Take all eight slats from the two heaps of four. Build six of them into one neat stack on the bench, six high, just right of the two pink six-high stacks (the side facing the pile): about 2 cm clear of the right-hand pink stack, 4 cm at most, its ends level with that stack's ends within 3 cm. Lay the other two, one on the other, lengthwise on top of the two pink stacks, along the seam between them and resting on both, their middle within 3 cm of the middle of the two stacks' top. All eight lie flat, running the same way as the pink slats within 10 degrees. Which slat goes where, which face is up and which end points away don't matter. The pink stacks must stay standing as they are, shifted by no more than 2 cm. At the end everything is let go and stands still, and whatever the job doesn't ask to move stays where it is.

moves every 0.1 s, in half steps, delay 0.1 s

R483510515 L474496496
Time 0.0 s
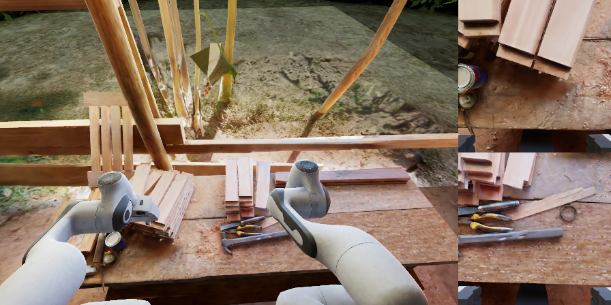C545 R560703364501600500600499507079e566617250 L406706355498600498600502505078e414617242

R466520528 L449494491
R450532542 L439492488
R448534545500504500500 L451492491
R451530545 L462494493
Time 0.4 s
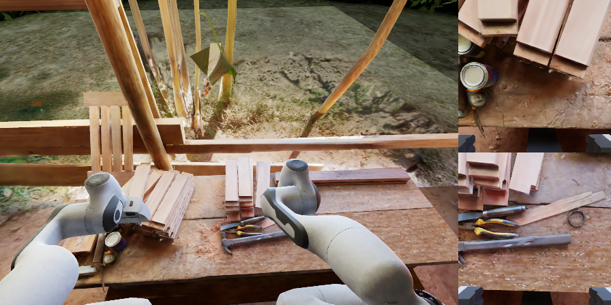C545 R553707370501600500600499507077e565614258 L397705353498600498600502506078e414617241

R449528544 L459494493
R449530544 L458494492
R448532545499502502500 L460494492
R466522531 L473496495
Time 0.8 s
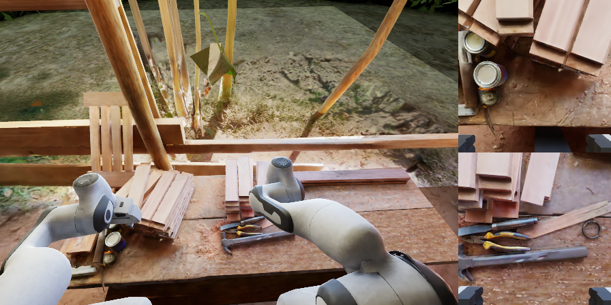C545 R542713378501600500600499506077e563611271 L389703352498600498600502506078e415617240

R466520531 L473496495
R462522535500502500500 L468496494
R445532543 L458494492
R463526533 L470496495
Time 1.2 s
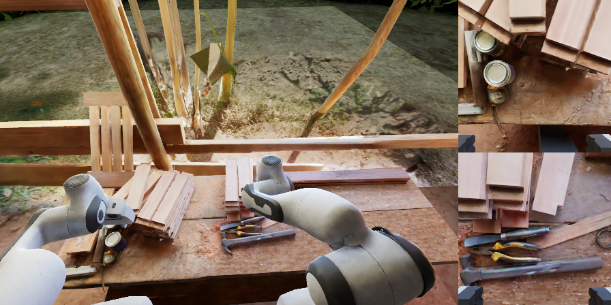C545 R534718385500600500600500505077e561610282 L382703351498600498600502506078e415617240

R471520531500502500500 L473498497
R463520533 L467498496
R446534544500502500500 L455496493
R463528533 L470496495
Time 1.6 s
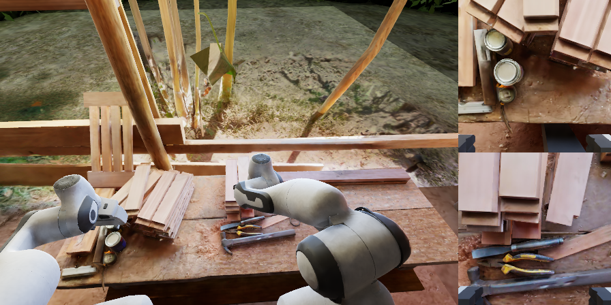C545 R526723392500600499600500504077e558611293 L376702349498600498600502506078e415617241

R471520531 L476496497
R463518533501502498500 L470496495
R445532546 L455494493
R463530533 L468496494
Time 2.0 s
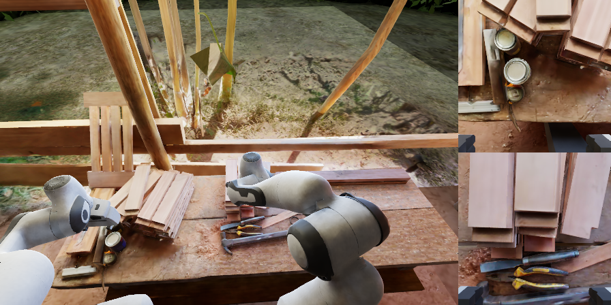C545 R518728398500600500600500503077e556614304 L369701348498600498600502506078e414617242

R470522533500502500500 L472498496
R464520534 L465496495
R449530544500502500500 L455494493
R454534540 L452494494
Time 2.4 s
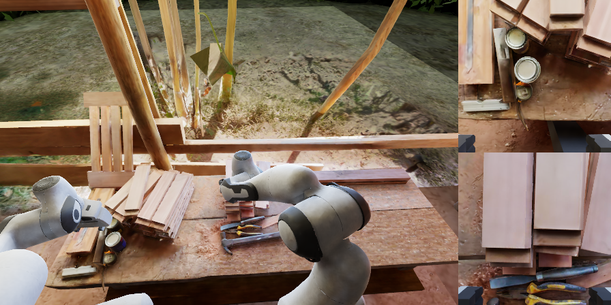C545 R510733405500600499600500502077e553618314 L362700347498600498600502506078e414616244

R468522532 L458496495
R475512525501502498500 L459496493
R484510514 L476498497
R491508511 L480498497
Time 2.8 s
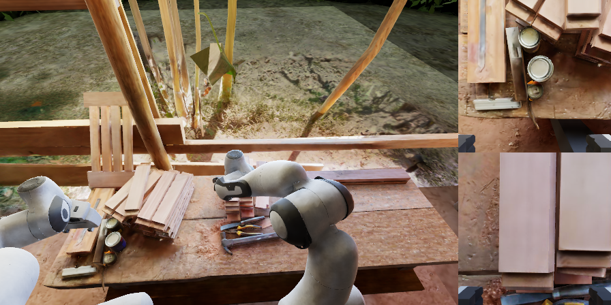C545 R503737411500600500600500501077e550622322 L354699346498600498600502506078e413615246

R495504508 L480498497
R493506507 L476498497
R493506507 L480498497
R496506507 L485500498
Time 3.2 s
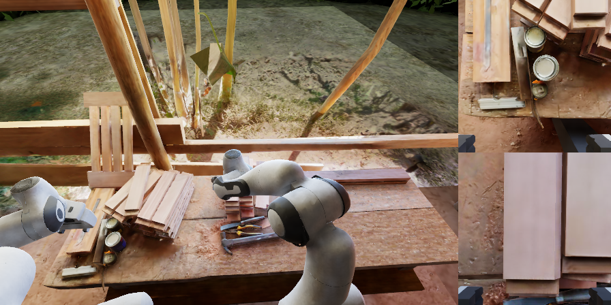C545 R502738412500600499600500500077e549624324 L351699345498600498600502506078e412615247

R496504507 L485498498
R495506504 L483498497
R495504504 L487498499
R498502503 L491500499
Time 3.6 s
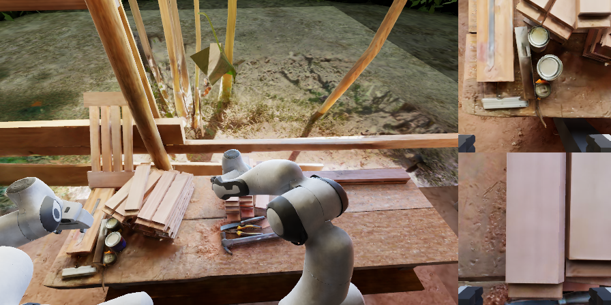C545 R501739413500600499600500500077e549624325 L348698344498600498600502505078e412614248

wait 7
R500506500
R500512500
R500512500
R500512500
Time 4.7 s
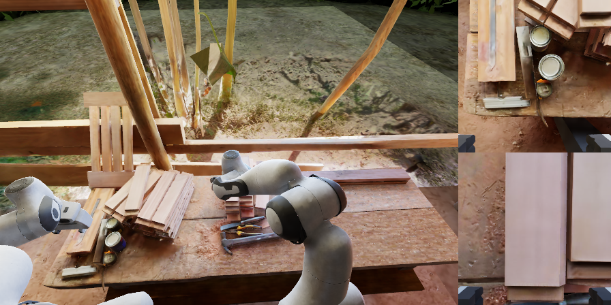C545 R501741413500600499600500500077e548625326 L347698344498600498600502505077e412614248

R500512500
R501512498
R501514498
R501514498
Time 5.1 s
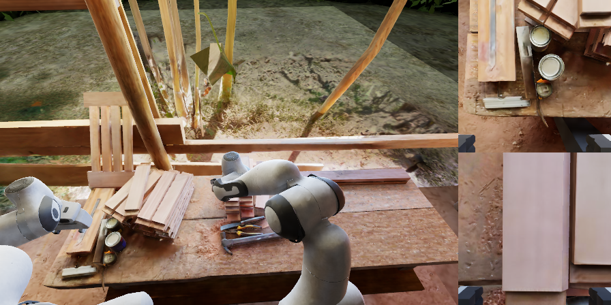C545 R501743413500600499600500500077e548626327 L347698344498600498600502505077e412614248

R500512500
R500512500
R500512500
R500512500
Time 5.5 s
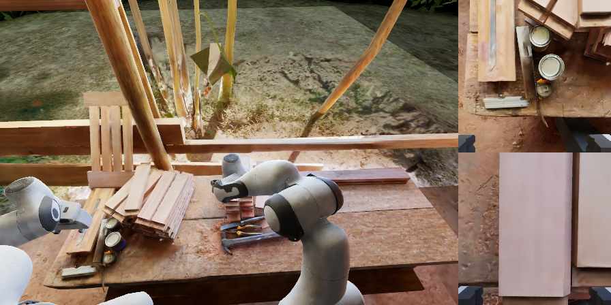C545 R501745413500600499600500500077e547627328 L347698344498600498600502505077e412614248

R500514500
R500512500
R500510500
R500512500
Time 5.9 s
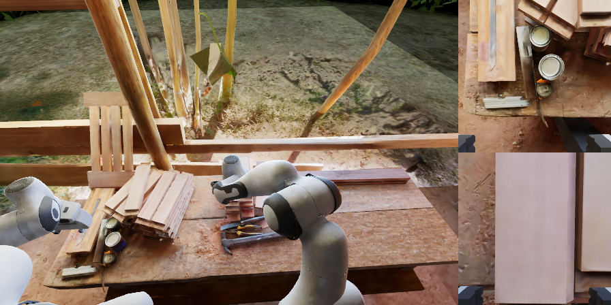C545 R501748413500600499600500500077e547628329 L347698344498600498600502505077e412614248

R500514500
R500512500
R500512500
R500512500
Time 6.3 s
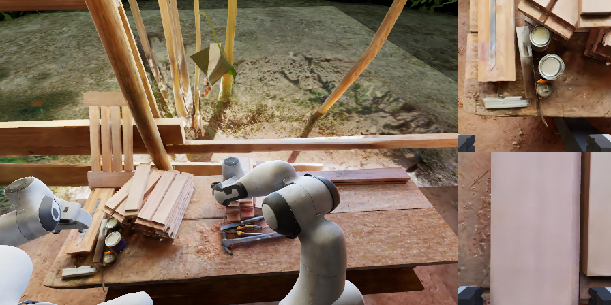C545 R501750413500600499600500500077e547629330 L347698344498600498600502505077e412614248

R500510500
R500512500
R500512500
R500512500
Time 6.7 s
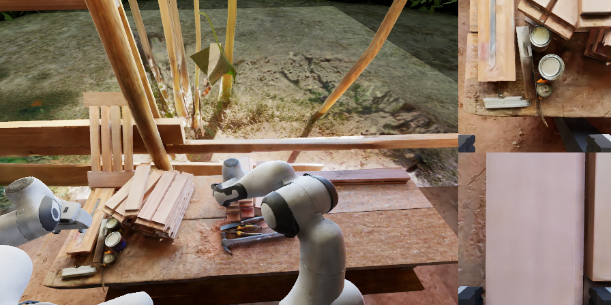C545 R501753413500600499600500500077e546630331 L347698344498600498600502505077e412614248

R499508502501502503477
R499500502501502503477
R500498500499500502485
R500498500500500500485
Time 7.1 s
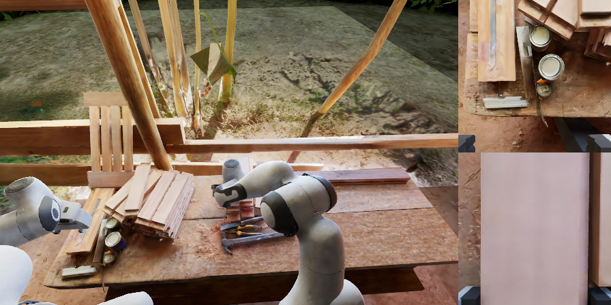C545 R501754413500600499600500500070e546630332 L347698344498600498600502505077e412614248

R500498500500500500485
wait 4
R500474500
R500450500
R473426490502502501490
R447426479500504500490
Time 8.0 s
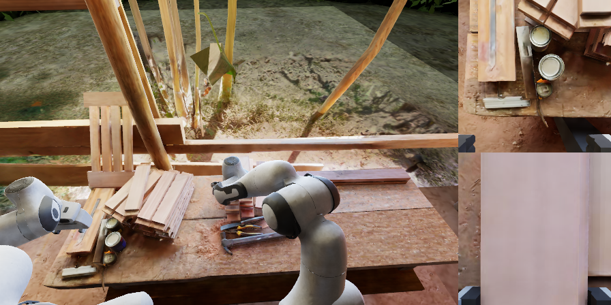C545 R500747413500600499600500499070e546628329 L347698344498600498600502505077e412614248

R428452472500506500490
R432472476
R441482482500506500490
R462488488
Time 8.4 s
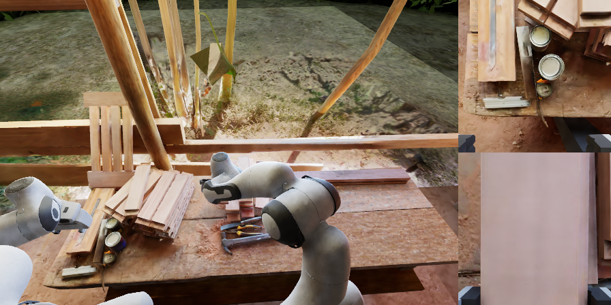C545 R487738408499600499600501496070e544625324 L347698344498600498600502505077e412614248

R456484487500504500490
R449484484500506500490
R432478476
R451484484501504498490
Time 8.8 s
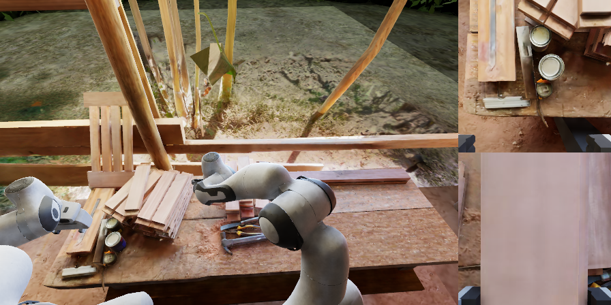C545 R477734404499600499600501493070e542625323 L347698344498600498600502505077e412614248

R460486489
R457486490501506498490
R433478479
R451484484501504498490
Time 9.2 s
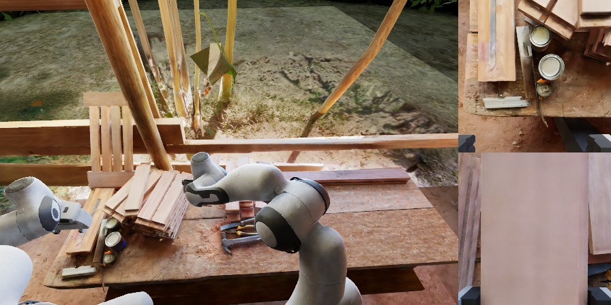C545 R466731400499600499599501490070e539626322 L347698344498600498600502505077e412614248

R459488491
R454488490502506501490
R428482479502506501490
R451486481
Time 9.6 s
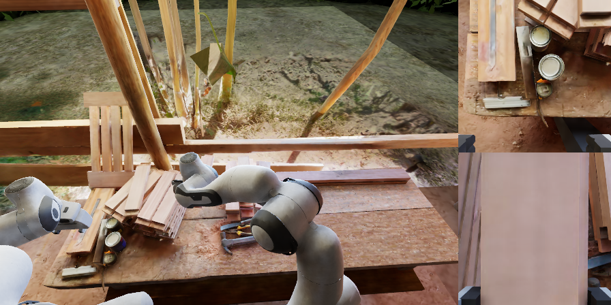C545 R456727397499600499599501487070e535627322 L347698344498600498600502505077e412614248

R458494488501504498490
R451498491501506498490
R428494479501506498490
R450494483
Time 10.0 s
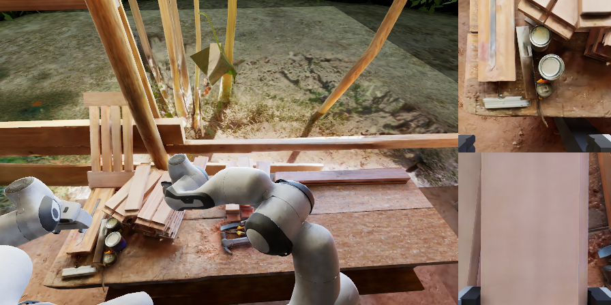C545 R445726393499600499599501484070e531629322 L347698344498600498600502505077e412614248

R460496489501504498490
R451500491501506498490
R427498478501506498490
R448498482
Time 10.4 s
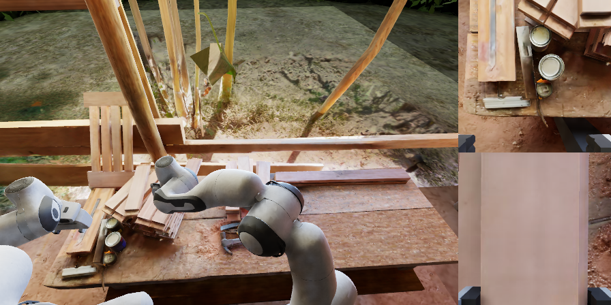C545 R434725389499600499598501480070e526632322 L347698344498600498600502505077e412614248

R459498491501504498490
R451498491503506499490
R427500478501506498490
R446500480
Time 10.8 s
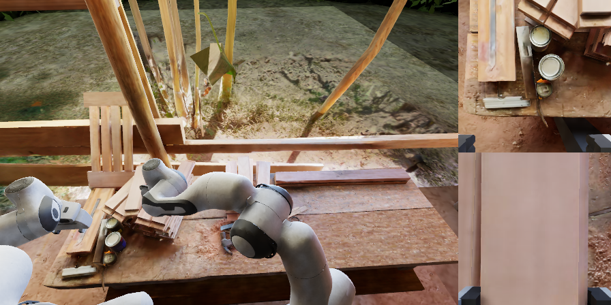C545 R423724385499600499597501477070e521637323 L347698344498600498600502505077e412614248

R456500491501504498490
R454502495502506501490
R439508481
R457508482
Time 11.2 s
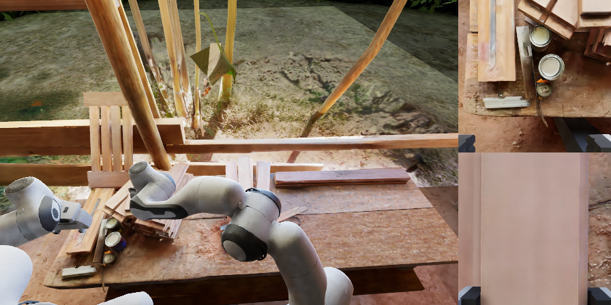C545 R412724381499600498597501475070e514642323 L347698344498600498600502505077e412614248

R482516498502504497490
R494524506
R488530500
R485526498
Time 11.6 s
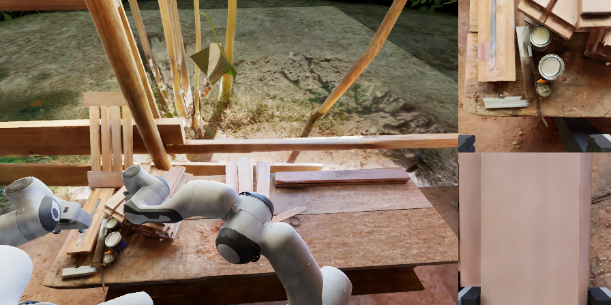C545 R408728379500600498596500473070e510647324 L347698344498600498600502505077e412614248

R490514501
R496512502
R499514502
R499518502
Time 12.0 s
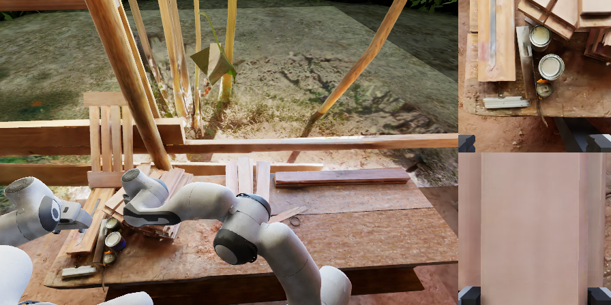C545 R406732379500600498596500473070e509649324 L347698344498600498600502505077e412614248

R499518502
R499514502
R499508502502500501514
R499506502502500501509
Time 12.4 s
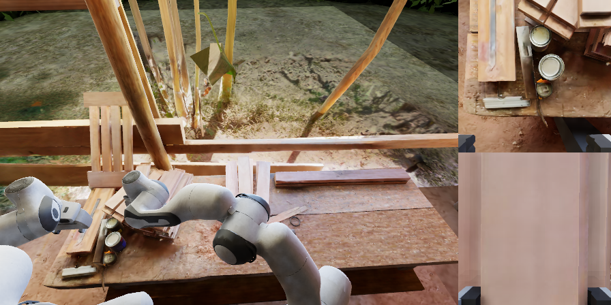C545 R406734379500600499596500473070e509650324 L347698344498600498600502505077e412614248

R499506502502500501508
R500504500
R501504498
hold
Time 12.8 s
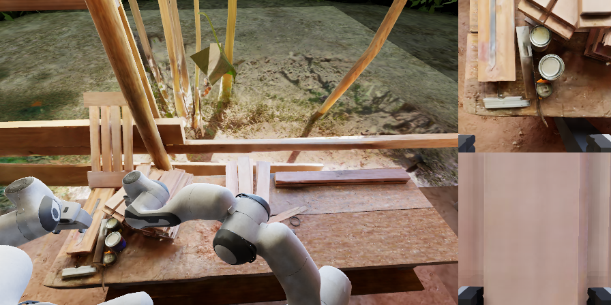C545 R406734379499600499596501473075e509650324 L347698344498600498600502505077e412614248

hold
hold
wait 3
R500476500
R500450500
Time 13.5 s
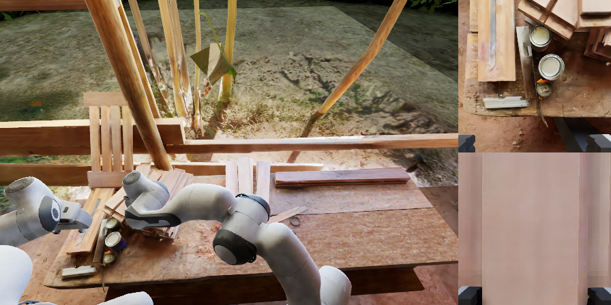C545 R406733379499600500596501473075e509648324 L347698344498600498600502505077e412614248

R524442515
R544456528498498499500
R550480534
R550494534497496501500
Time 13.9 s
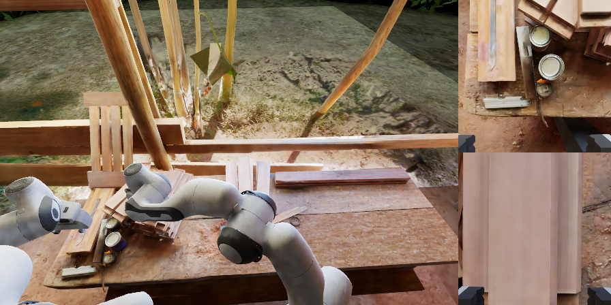C545 R413724384500600500596500473075e513643324 L347698344498600498600502505077e412614248

R549500531497494501500
R559506537
R543504529499498502500
R539502524499496502500
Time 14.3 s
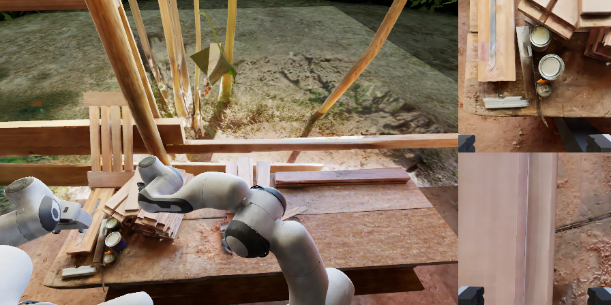C545 R424724392500600500597500476075e519640325 L347698344498600498600502505077e412614248

R542502527500494500500
R562504541
R545504530
R537504523499496502500
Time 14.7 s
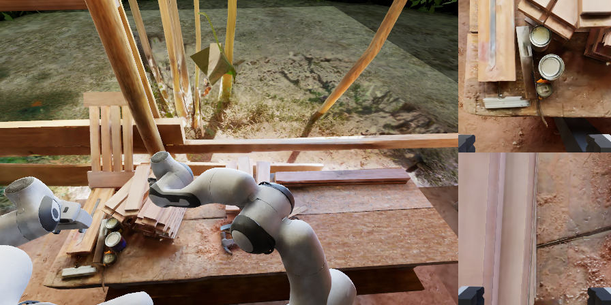C545 R433724398500600500597500478075e523637326 L347698344498600498600502505077e412614248

R541504525
R562506541499496502500
R545504530
R537506523499496502500
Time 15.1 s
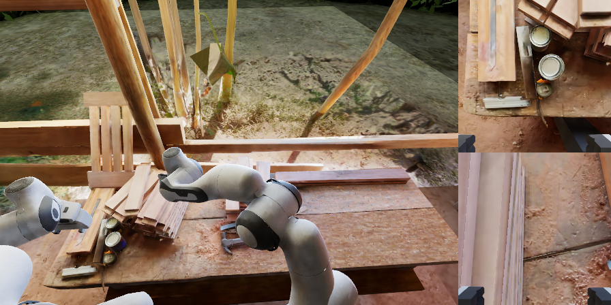C545 R444726405500600500598500480075e527635328 L347698344498600498600502505077e412614248

R541506525
R562508541500496500500
R545506530
R535506524499496502500
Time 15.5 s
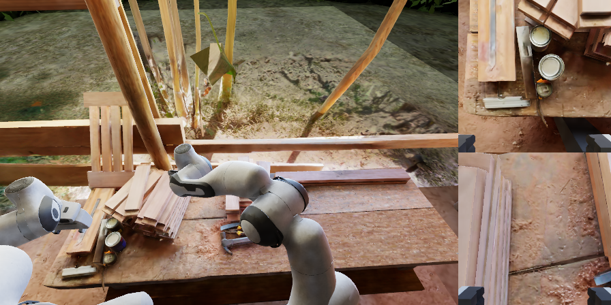C545 R454727412500600500598500482075e531634329 L347698344498600498600502505077e412614248

R540508527499494502500
R561510543
R545508530
R535506524499496502500
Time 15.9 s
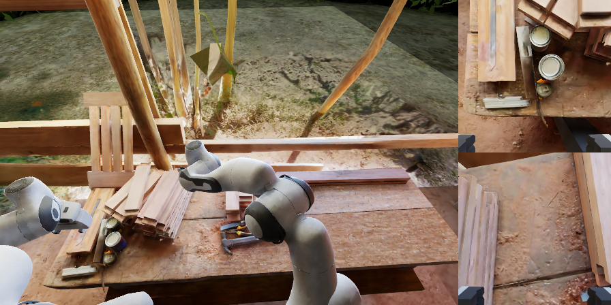C545 R463729418500600500599500484075e534634331 L347698344498600498600502505077e412614248

R540508527
R561510543500496500500
R545508530
R532508525499496502500
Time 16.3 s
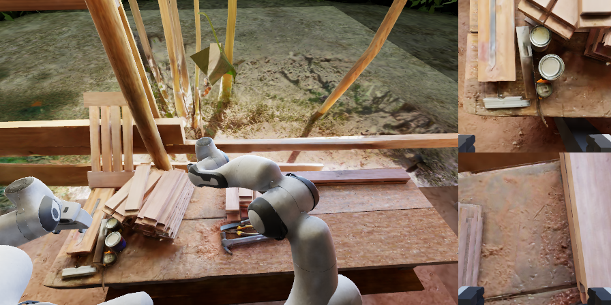C545 R473730425500600500599500487075e537634333 L347698344498600498600502505077e412614248

R539510529497496501500
R560512544499496502500
R543510534
R532506527499496502479
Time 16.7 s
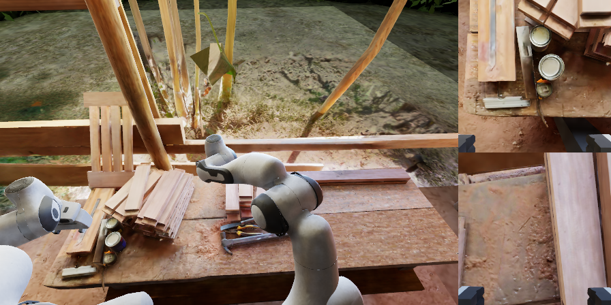C545 R483732431500600500599500489075e540636335 L347698344498600498600502505077e412614248

R539508529497494501479
R560512544497496501488
R543510534499498502509
R532508527499496502526
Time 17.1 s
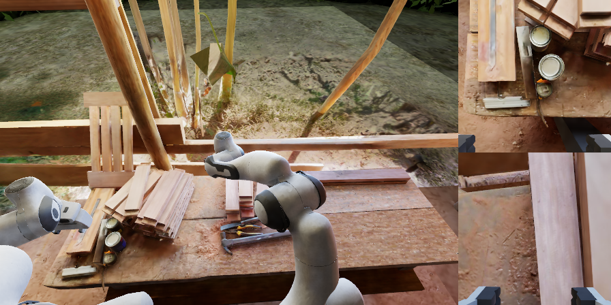C545 R493733438500600500600500491052e543637338 L347698344498600498600502505077e412614248

R537506531500496500525
R560510544500496500515
R544510532
R532508527
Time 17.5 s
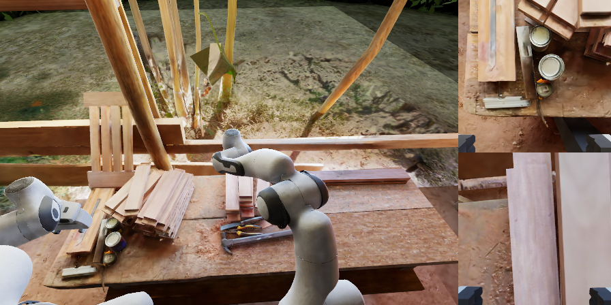C545 R503735445500600500600500494078e546640341 L347698344498600498600502505077e412614248

R537508531497496501500
R553510540
R539510529499496502500
R520504517
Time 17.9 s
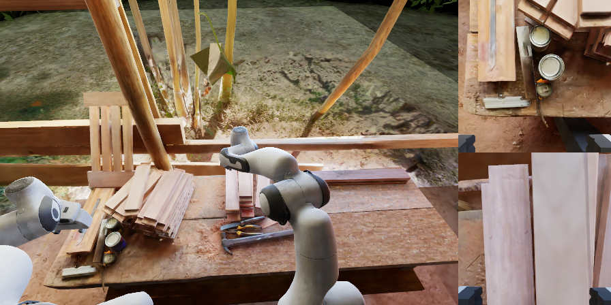C545 R512737451500600500600500496078e548643344 L347698344498600498600502505077e412614248

R515502514
R525504520
R523508519499498502500
R513504513
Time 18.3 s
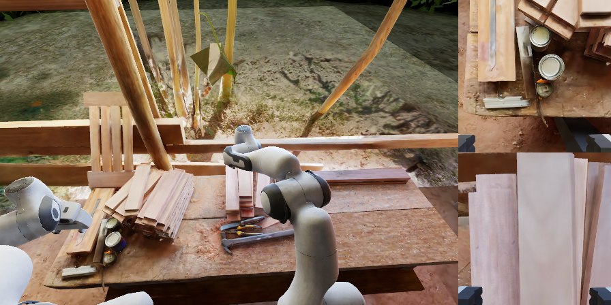C545 R517738455500600500600500497078e550644346 L347698344498600498600502505077e412614248

R504500505
R506500506
R507504507
R512504510497498501500
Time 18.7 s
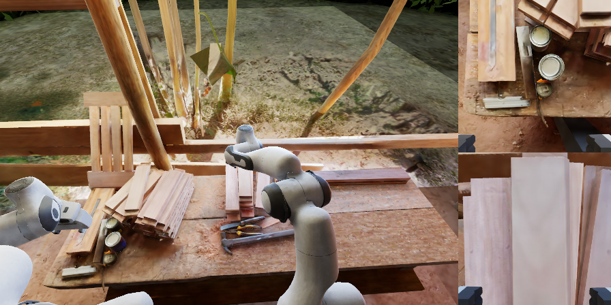C545 R518738456500600500600500497078e550645347 L347698344498600498600502505077e412614248

R512504510
R508502510
R501502506
hold
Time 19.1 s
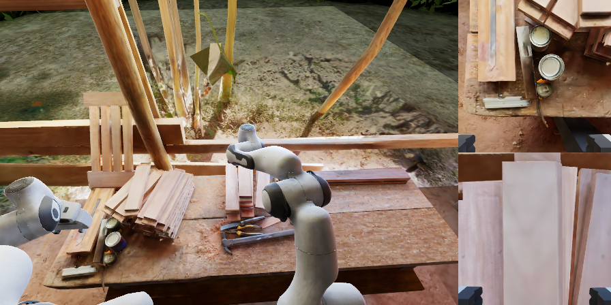C545 R521738457500600500600500498078e551646348 L347698344498600498600502505077e412614248

hold
hold
hold
hold
hold
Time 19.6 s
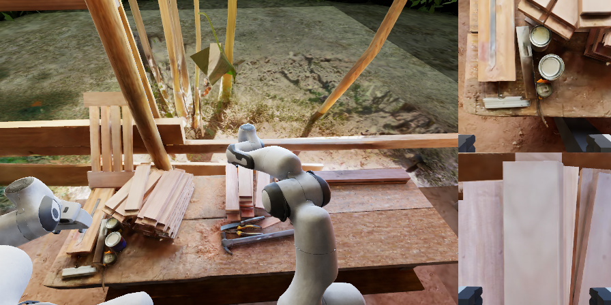C545 R520738457500600499600500498078e551647348 L347698344498600498600502505077e412614248

hold
R501506498
R499512497
R499512497
R499512497
R500512496
R500512496
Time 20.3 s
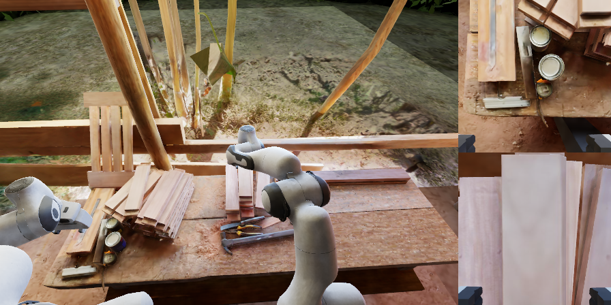C545 R520741457500600499600500498078e551647349 L347698344498600498600502505077e412614248

R499512497
R499512497502498501500
R499512497
R499514497
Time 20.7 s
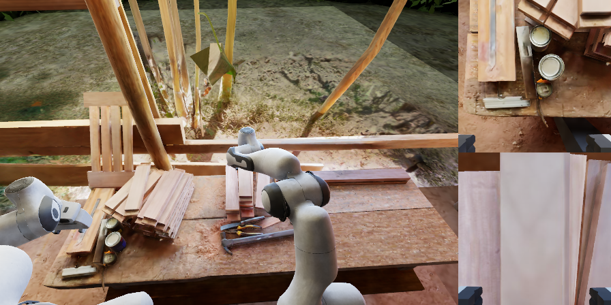C545 R520743456500600499600500499078e551648349 L347698344498600498600502505077e412614248

R499514497
R499512497
R500512496
R500512496
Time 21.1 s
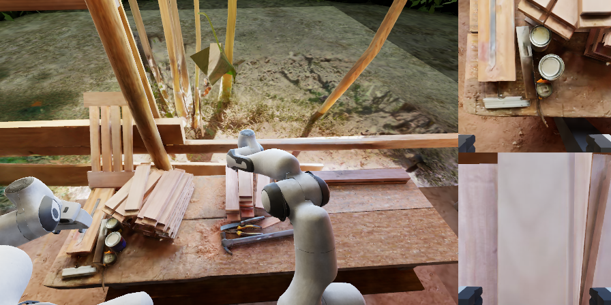C545 R520746455499600499600501499078e551648349 L347698344498600498600502505077e412614248

R500514496
R499514497
R501514498
R501512498
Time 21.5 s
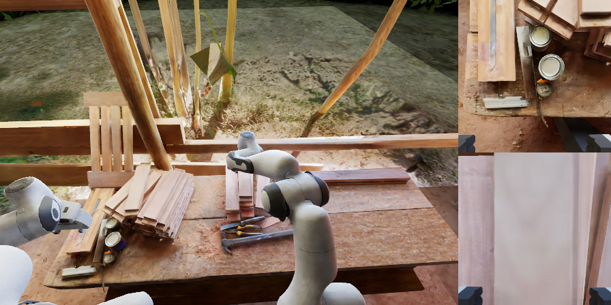C545 R520748455499600499600501499078e551649349 L347698344498600498600502505077e412614248

R500512496
R500512496
R502512497
R501512498
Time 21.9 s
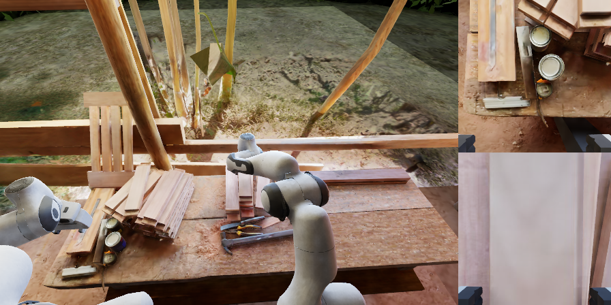C545 R520751454499600499600501499078e551649350 L347698344498600498600502505077e412614248

R501514498
R499512497
R500512496
R500512496
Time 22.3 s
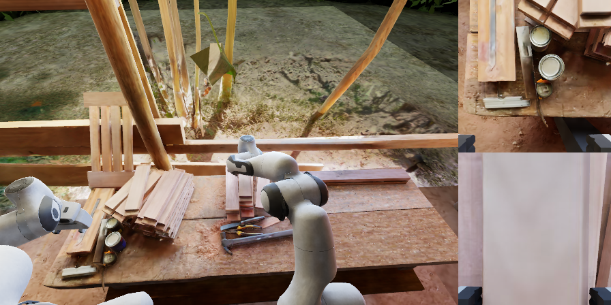C545 R520753453499600499600501499078e551650350 L347698344498600498600502505077e412614248

R502512497
R500508500501500498476
R502502501501500498476
R500500500501500498483
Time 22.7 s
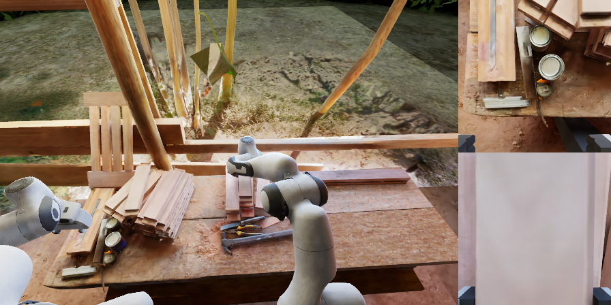C545 R520755453499600499600501499072e551650350 L347698344498600498600502505077e412614248

R500500500501500498483
R500500500501500498483
hold
hold
hold
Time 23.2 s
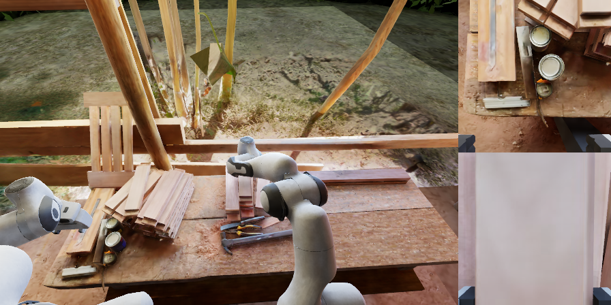C545 R520755453500600499600500499072e550650350 L347698344498600498600502505077e412614248

hold
R500476500
R500452500
R466434486500504500490
R434436470
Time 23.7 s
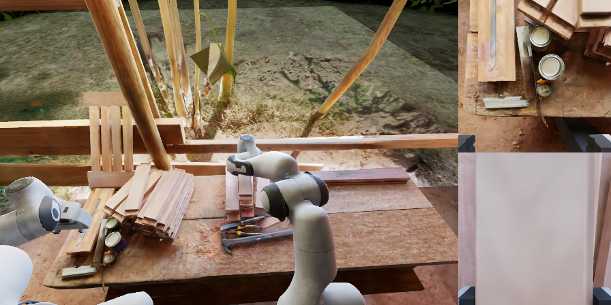C545 R519750453500600500600500499072e550648349 L347698344498600498600502505077e412614248

R415462463499504502490
R429476470499506502490
R447480476497506501490
R467482484
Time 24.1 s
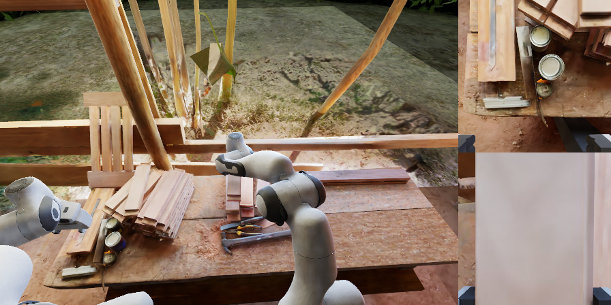C545 R504742447500600500600500495072e545643344 L347698344498600498600502505077e412614248

R458480481499502502490
R451478481499504502490
R434474473499504502490
R453480480
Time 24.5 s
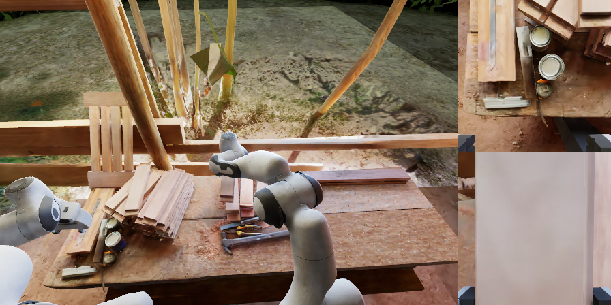C545 R495739443499600500600501493072e543642343 L347698344498600498600502505077e412614248

R461482483500504500490
R460482482
R434474473498504499490
R452478479
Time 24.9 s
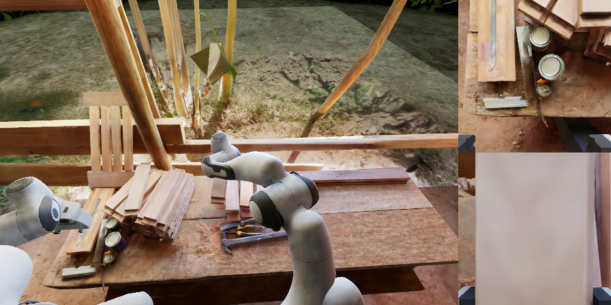C545 R484736439499600500600501490072e539641341 L347698344498600498600502505077e412614248

R464480487498504499490
R462482486
R433476472499504502490
R450480478
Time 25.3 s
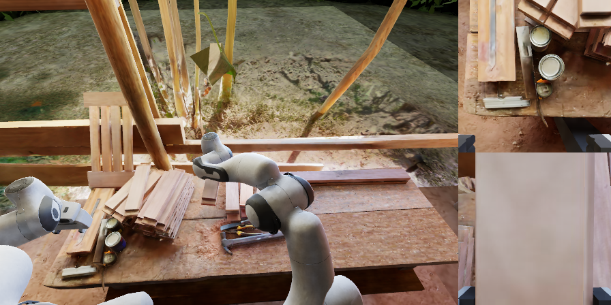C545 R472732433500600500599500487072e535641339 L347698344498600498600502505077e412614248

R462482486
R461480487498504499490
R432474474500506500490
R449482480
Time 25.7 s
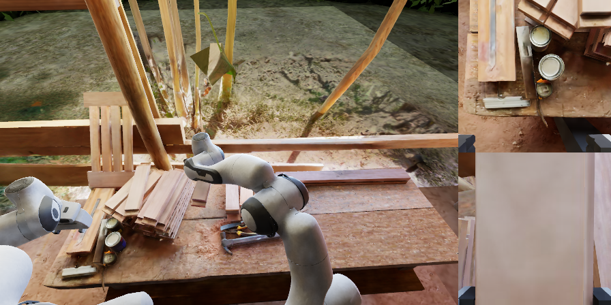C545 R462728429500600500599500484072e532642337 L347698344498600498600502505077e412614248

R462486486
R461484487497504501490
R433474475
R450480478
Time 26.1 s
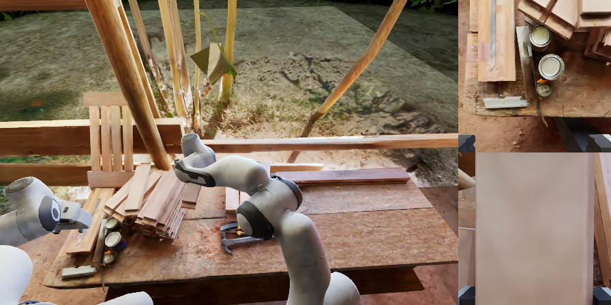C545 R454726426499600500598501482072e528643336 L347698344498600498600502505077e412614248

R459486486498504499490
R458488488498506499490
R432482474499504502490
R450486478
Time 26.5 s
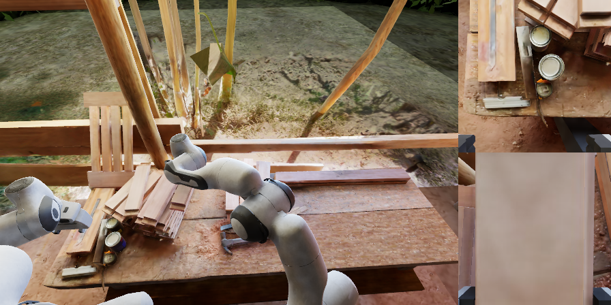C545 R443724422499600500598500480072e523646335 L347698344498600498600502505077e412614248

R462490486498504499490
R456494487
R429490474498504499490
R450490478
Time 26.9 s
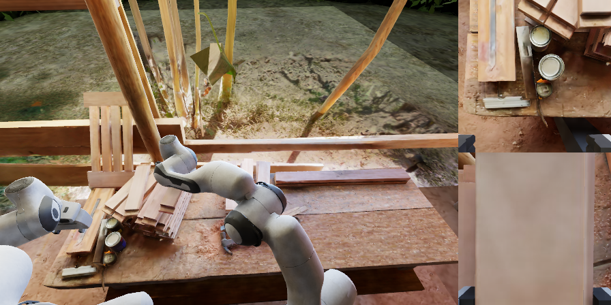C545 R433722418499600499597500477072e518650335 L347698344498600498600502505077e412614248

R461492487500504500490
R461494490
R443496478499502502490
R458496481
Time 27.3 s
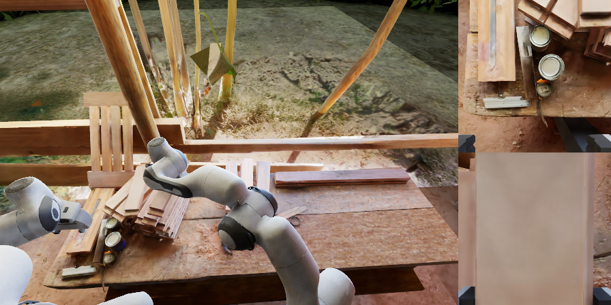C545 R422722414499600500597501475072e513656334 L347698344498600498600502505077e412614248

R480504494498502499490
R491510499
R483516494
R482512491
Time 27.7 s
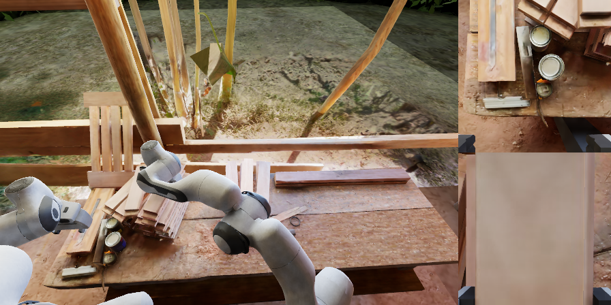C545 R417724412500600500596500474072e509662334 L347698344498600498600502505077e412614248

R489502495499502502490
R499504502
R499508502
R499512502
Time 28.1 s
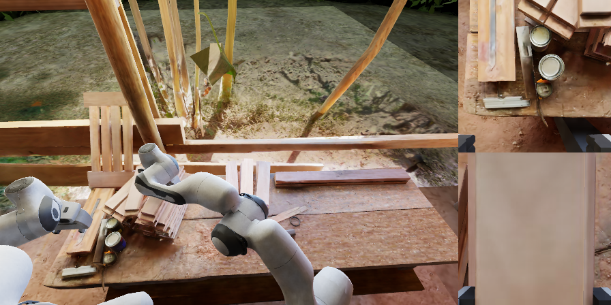C545 R415726411500600500596500473072e508664334 L347698344498600498600502505077e412614248

R500512500
R500504500
R500498500500500500514
R500498500500500500506
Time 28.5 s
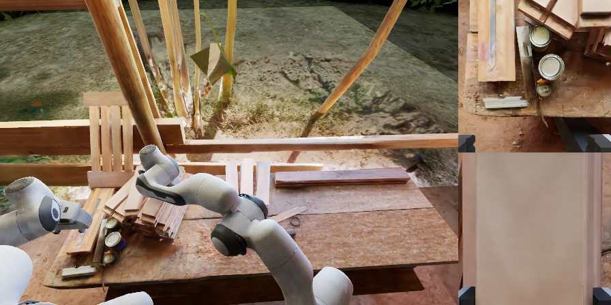C545 R415729411500600500596500473072e507665334 L347698344498600498600502505077e412614248

R500498500500500500506
R503498499
hold
hold
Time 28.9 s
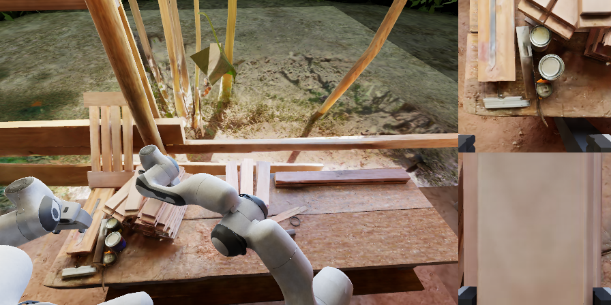C545 R415729411500600500596500473074e507665334 L347698344498600498600502505077e412614248

hold
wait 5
R500476500
R500454500
R521436511498498499500
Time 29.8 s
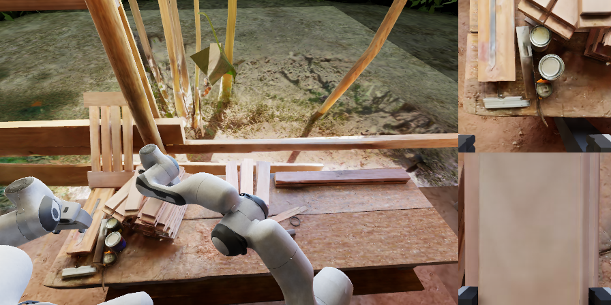C545 R415726411499600500596501473074e508664334 L347698344498600498600502505077e412614248

R544438523498496499500
R562470537500494500500
R566496534500494500500
R559514530500494500500
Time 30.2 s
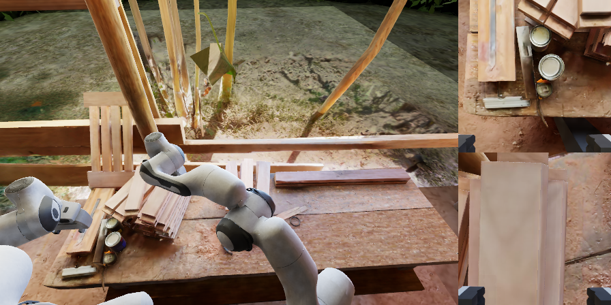C545 R425716416500600500597500476074e513657335 L347698344498600498600502505077e412614248

R533508516
R535500520500496500500
R546502524500494500500
R567506537
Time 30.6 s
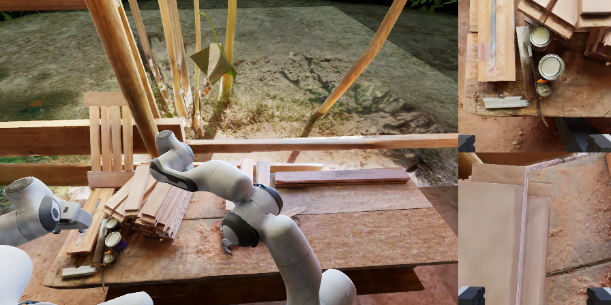C545 R433717421500600499598500480074e517652336 L347698344498600498600502505077e412614248

R543504525
R533504516500496500500
R539510520501492498500
R565514539500494500500
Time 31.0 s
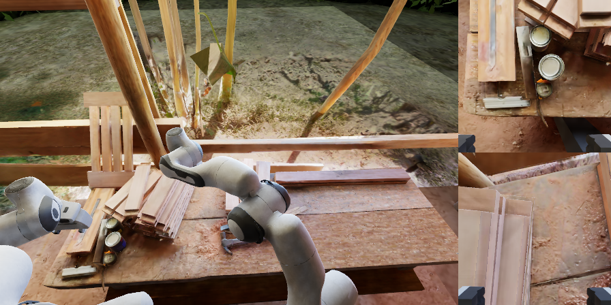C545 R443718426500600499598500482074e522649337 L347698344498600498600502505077e412614248

R544508528
R532512517500496500500
R534520517503494499500
R561530534503494499500
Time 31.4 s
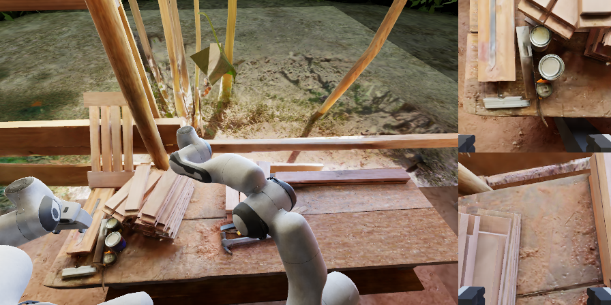C545 R454722432500600499599500486074e526648339 L347698344498600498600502505077e412614248

R543520525
R532516517
R533522518500496500500
R559534534500494500500
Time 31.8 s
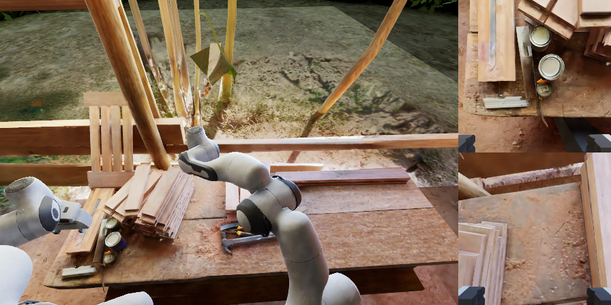C545 R462725436500600499599500488074e529647340 L347698344498600498600502505077e412614248

R541524525
R528520520500496500480
R531522519501494498480
R559534534501496498488
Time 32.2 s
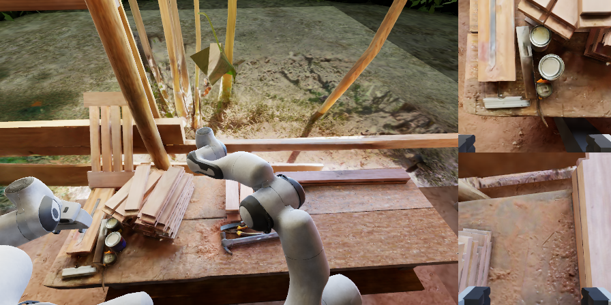C545 R472731442500600499600500492045e533648343 L347698344498600498600502505077e412614248

R541524525500498500509
R531520519500496500526
R531520522500494500525
R558534536500494500515
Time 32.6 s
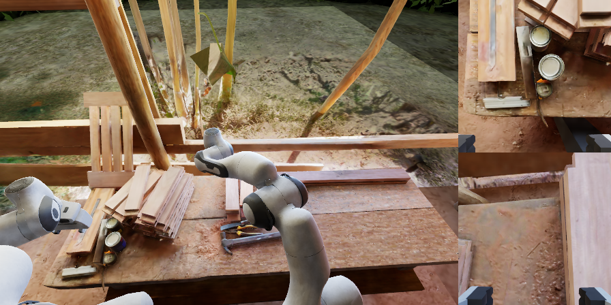C545 R479735446500600499600500495070e535650345 L347698344498600498600502505077e412614248

R541526528
R529520521
R528516520501496498500
R546526529501496498500
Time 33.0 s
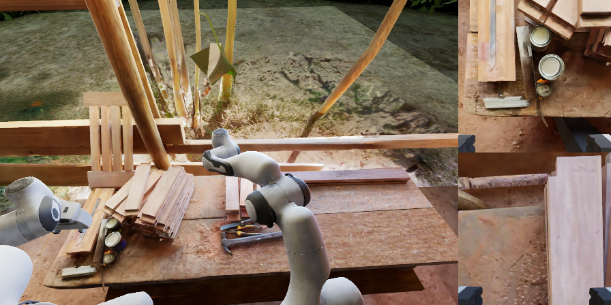C545 R488740451500600499600500497078e538653348 L347698344498600498600502505077e412614248

R533522523
R518514513502496501500
R512508510
R522512514
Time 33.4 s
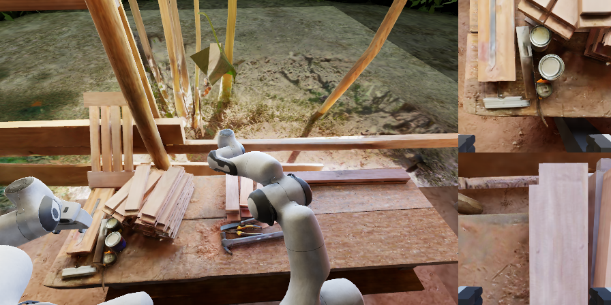C545 R495744455499600499600501500078e540655350 L347698344498600498600502505077e412614248

R522514514
R511510512
R503504507500498500500
R506504506
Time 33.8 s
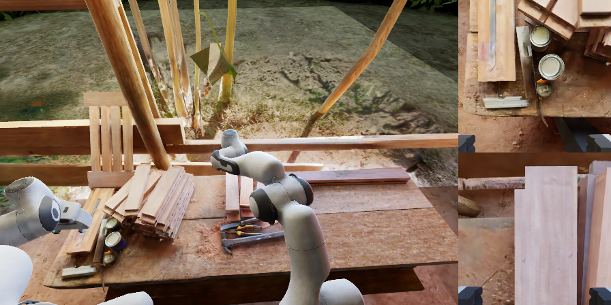C545 R498746457499600499600501500078e542656351 L347698344498600498600502505077e412614248

R509506508
R511508509
R511508509500498500500
R506504506
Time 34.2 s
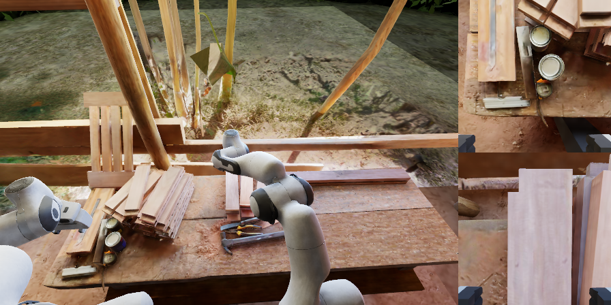C545 R500747458499600499600501501078e542657352 L347698344498600498600502505077e412614248

R502502504
hold
hold
hold
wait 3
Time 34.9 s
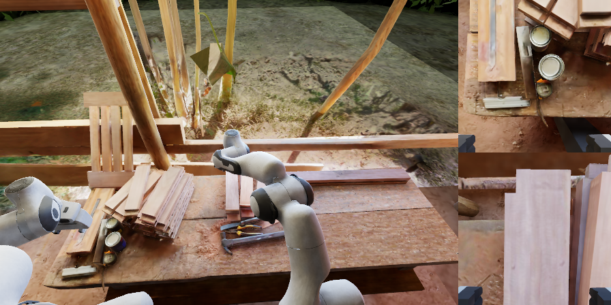C545 R501748458499600499600501501078e542657352 L347698344498600498600502505077e412614248

hold
R499506502
R500512500
R502512501
R502512501
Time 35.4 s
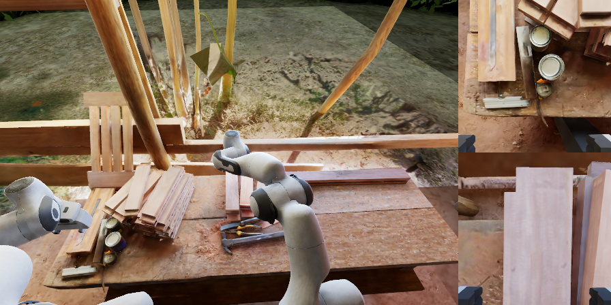C545 R501749458499600499600501502078e542658353 L347698344498600498600502505077e412614248

R502512501
R501514503
R501514503501502498500
R501512503
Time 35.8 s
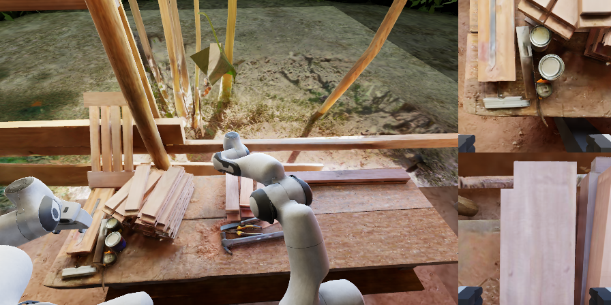C545 R501752458499600499600501501078e542660353 L347698344498600498600502505077e412614248

R500510500
R500512500
R502512501
R502512501
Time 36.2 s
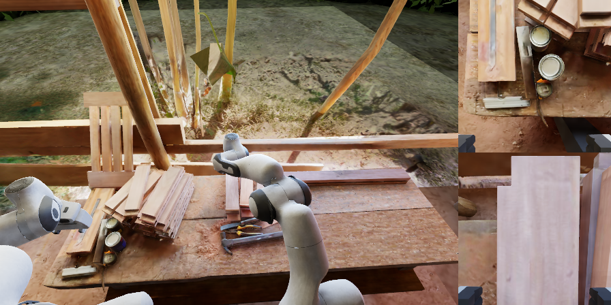C545 R501755458499600499600501501078e542661354 L347698344498600498600502505077e412614248

R502512501
R502512501
R502510501
R499512502
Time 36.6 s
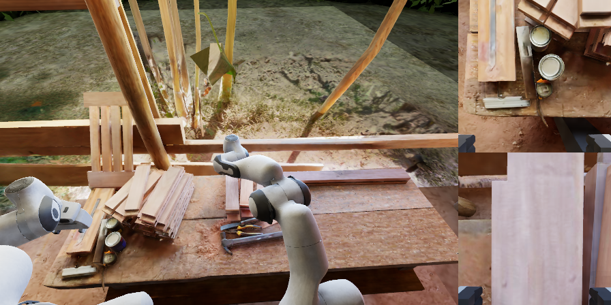C545 R501757458499600499600501501078e542662354 L347698344498600498600502505077e412614248

R499512502
R500512500
R502514501
R502514501
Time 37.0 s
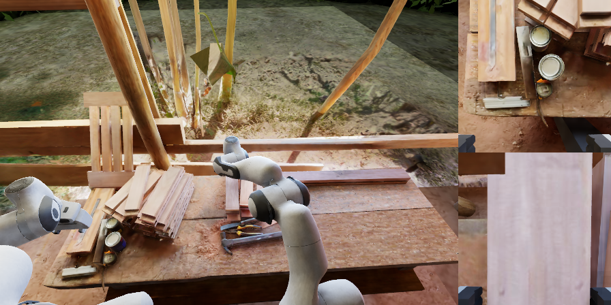C545 R501759458499600499600501501078e541663355 L347698344498600498600502505077e412614248

R502512501
R502506501500500500476
R502500501500500500476
R500498500500500500485
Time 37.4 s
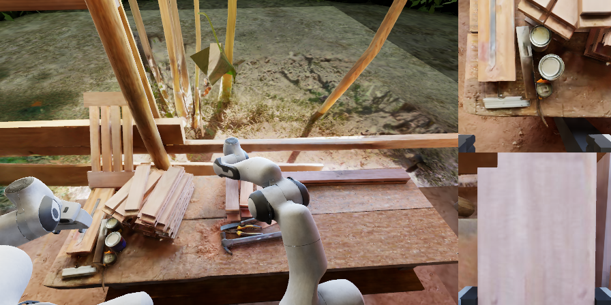C545 R501761458499600499600501501070e541664355 L347698344498600498600502505077e412614248

R500498500500500500485
R500498500500500500485
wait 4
R500476500
R500454500
R487436480498504499490
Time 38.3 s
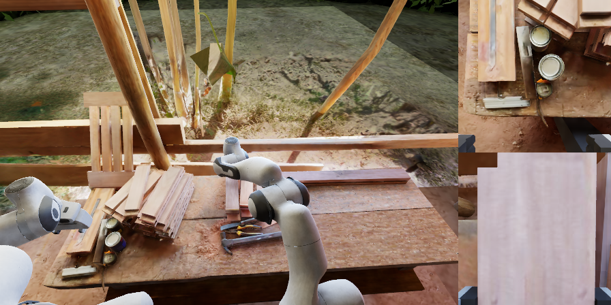C545 R501759459499600500600501501070e541663354 L347698344498600498600502505077e412614248

R472440459498506499490
R457474440500508500490
R457500437502510501490
R462514441500510500490
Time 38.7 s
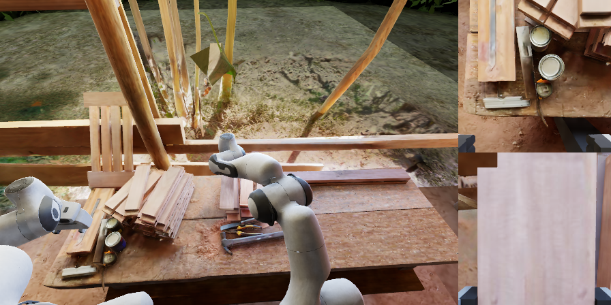C545 R494749451500600499600500496070e540653349 L347698344498600498600502505077e412614248

R462510443500508500490
R458502443501508498490
R459504441503510499490
R461510442502510501490
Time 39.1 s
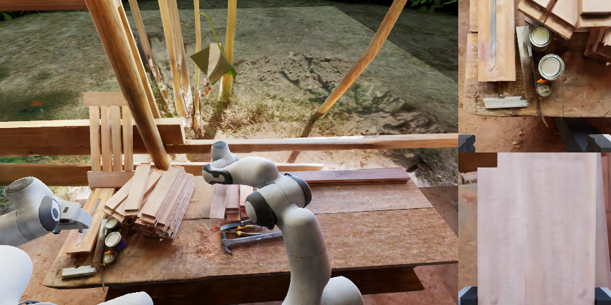C545 R485751439500600499600500490070e537648344 L347698344498600498600502505077e412614248

R462508443502508501490
R462506443500508500490
R460512444500508500490
R461522445500510500490
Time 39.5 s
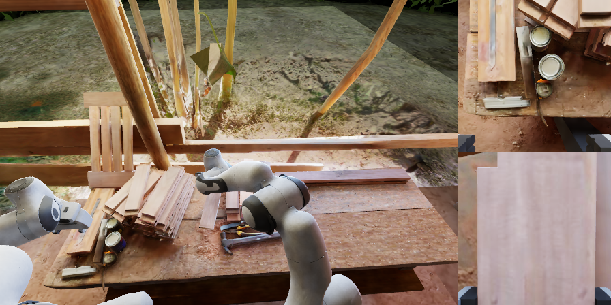C545 R477753427500600499599500484070e533644340 L347698344498600498600502505077e412614248

R465528450500510500490
R473540460502506501490
R479546473502504501490
R488552481
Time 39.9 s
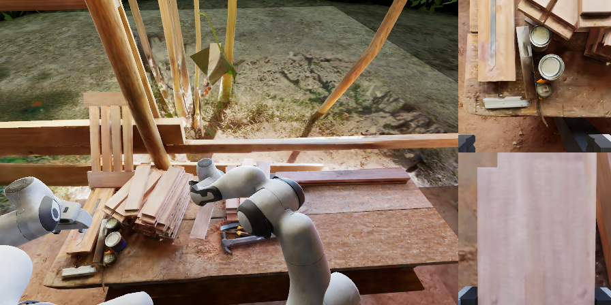C545 R470760417499600499598500479070e530644338 L347698344498600498600502505077e412614248

R494532491
R497520498
R500520500501502498490
R500530500
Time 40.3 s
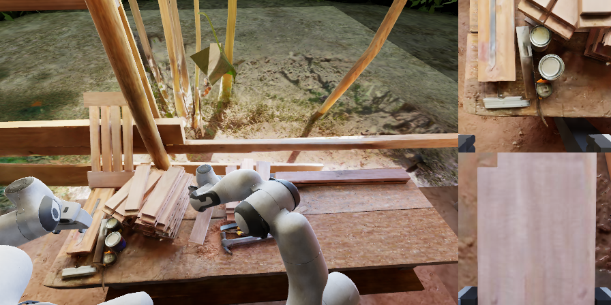C545 R469766415499600499598500479070e527647339 L347698344498600498600502505077e412614248

R497528501
R499516502
R501504503
R499508502
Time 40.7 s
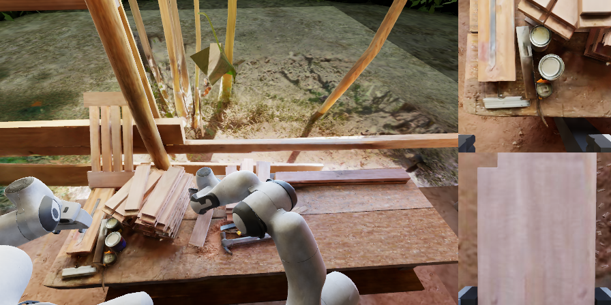C545 R468771415500600499598500478070e526650340 L347698344498600498600502505077e412614248

R499514502
R500518500
R502516501
R499508502500502500514
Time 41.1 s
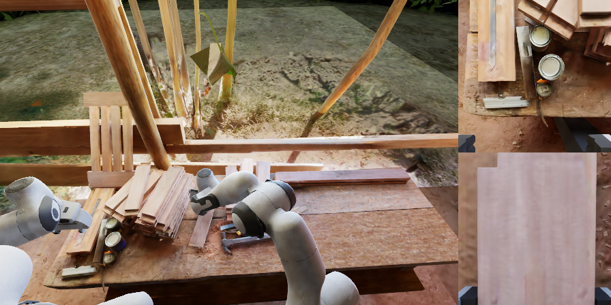C545 R469774415500600499598500478070e526651341 L347698344498600498600502505077e412614248

R499502502500502500508
R499500502500500500507
hold
hold
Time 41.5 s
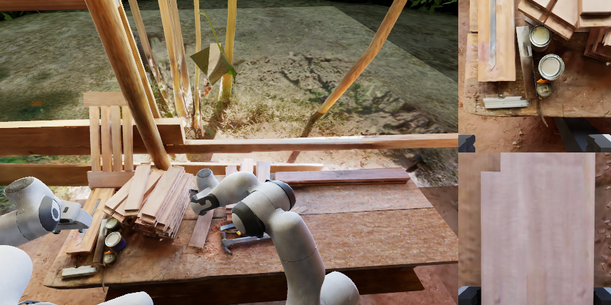C545 R468774415500600499598500478075e526651341 L347698344498600498600502505077e412614248

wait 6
R500476500
R500452500
R514420508
R528410515
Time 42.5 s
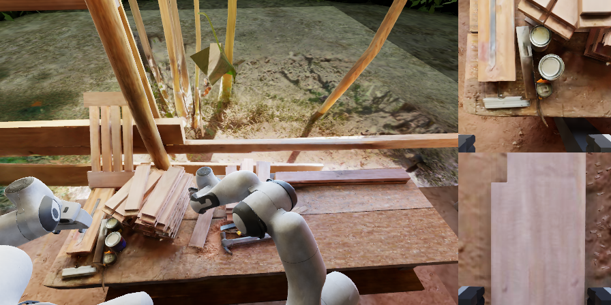C545 R468768416500600499597500478075e527648340 L347698344498600498600502505077e412614248

R547438530500496500500
R558468536
R557488538500496500500
R533490523
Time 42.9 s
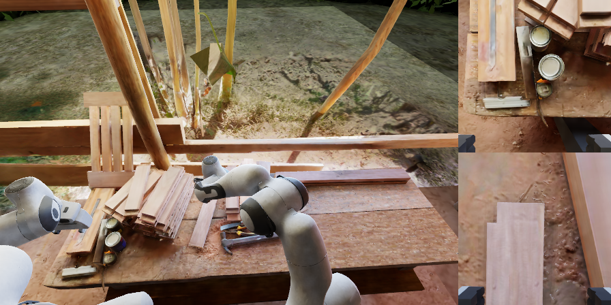C545 R479757423500600500598500480075e533642338 L347698344498600498600502505077e412614248

R532484525
R541482528498496499500
R561480543
R541486528
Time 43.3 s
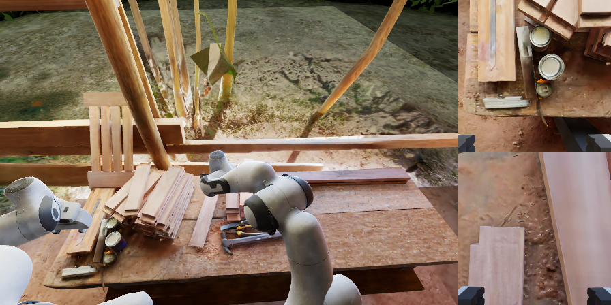C545 R486754429500600500598500481075e536642339 L347698344498600498600502505077e412614248

R531490522499496502500
R537490528
R561486545500496500500
R544490532
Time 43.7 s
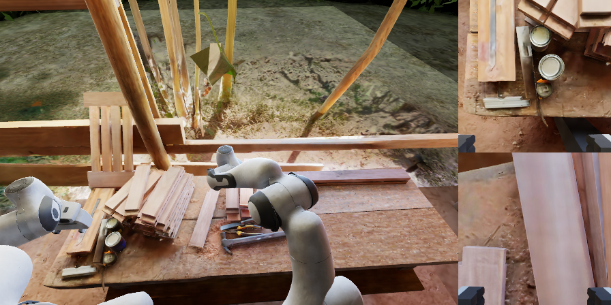C545 R496751435500600500599500483075e539642341 L347698344498600498600502505077e412614248

R529496525498496499500
R534496528
R563492546500496500500
R546494531
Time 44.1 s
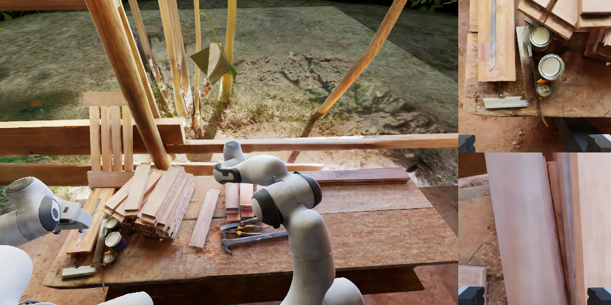C545 R505750442500600500599500486075e542643343 L347698344498600498600502505077e412614248

R532494525
R530494528498496499500
R549492538
R538496526
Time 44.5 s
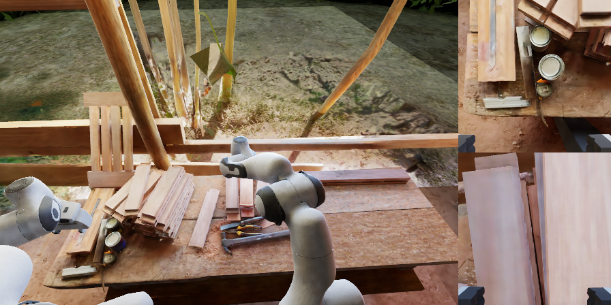C545 R513749448500600500599500488075e546645346 L347698344498600498600502505077e412614248

R520498517499498502500
R514496516
R525496520500498500500
R525498516
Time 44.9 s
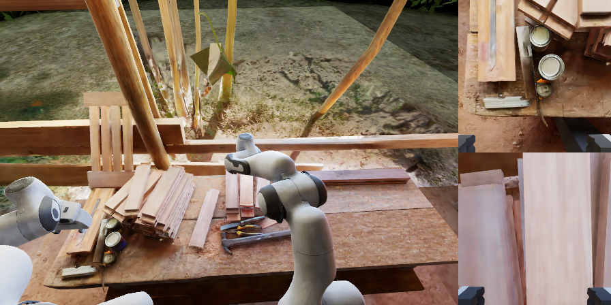C545 R519748453500600500599500489075e548647348 L347698344498600498600502505077e412614248

R512498510
R504498505
R508498505
R512498507498498499500
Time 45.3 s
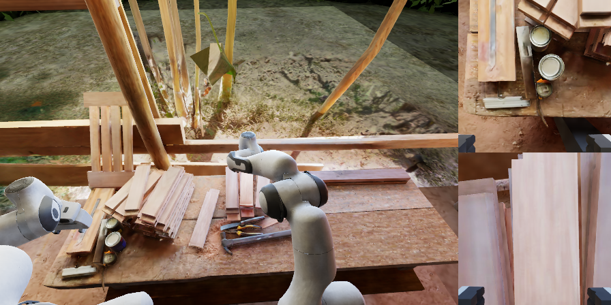C545 R521748455500600500599500489075e549648348 L347698344498600498600502505077e412614248

R515498510
R514498511
R509498508
R505498503
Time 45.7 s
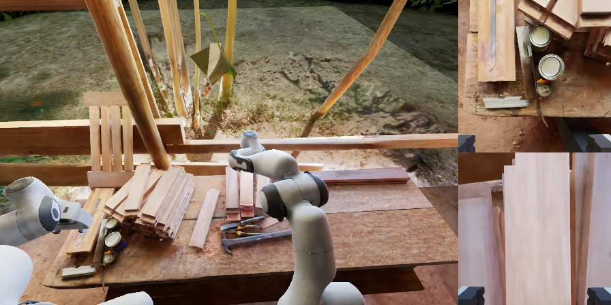C545 R524748456500600500599500490075e550649349 L347698344498600498600502505077e412614248

R500498500
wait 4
R502506501
R502512501500498500500
R500514500
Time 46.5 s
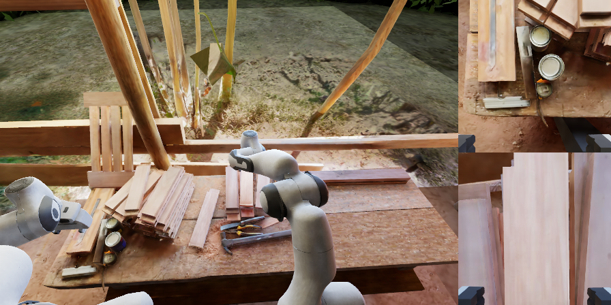C545 R524748456500600499600500490075e550649350 L347698344498600498600502505077e412614248

R500514500
R500512500
R502514501
R502516501
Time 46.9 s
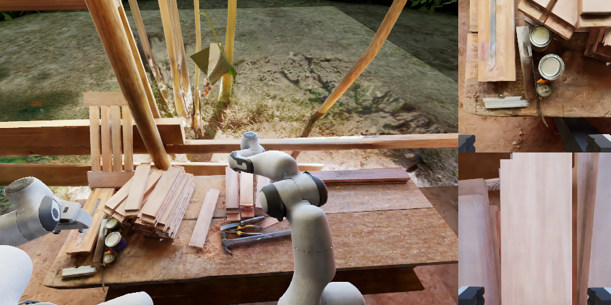C545 R524751456500600499600500491075e550650350 L347698344498600498600502505077e412614248

R501516503
R499512502
R499512502
R499514502
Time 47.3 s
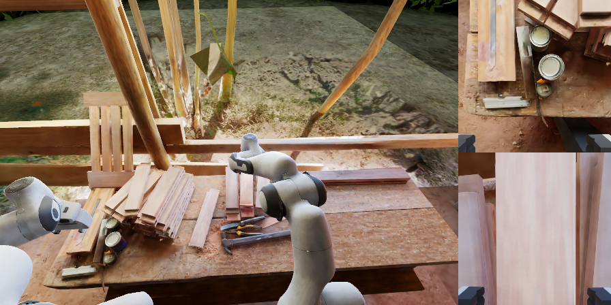C545 R524753456500600499600500491075e550651351 L347698344498600498600502505077e412614248

R501514503
R501514503
R501512503
R502512501
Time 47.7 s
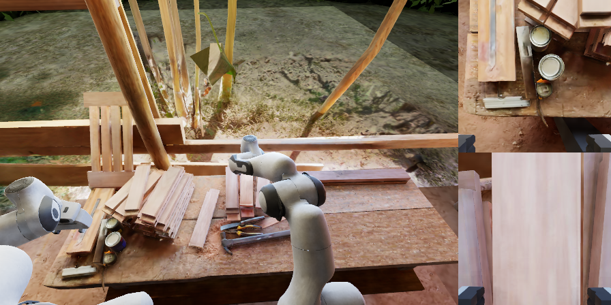C545 R524756456500600499600500491075e550653352 L347698344498600498600502505077e412614248

R501514503
R501514503
R499514502
R499514502
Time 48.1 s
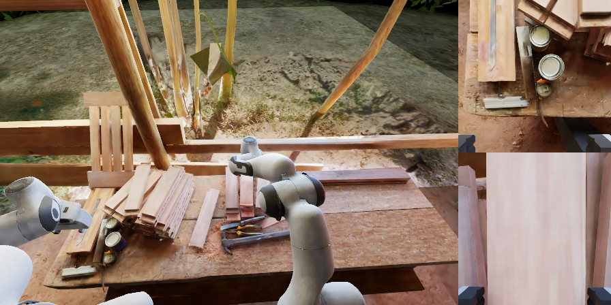C545 R524758456500600499600500491075e550654352 L347698344498600498600502505077e412614248

R499514502
R501512503
R501508503502498501479
R501502503502498501479
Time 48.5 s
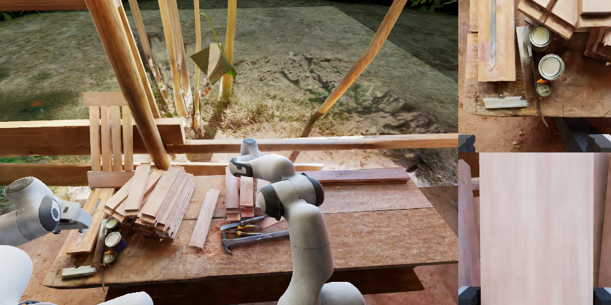C545 R524761456500600499600500491073e549655353 L347698344498600498600502505077e412614248

R500500500500500500484
R500500500500500500484
R500500500500500500484
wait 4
R500476500
R500454500
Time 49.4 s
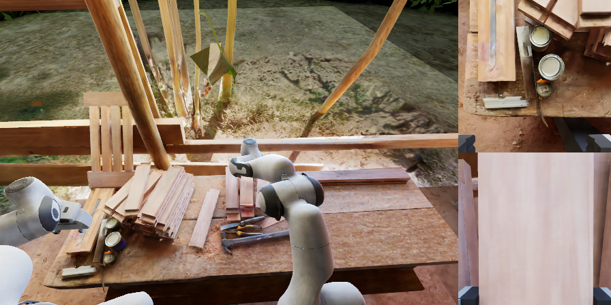C545 R524761456500600499600500492071e549654352 L347698344498600498600502505077e412614248

R478448482
R456464461500504500490
R449488456
R450496459
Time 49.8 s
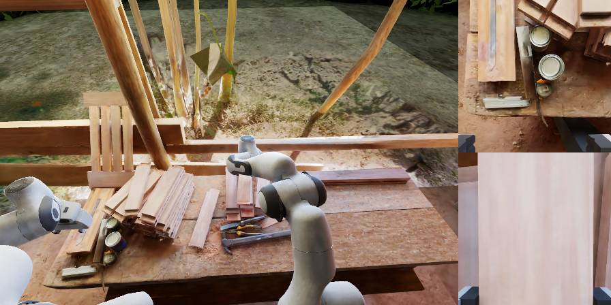C545 R518753452499600499600501490071e548649349 L347698344498600498600502505077e412614248

R456496461500504500490
R449498454
R464498470
R468498473501504498490
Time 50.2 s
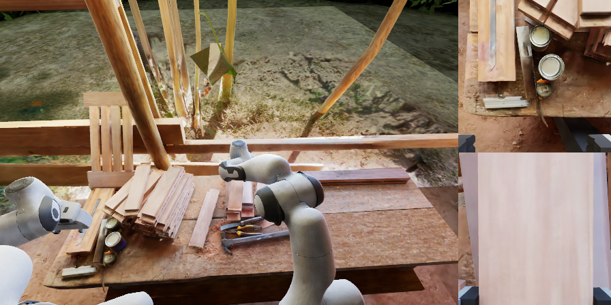C545 R508753444499600499599501489071e544645345 L347698344498600498600502505077e412614248

R465496469
R443498452500504500490
R459496467
R471498475
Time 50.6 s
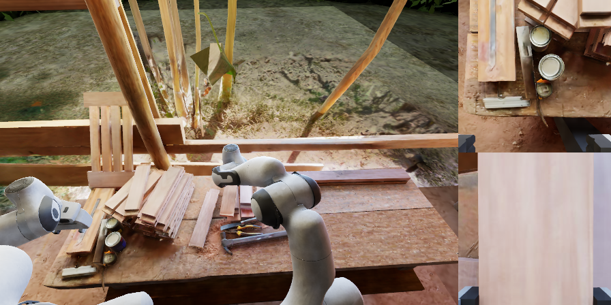C545 R498753435500600499599500486071e541642342 L347698344498600498600502505077e412614248

R469500471500504500490
R441500451
R456496465
R469496474503504499490
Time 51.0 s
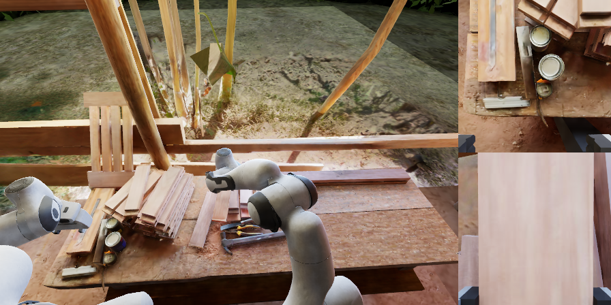C545 R490754429500600499599500485071e538641340 L347698344498600498600502505077e412614248

R470498472
R444500451500504500490
R457496466
R470496476
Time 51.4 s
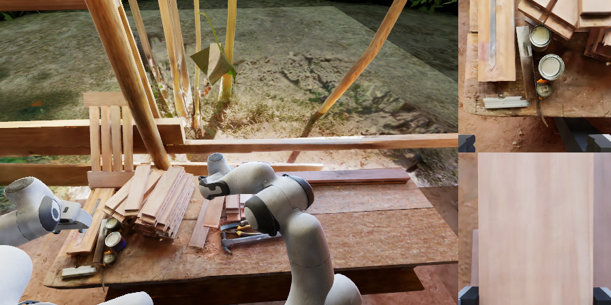C545 R481754422500600499598500482071e535640337 L347698344498600498600502505077e412614248

R469500474500504500490
R443502452500504500490
R457500466
R471508475503504499490
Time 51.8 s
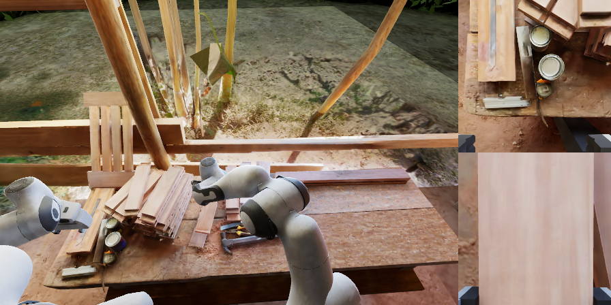C545 R472755415499600499598500481071e531639335 L347698344498600498600502505077e412614248

R478516479
R458522465
R467512477
R490514496500502500490
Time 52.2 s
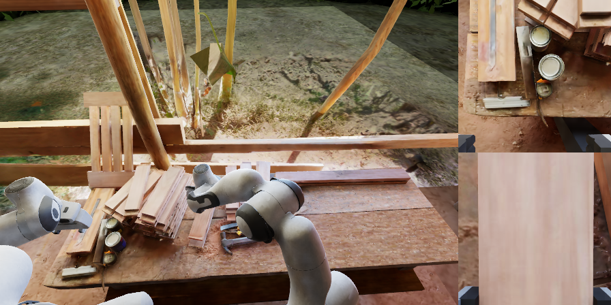C545 R466758409500600499598500479071e528640334 L347698344498600498600502505077e412614248

R501520506
R495528497
R489522495
R494512499
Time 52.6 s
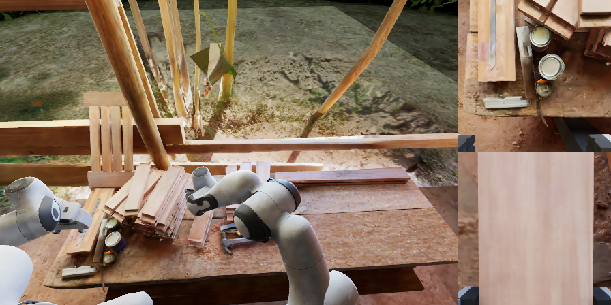C545 R465764408500600499598500479071e526643335 L347698344498600498600502505077e412614248

R498510503
R499512502
R499514502
R499512502
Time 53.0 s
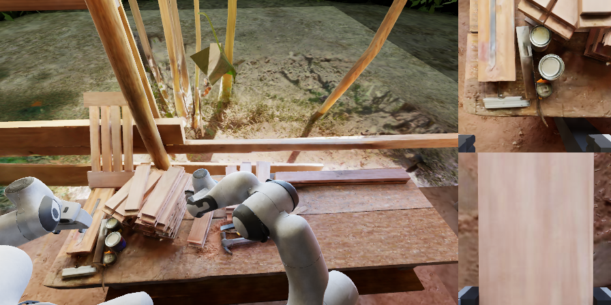C545 R465766408499600499598500479071e526644336 L347698344498600498600502505077e412614248

R498506503
R498502503503502499514
R499498502501502498508
R500498500500500500507
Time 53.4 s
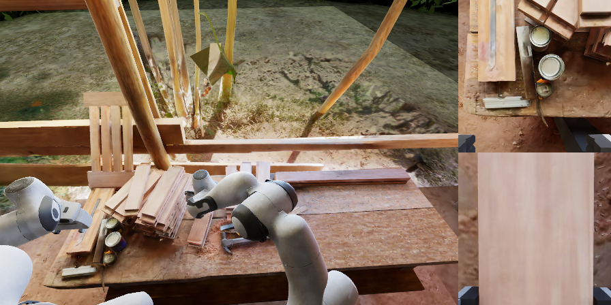C545 R465767408500600499598500478072e525645336 L347698344498600498600502505077e412614248

hold
hold
hold
hold
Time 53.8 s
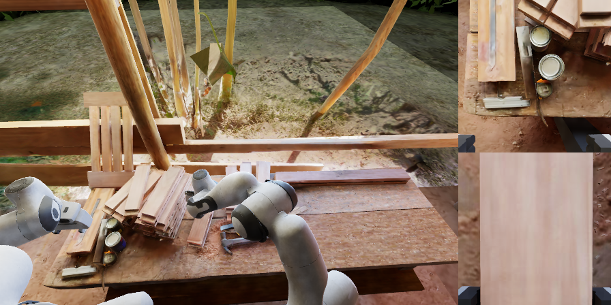C545 R465767408500600499598500478075e525645336 L347698344498600498600502505077e412614248

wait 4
R500478500
R500454500
R525436502500496500500
R551438501500492500500
R573468503500490500500
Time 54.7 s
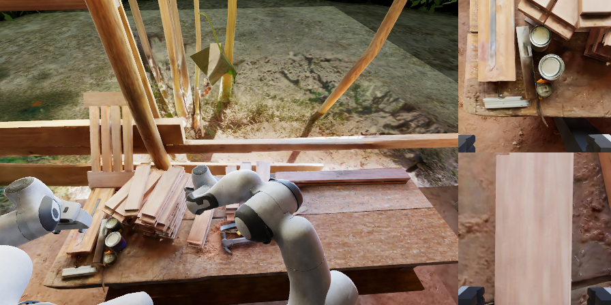C545 R467757409500600500598500480075e528640333 L347698344498600498600502505077e412614248

R574490502500488500500
R569504503500486500500
R569502503502486501500
R566496504502488501500
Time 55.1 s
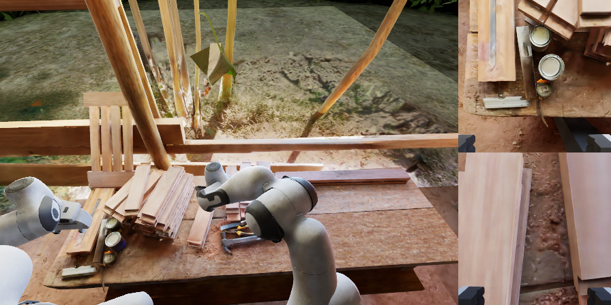C545 R482755409500600499599500489075e535634331 L347698344498600498600502505077e412614248

R556496502500490500500
R531500500
R522500502500496500500
R525500502502496501500
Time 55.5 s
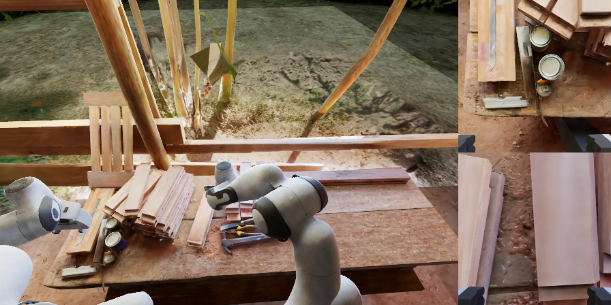C545 R493754410500600499600500495075e540631330 L347698344498600498600502505077e412614248

R529498502502496501500
R524498503502496501500
R513500501
R506500501
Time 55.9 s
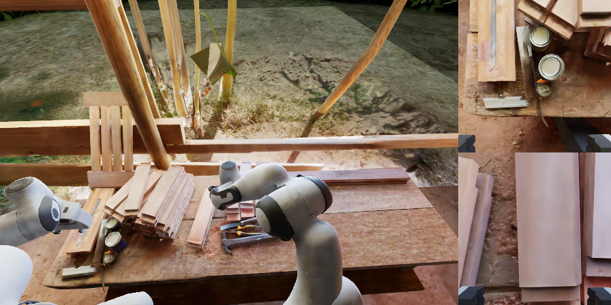C545 R497754410500600499600500498075e542630330 L347698344498600498600502505077e412614248

R511500502500498500500
R513498501
R516500501500496500500
R516500501
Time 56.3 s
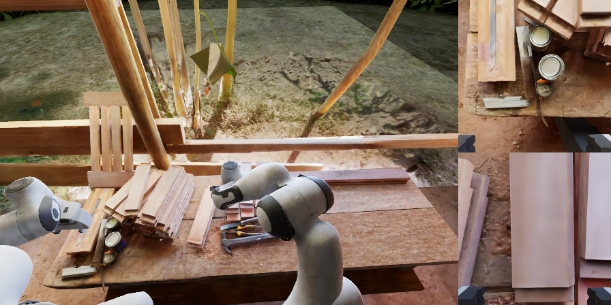C545 R500754410500600499600500499075e543629329 L347698344498600498600502505077e412614248

R508500503
hold
hold
hold
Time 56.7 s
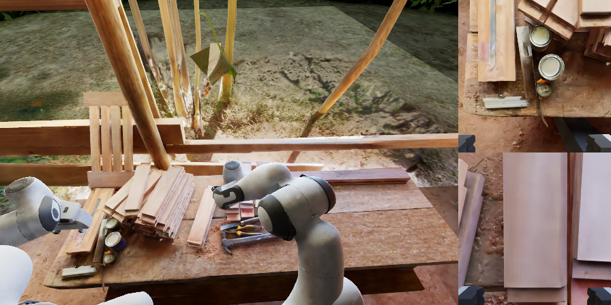C545 R501754410500600499600500500075e544629329 L347698344498600498600502505077e412614248

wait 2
R500506500
R500512500
R500514500
R499514502
R501514503
R501512503
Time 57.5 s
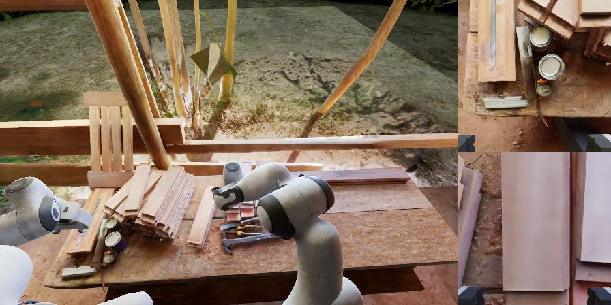C545 R501756410499600499600501500075e543630330 L347698344498600498600502505077e412614248

R501514503
R501514503
R501512503
R500514504
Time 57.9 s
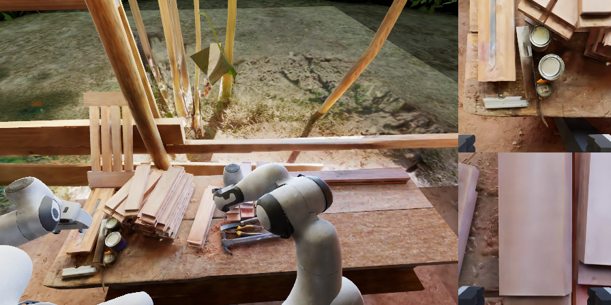C545 R501759410499600499600501500075e543631332 L347698344498600498600502505077e412614248

R500514504
R499512502
R499514502
R499514502
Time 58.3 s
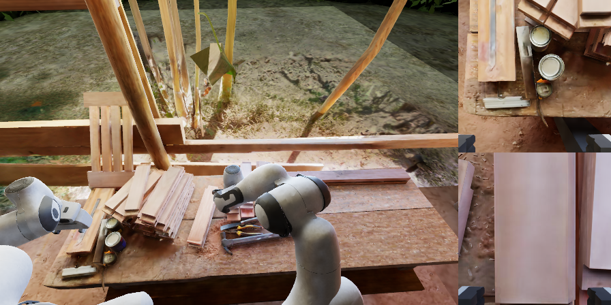C545 R501761410499600499600501500075e542632333 L347698344498600498600502505077e412614248

R501514503
R500514504
R500512504
R499512502
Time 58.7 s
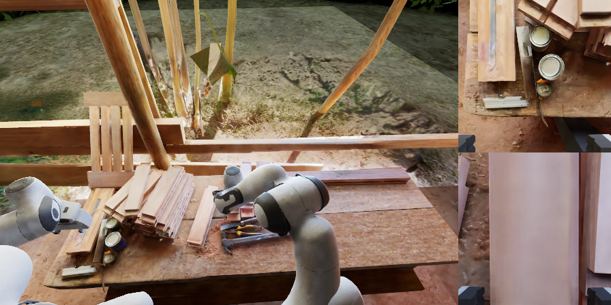C545 R501764410499600499600501500075e542634334 L347698344498600498600502505077e412614248

R499516502
R499516502
R499512502
R501506503501500498479
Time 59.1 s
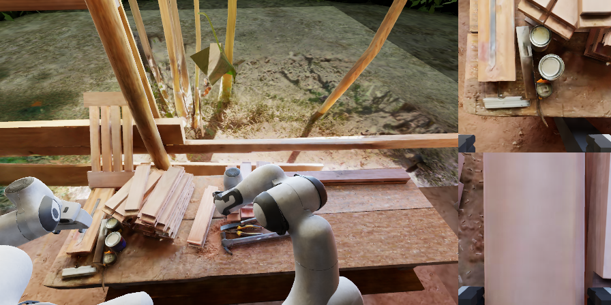C545 R501766410499600499600501500075e542635335 L347698344498600498600502505077e412614248

R500502504501500498479
R499500502501500498485
R499500502501500498485
R499500502501500498485
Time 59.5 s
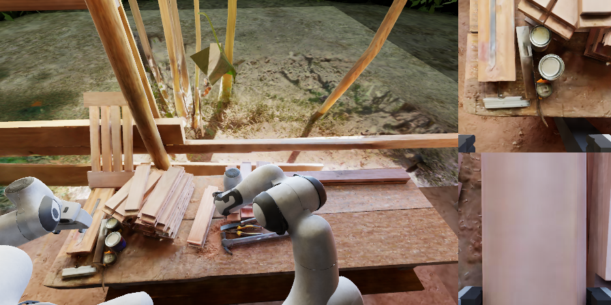C545 R501766410499600499600501500070e541635335 L347698344498600498600502505077e412614248

hold
hold
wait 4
R500478500
R500454500
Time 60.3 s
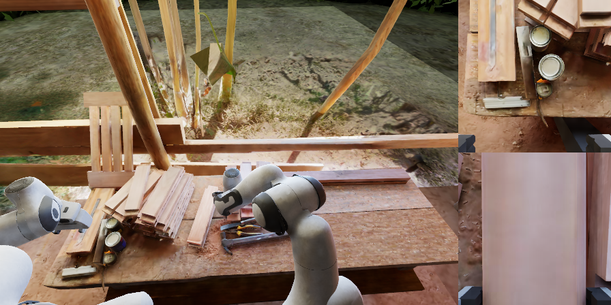C545 R501766410500600500600500500070e541634335 L347698344498600498600502505077e412614248

R483428485
R467418465499504502490
R452448449499508502490
R450476448500508500490
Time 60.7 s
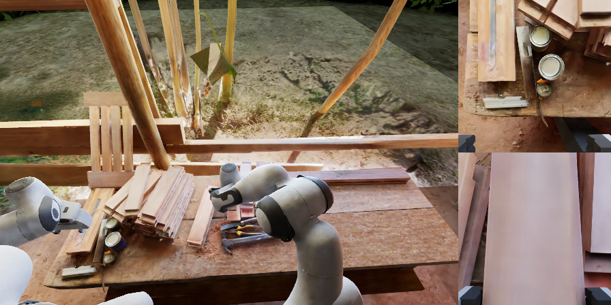C545 R497753407500600500600500498070e542629328 L347698344498600498600502505077e412614248

R451492450500506500490
R450492452500506500490
R448488451502508501490
R449492449500508500490
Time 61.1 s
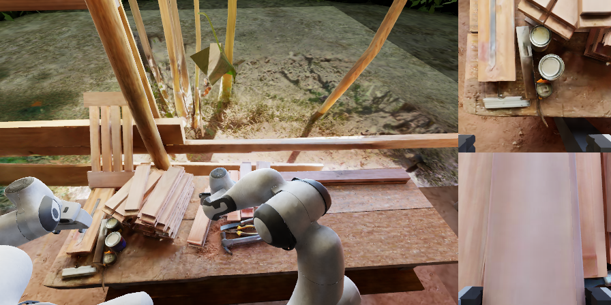C545 R486751397500600499600500493070e539626323 L347698344498600498600502505077e412614248

R471496470
R473494471500504500490
R467494463500508500490
R445492444500508500490
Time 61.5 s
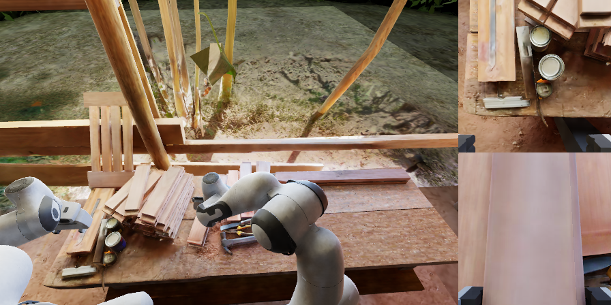C545 R478751390500600500599500488070e537626321 L347698344498600498600502505077e412614248

R463494461
R474496470500504500490
R471496468500506500490
R446494447500506500490
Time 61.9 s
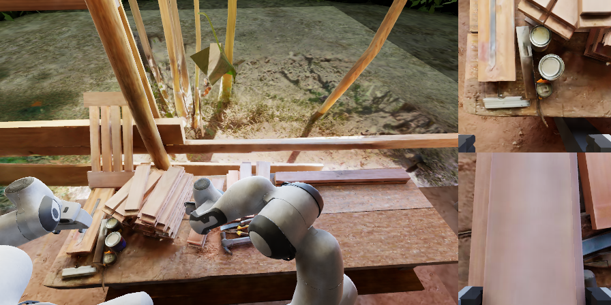C545 R470751382500600500599500484070e534625318 L347698344498600498600502505077e412614248

R462494462
R473500471500504500490
R474504474500506500490
R457504459500506500490
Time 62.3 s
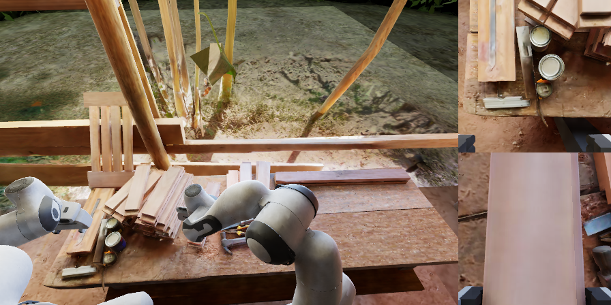C545 R461751374500600500598500480070e531625316 L347698344498600498600502505077e412614248

R468502468
R491514492
R500524500
R496528495
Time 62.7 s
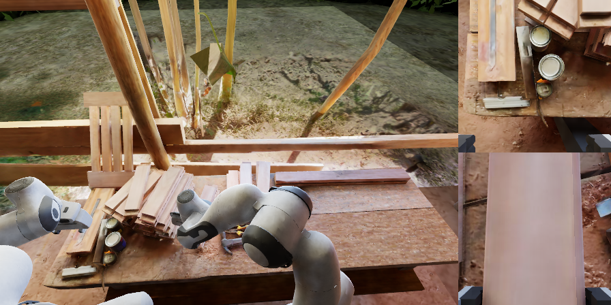C545 R456752370500600500598500479070e529626315 L347698344498600498600502505077e412614248

R494522491
R494512494500502500490
R496512495
R499514497
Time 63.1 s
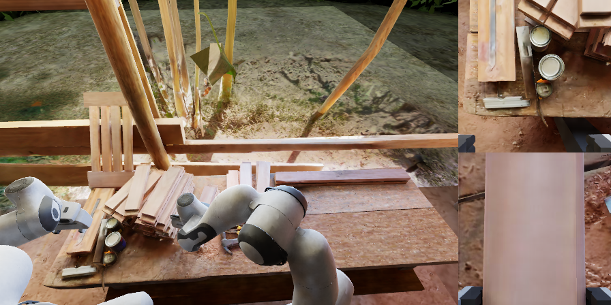C545 R455756369500600500598500478070e527629317 L347698344498600498600502505077e412614248

R501516498
R501516498
R503510499
R503504499499500502514
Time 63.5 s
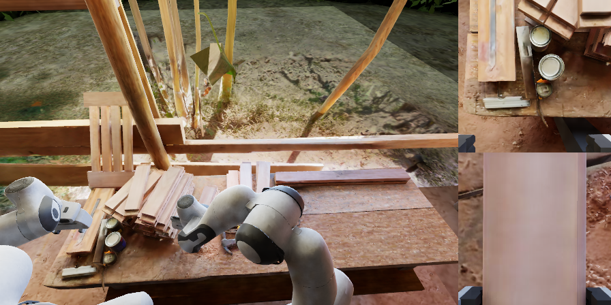C545 R455759369500600500598500478070e525630318 L347698344498600498600502505077e412614248

R503500499499500502508
R503500499499500502508
hold
hold
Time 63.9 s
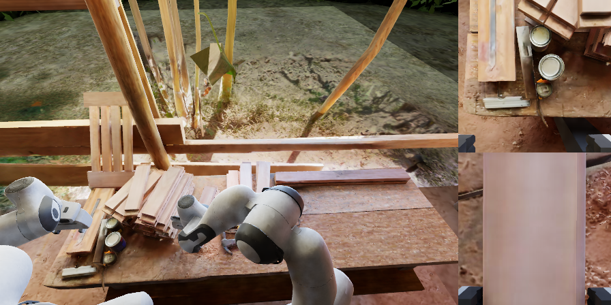C545 R455760369500600500598500478075e525630318 L347698344498600498600502505077e412614248

hold
hold
hold
hold
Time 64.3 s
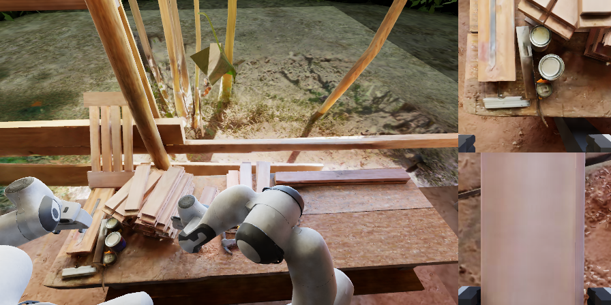C545 R455760369499600500598501478075e526630318 L347698344498600498600502505077e412614248

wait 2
R500478500
R498456499
R524442510499496497500
R547446523499494497500
R566478534500494500500
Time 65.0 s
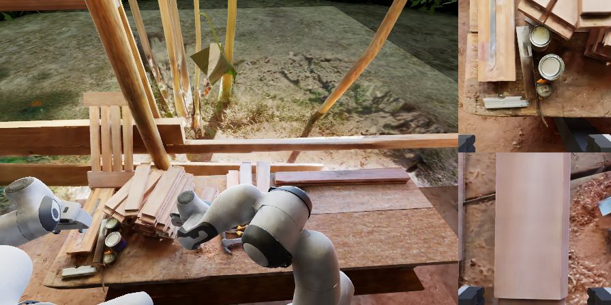C545 R458751370500600500598500480075e530626315 L347698344498600498600502505077e412614248

R564498533500492500500
R557510526500492500500
R556506531500492500500
R561502534500492500500
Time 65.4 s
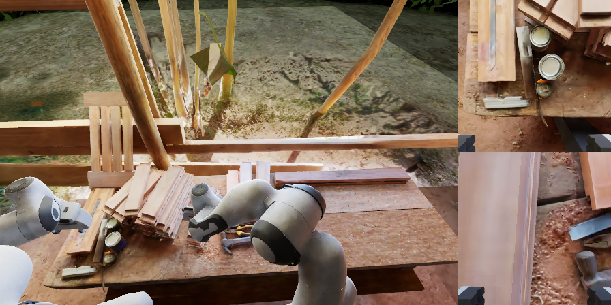C545 R471750377500600500599500485075e535623315 L347698344498600498600502505077e412614248

R561504531500492500500
R559508530500492500500
R557512529500492500500
R558512532500492500500
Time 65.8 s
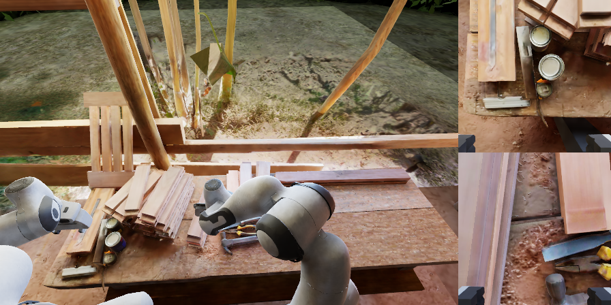C545 R485751384500600499600500492075e540622317 L347698344498600498600502505077e412614248

R554520531500492500500
R545524526500492500500
R538526522
R522514514
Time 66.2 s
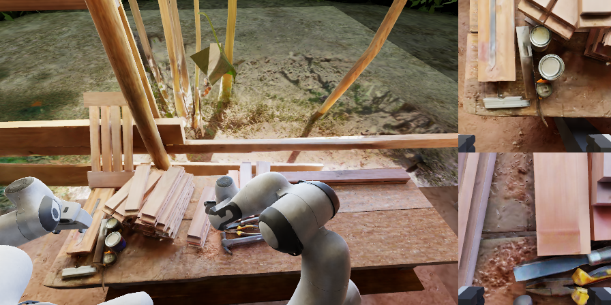C545 R495755389500600499600500497075e542623320 L347698344498600498600502505077e412614248

R517510511500496500500
R515512510
R520516513
R518516513500498500500
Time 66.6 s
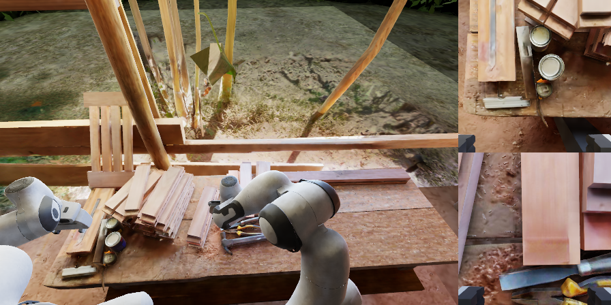C545 R499757391500600499600500498075e543624322 L347698344498600498600502505077e412614248

R509510508
R509508508
R511508509500498500500
R511510509
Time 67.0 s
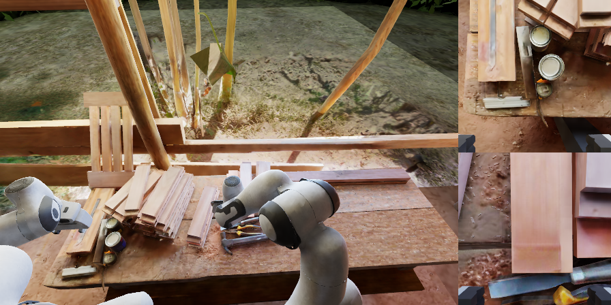C545 R502759393500600499600500500075e543625323 L347698344498600498600502505077e412614248

R509510508
R504506505
R500504504
hold
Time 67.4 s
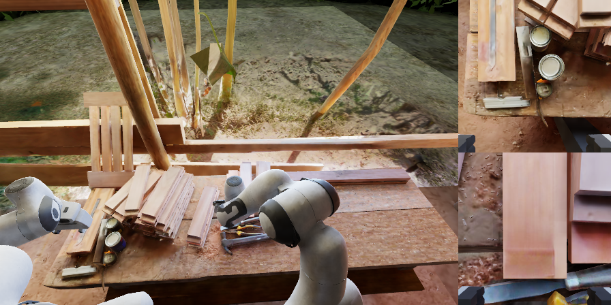C545 R503760393500600499600500500075e544626324 L347698344498600498600502505077e412614248

hold
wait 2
R499508502
R500512500
R502512501
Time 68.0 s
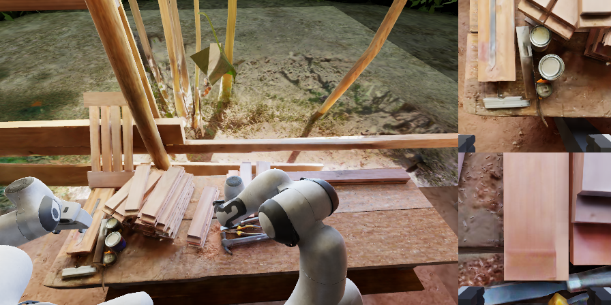C545 R503761394500600499600500500075e543626325 L347698344498600498600502505077e412614248

R502510501502498501500
R502512501
R502512501
R502514501
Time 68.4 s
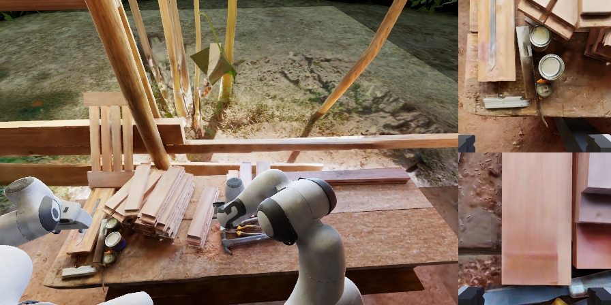C545 R503763394499600499600501501075e543627326 L347698344498600498600502505077e412614248

R501512503
R502510501
R502512501
R502512501
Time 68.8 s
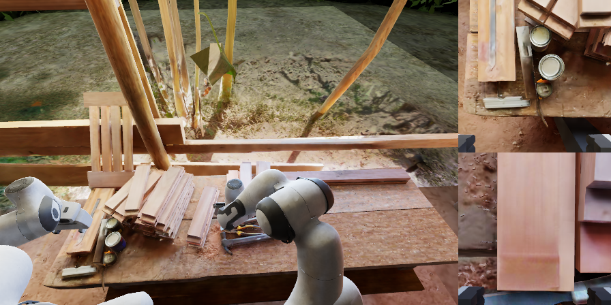C545 R503766394499600499600501501075e542629328 L347698344498600498600502505077e412614248

R500510500
R499512502
R499512502
R501512503
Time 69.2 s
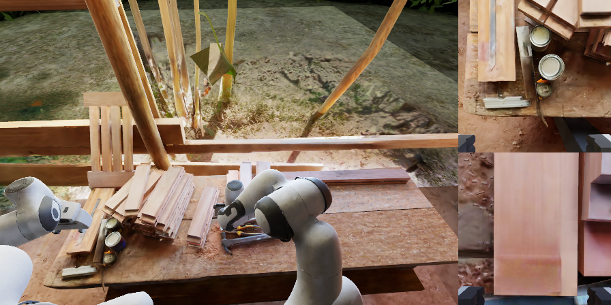C545 R503768394499600499600501501075e541630329 L347698344498600498600502505077e412614248

R502512501
R502512501
R500512500
R499514502
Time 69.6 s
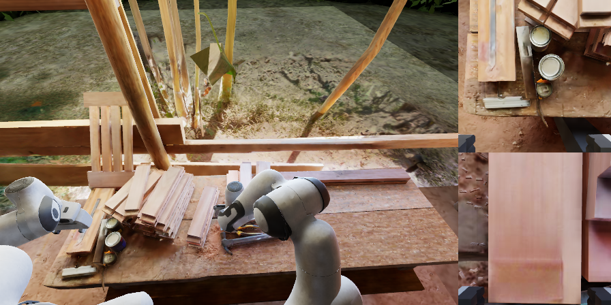C545 R503771394499600499600501501075e541631331 L347698344498600498600502505077e412614248

R499512502
R501510503
R502504501501500498479
R500500500501500498479
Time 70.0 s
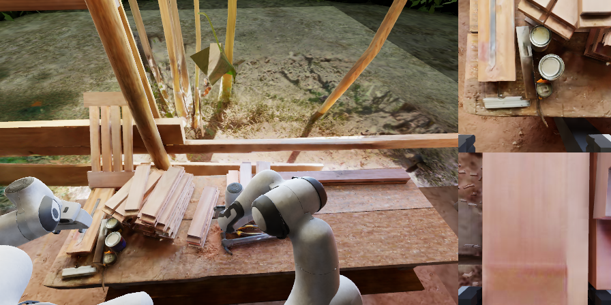C545 R503773394499600499600501501073e540632332 L347698344498600498600502505077e412614248

R500498500501500498485
R500498500500500500485
R500498500500500500485
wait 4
R500476500
R500454500
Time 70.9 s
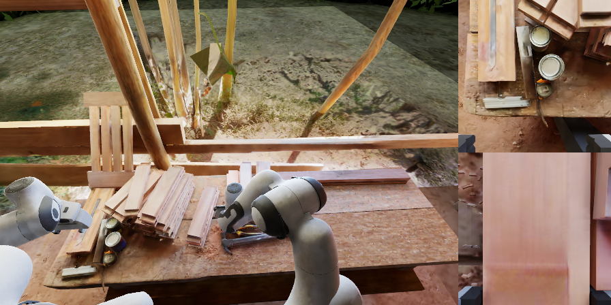C545 R503772394500600500600500501070e540632331 L347698344498600498600502505077e412614248

R500422500
R499406497
R479406485500502500490
R459412472500504500490
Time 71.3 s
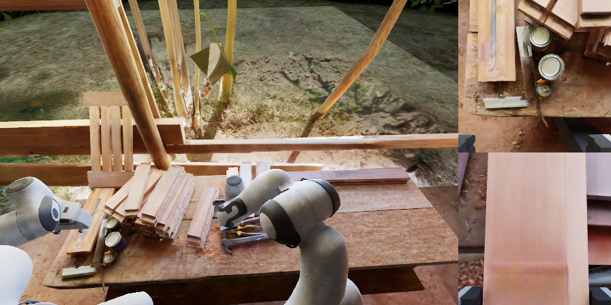C545 R503757394500600500600500501070e544624323 L347698344498600498600502505077e412614248

R443446459499506502490
R442468461499508502490
R449484465500508500490
R446486466500508500490
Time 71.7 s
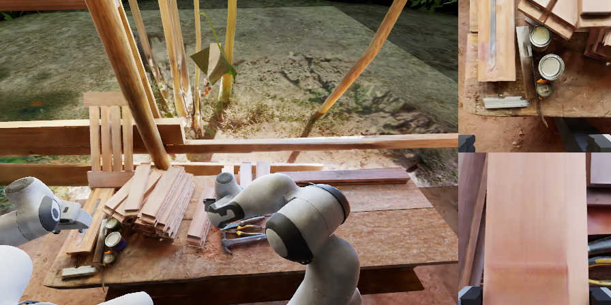C545 R492746386500600500600500496070e545619313 L347698344498600498600502505077e412614248

R441486463500508500490
R441490463500508500490
R441494463500508500490
R441496463500508500490
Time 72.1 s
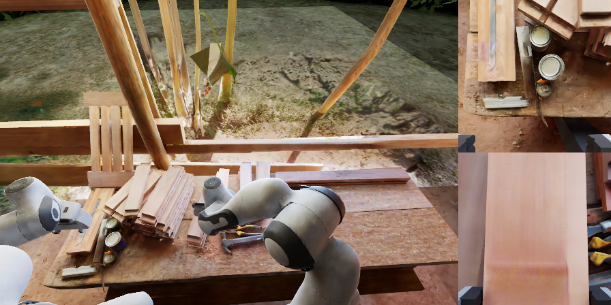C545 R479743377500600500599500490070e542619310 L347698344498600498600502505077e412614248

R441498466500508500490
R441498466500508500490
R440498465500508500490
R440498465500508500490
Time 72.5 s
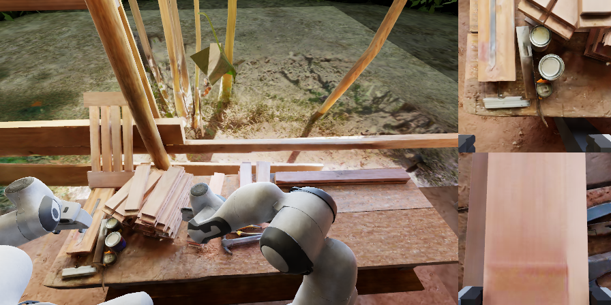C545 R468743370500600499599500485070e539619309 L347698344498600498600502505077e412614248

R440506465500508500490
R446512469500506500490
R455514474500506500490
R472506487
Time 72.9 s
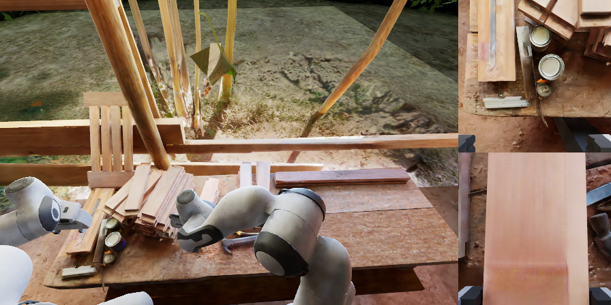C545 R457744362500600499598500480070e534621309 L347698344498600498600502505077e412614248

R488514497
R494524501
R493532500
R493526500
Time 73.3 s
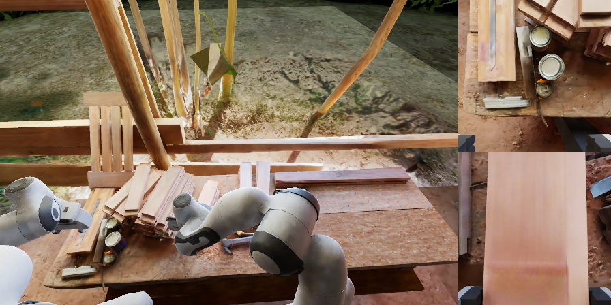C545 R454747361500600499598500478070e532623310 L347698344498600498600502505077e412614248

R493518500
R496518500
R496520500
R497520501
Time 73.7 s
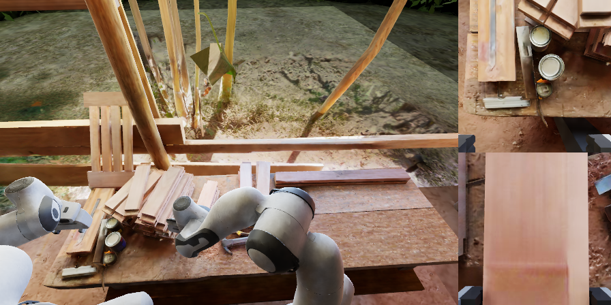C545 R454750361500600499598500478070e530624312 L347698344498600498600502505077e412614248

R496520502
R496514502500500500514
R496508502500500500508
R497504501500500500507
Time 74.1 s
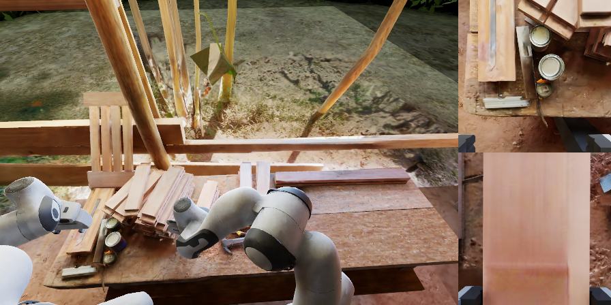C545 R454753361500600499598500478072e529625313 L347698344498600498600502505077e412614248

hold
R501504498
hold
hold
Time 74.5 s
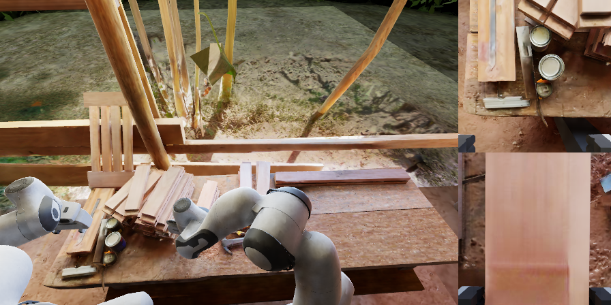C545 R454753361500600499598500478075e530625312 L347698344498600498600502505077e412614248

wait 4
R500476500
R500452500
R516442520
R532452539498498499500
R535478546
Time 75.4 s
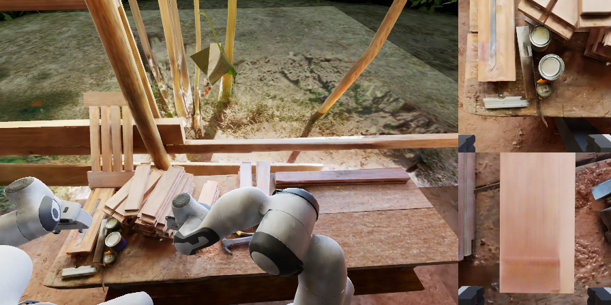C545 R455744363499600500598501478075e532622310 L347698344498600498600502505077e412614248

R535492546500496500500
R533496545
R544500558
R531500541498498499500
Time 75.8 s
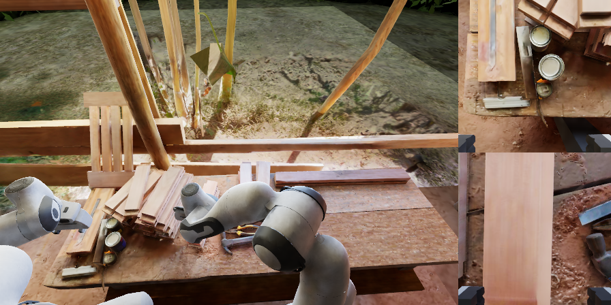C545 R464743375499600500598501480075e535622312 L347698344498600498600502505077e412614248

R524502534
R527502540498496499500
R543500563
R532502543
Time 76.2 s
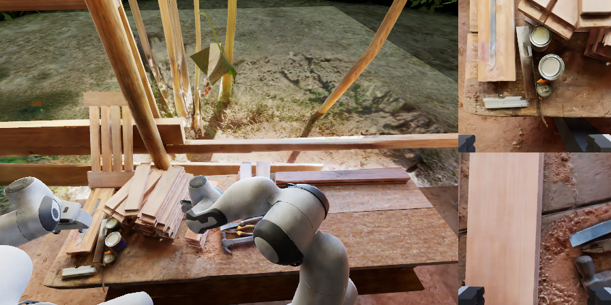C545 R469743383500600500598500482075e537623315 L347698344498600498600502505077e412614248

R522502533500496500500
R526500538
R545500564500496500500
R532502543
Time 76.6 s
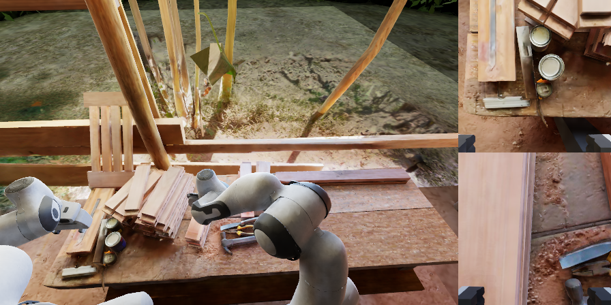C545 R478744394500600500599500484075e538624318 L347698344498600498600502505077e412614248

R523502535
R525500539500496500500
R545500564
R533502542
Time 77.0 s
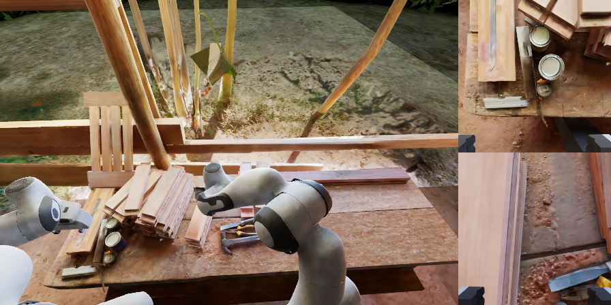C545 R483744401500600500599500485075e539625322 L347698344498600498600502505077e412614248

R522502533
R525500539498496499500
R545502564
R532504543
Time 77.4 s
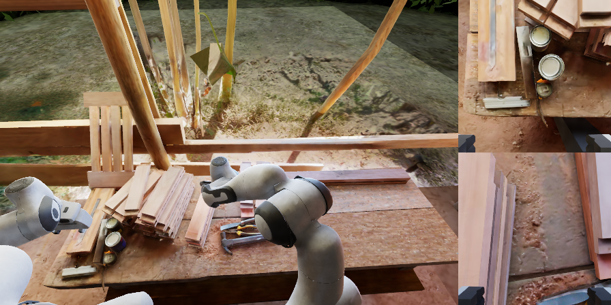C545 R489744411500600500599500487075e541627326 L347698344498600498600502505077e412614248

R521504534499496502500
R525502539
R545506564
R533508542498498499500
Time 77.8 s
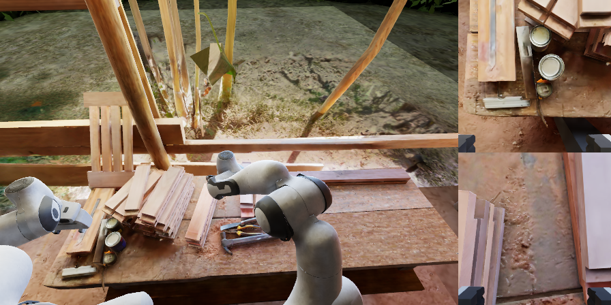C545 R496745420499600500599501488075e542630330 L347698344498600498600502505077e412614248

R519508533
R525506539498496499500
R548510563
R533510545
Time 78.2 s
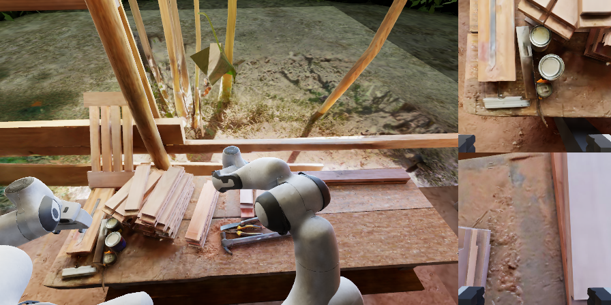C545 R505748431500600500600500490075e543635336 L347698344498600498600502505077e412614248

R520508536500496500500
R522506540
R544512561
R536512541497498501500
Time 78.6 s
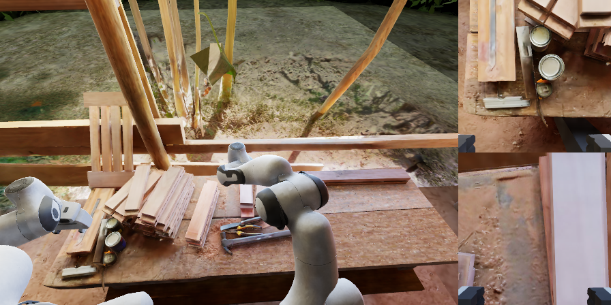C545 R509749438500600500600500492075e545639340 L347698344498600498600502505077e412614248

R523508535
R521504539499496502500
R536508551
R528510534
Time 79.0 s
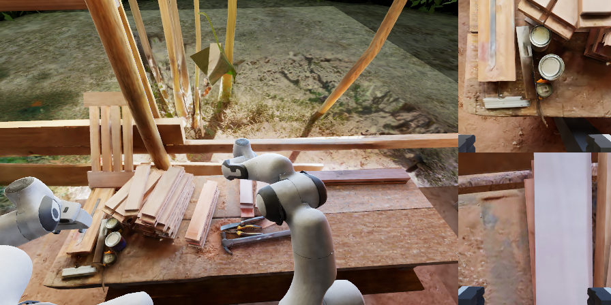C545 R515752447500600500600500494075e546644345 L347698344498600498600502505077e412614248

R514504523
R506500520498498499500
R517504525
R519506522
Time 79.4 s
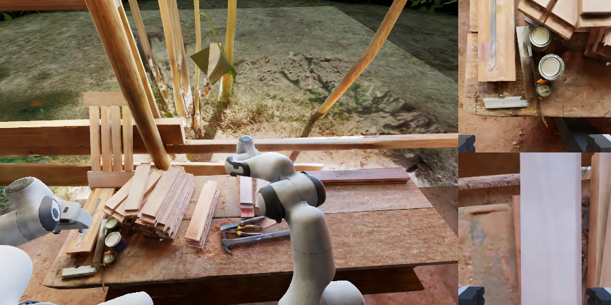C545 R520753453500600499600500494075e548649349 L347698344498600498600502505077e412614248

R514502516
R505498508
R505500508
R508502510500498500500
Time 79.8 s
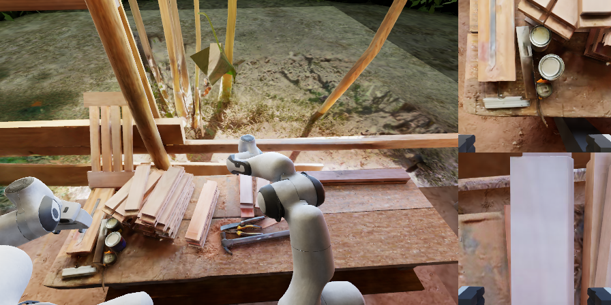C545 R521754455500600499600500495075e548652351 L347698344498600498600502505077e412614248

R511500512
R513500513
R508500510
R504500505
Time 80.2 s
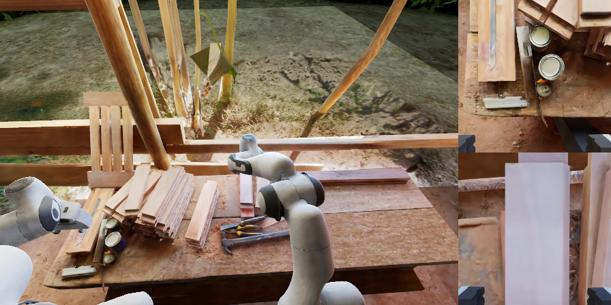C545 R523754458500600500600500495075e549653352 L347698344498600498600502505077e412614248

hold
hold
hold
hold
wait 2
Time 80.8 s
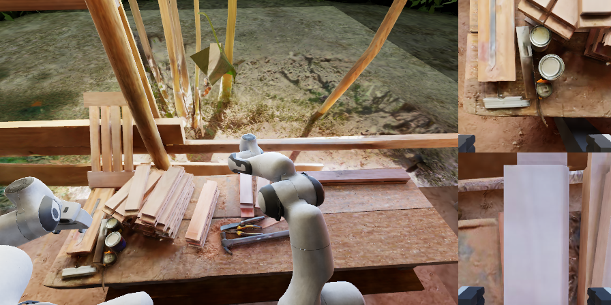C545 R523754458500600499600500495075e549654352 L347698344498600498600502505077e412614248

hold
R500506500
R500512500
R500514500
R501516503
R501514503
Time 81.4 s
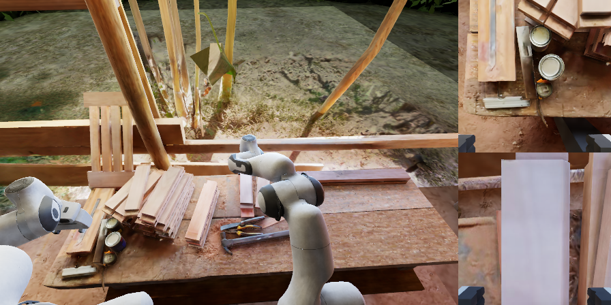C545 R523756457500600499600500495075e549654352 L347698344498600498600502505077e412614248

R501514503
R498516503
R498516503
R501514503
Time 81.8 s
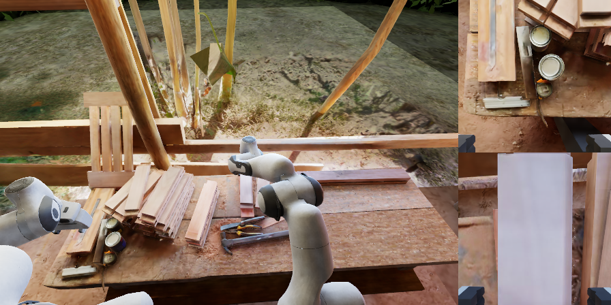C545 R523759457500600499600500495075e549655353 L347698344498600498600502505077e412614248

R501514503
R501514503
R499514502
R499514502
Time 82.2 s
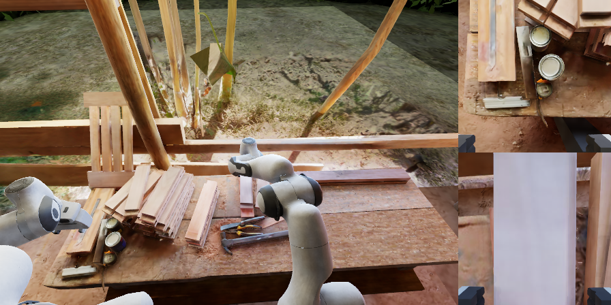C545 R523761457500600499600500495075e549657354 L347698344498600498600502505077e412614248

R500514504
R500512504
R500516504
R499514502
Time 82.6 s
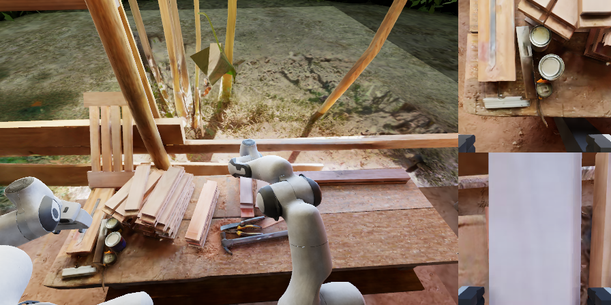C545 R523764458500600499600500495075e549659354 L347698344498600498600502505077e412614248

R499514502
R499516502
R501516503
R501514503
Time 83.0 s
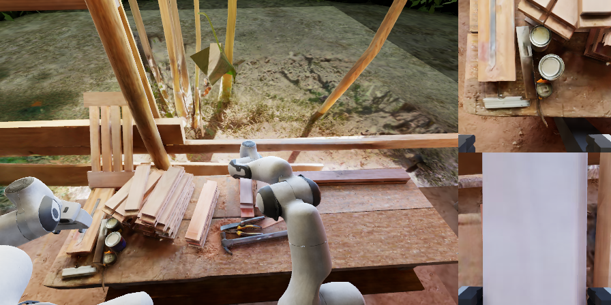C545 R523766457500600499600500495075e549660355 L347698344498600498600502505077e412614248

R501508503500500500479
R499502502500500500479
R499500502500500500484
R499500502500500500484
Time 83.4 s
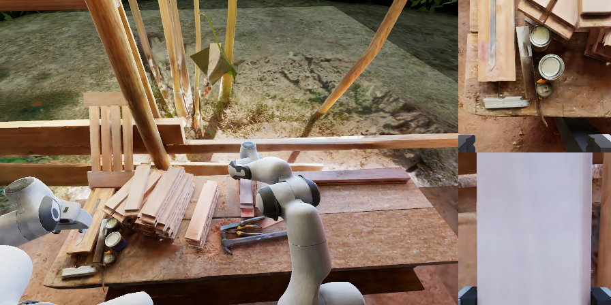C545 R523768457500600499600500495071e549661355 L347698344498600498600502505077e412614248

R499500502500500500484
hold
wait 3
R499476502
R499452502
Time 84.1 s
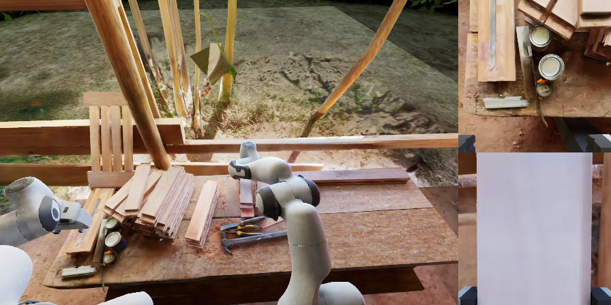C545 R523767458500600499600500495071e548659354 L347698344498600498600502505077e412614248

R476430478
R453428454500504500490
R439450443500506500490
R446466450
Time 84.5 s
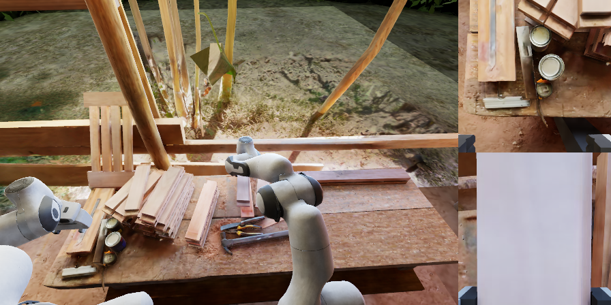C545 R516755453500600499600500494071e547652350 L347698344498600498600502505077e412614248

R460474458502506501490
R478482475
R470476469
R463474465500504500490
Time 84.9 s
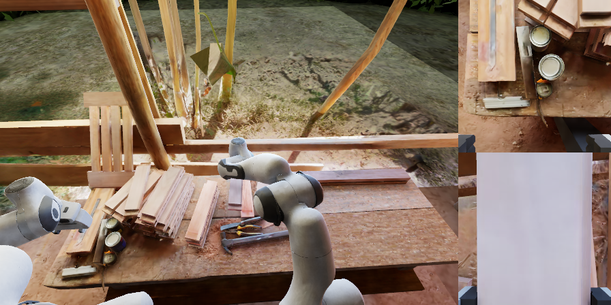C545 R508750446499600499600501492071e544645345 L347698344498600498600502505077e412614248

R450468452
R466476467501504498490
R473482471
R471482468500504500490
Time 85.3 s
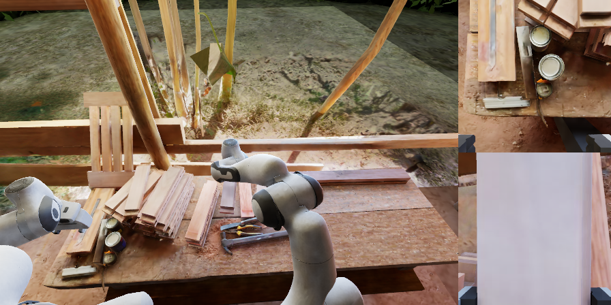C545 R499745438500600499599500489071e541640340 L347698344498600498600502505077e412614248

R449472454500506500490
R463476465
R470490469
R469498466500504500490
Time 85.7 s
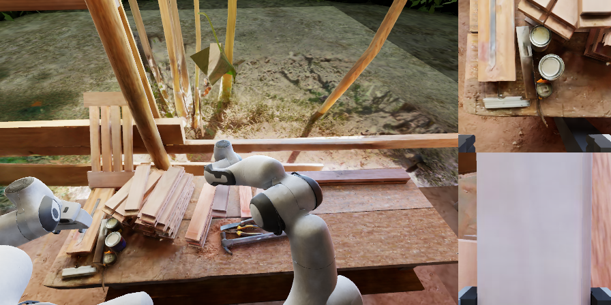C545 R491741431500600499599500487071e539636336 L347698344498600498600502505077e412614248

R446494450502506501490
R460490463
R470492469501504498490
R470496469
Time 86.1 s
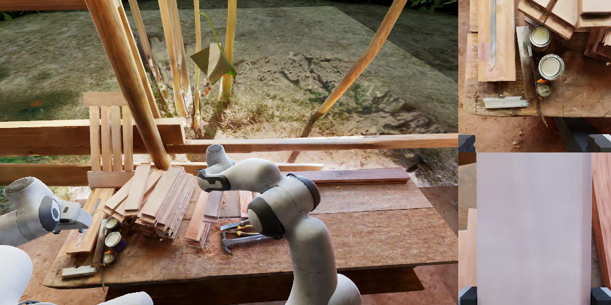C545 R482741424499600499599501484071e537634333 L347698344498600498600502505077e412614248

R445496452501504498490
R461494464
R471494470502504501490
R475498472502506501490
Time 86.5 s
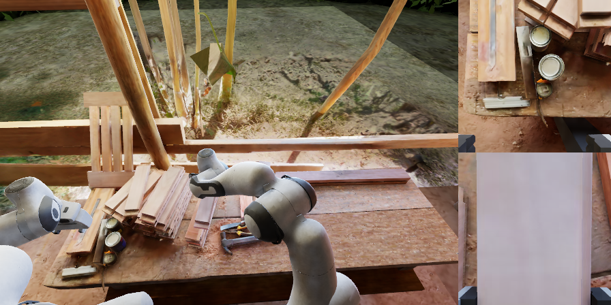C545 R473740416500600499598500482071e534633330 L347698344498600498600502505077e412614248

R457498459
R465498469
R485508486500502500490
R497516493
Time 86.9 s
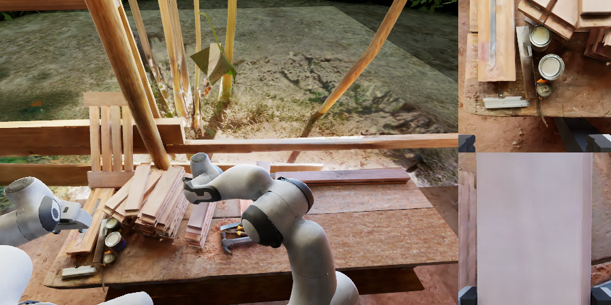C545 R466741410500600499598500480071e532633328 L347698344498600498600502505077e412614248

R490522489
R486516489502502501490
R493508493
R498508499
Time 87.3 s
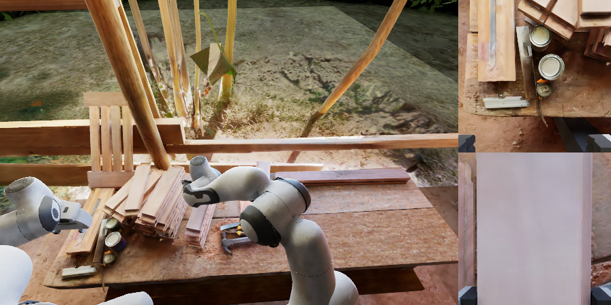C545 R464745408499600499598501478071e530635329 L347698344498600498600502505077e412614248

R500512500
R500516500
R500514500
R502508501
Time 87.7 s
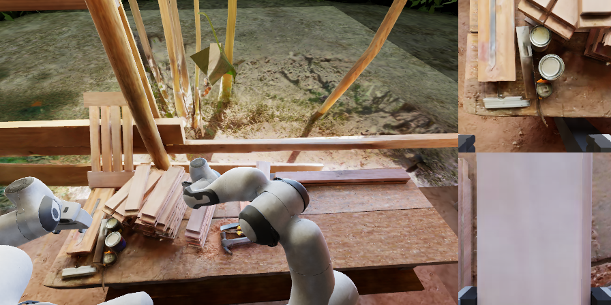C545 R464748408499600499598500478071e530635330 L347698344498600498600502505077e412614248

R502500501501500498514
R502498501501500498508
R500498500501500498507
hold
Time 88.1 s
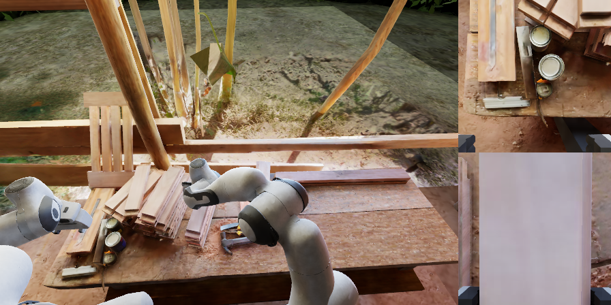C545 R464748408500600499598500479074e530636330 L347698344498600498600502505077e412614248

hold
hold
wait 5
R500476500
R500450500
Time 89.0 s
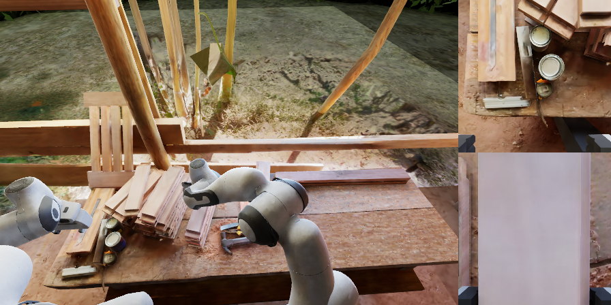C545 R464747408500600500598500478075e530635329 L347698344498600498600502505077e412614248

R526434514500498500500
R551440532497494501500
R568478545497492501500
R562500544497492501500
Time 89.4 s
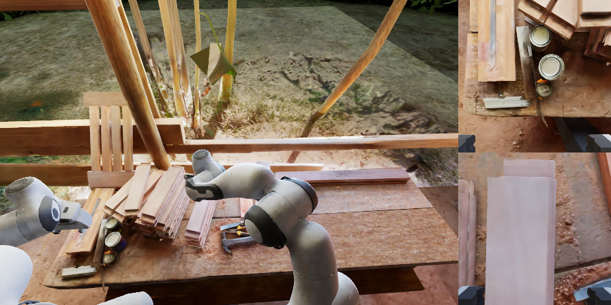C545 R471736413500600500598500481075e534631327 L347698344498600498600502505077e412614248

R551510535499492502500
R530506524
R539504529499496502500
R545506533500494500500
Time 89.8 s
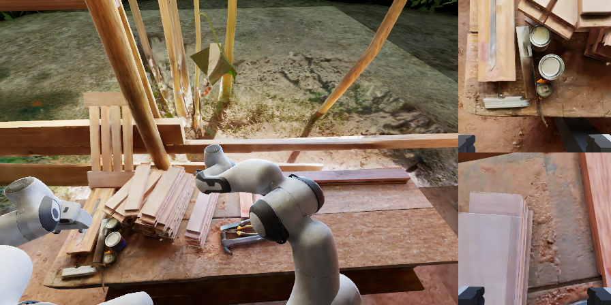C545 R482737420500600500599500485075e538631329 L347698344498600498600502505077e412614248

R560506544499492502500
R539504532
R532510527499496502479
R537516528500492500479
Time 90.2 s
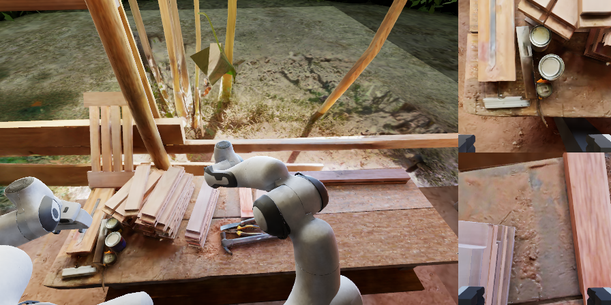C545 R492738427500600500599500489070e541632332 L347698344498600498600502505077e412614248

R559520542500492500488
R541514533499496502509
R527522524499496502526
R527534524499494502525
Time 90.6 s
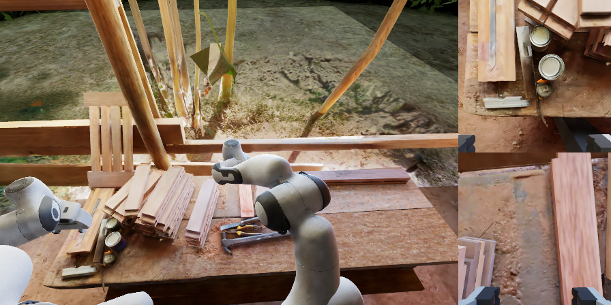C545 R501741433500600500600500493057e543635336 L347698344498600498600502505077e412614248

R550548536499494502515
R536532530
R525528525499496502500
R523530524500494500500
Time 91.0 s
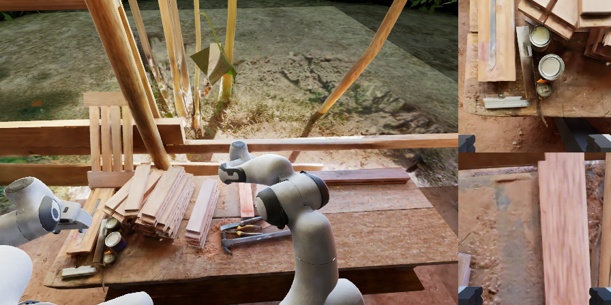C545 R509748438500600500600500496078e545639341 L347698344498600498600502505077e412614248

R540544530500494500500
R530532524
R515518517
R510512514499496502500
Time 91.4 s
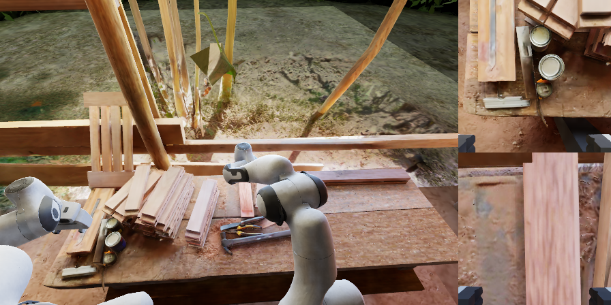C545 R515755442500600500600500499078e546643345 L347698344498600498600502505077e412614248

R519522514
R519522514
R509512513
R501504506
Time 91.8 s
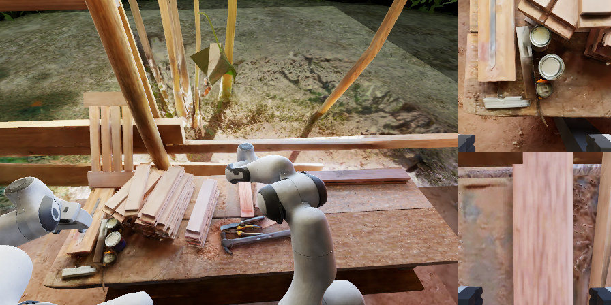C545 R519758445500600500600500501078e547646347 L347698344498600498600502505077e412614248

R506508506499498502500
R507510507
R509512508
R508512510500498500500
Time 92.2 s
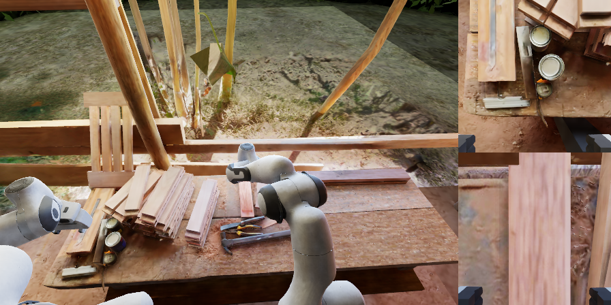C545 R520759446500600500600500501078e548647347 L347698344498600498600502505077e412614248

R505508508
R503506507
hold
hold
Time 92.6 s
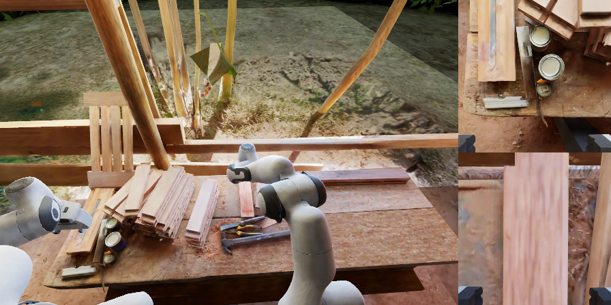C545 R521761447500600500600500502078e548648348 L347698344498600498600502505077e412614248

hold
R499508502
R499514502
R499512502
R499512502
R500512500
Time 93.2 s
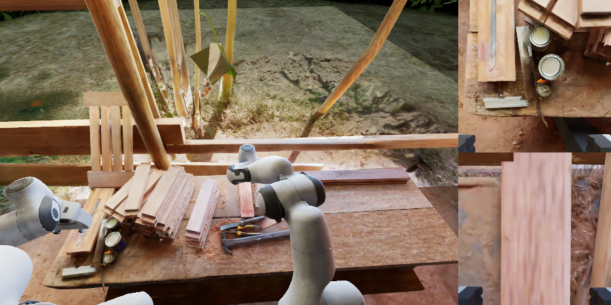C545 R521763447500600500600500502078e548649349 L347698344498600498600502505077e412614248

R500514500
R499514502
R501512503
R501510503
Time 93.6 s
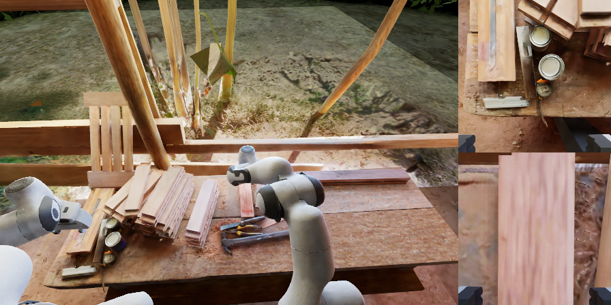C545 R521765447500600500600500502078e548651350 L347698344498600498600502505077e412614248

R500512500
R499512502
R499512502
R499514502
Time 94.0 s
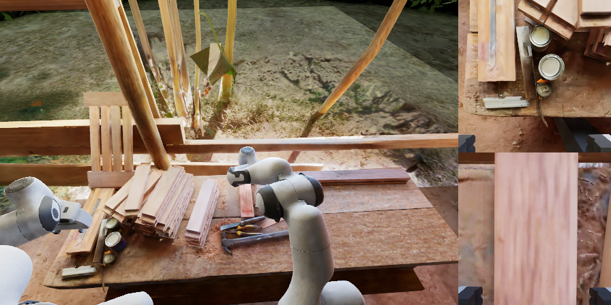C545 R521767447500600500600500502078e548652351 L347698344498600498600502505077e412614248

R500514500
R500510500
R499510502
R499512502
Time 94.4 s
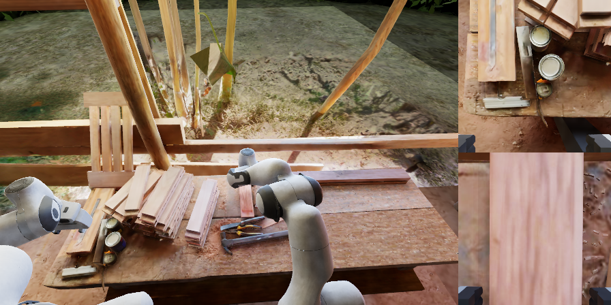C545 R521770447500600500600500502078e547653351 L347698344498600498600502505077e412614248

R499514502
R499516502
R499514502
R499510502
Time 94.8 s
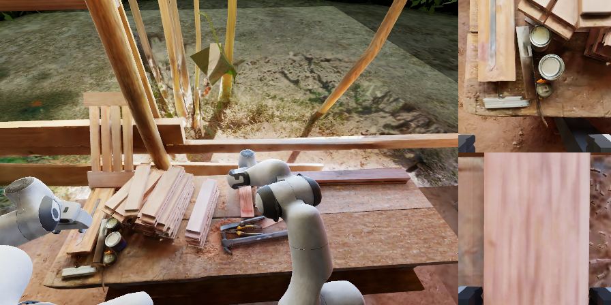C545 R521773447500600499600500502078e547655352 L347698344498600498600502505077e412614248

R499506502500500500476
R499500502500500500476
R500500500499500502484
R500498500500500500484
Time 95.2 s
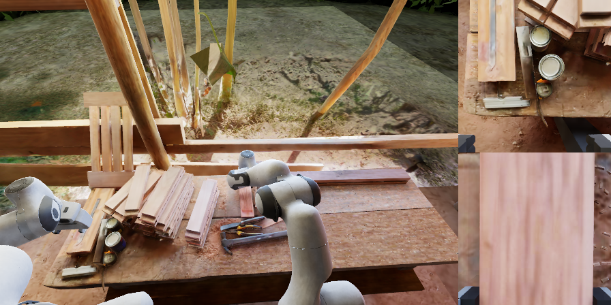C545 R521774447500600500600500502071e547655352 L347698344498600498600502505077e412614248

R500498500500500500484
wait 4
R500474500
R500450500
R484420488500504500490
R468412473
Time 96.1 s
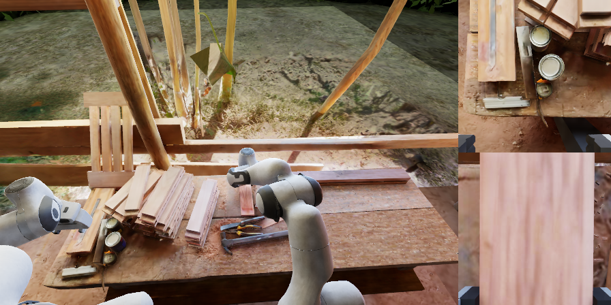C545 R521767447500600500600500502071e547652350 L347698344498600498600502505077e412614248

R444418458499506502490
R437422454497508501490
R435428452498508499490
R435428450500510500490
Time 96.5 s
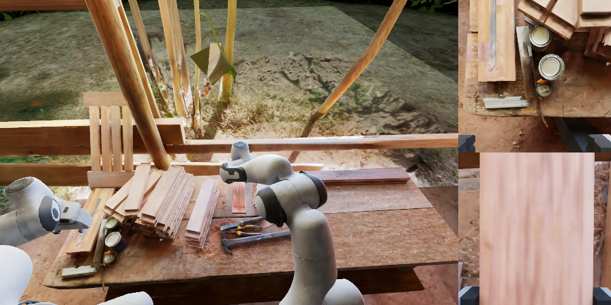C545 R509750440499600499600501497071e545640342 L347698344498600498600502505077e412614248

R431432448500510500490
R430434447500508500490
R437456454500508500490
R442478457500508500490
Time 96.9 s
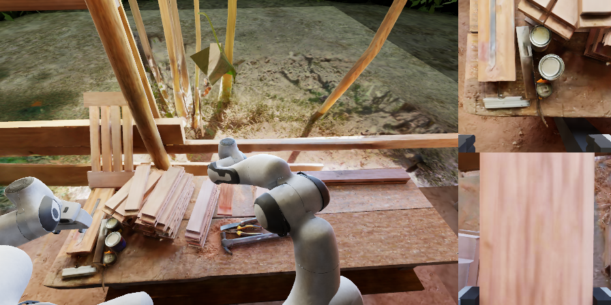C545 R494736429499600499600501491071e542633333 L347698344498600498600502505077e412614248

R449494461500508500490
R466496479
R465492476500504500490
R460496470500506500490
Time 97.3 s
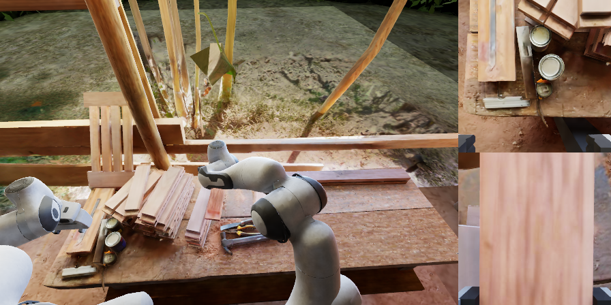C545 R484733422499600499599501487071e539631329 L347698344498600498600502505077e412614248

R439496457500508500490
R457496471
R465498476501504498490
R468500475501506498490
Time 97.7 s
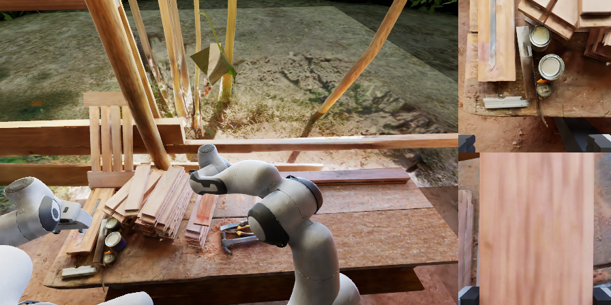C545 R474733416499600499598501482071e536630327 L347698344498600498600502505077e412614248

R453500466500506500490
R464500475
R486510492
R492520497500502500490
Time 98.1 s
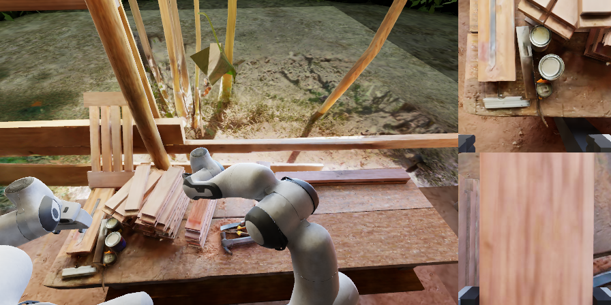C545 R467733410499600499598500480071e534630325 L347698344498600498600502505077e412614248

R485526490
R484520492502502501490
R490510496
R497510501
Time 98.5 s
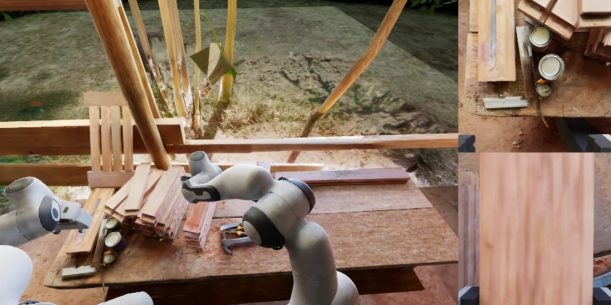C545 R465737409499600499598501478071e532632326 L347698344498600498600502505077e412614248

R500514500
R499518502
R499516502
R499510502
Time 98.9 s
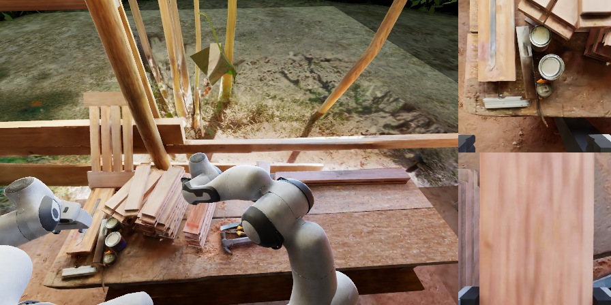C545 R464740408499600499598501478071e532632327 L347698344498600498600502505077e412614248

R499504502501502498514
R499500502501502498508
R500500500500500500507
hold
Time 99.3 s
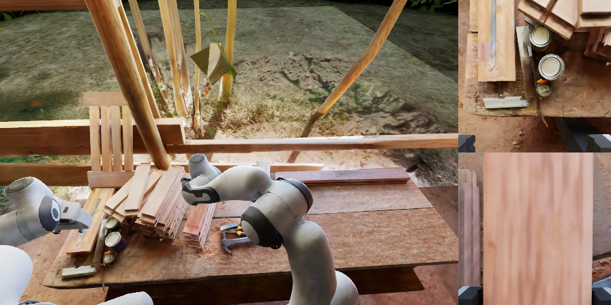C545 R464740409499600500597501478075e531633327 L347698344498600498600502505077e412614248

R503504499
hold
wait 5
R500474500
R500446500
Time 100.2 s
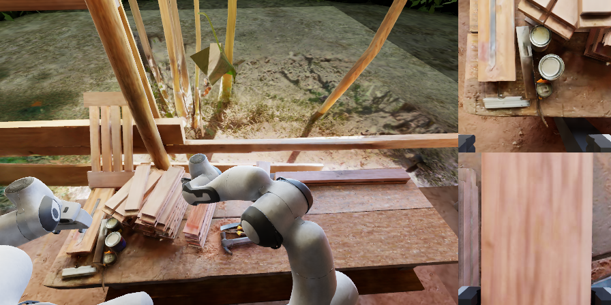C545 R464740409499600500597501478075e532632326 L347698344498600498600502505077e412614248

R504438498503494499500
R508452495506488501500
R525488487510478506500
R541500481515470510500
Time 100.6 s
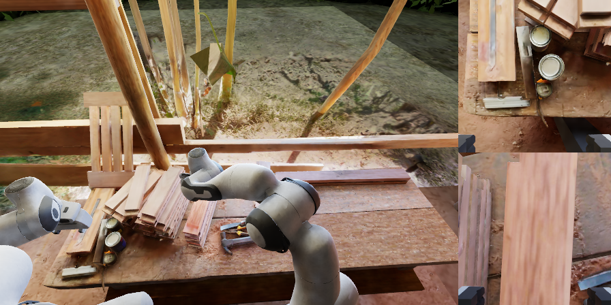C545 R465730408497600502599503485075e535628323 L347698344498600498600502505077e412614248

R554500475519466512500
R551498471519466512500
R547500470517466511500
R548500473517468511500
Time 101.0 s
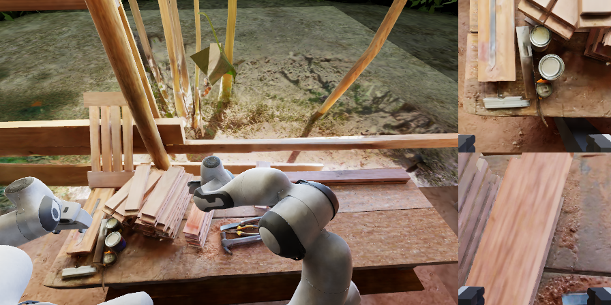C545 R474730404488598513599511510075e542621316 L347698344498600498600502505077e412614248

R544498475516468512500
R541498476516466512500
R534498479516466512500
R531498481517466511500
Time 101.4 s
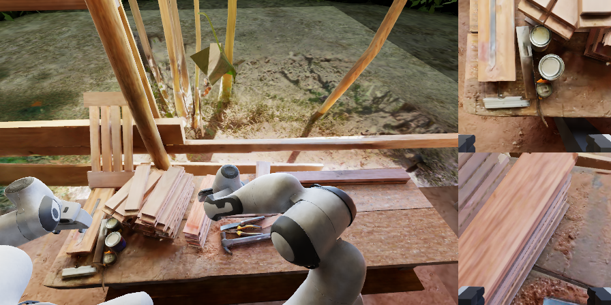C545 R484730399474594521591516539075e548617310 L347698344498600498600502505077e412614248

R525498483517466511500
R521498485516466512500
R516498489518466513500
R511498493516468512500
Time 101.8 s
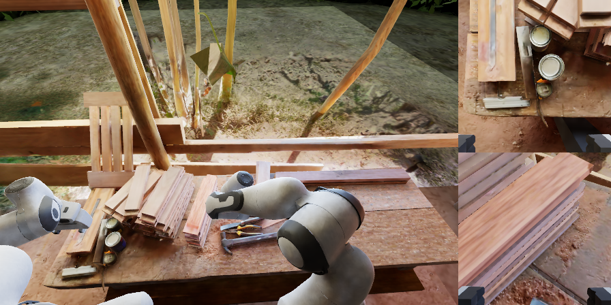C545 R488730396464590524579516559075e550616308 L347698344498600498600502505077e412614248

R506498494511478509500
R497512498511476509500
R487524501515468510500
R482546505516468512500
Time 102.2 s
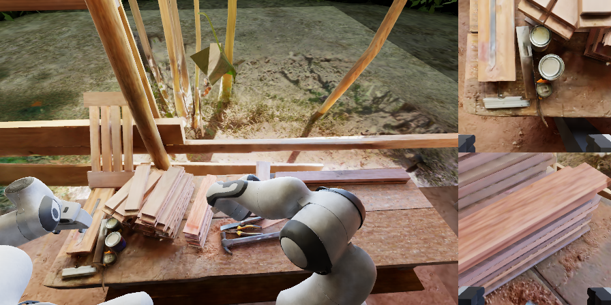C545 R489731395454585524565514575075e551616309 L347698344498600498600502505077e412614248

R490536508511480509500
R484544507511480509500
R485524502508484505500
R482544503507484507500
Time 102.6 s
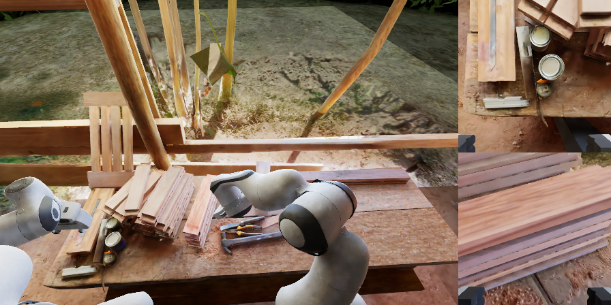C545 R486739396445580523550511586075e553621320 L347698344498600498600502505077e412614248

R485556509512478507500
R480560506511478509500
R480562509511480509500
R478558510514478508500
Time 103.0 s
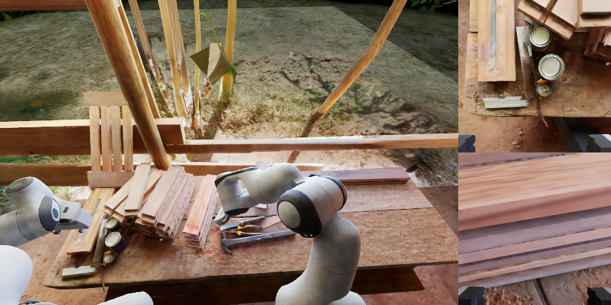C545 R483751396438576519536506593075e555628332 L347698344498600498600502505077e412614248

R476560504511478509500
R481560507506486506500
R487544509505492503500
R484534507504496500500
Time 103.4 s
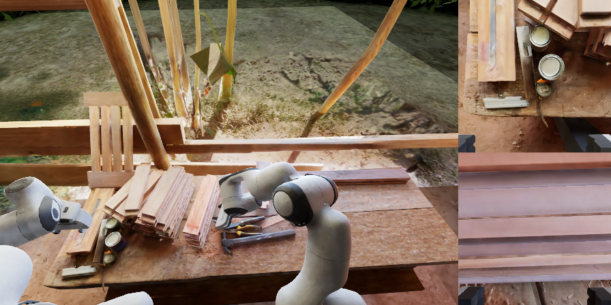C545 R480763397432572515524502597075e555637341 L347698344498600498600502505077e412614248

R486528503502496501500
R490524505
R494520506
R492516505
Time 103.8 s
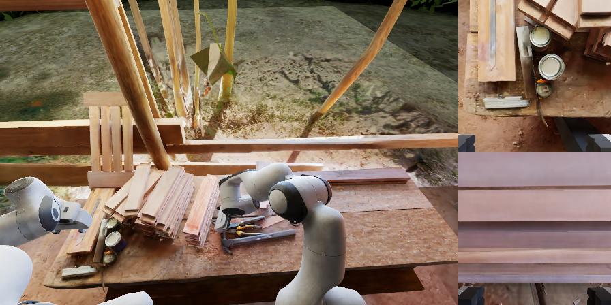C545 R478768397432572515522501598075e553642345 L347698344498600498600502505077e412614248

R492514502
R492514502
R493516503
R493514503
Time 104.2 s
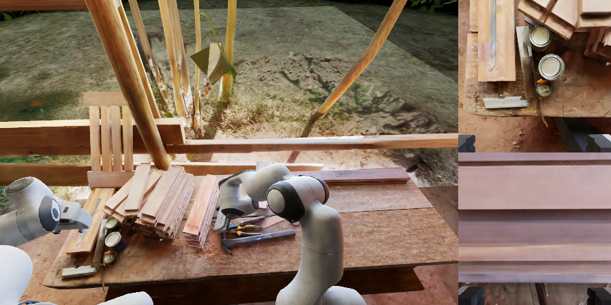C545 R477771397432571515522501598075e552644346 L347698344498600498600502505077e412614248

R495508504
R498502503
hold
hold
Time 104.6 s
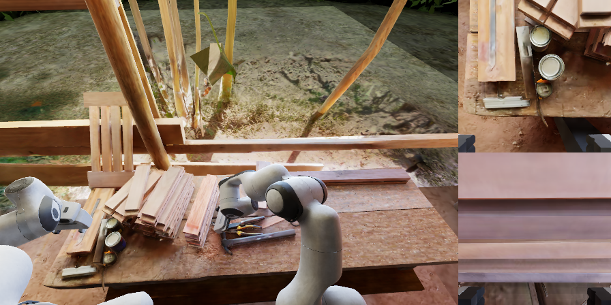C545 R477773398432571515522501598075e551645347 L347698344498600498600502505077e412614248

R492500502
R483502504
R481506504
R481508504
R480508506
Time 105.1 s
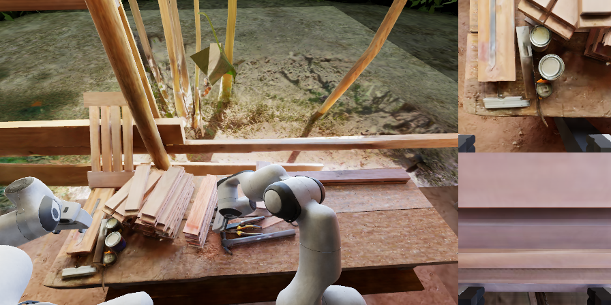C545 R474773398432571515522501598075e550646348 L347698344498600498600502505077e412614248

R477504507
R472504506
R470500507e485512505
R466504509e480516506
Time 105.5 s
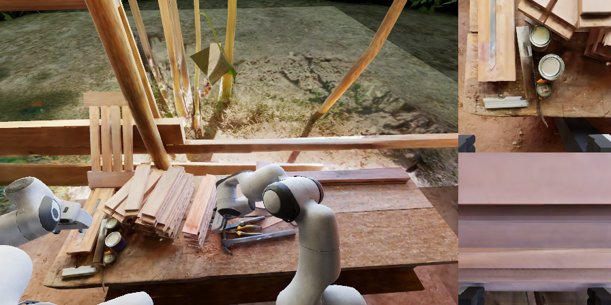C545 R473774398432572515522501598075e549647348 L347698344498600498600502505077e412614248

R459506512
R455508512e476522508
R451510514
R473504502
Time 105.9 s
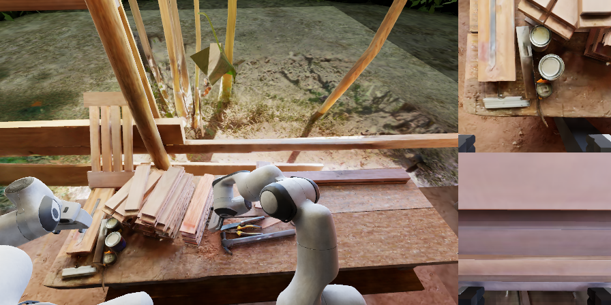C545 R469774400432572515522500598075e547649349 L347698344498600498600502505077e412614248

R471502505e485512502
R464506508
R472504504
R483504501
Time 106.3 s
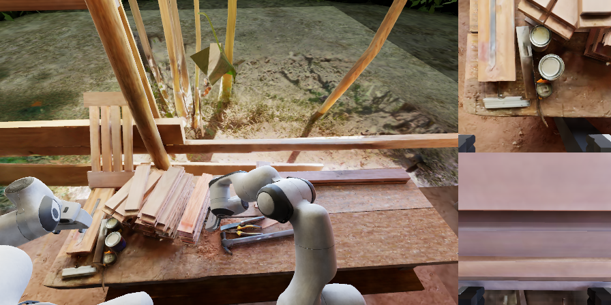C545 R466774401432572515522500597075e545650349 L347698344498600498600502505077e412614248

R487500501e493508503
R485502505
R492500502
R500500500
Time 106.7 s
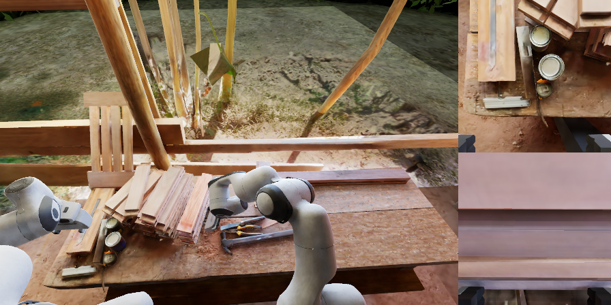C545 R465775401432572515522501598075e544651349 L347698344498600498600502505077e412614248

hold
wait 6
R494498501
R489498503
R483496504
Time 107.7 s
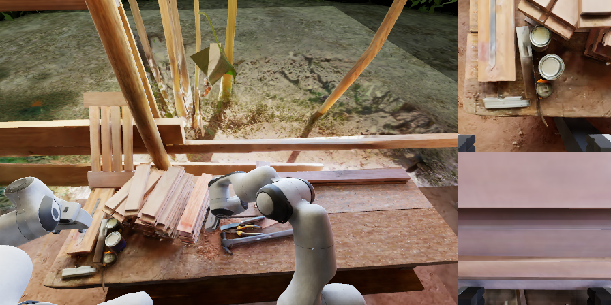C545 R465775401432571515522501598075e544651349 L347698344498600498600502505077e412614248

R478494505
R476492504
R478492505
R475496506
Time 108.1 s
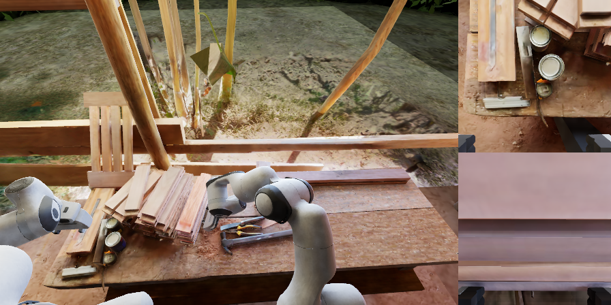C545 R463774401432572515522501598075e543651349 L347698344498600498600502505077e412614248

R472500506
R470502507
R475498506e484508499
R476500504
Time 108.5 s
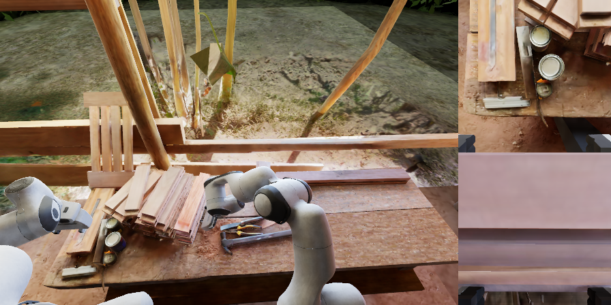C545 R460773402432571515522501598075e542651349 L347698344498600498600502505077e412614248

R485502502
R493502500
R493502500
R500500500
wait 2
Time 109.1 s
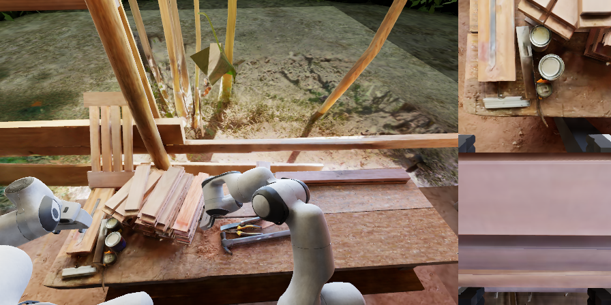C545 R459773402432571515522501598075e541652349 L347698344498600498600502505077e412614248

hold
hold
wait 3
R514484497
R530470493
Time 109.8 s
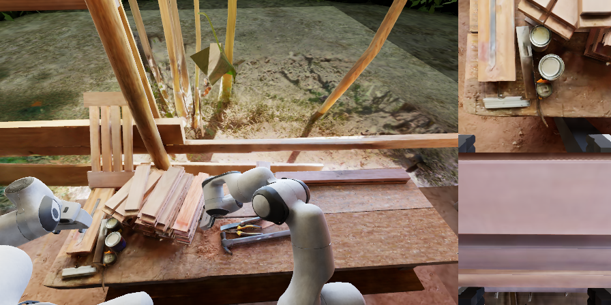C545 R459773402432571515522501598075e542651348 L347698344498600498600502505077e412614248

R552444488
R562432484
R568426481
R569424480
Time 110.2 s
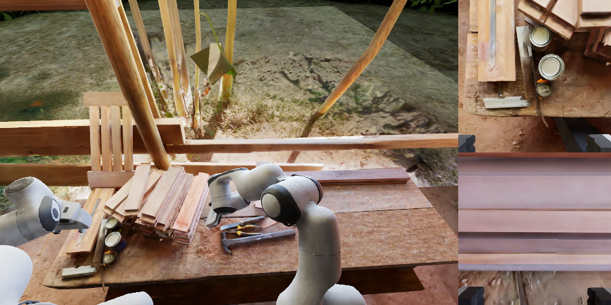C545 R469762400432571516522500597075e548640342 L347698344498600498600502505077e412614248

R567430480
R561434482
R550448484
R542454486
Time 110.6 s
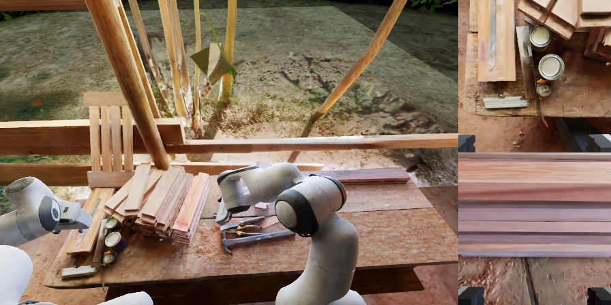C545 R482748397431571515522500597075e554627330 L347698344498600498600502505077e412614248

R530468490
R521476492
R510490495
R504498498
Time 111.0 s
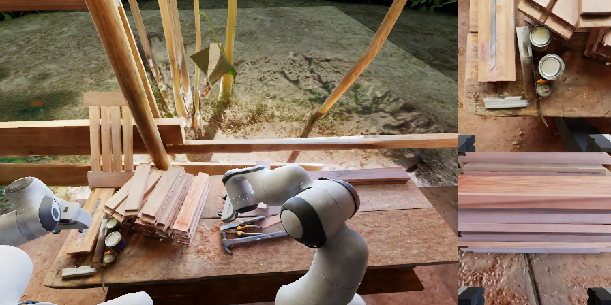C545 R487741395431571515522500598075e556621322 L347698344498600498600502505077e412614248

hold
hold
hold
hold
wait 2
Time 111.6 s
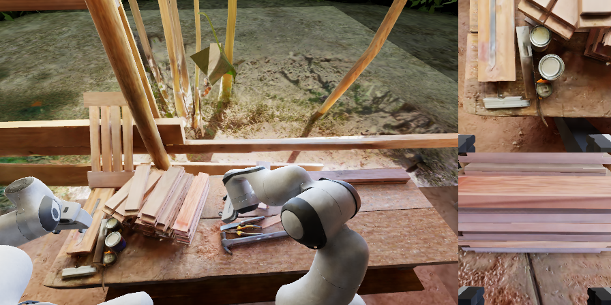C545 R487741395431571515522501598075e556621321 L347698344498600498600502505077e412614248

hold
hold
hold
hold
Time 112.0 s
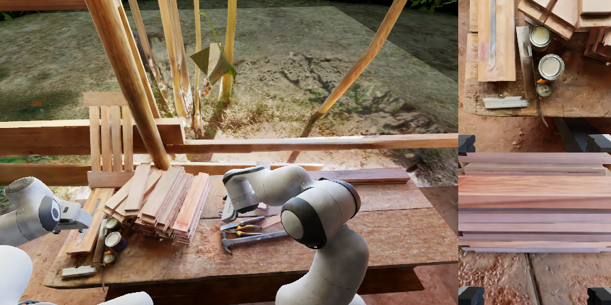C545 R487741395431571515522501598075e556621321 L347698344498600498600502505077e412614248

hold
hold
hold
hold
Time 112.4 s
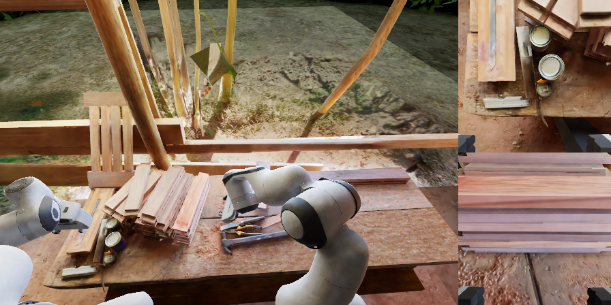C545 R487741395431571515522501598075e556621321 L347698344498600498600502505077e412614248

done
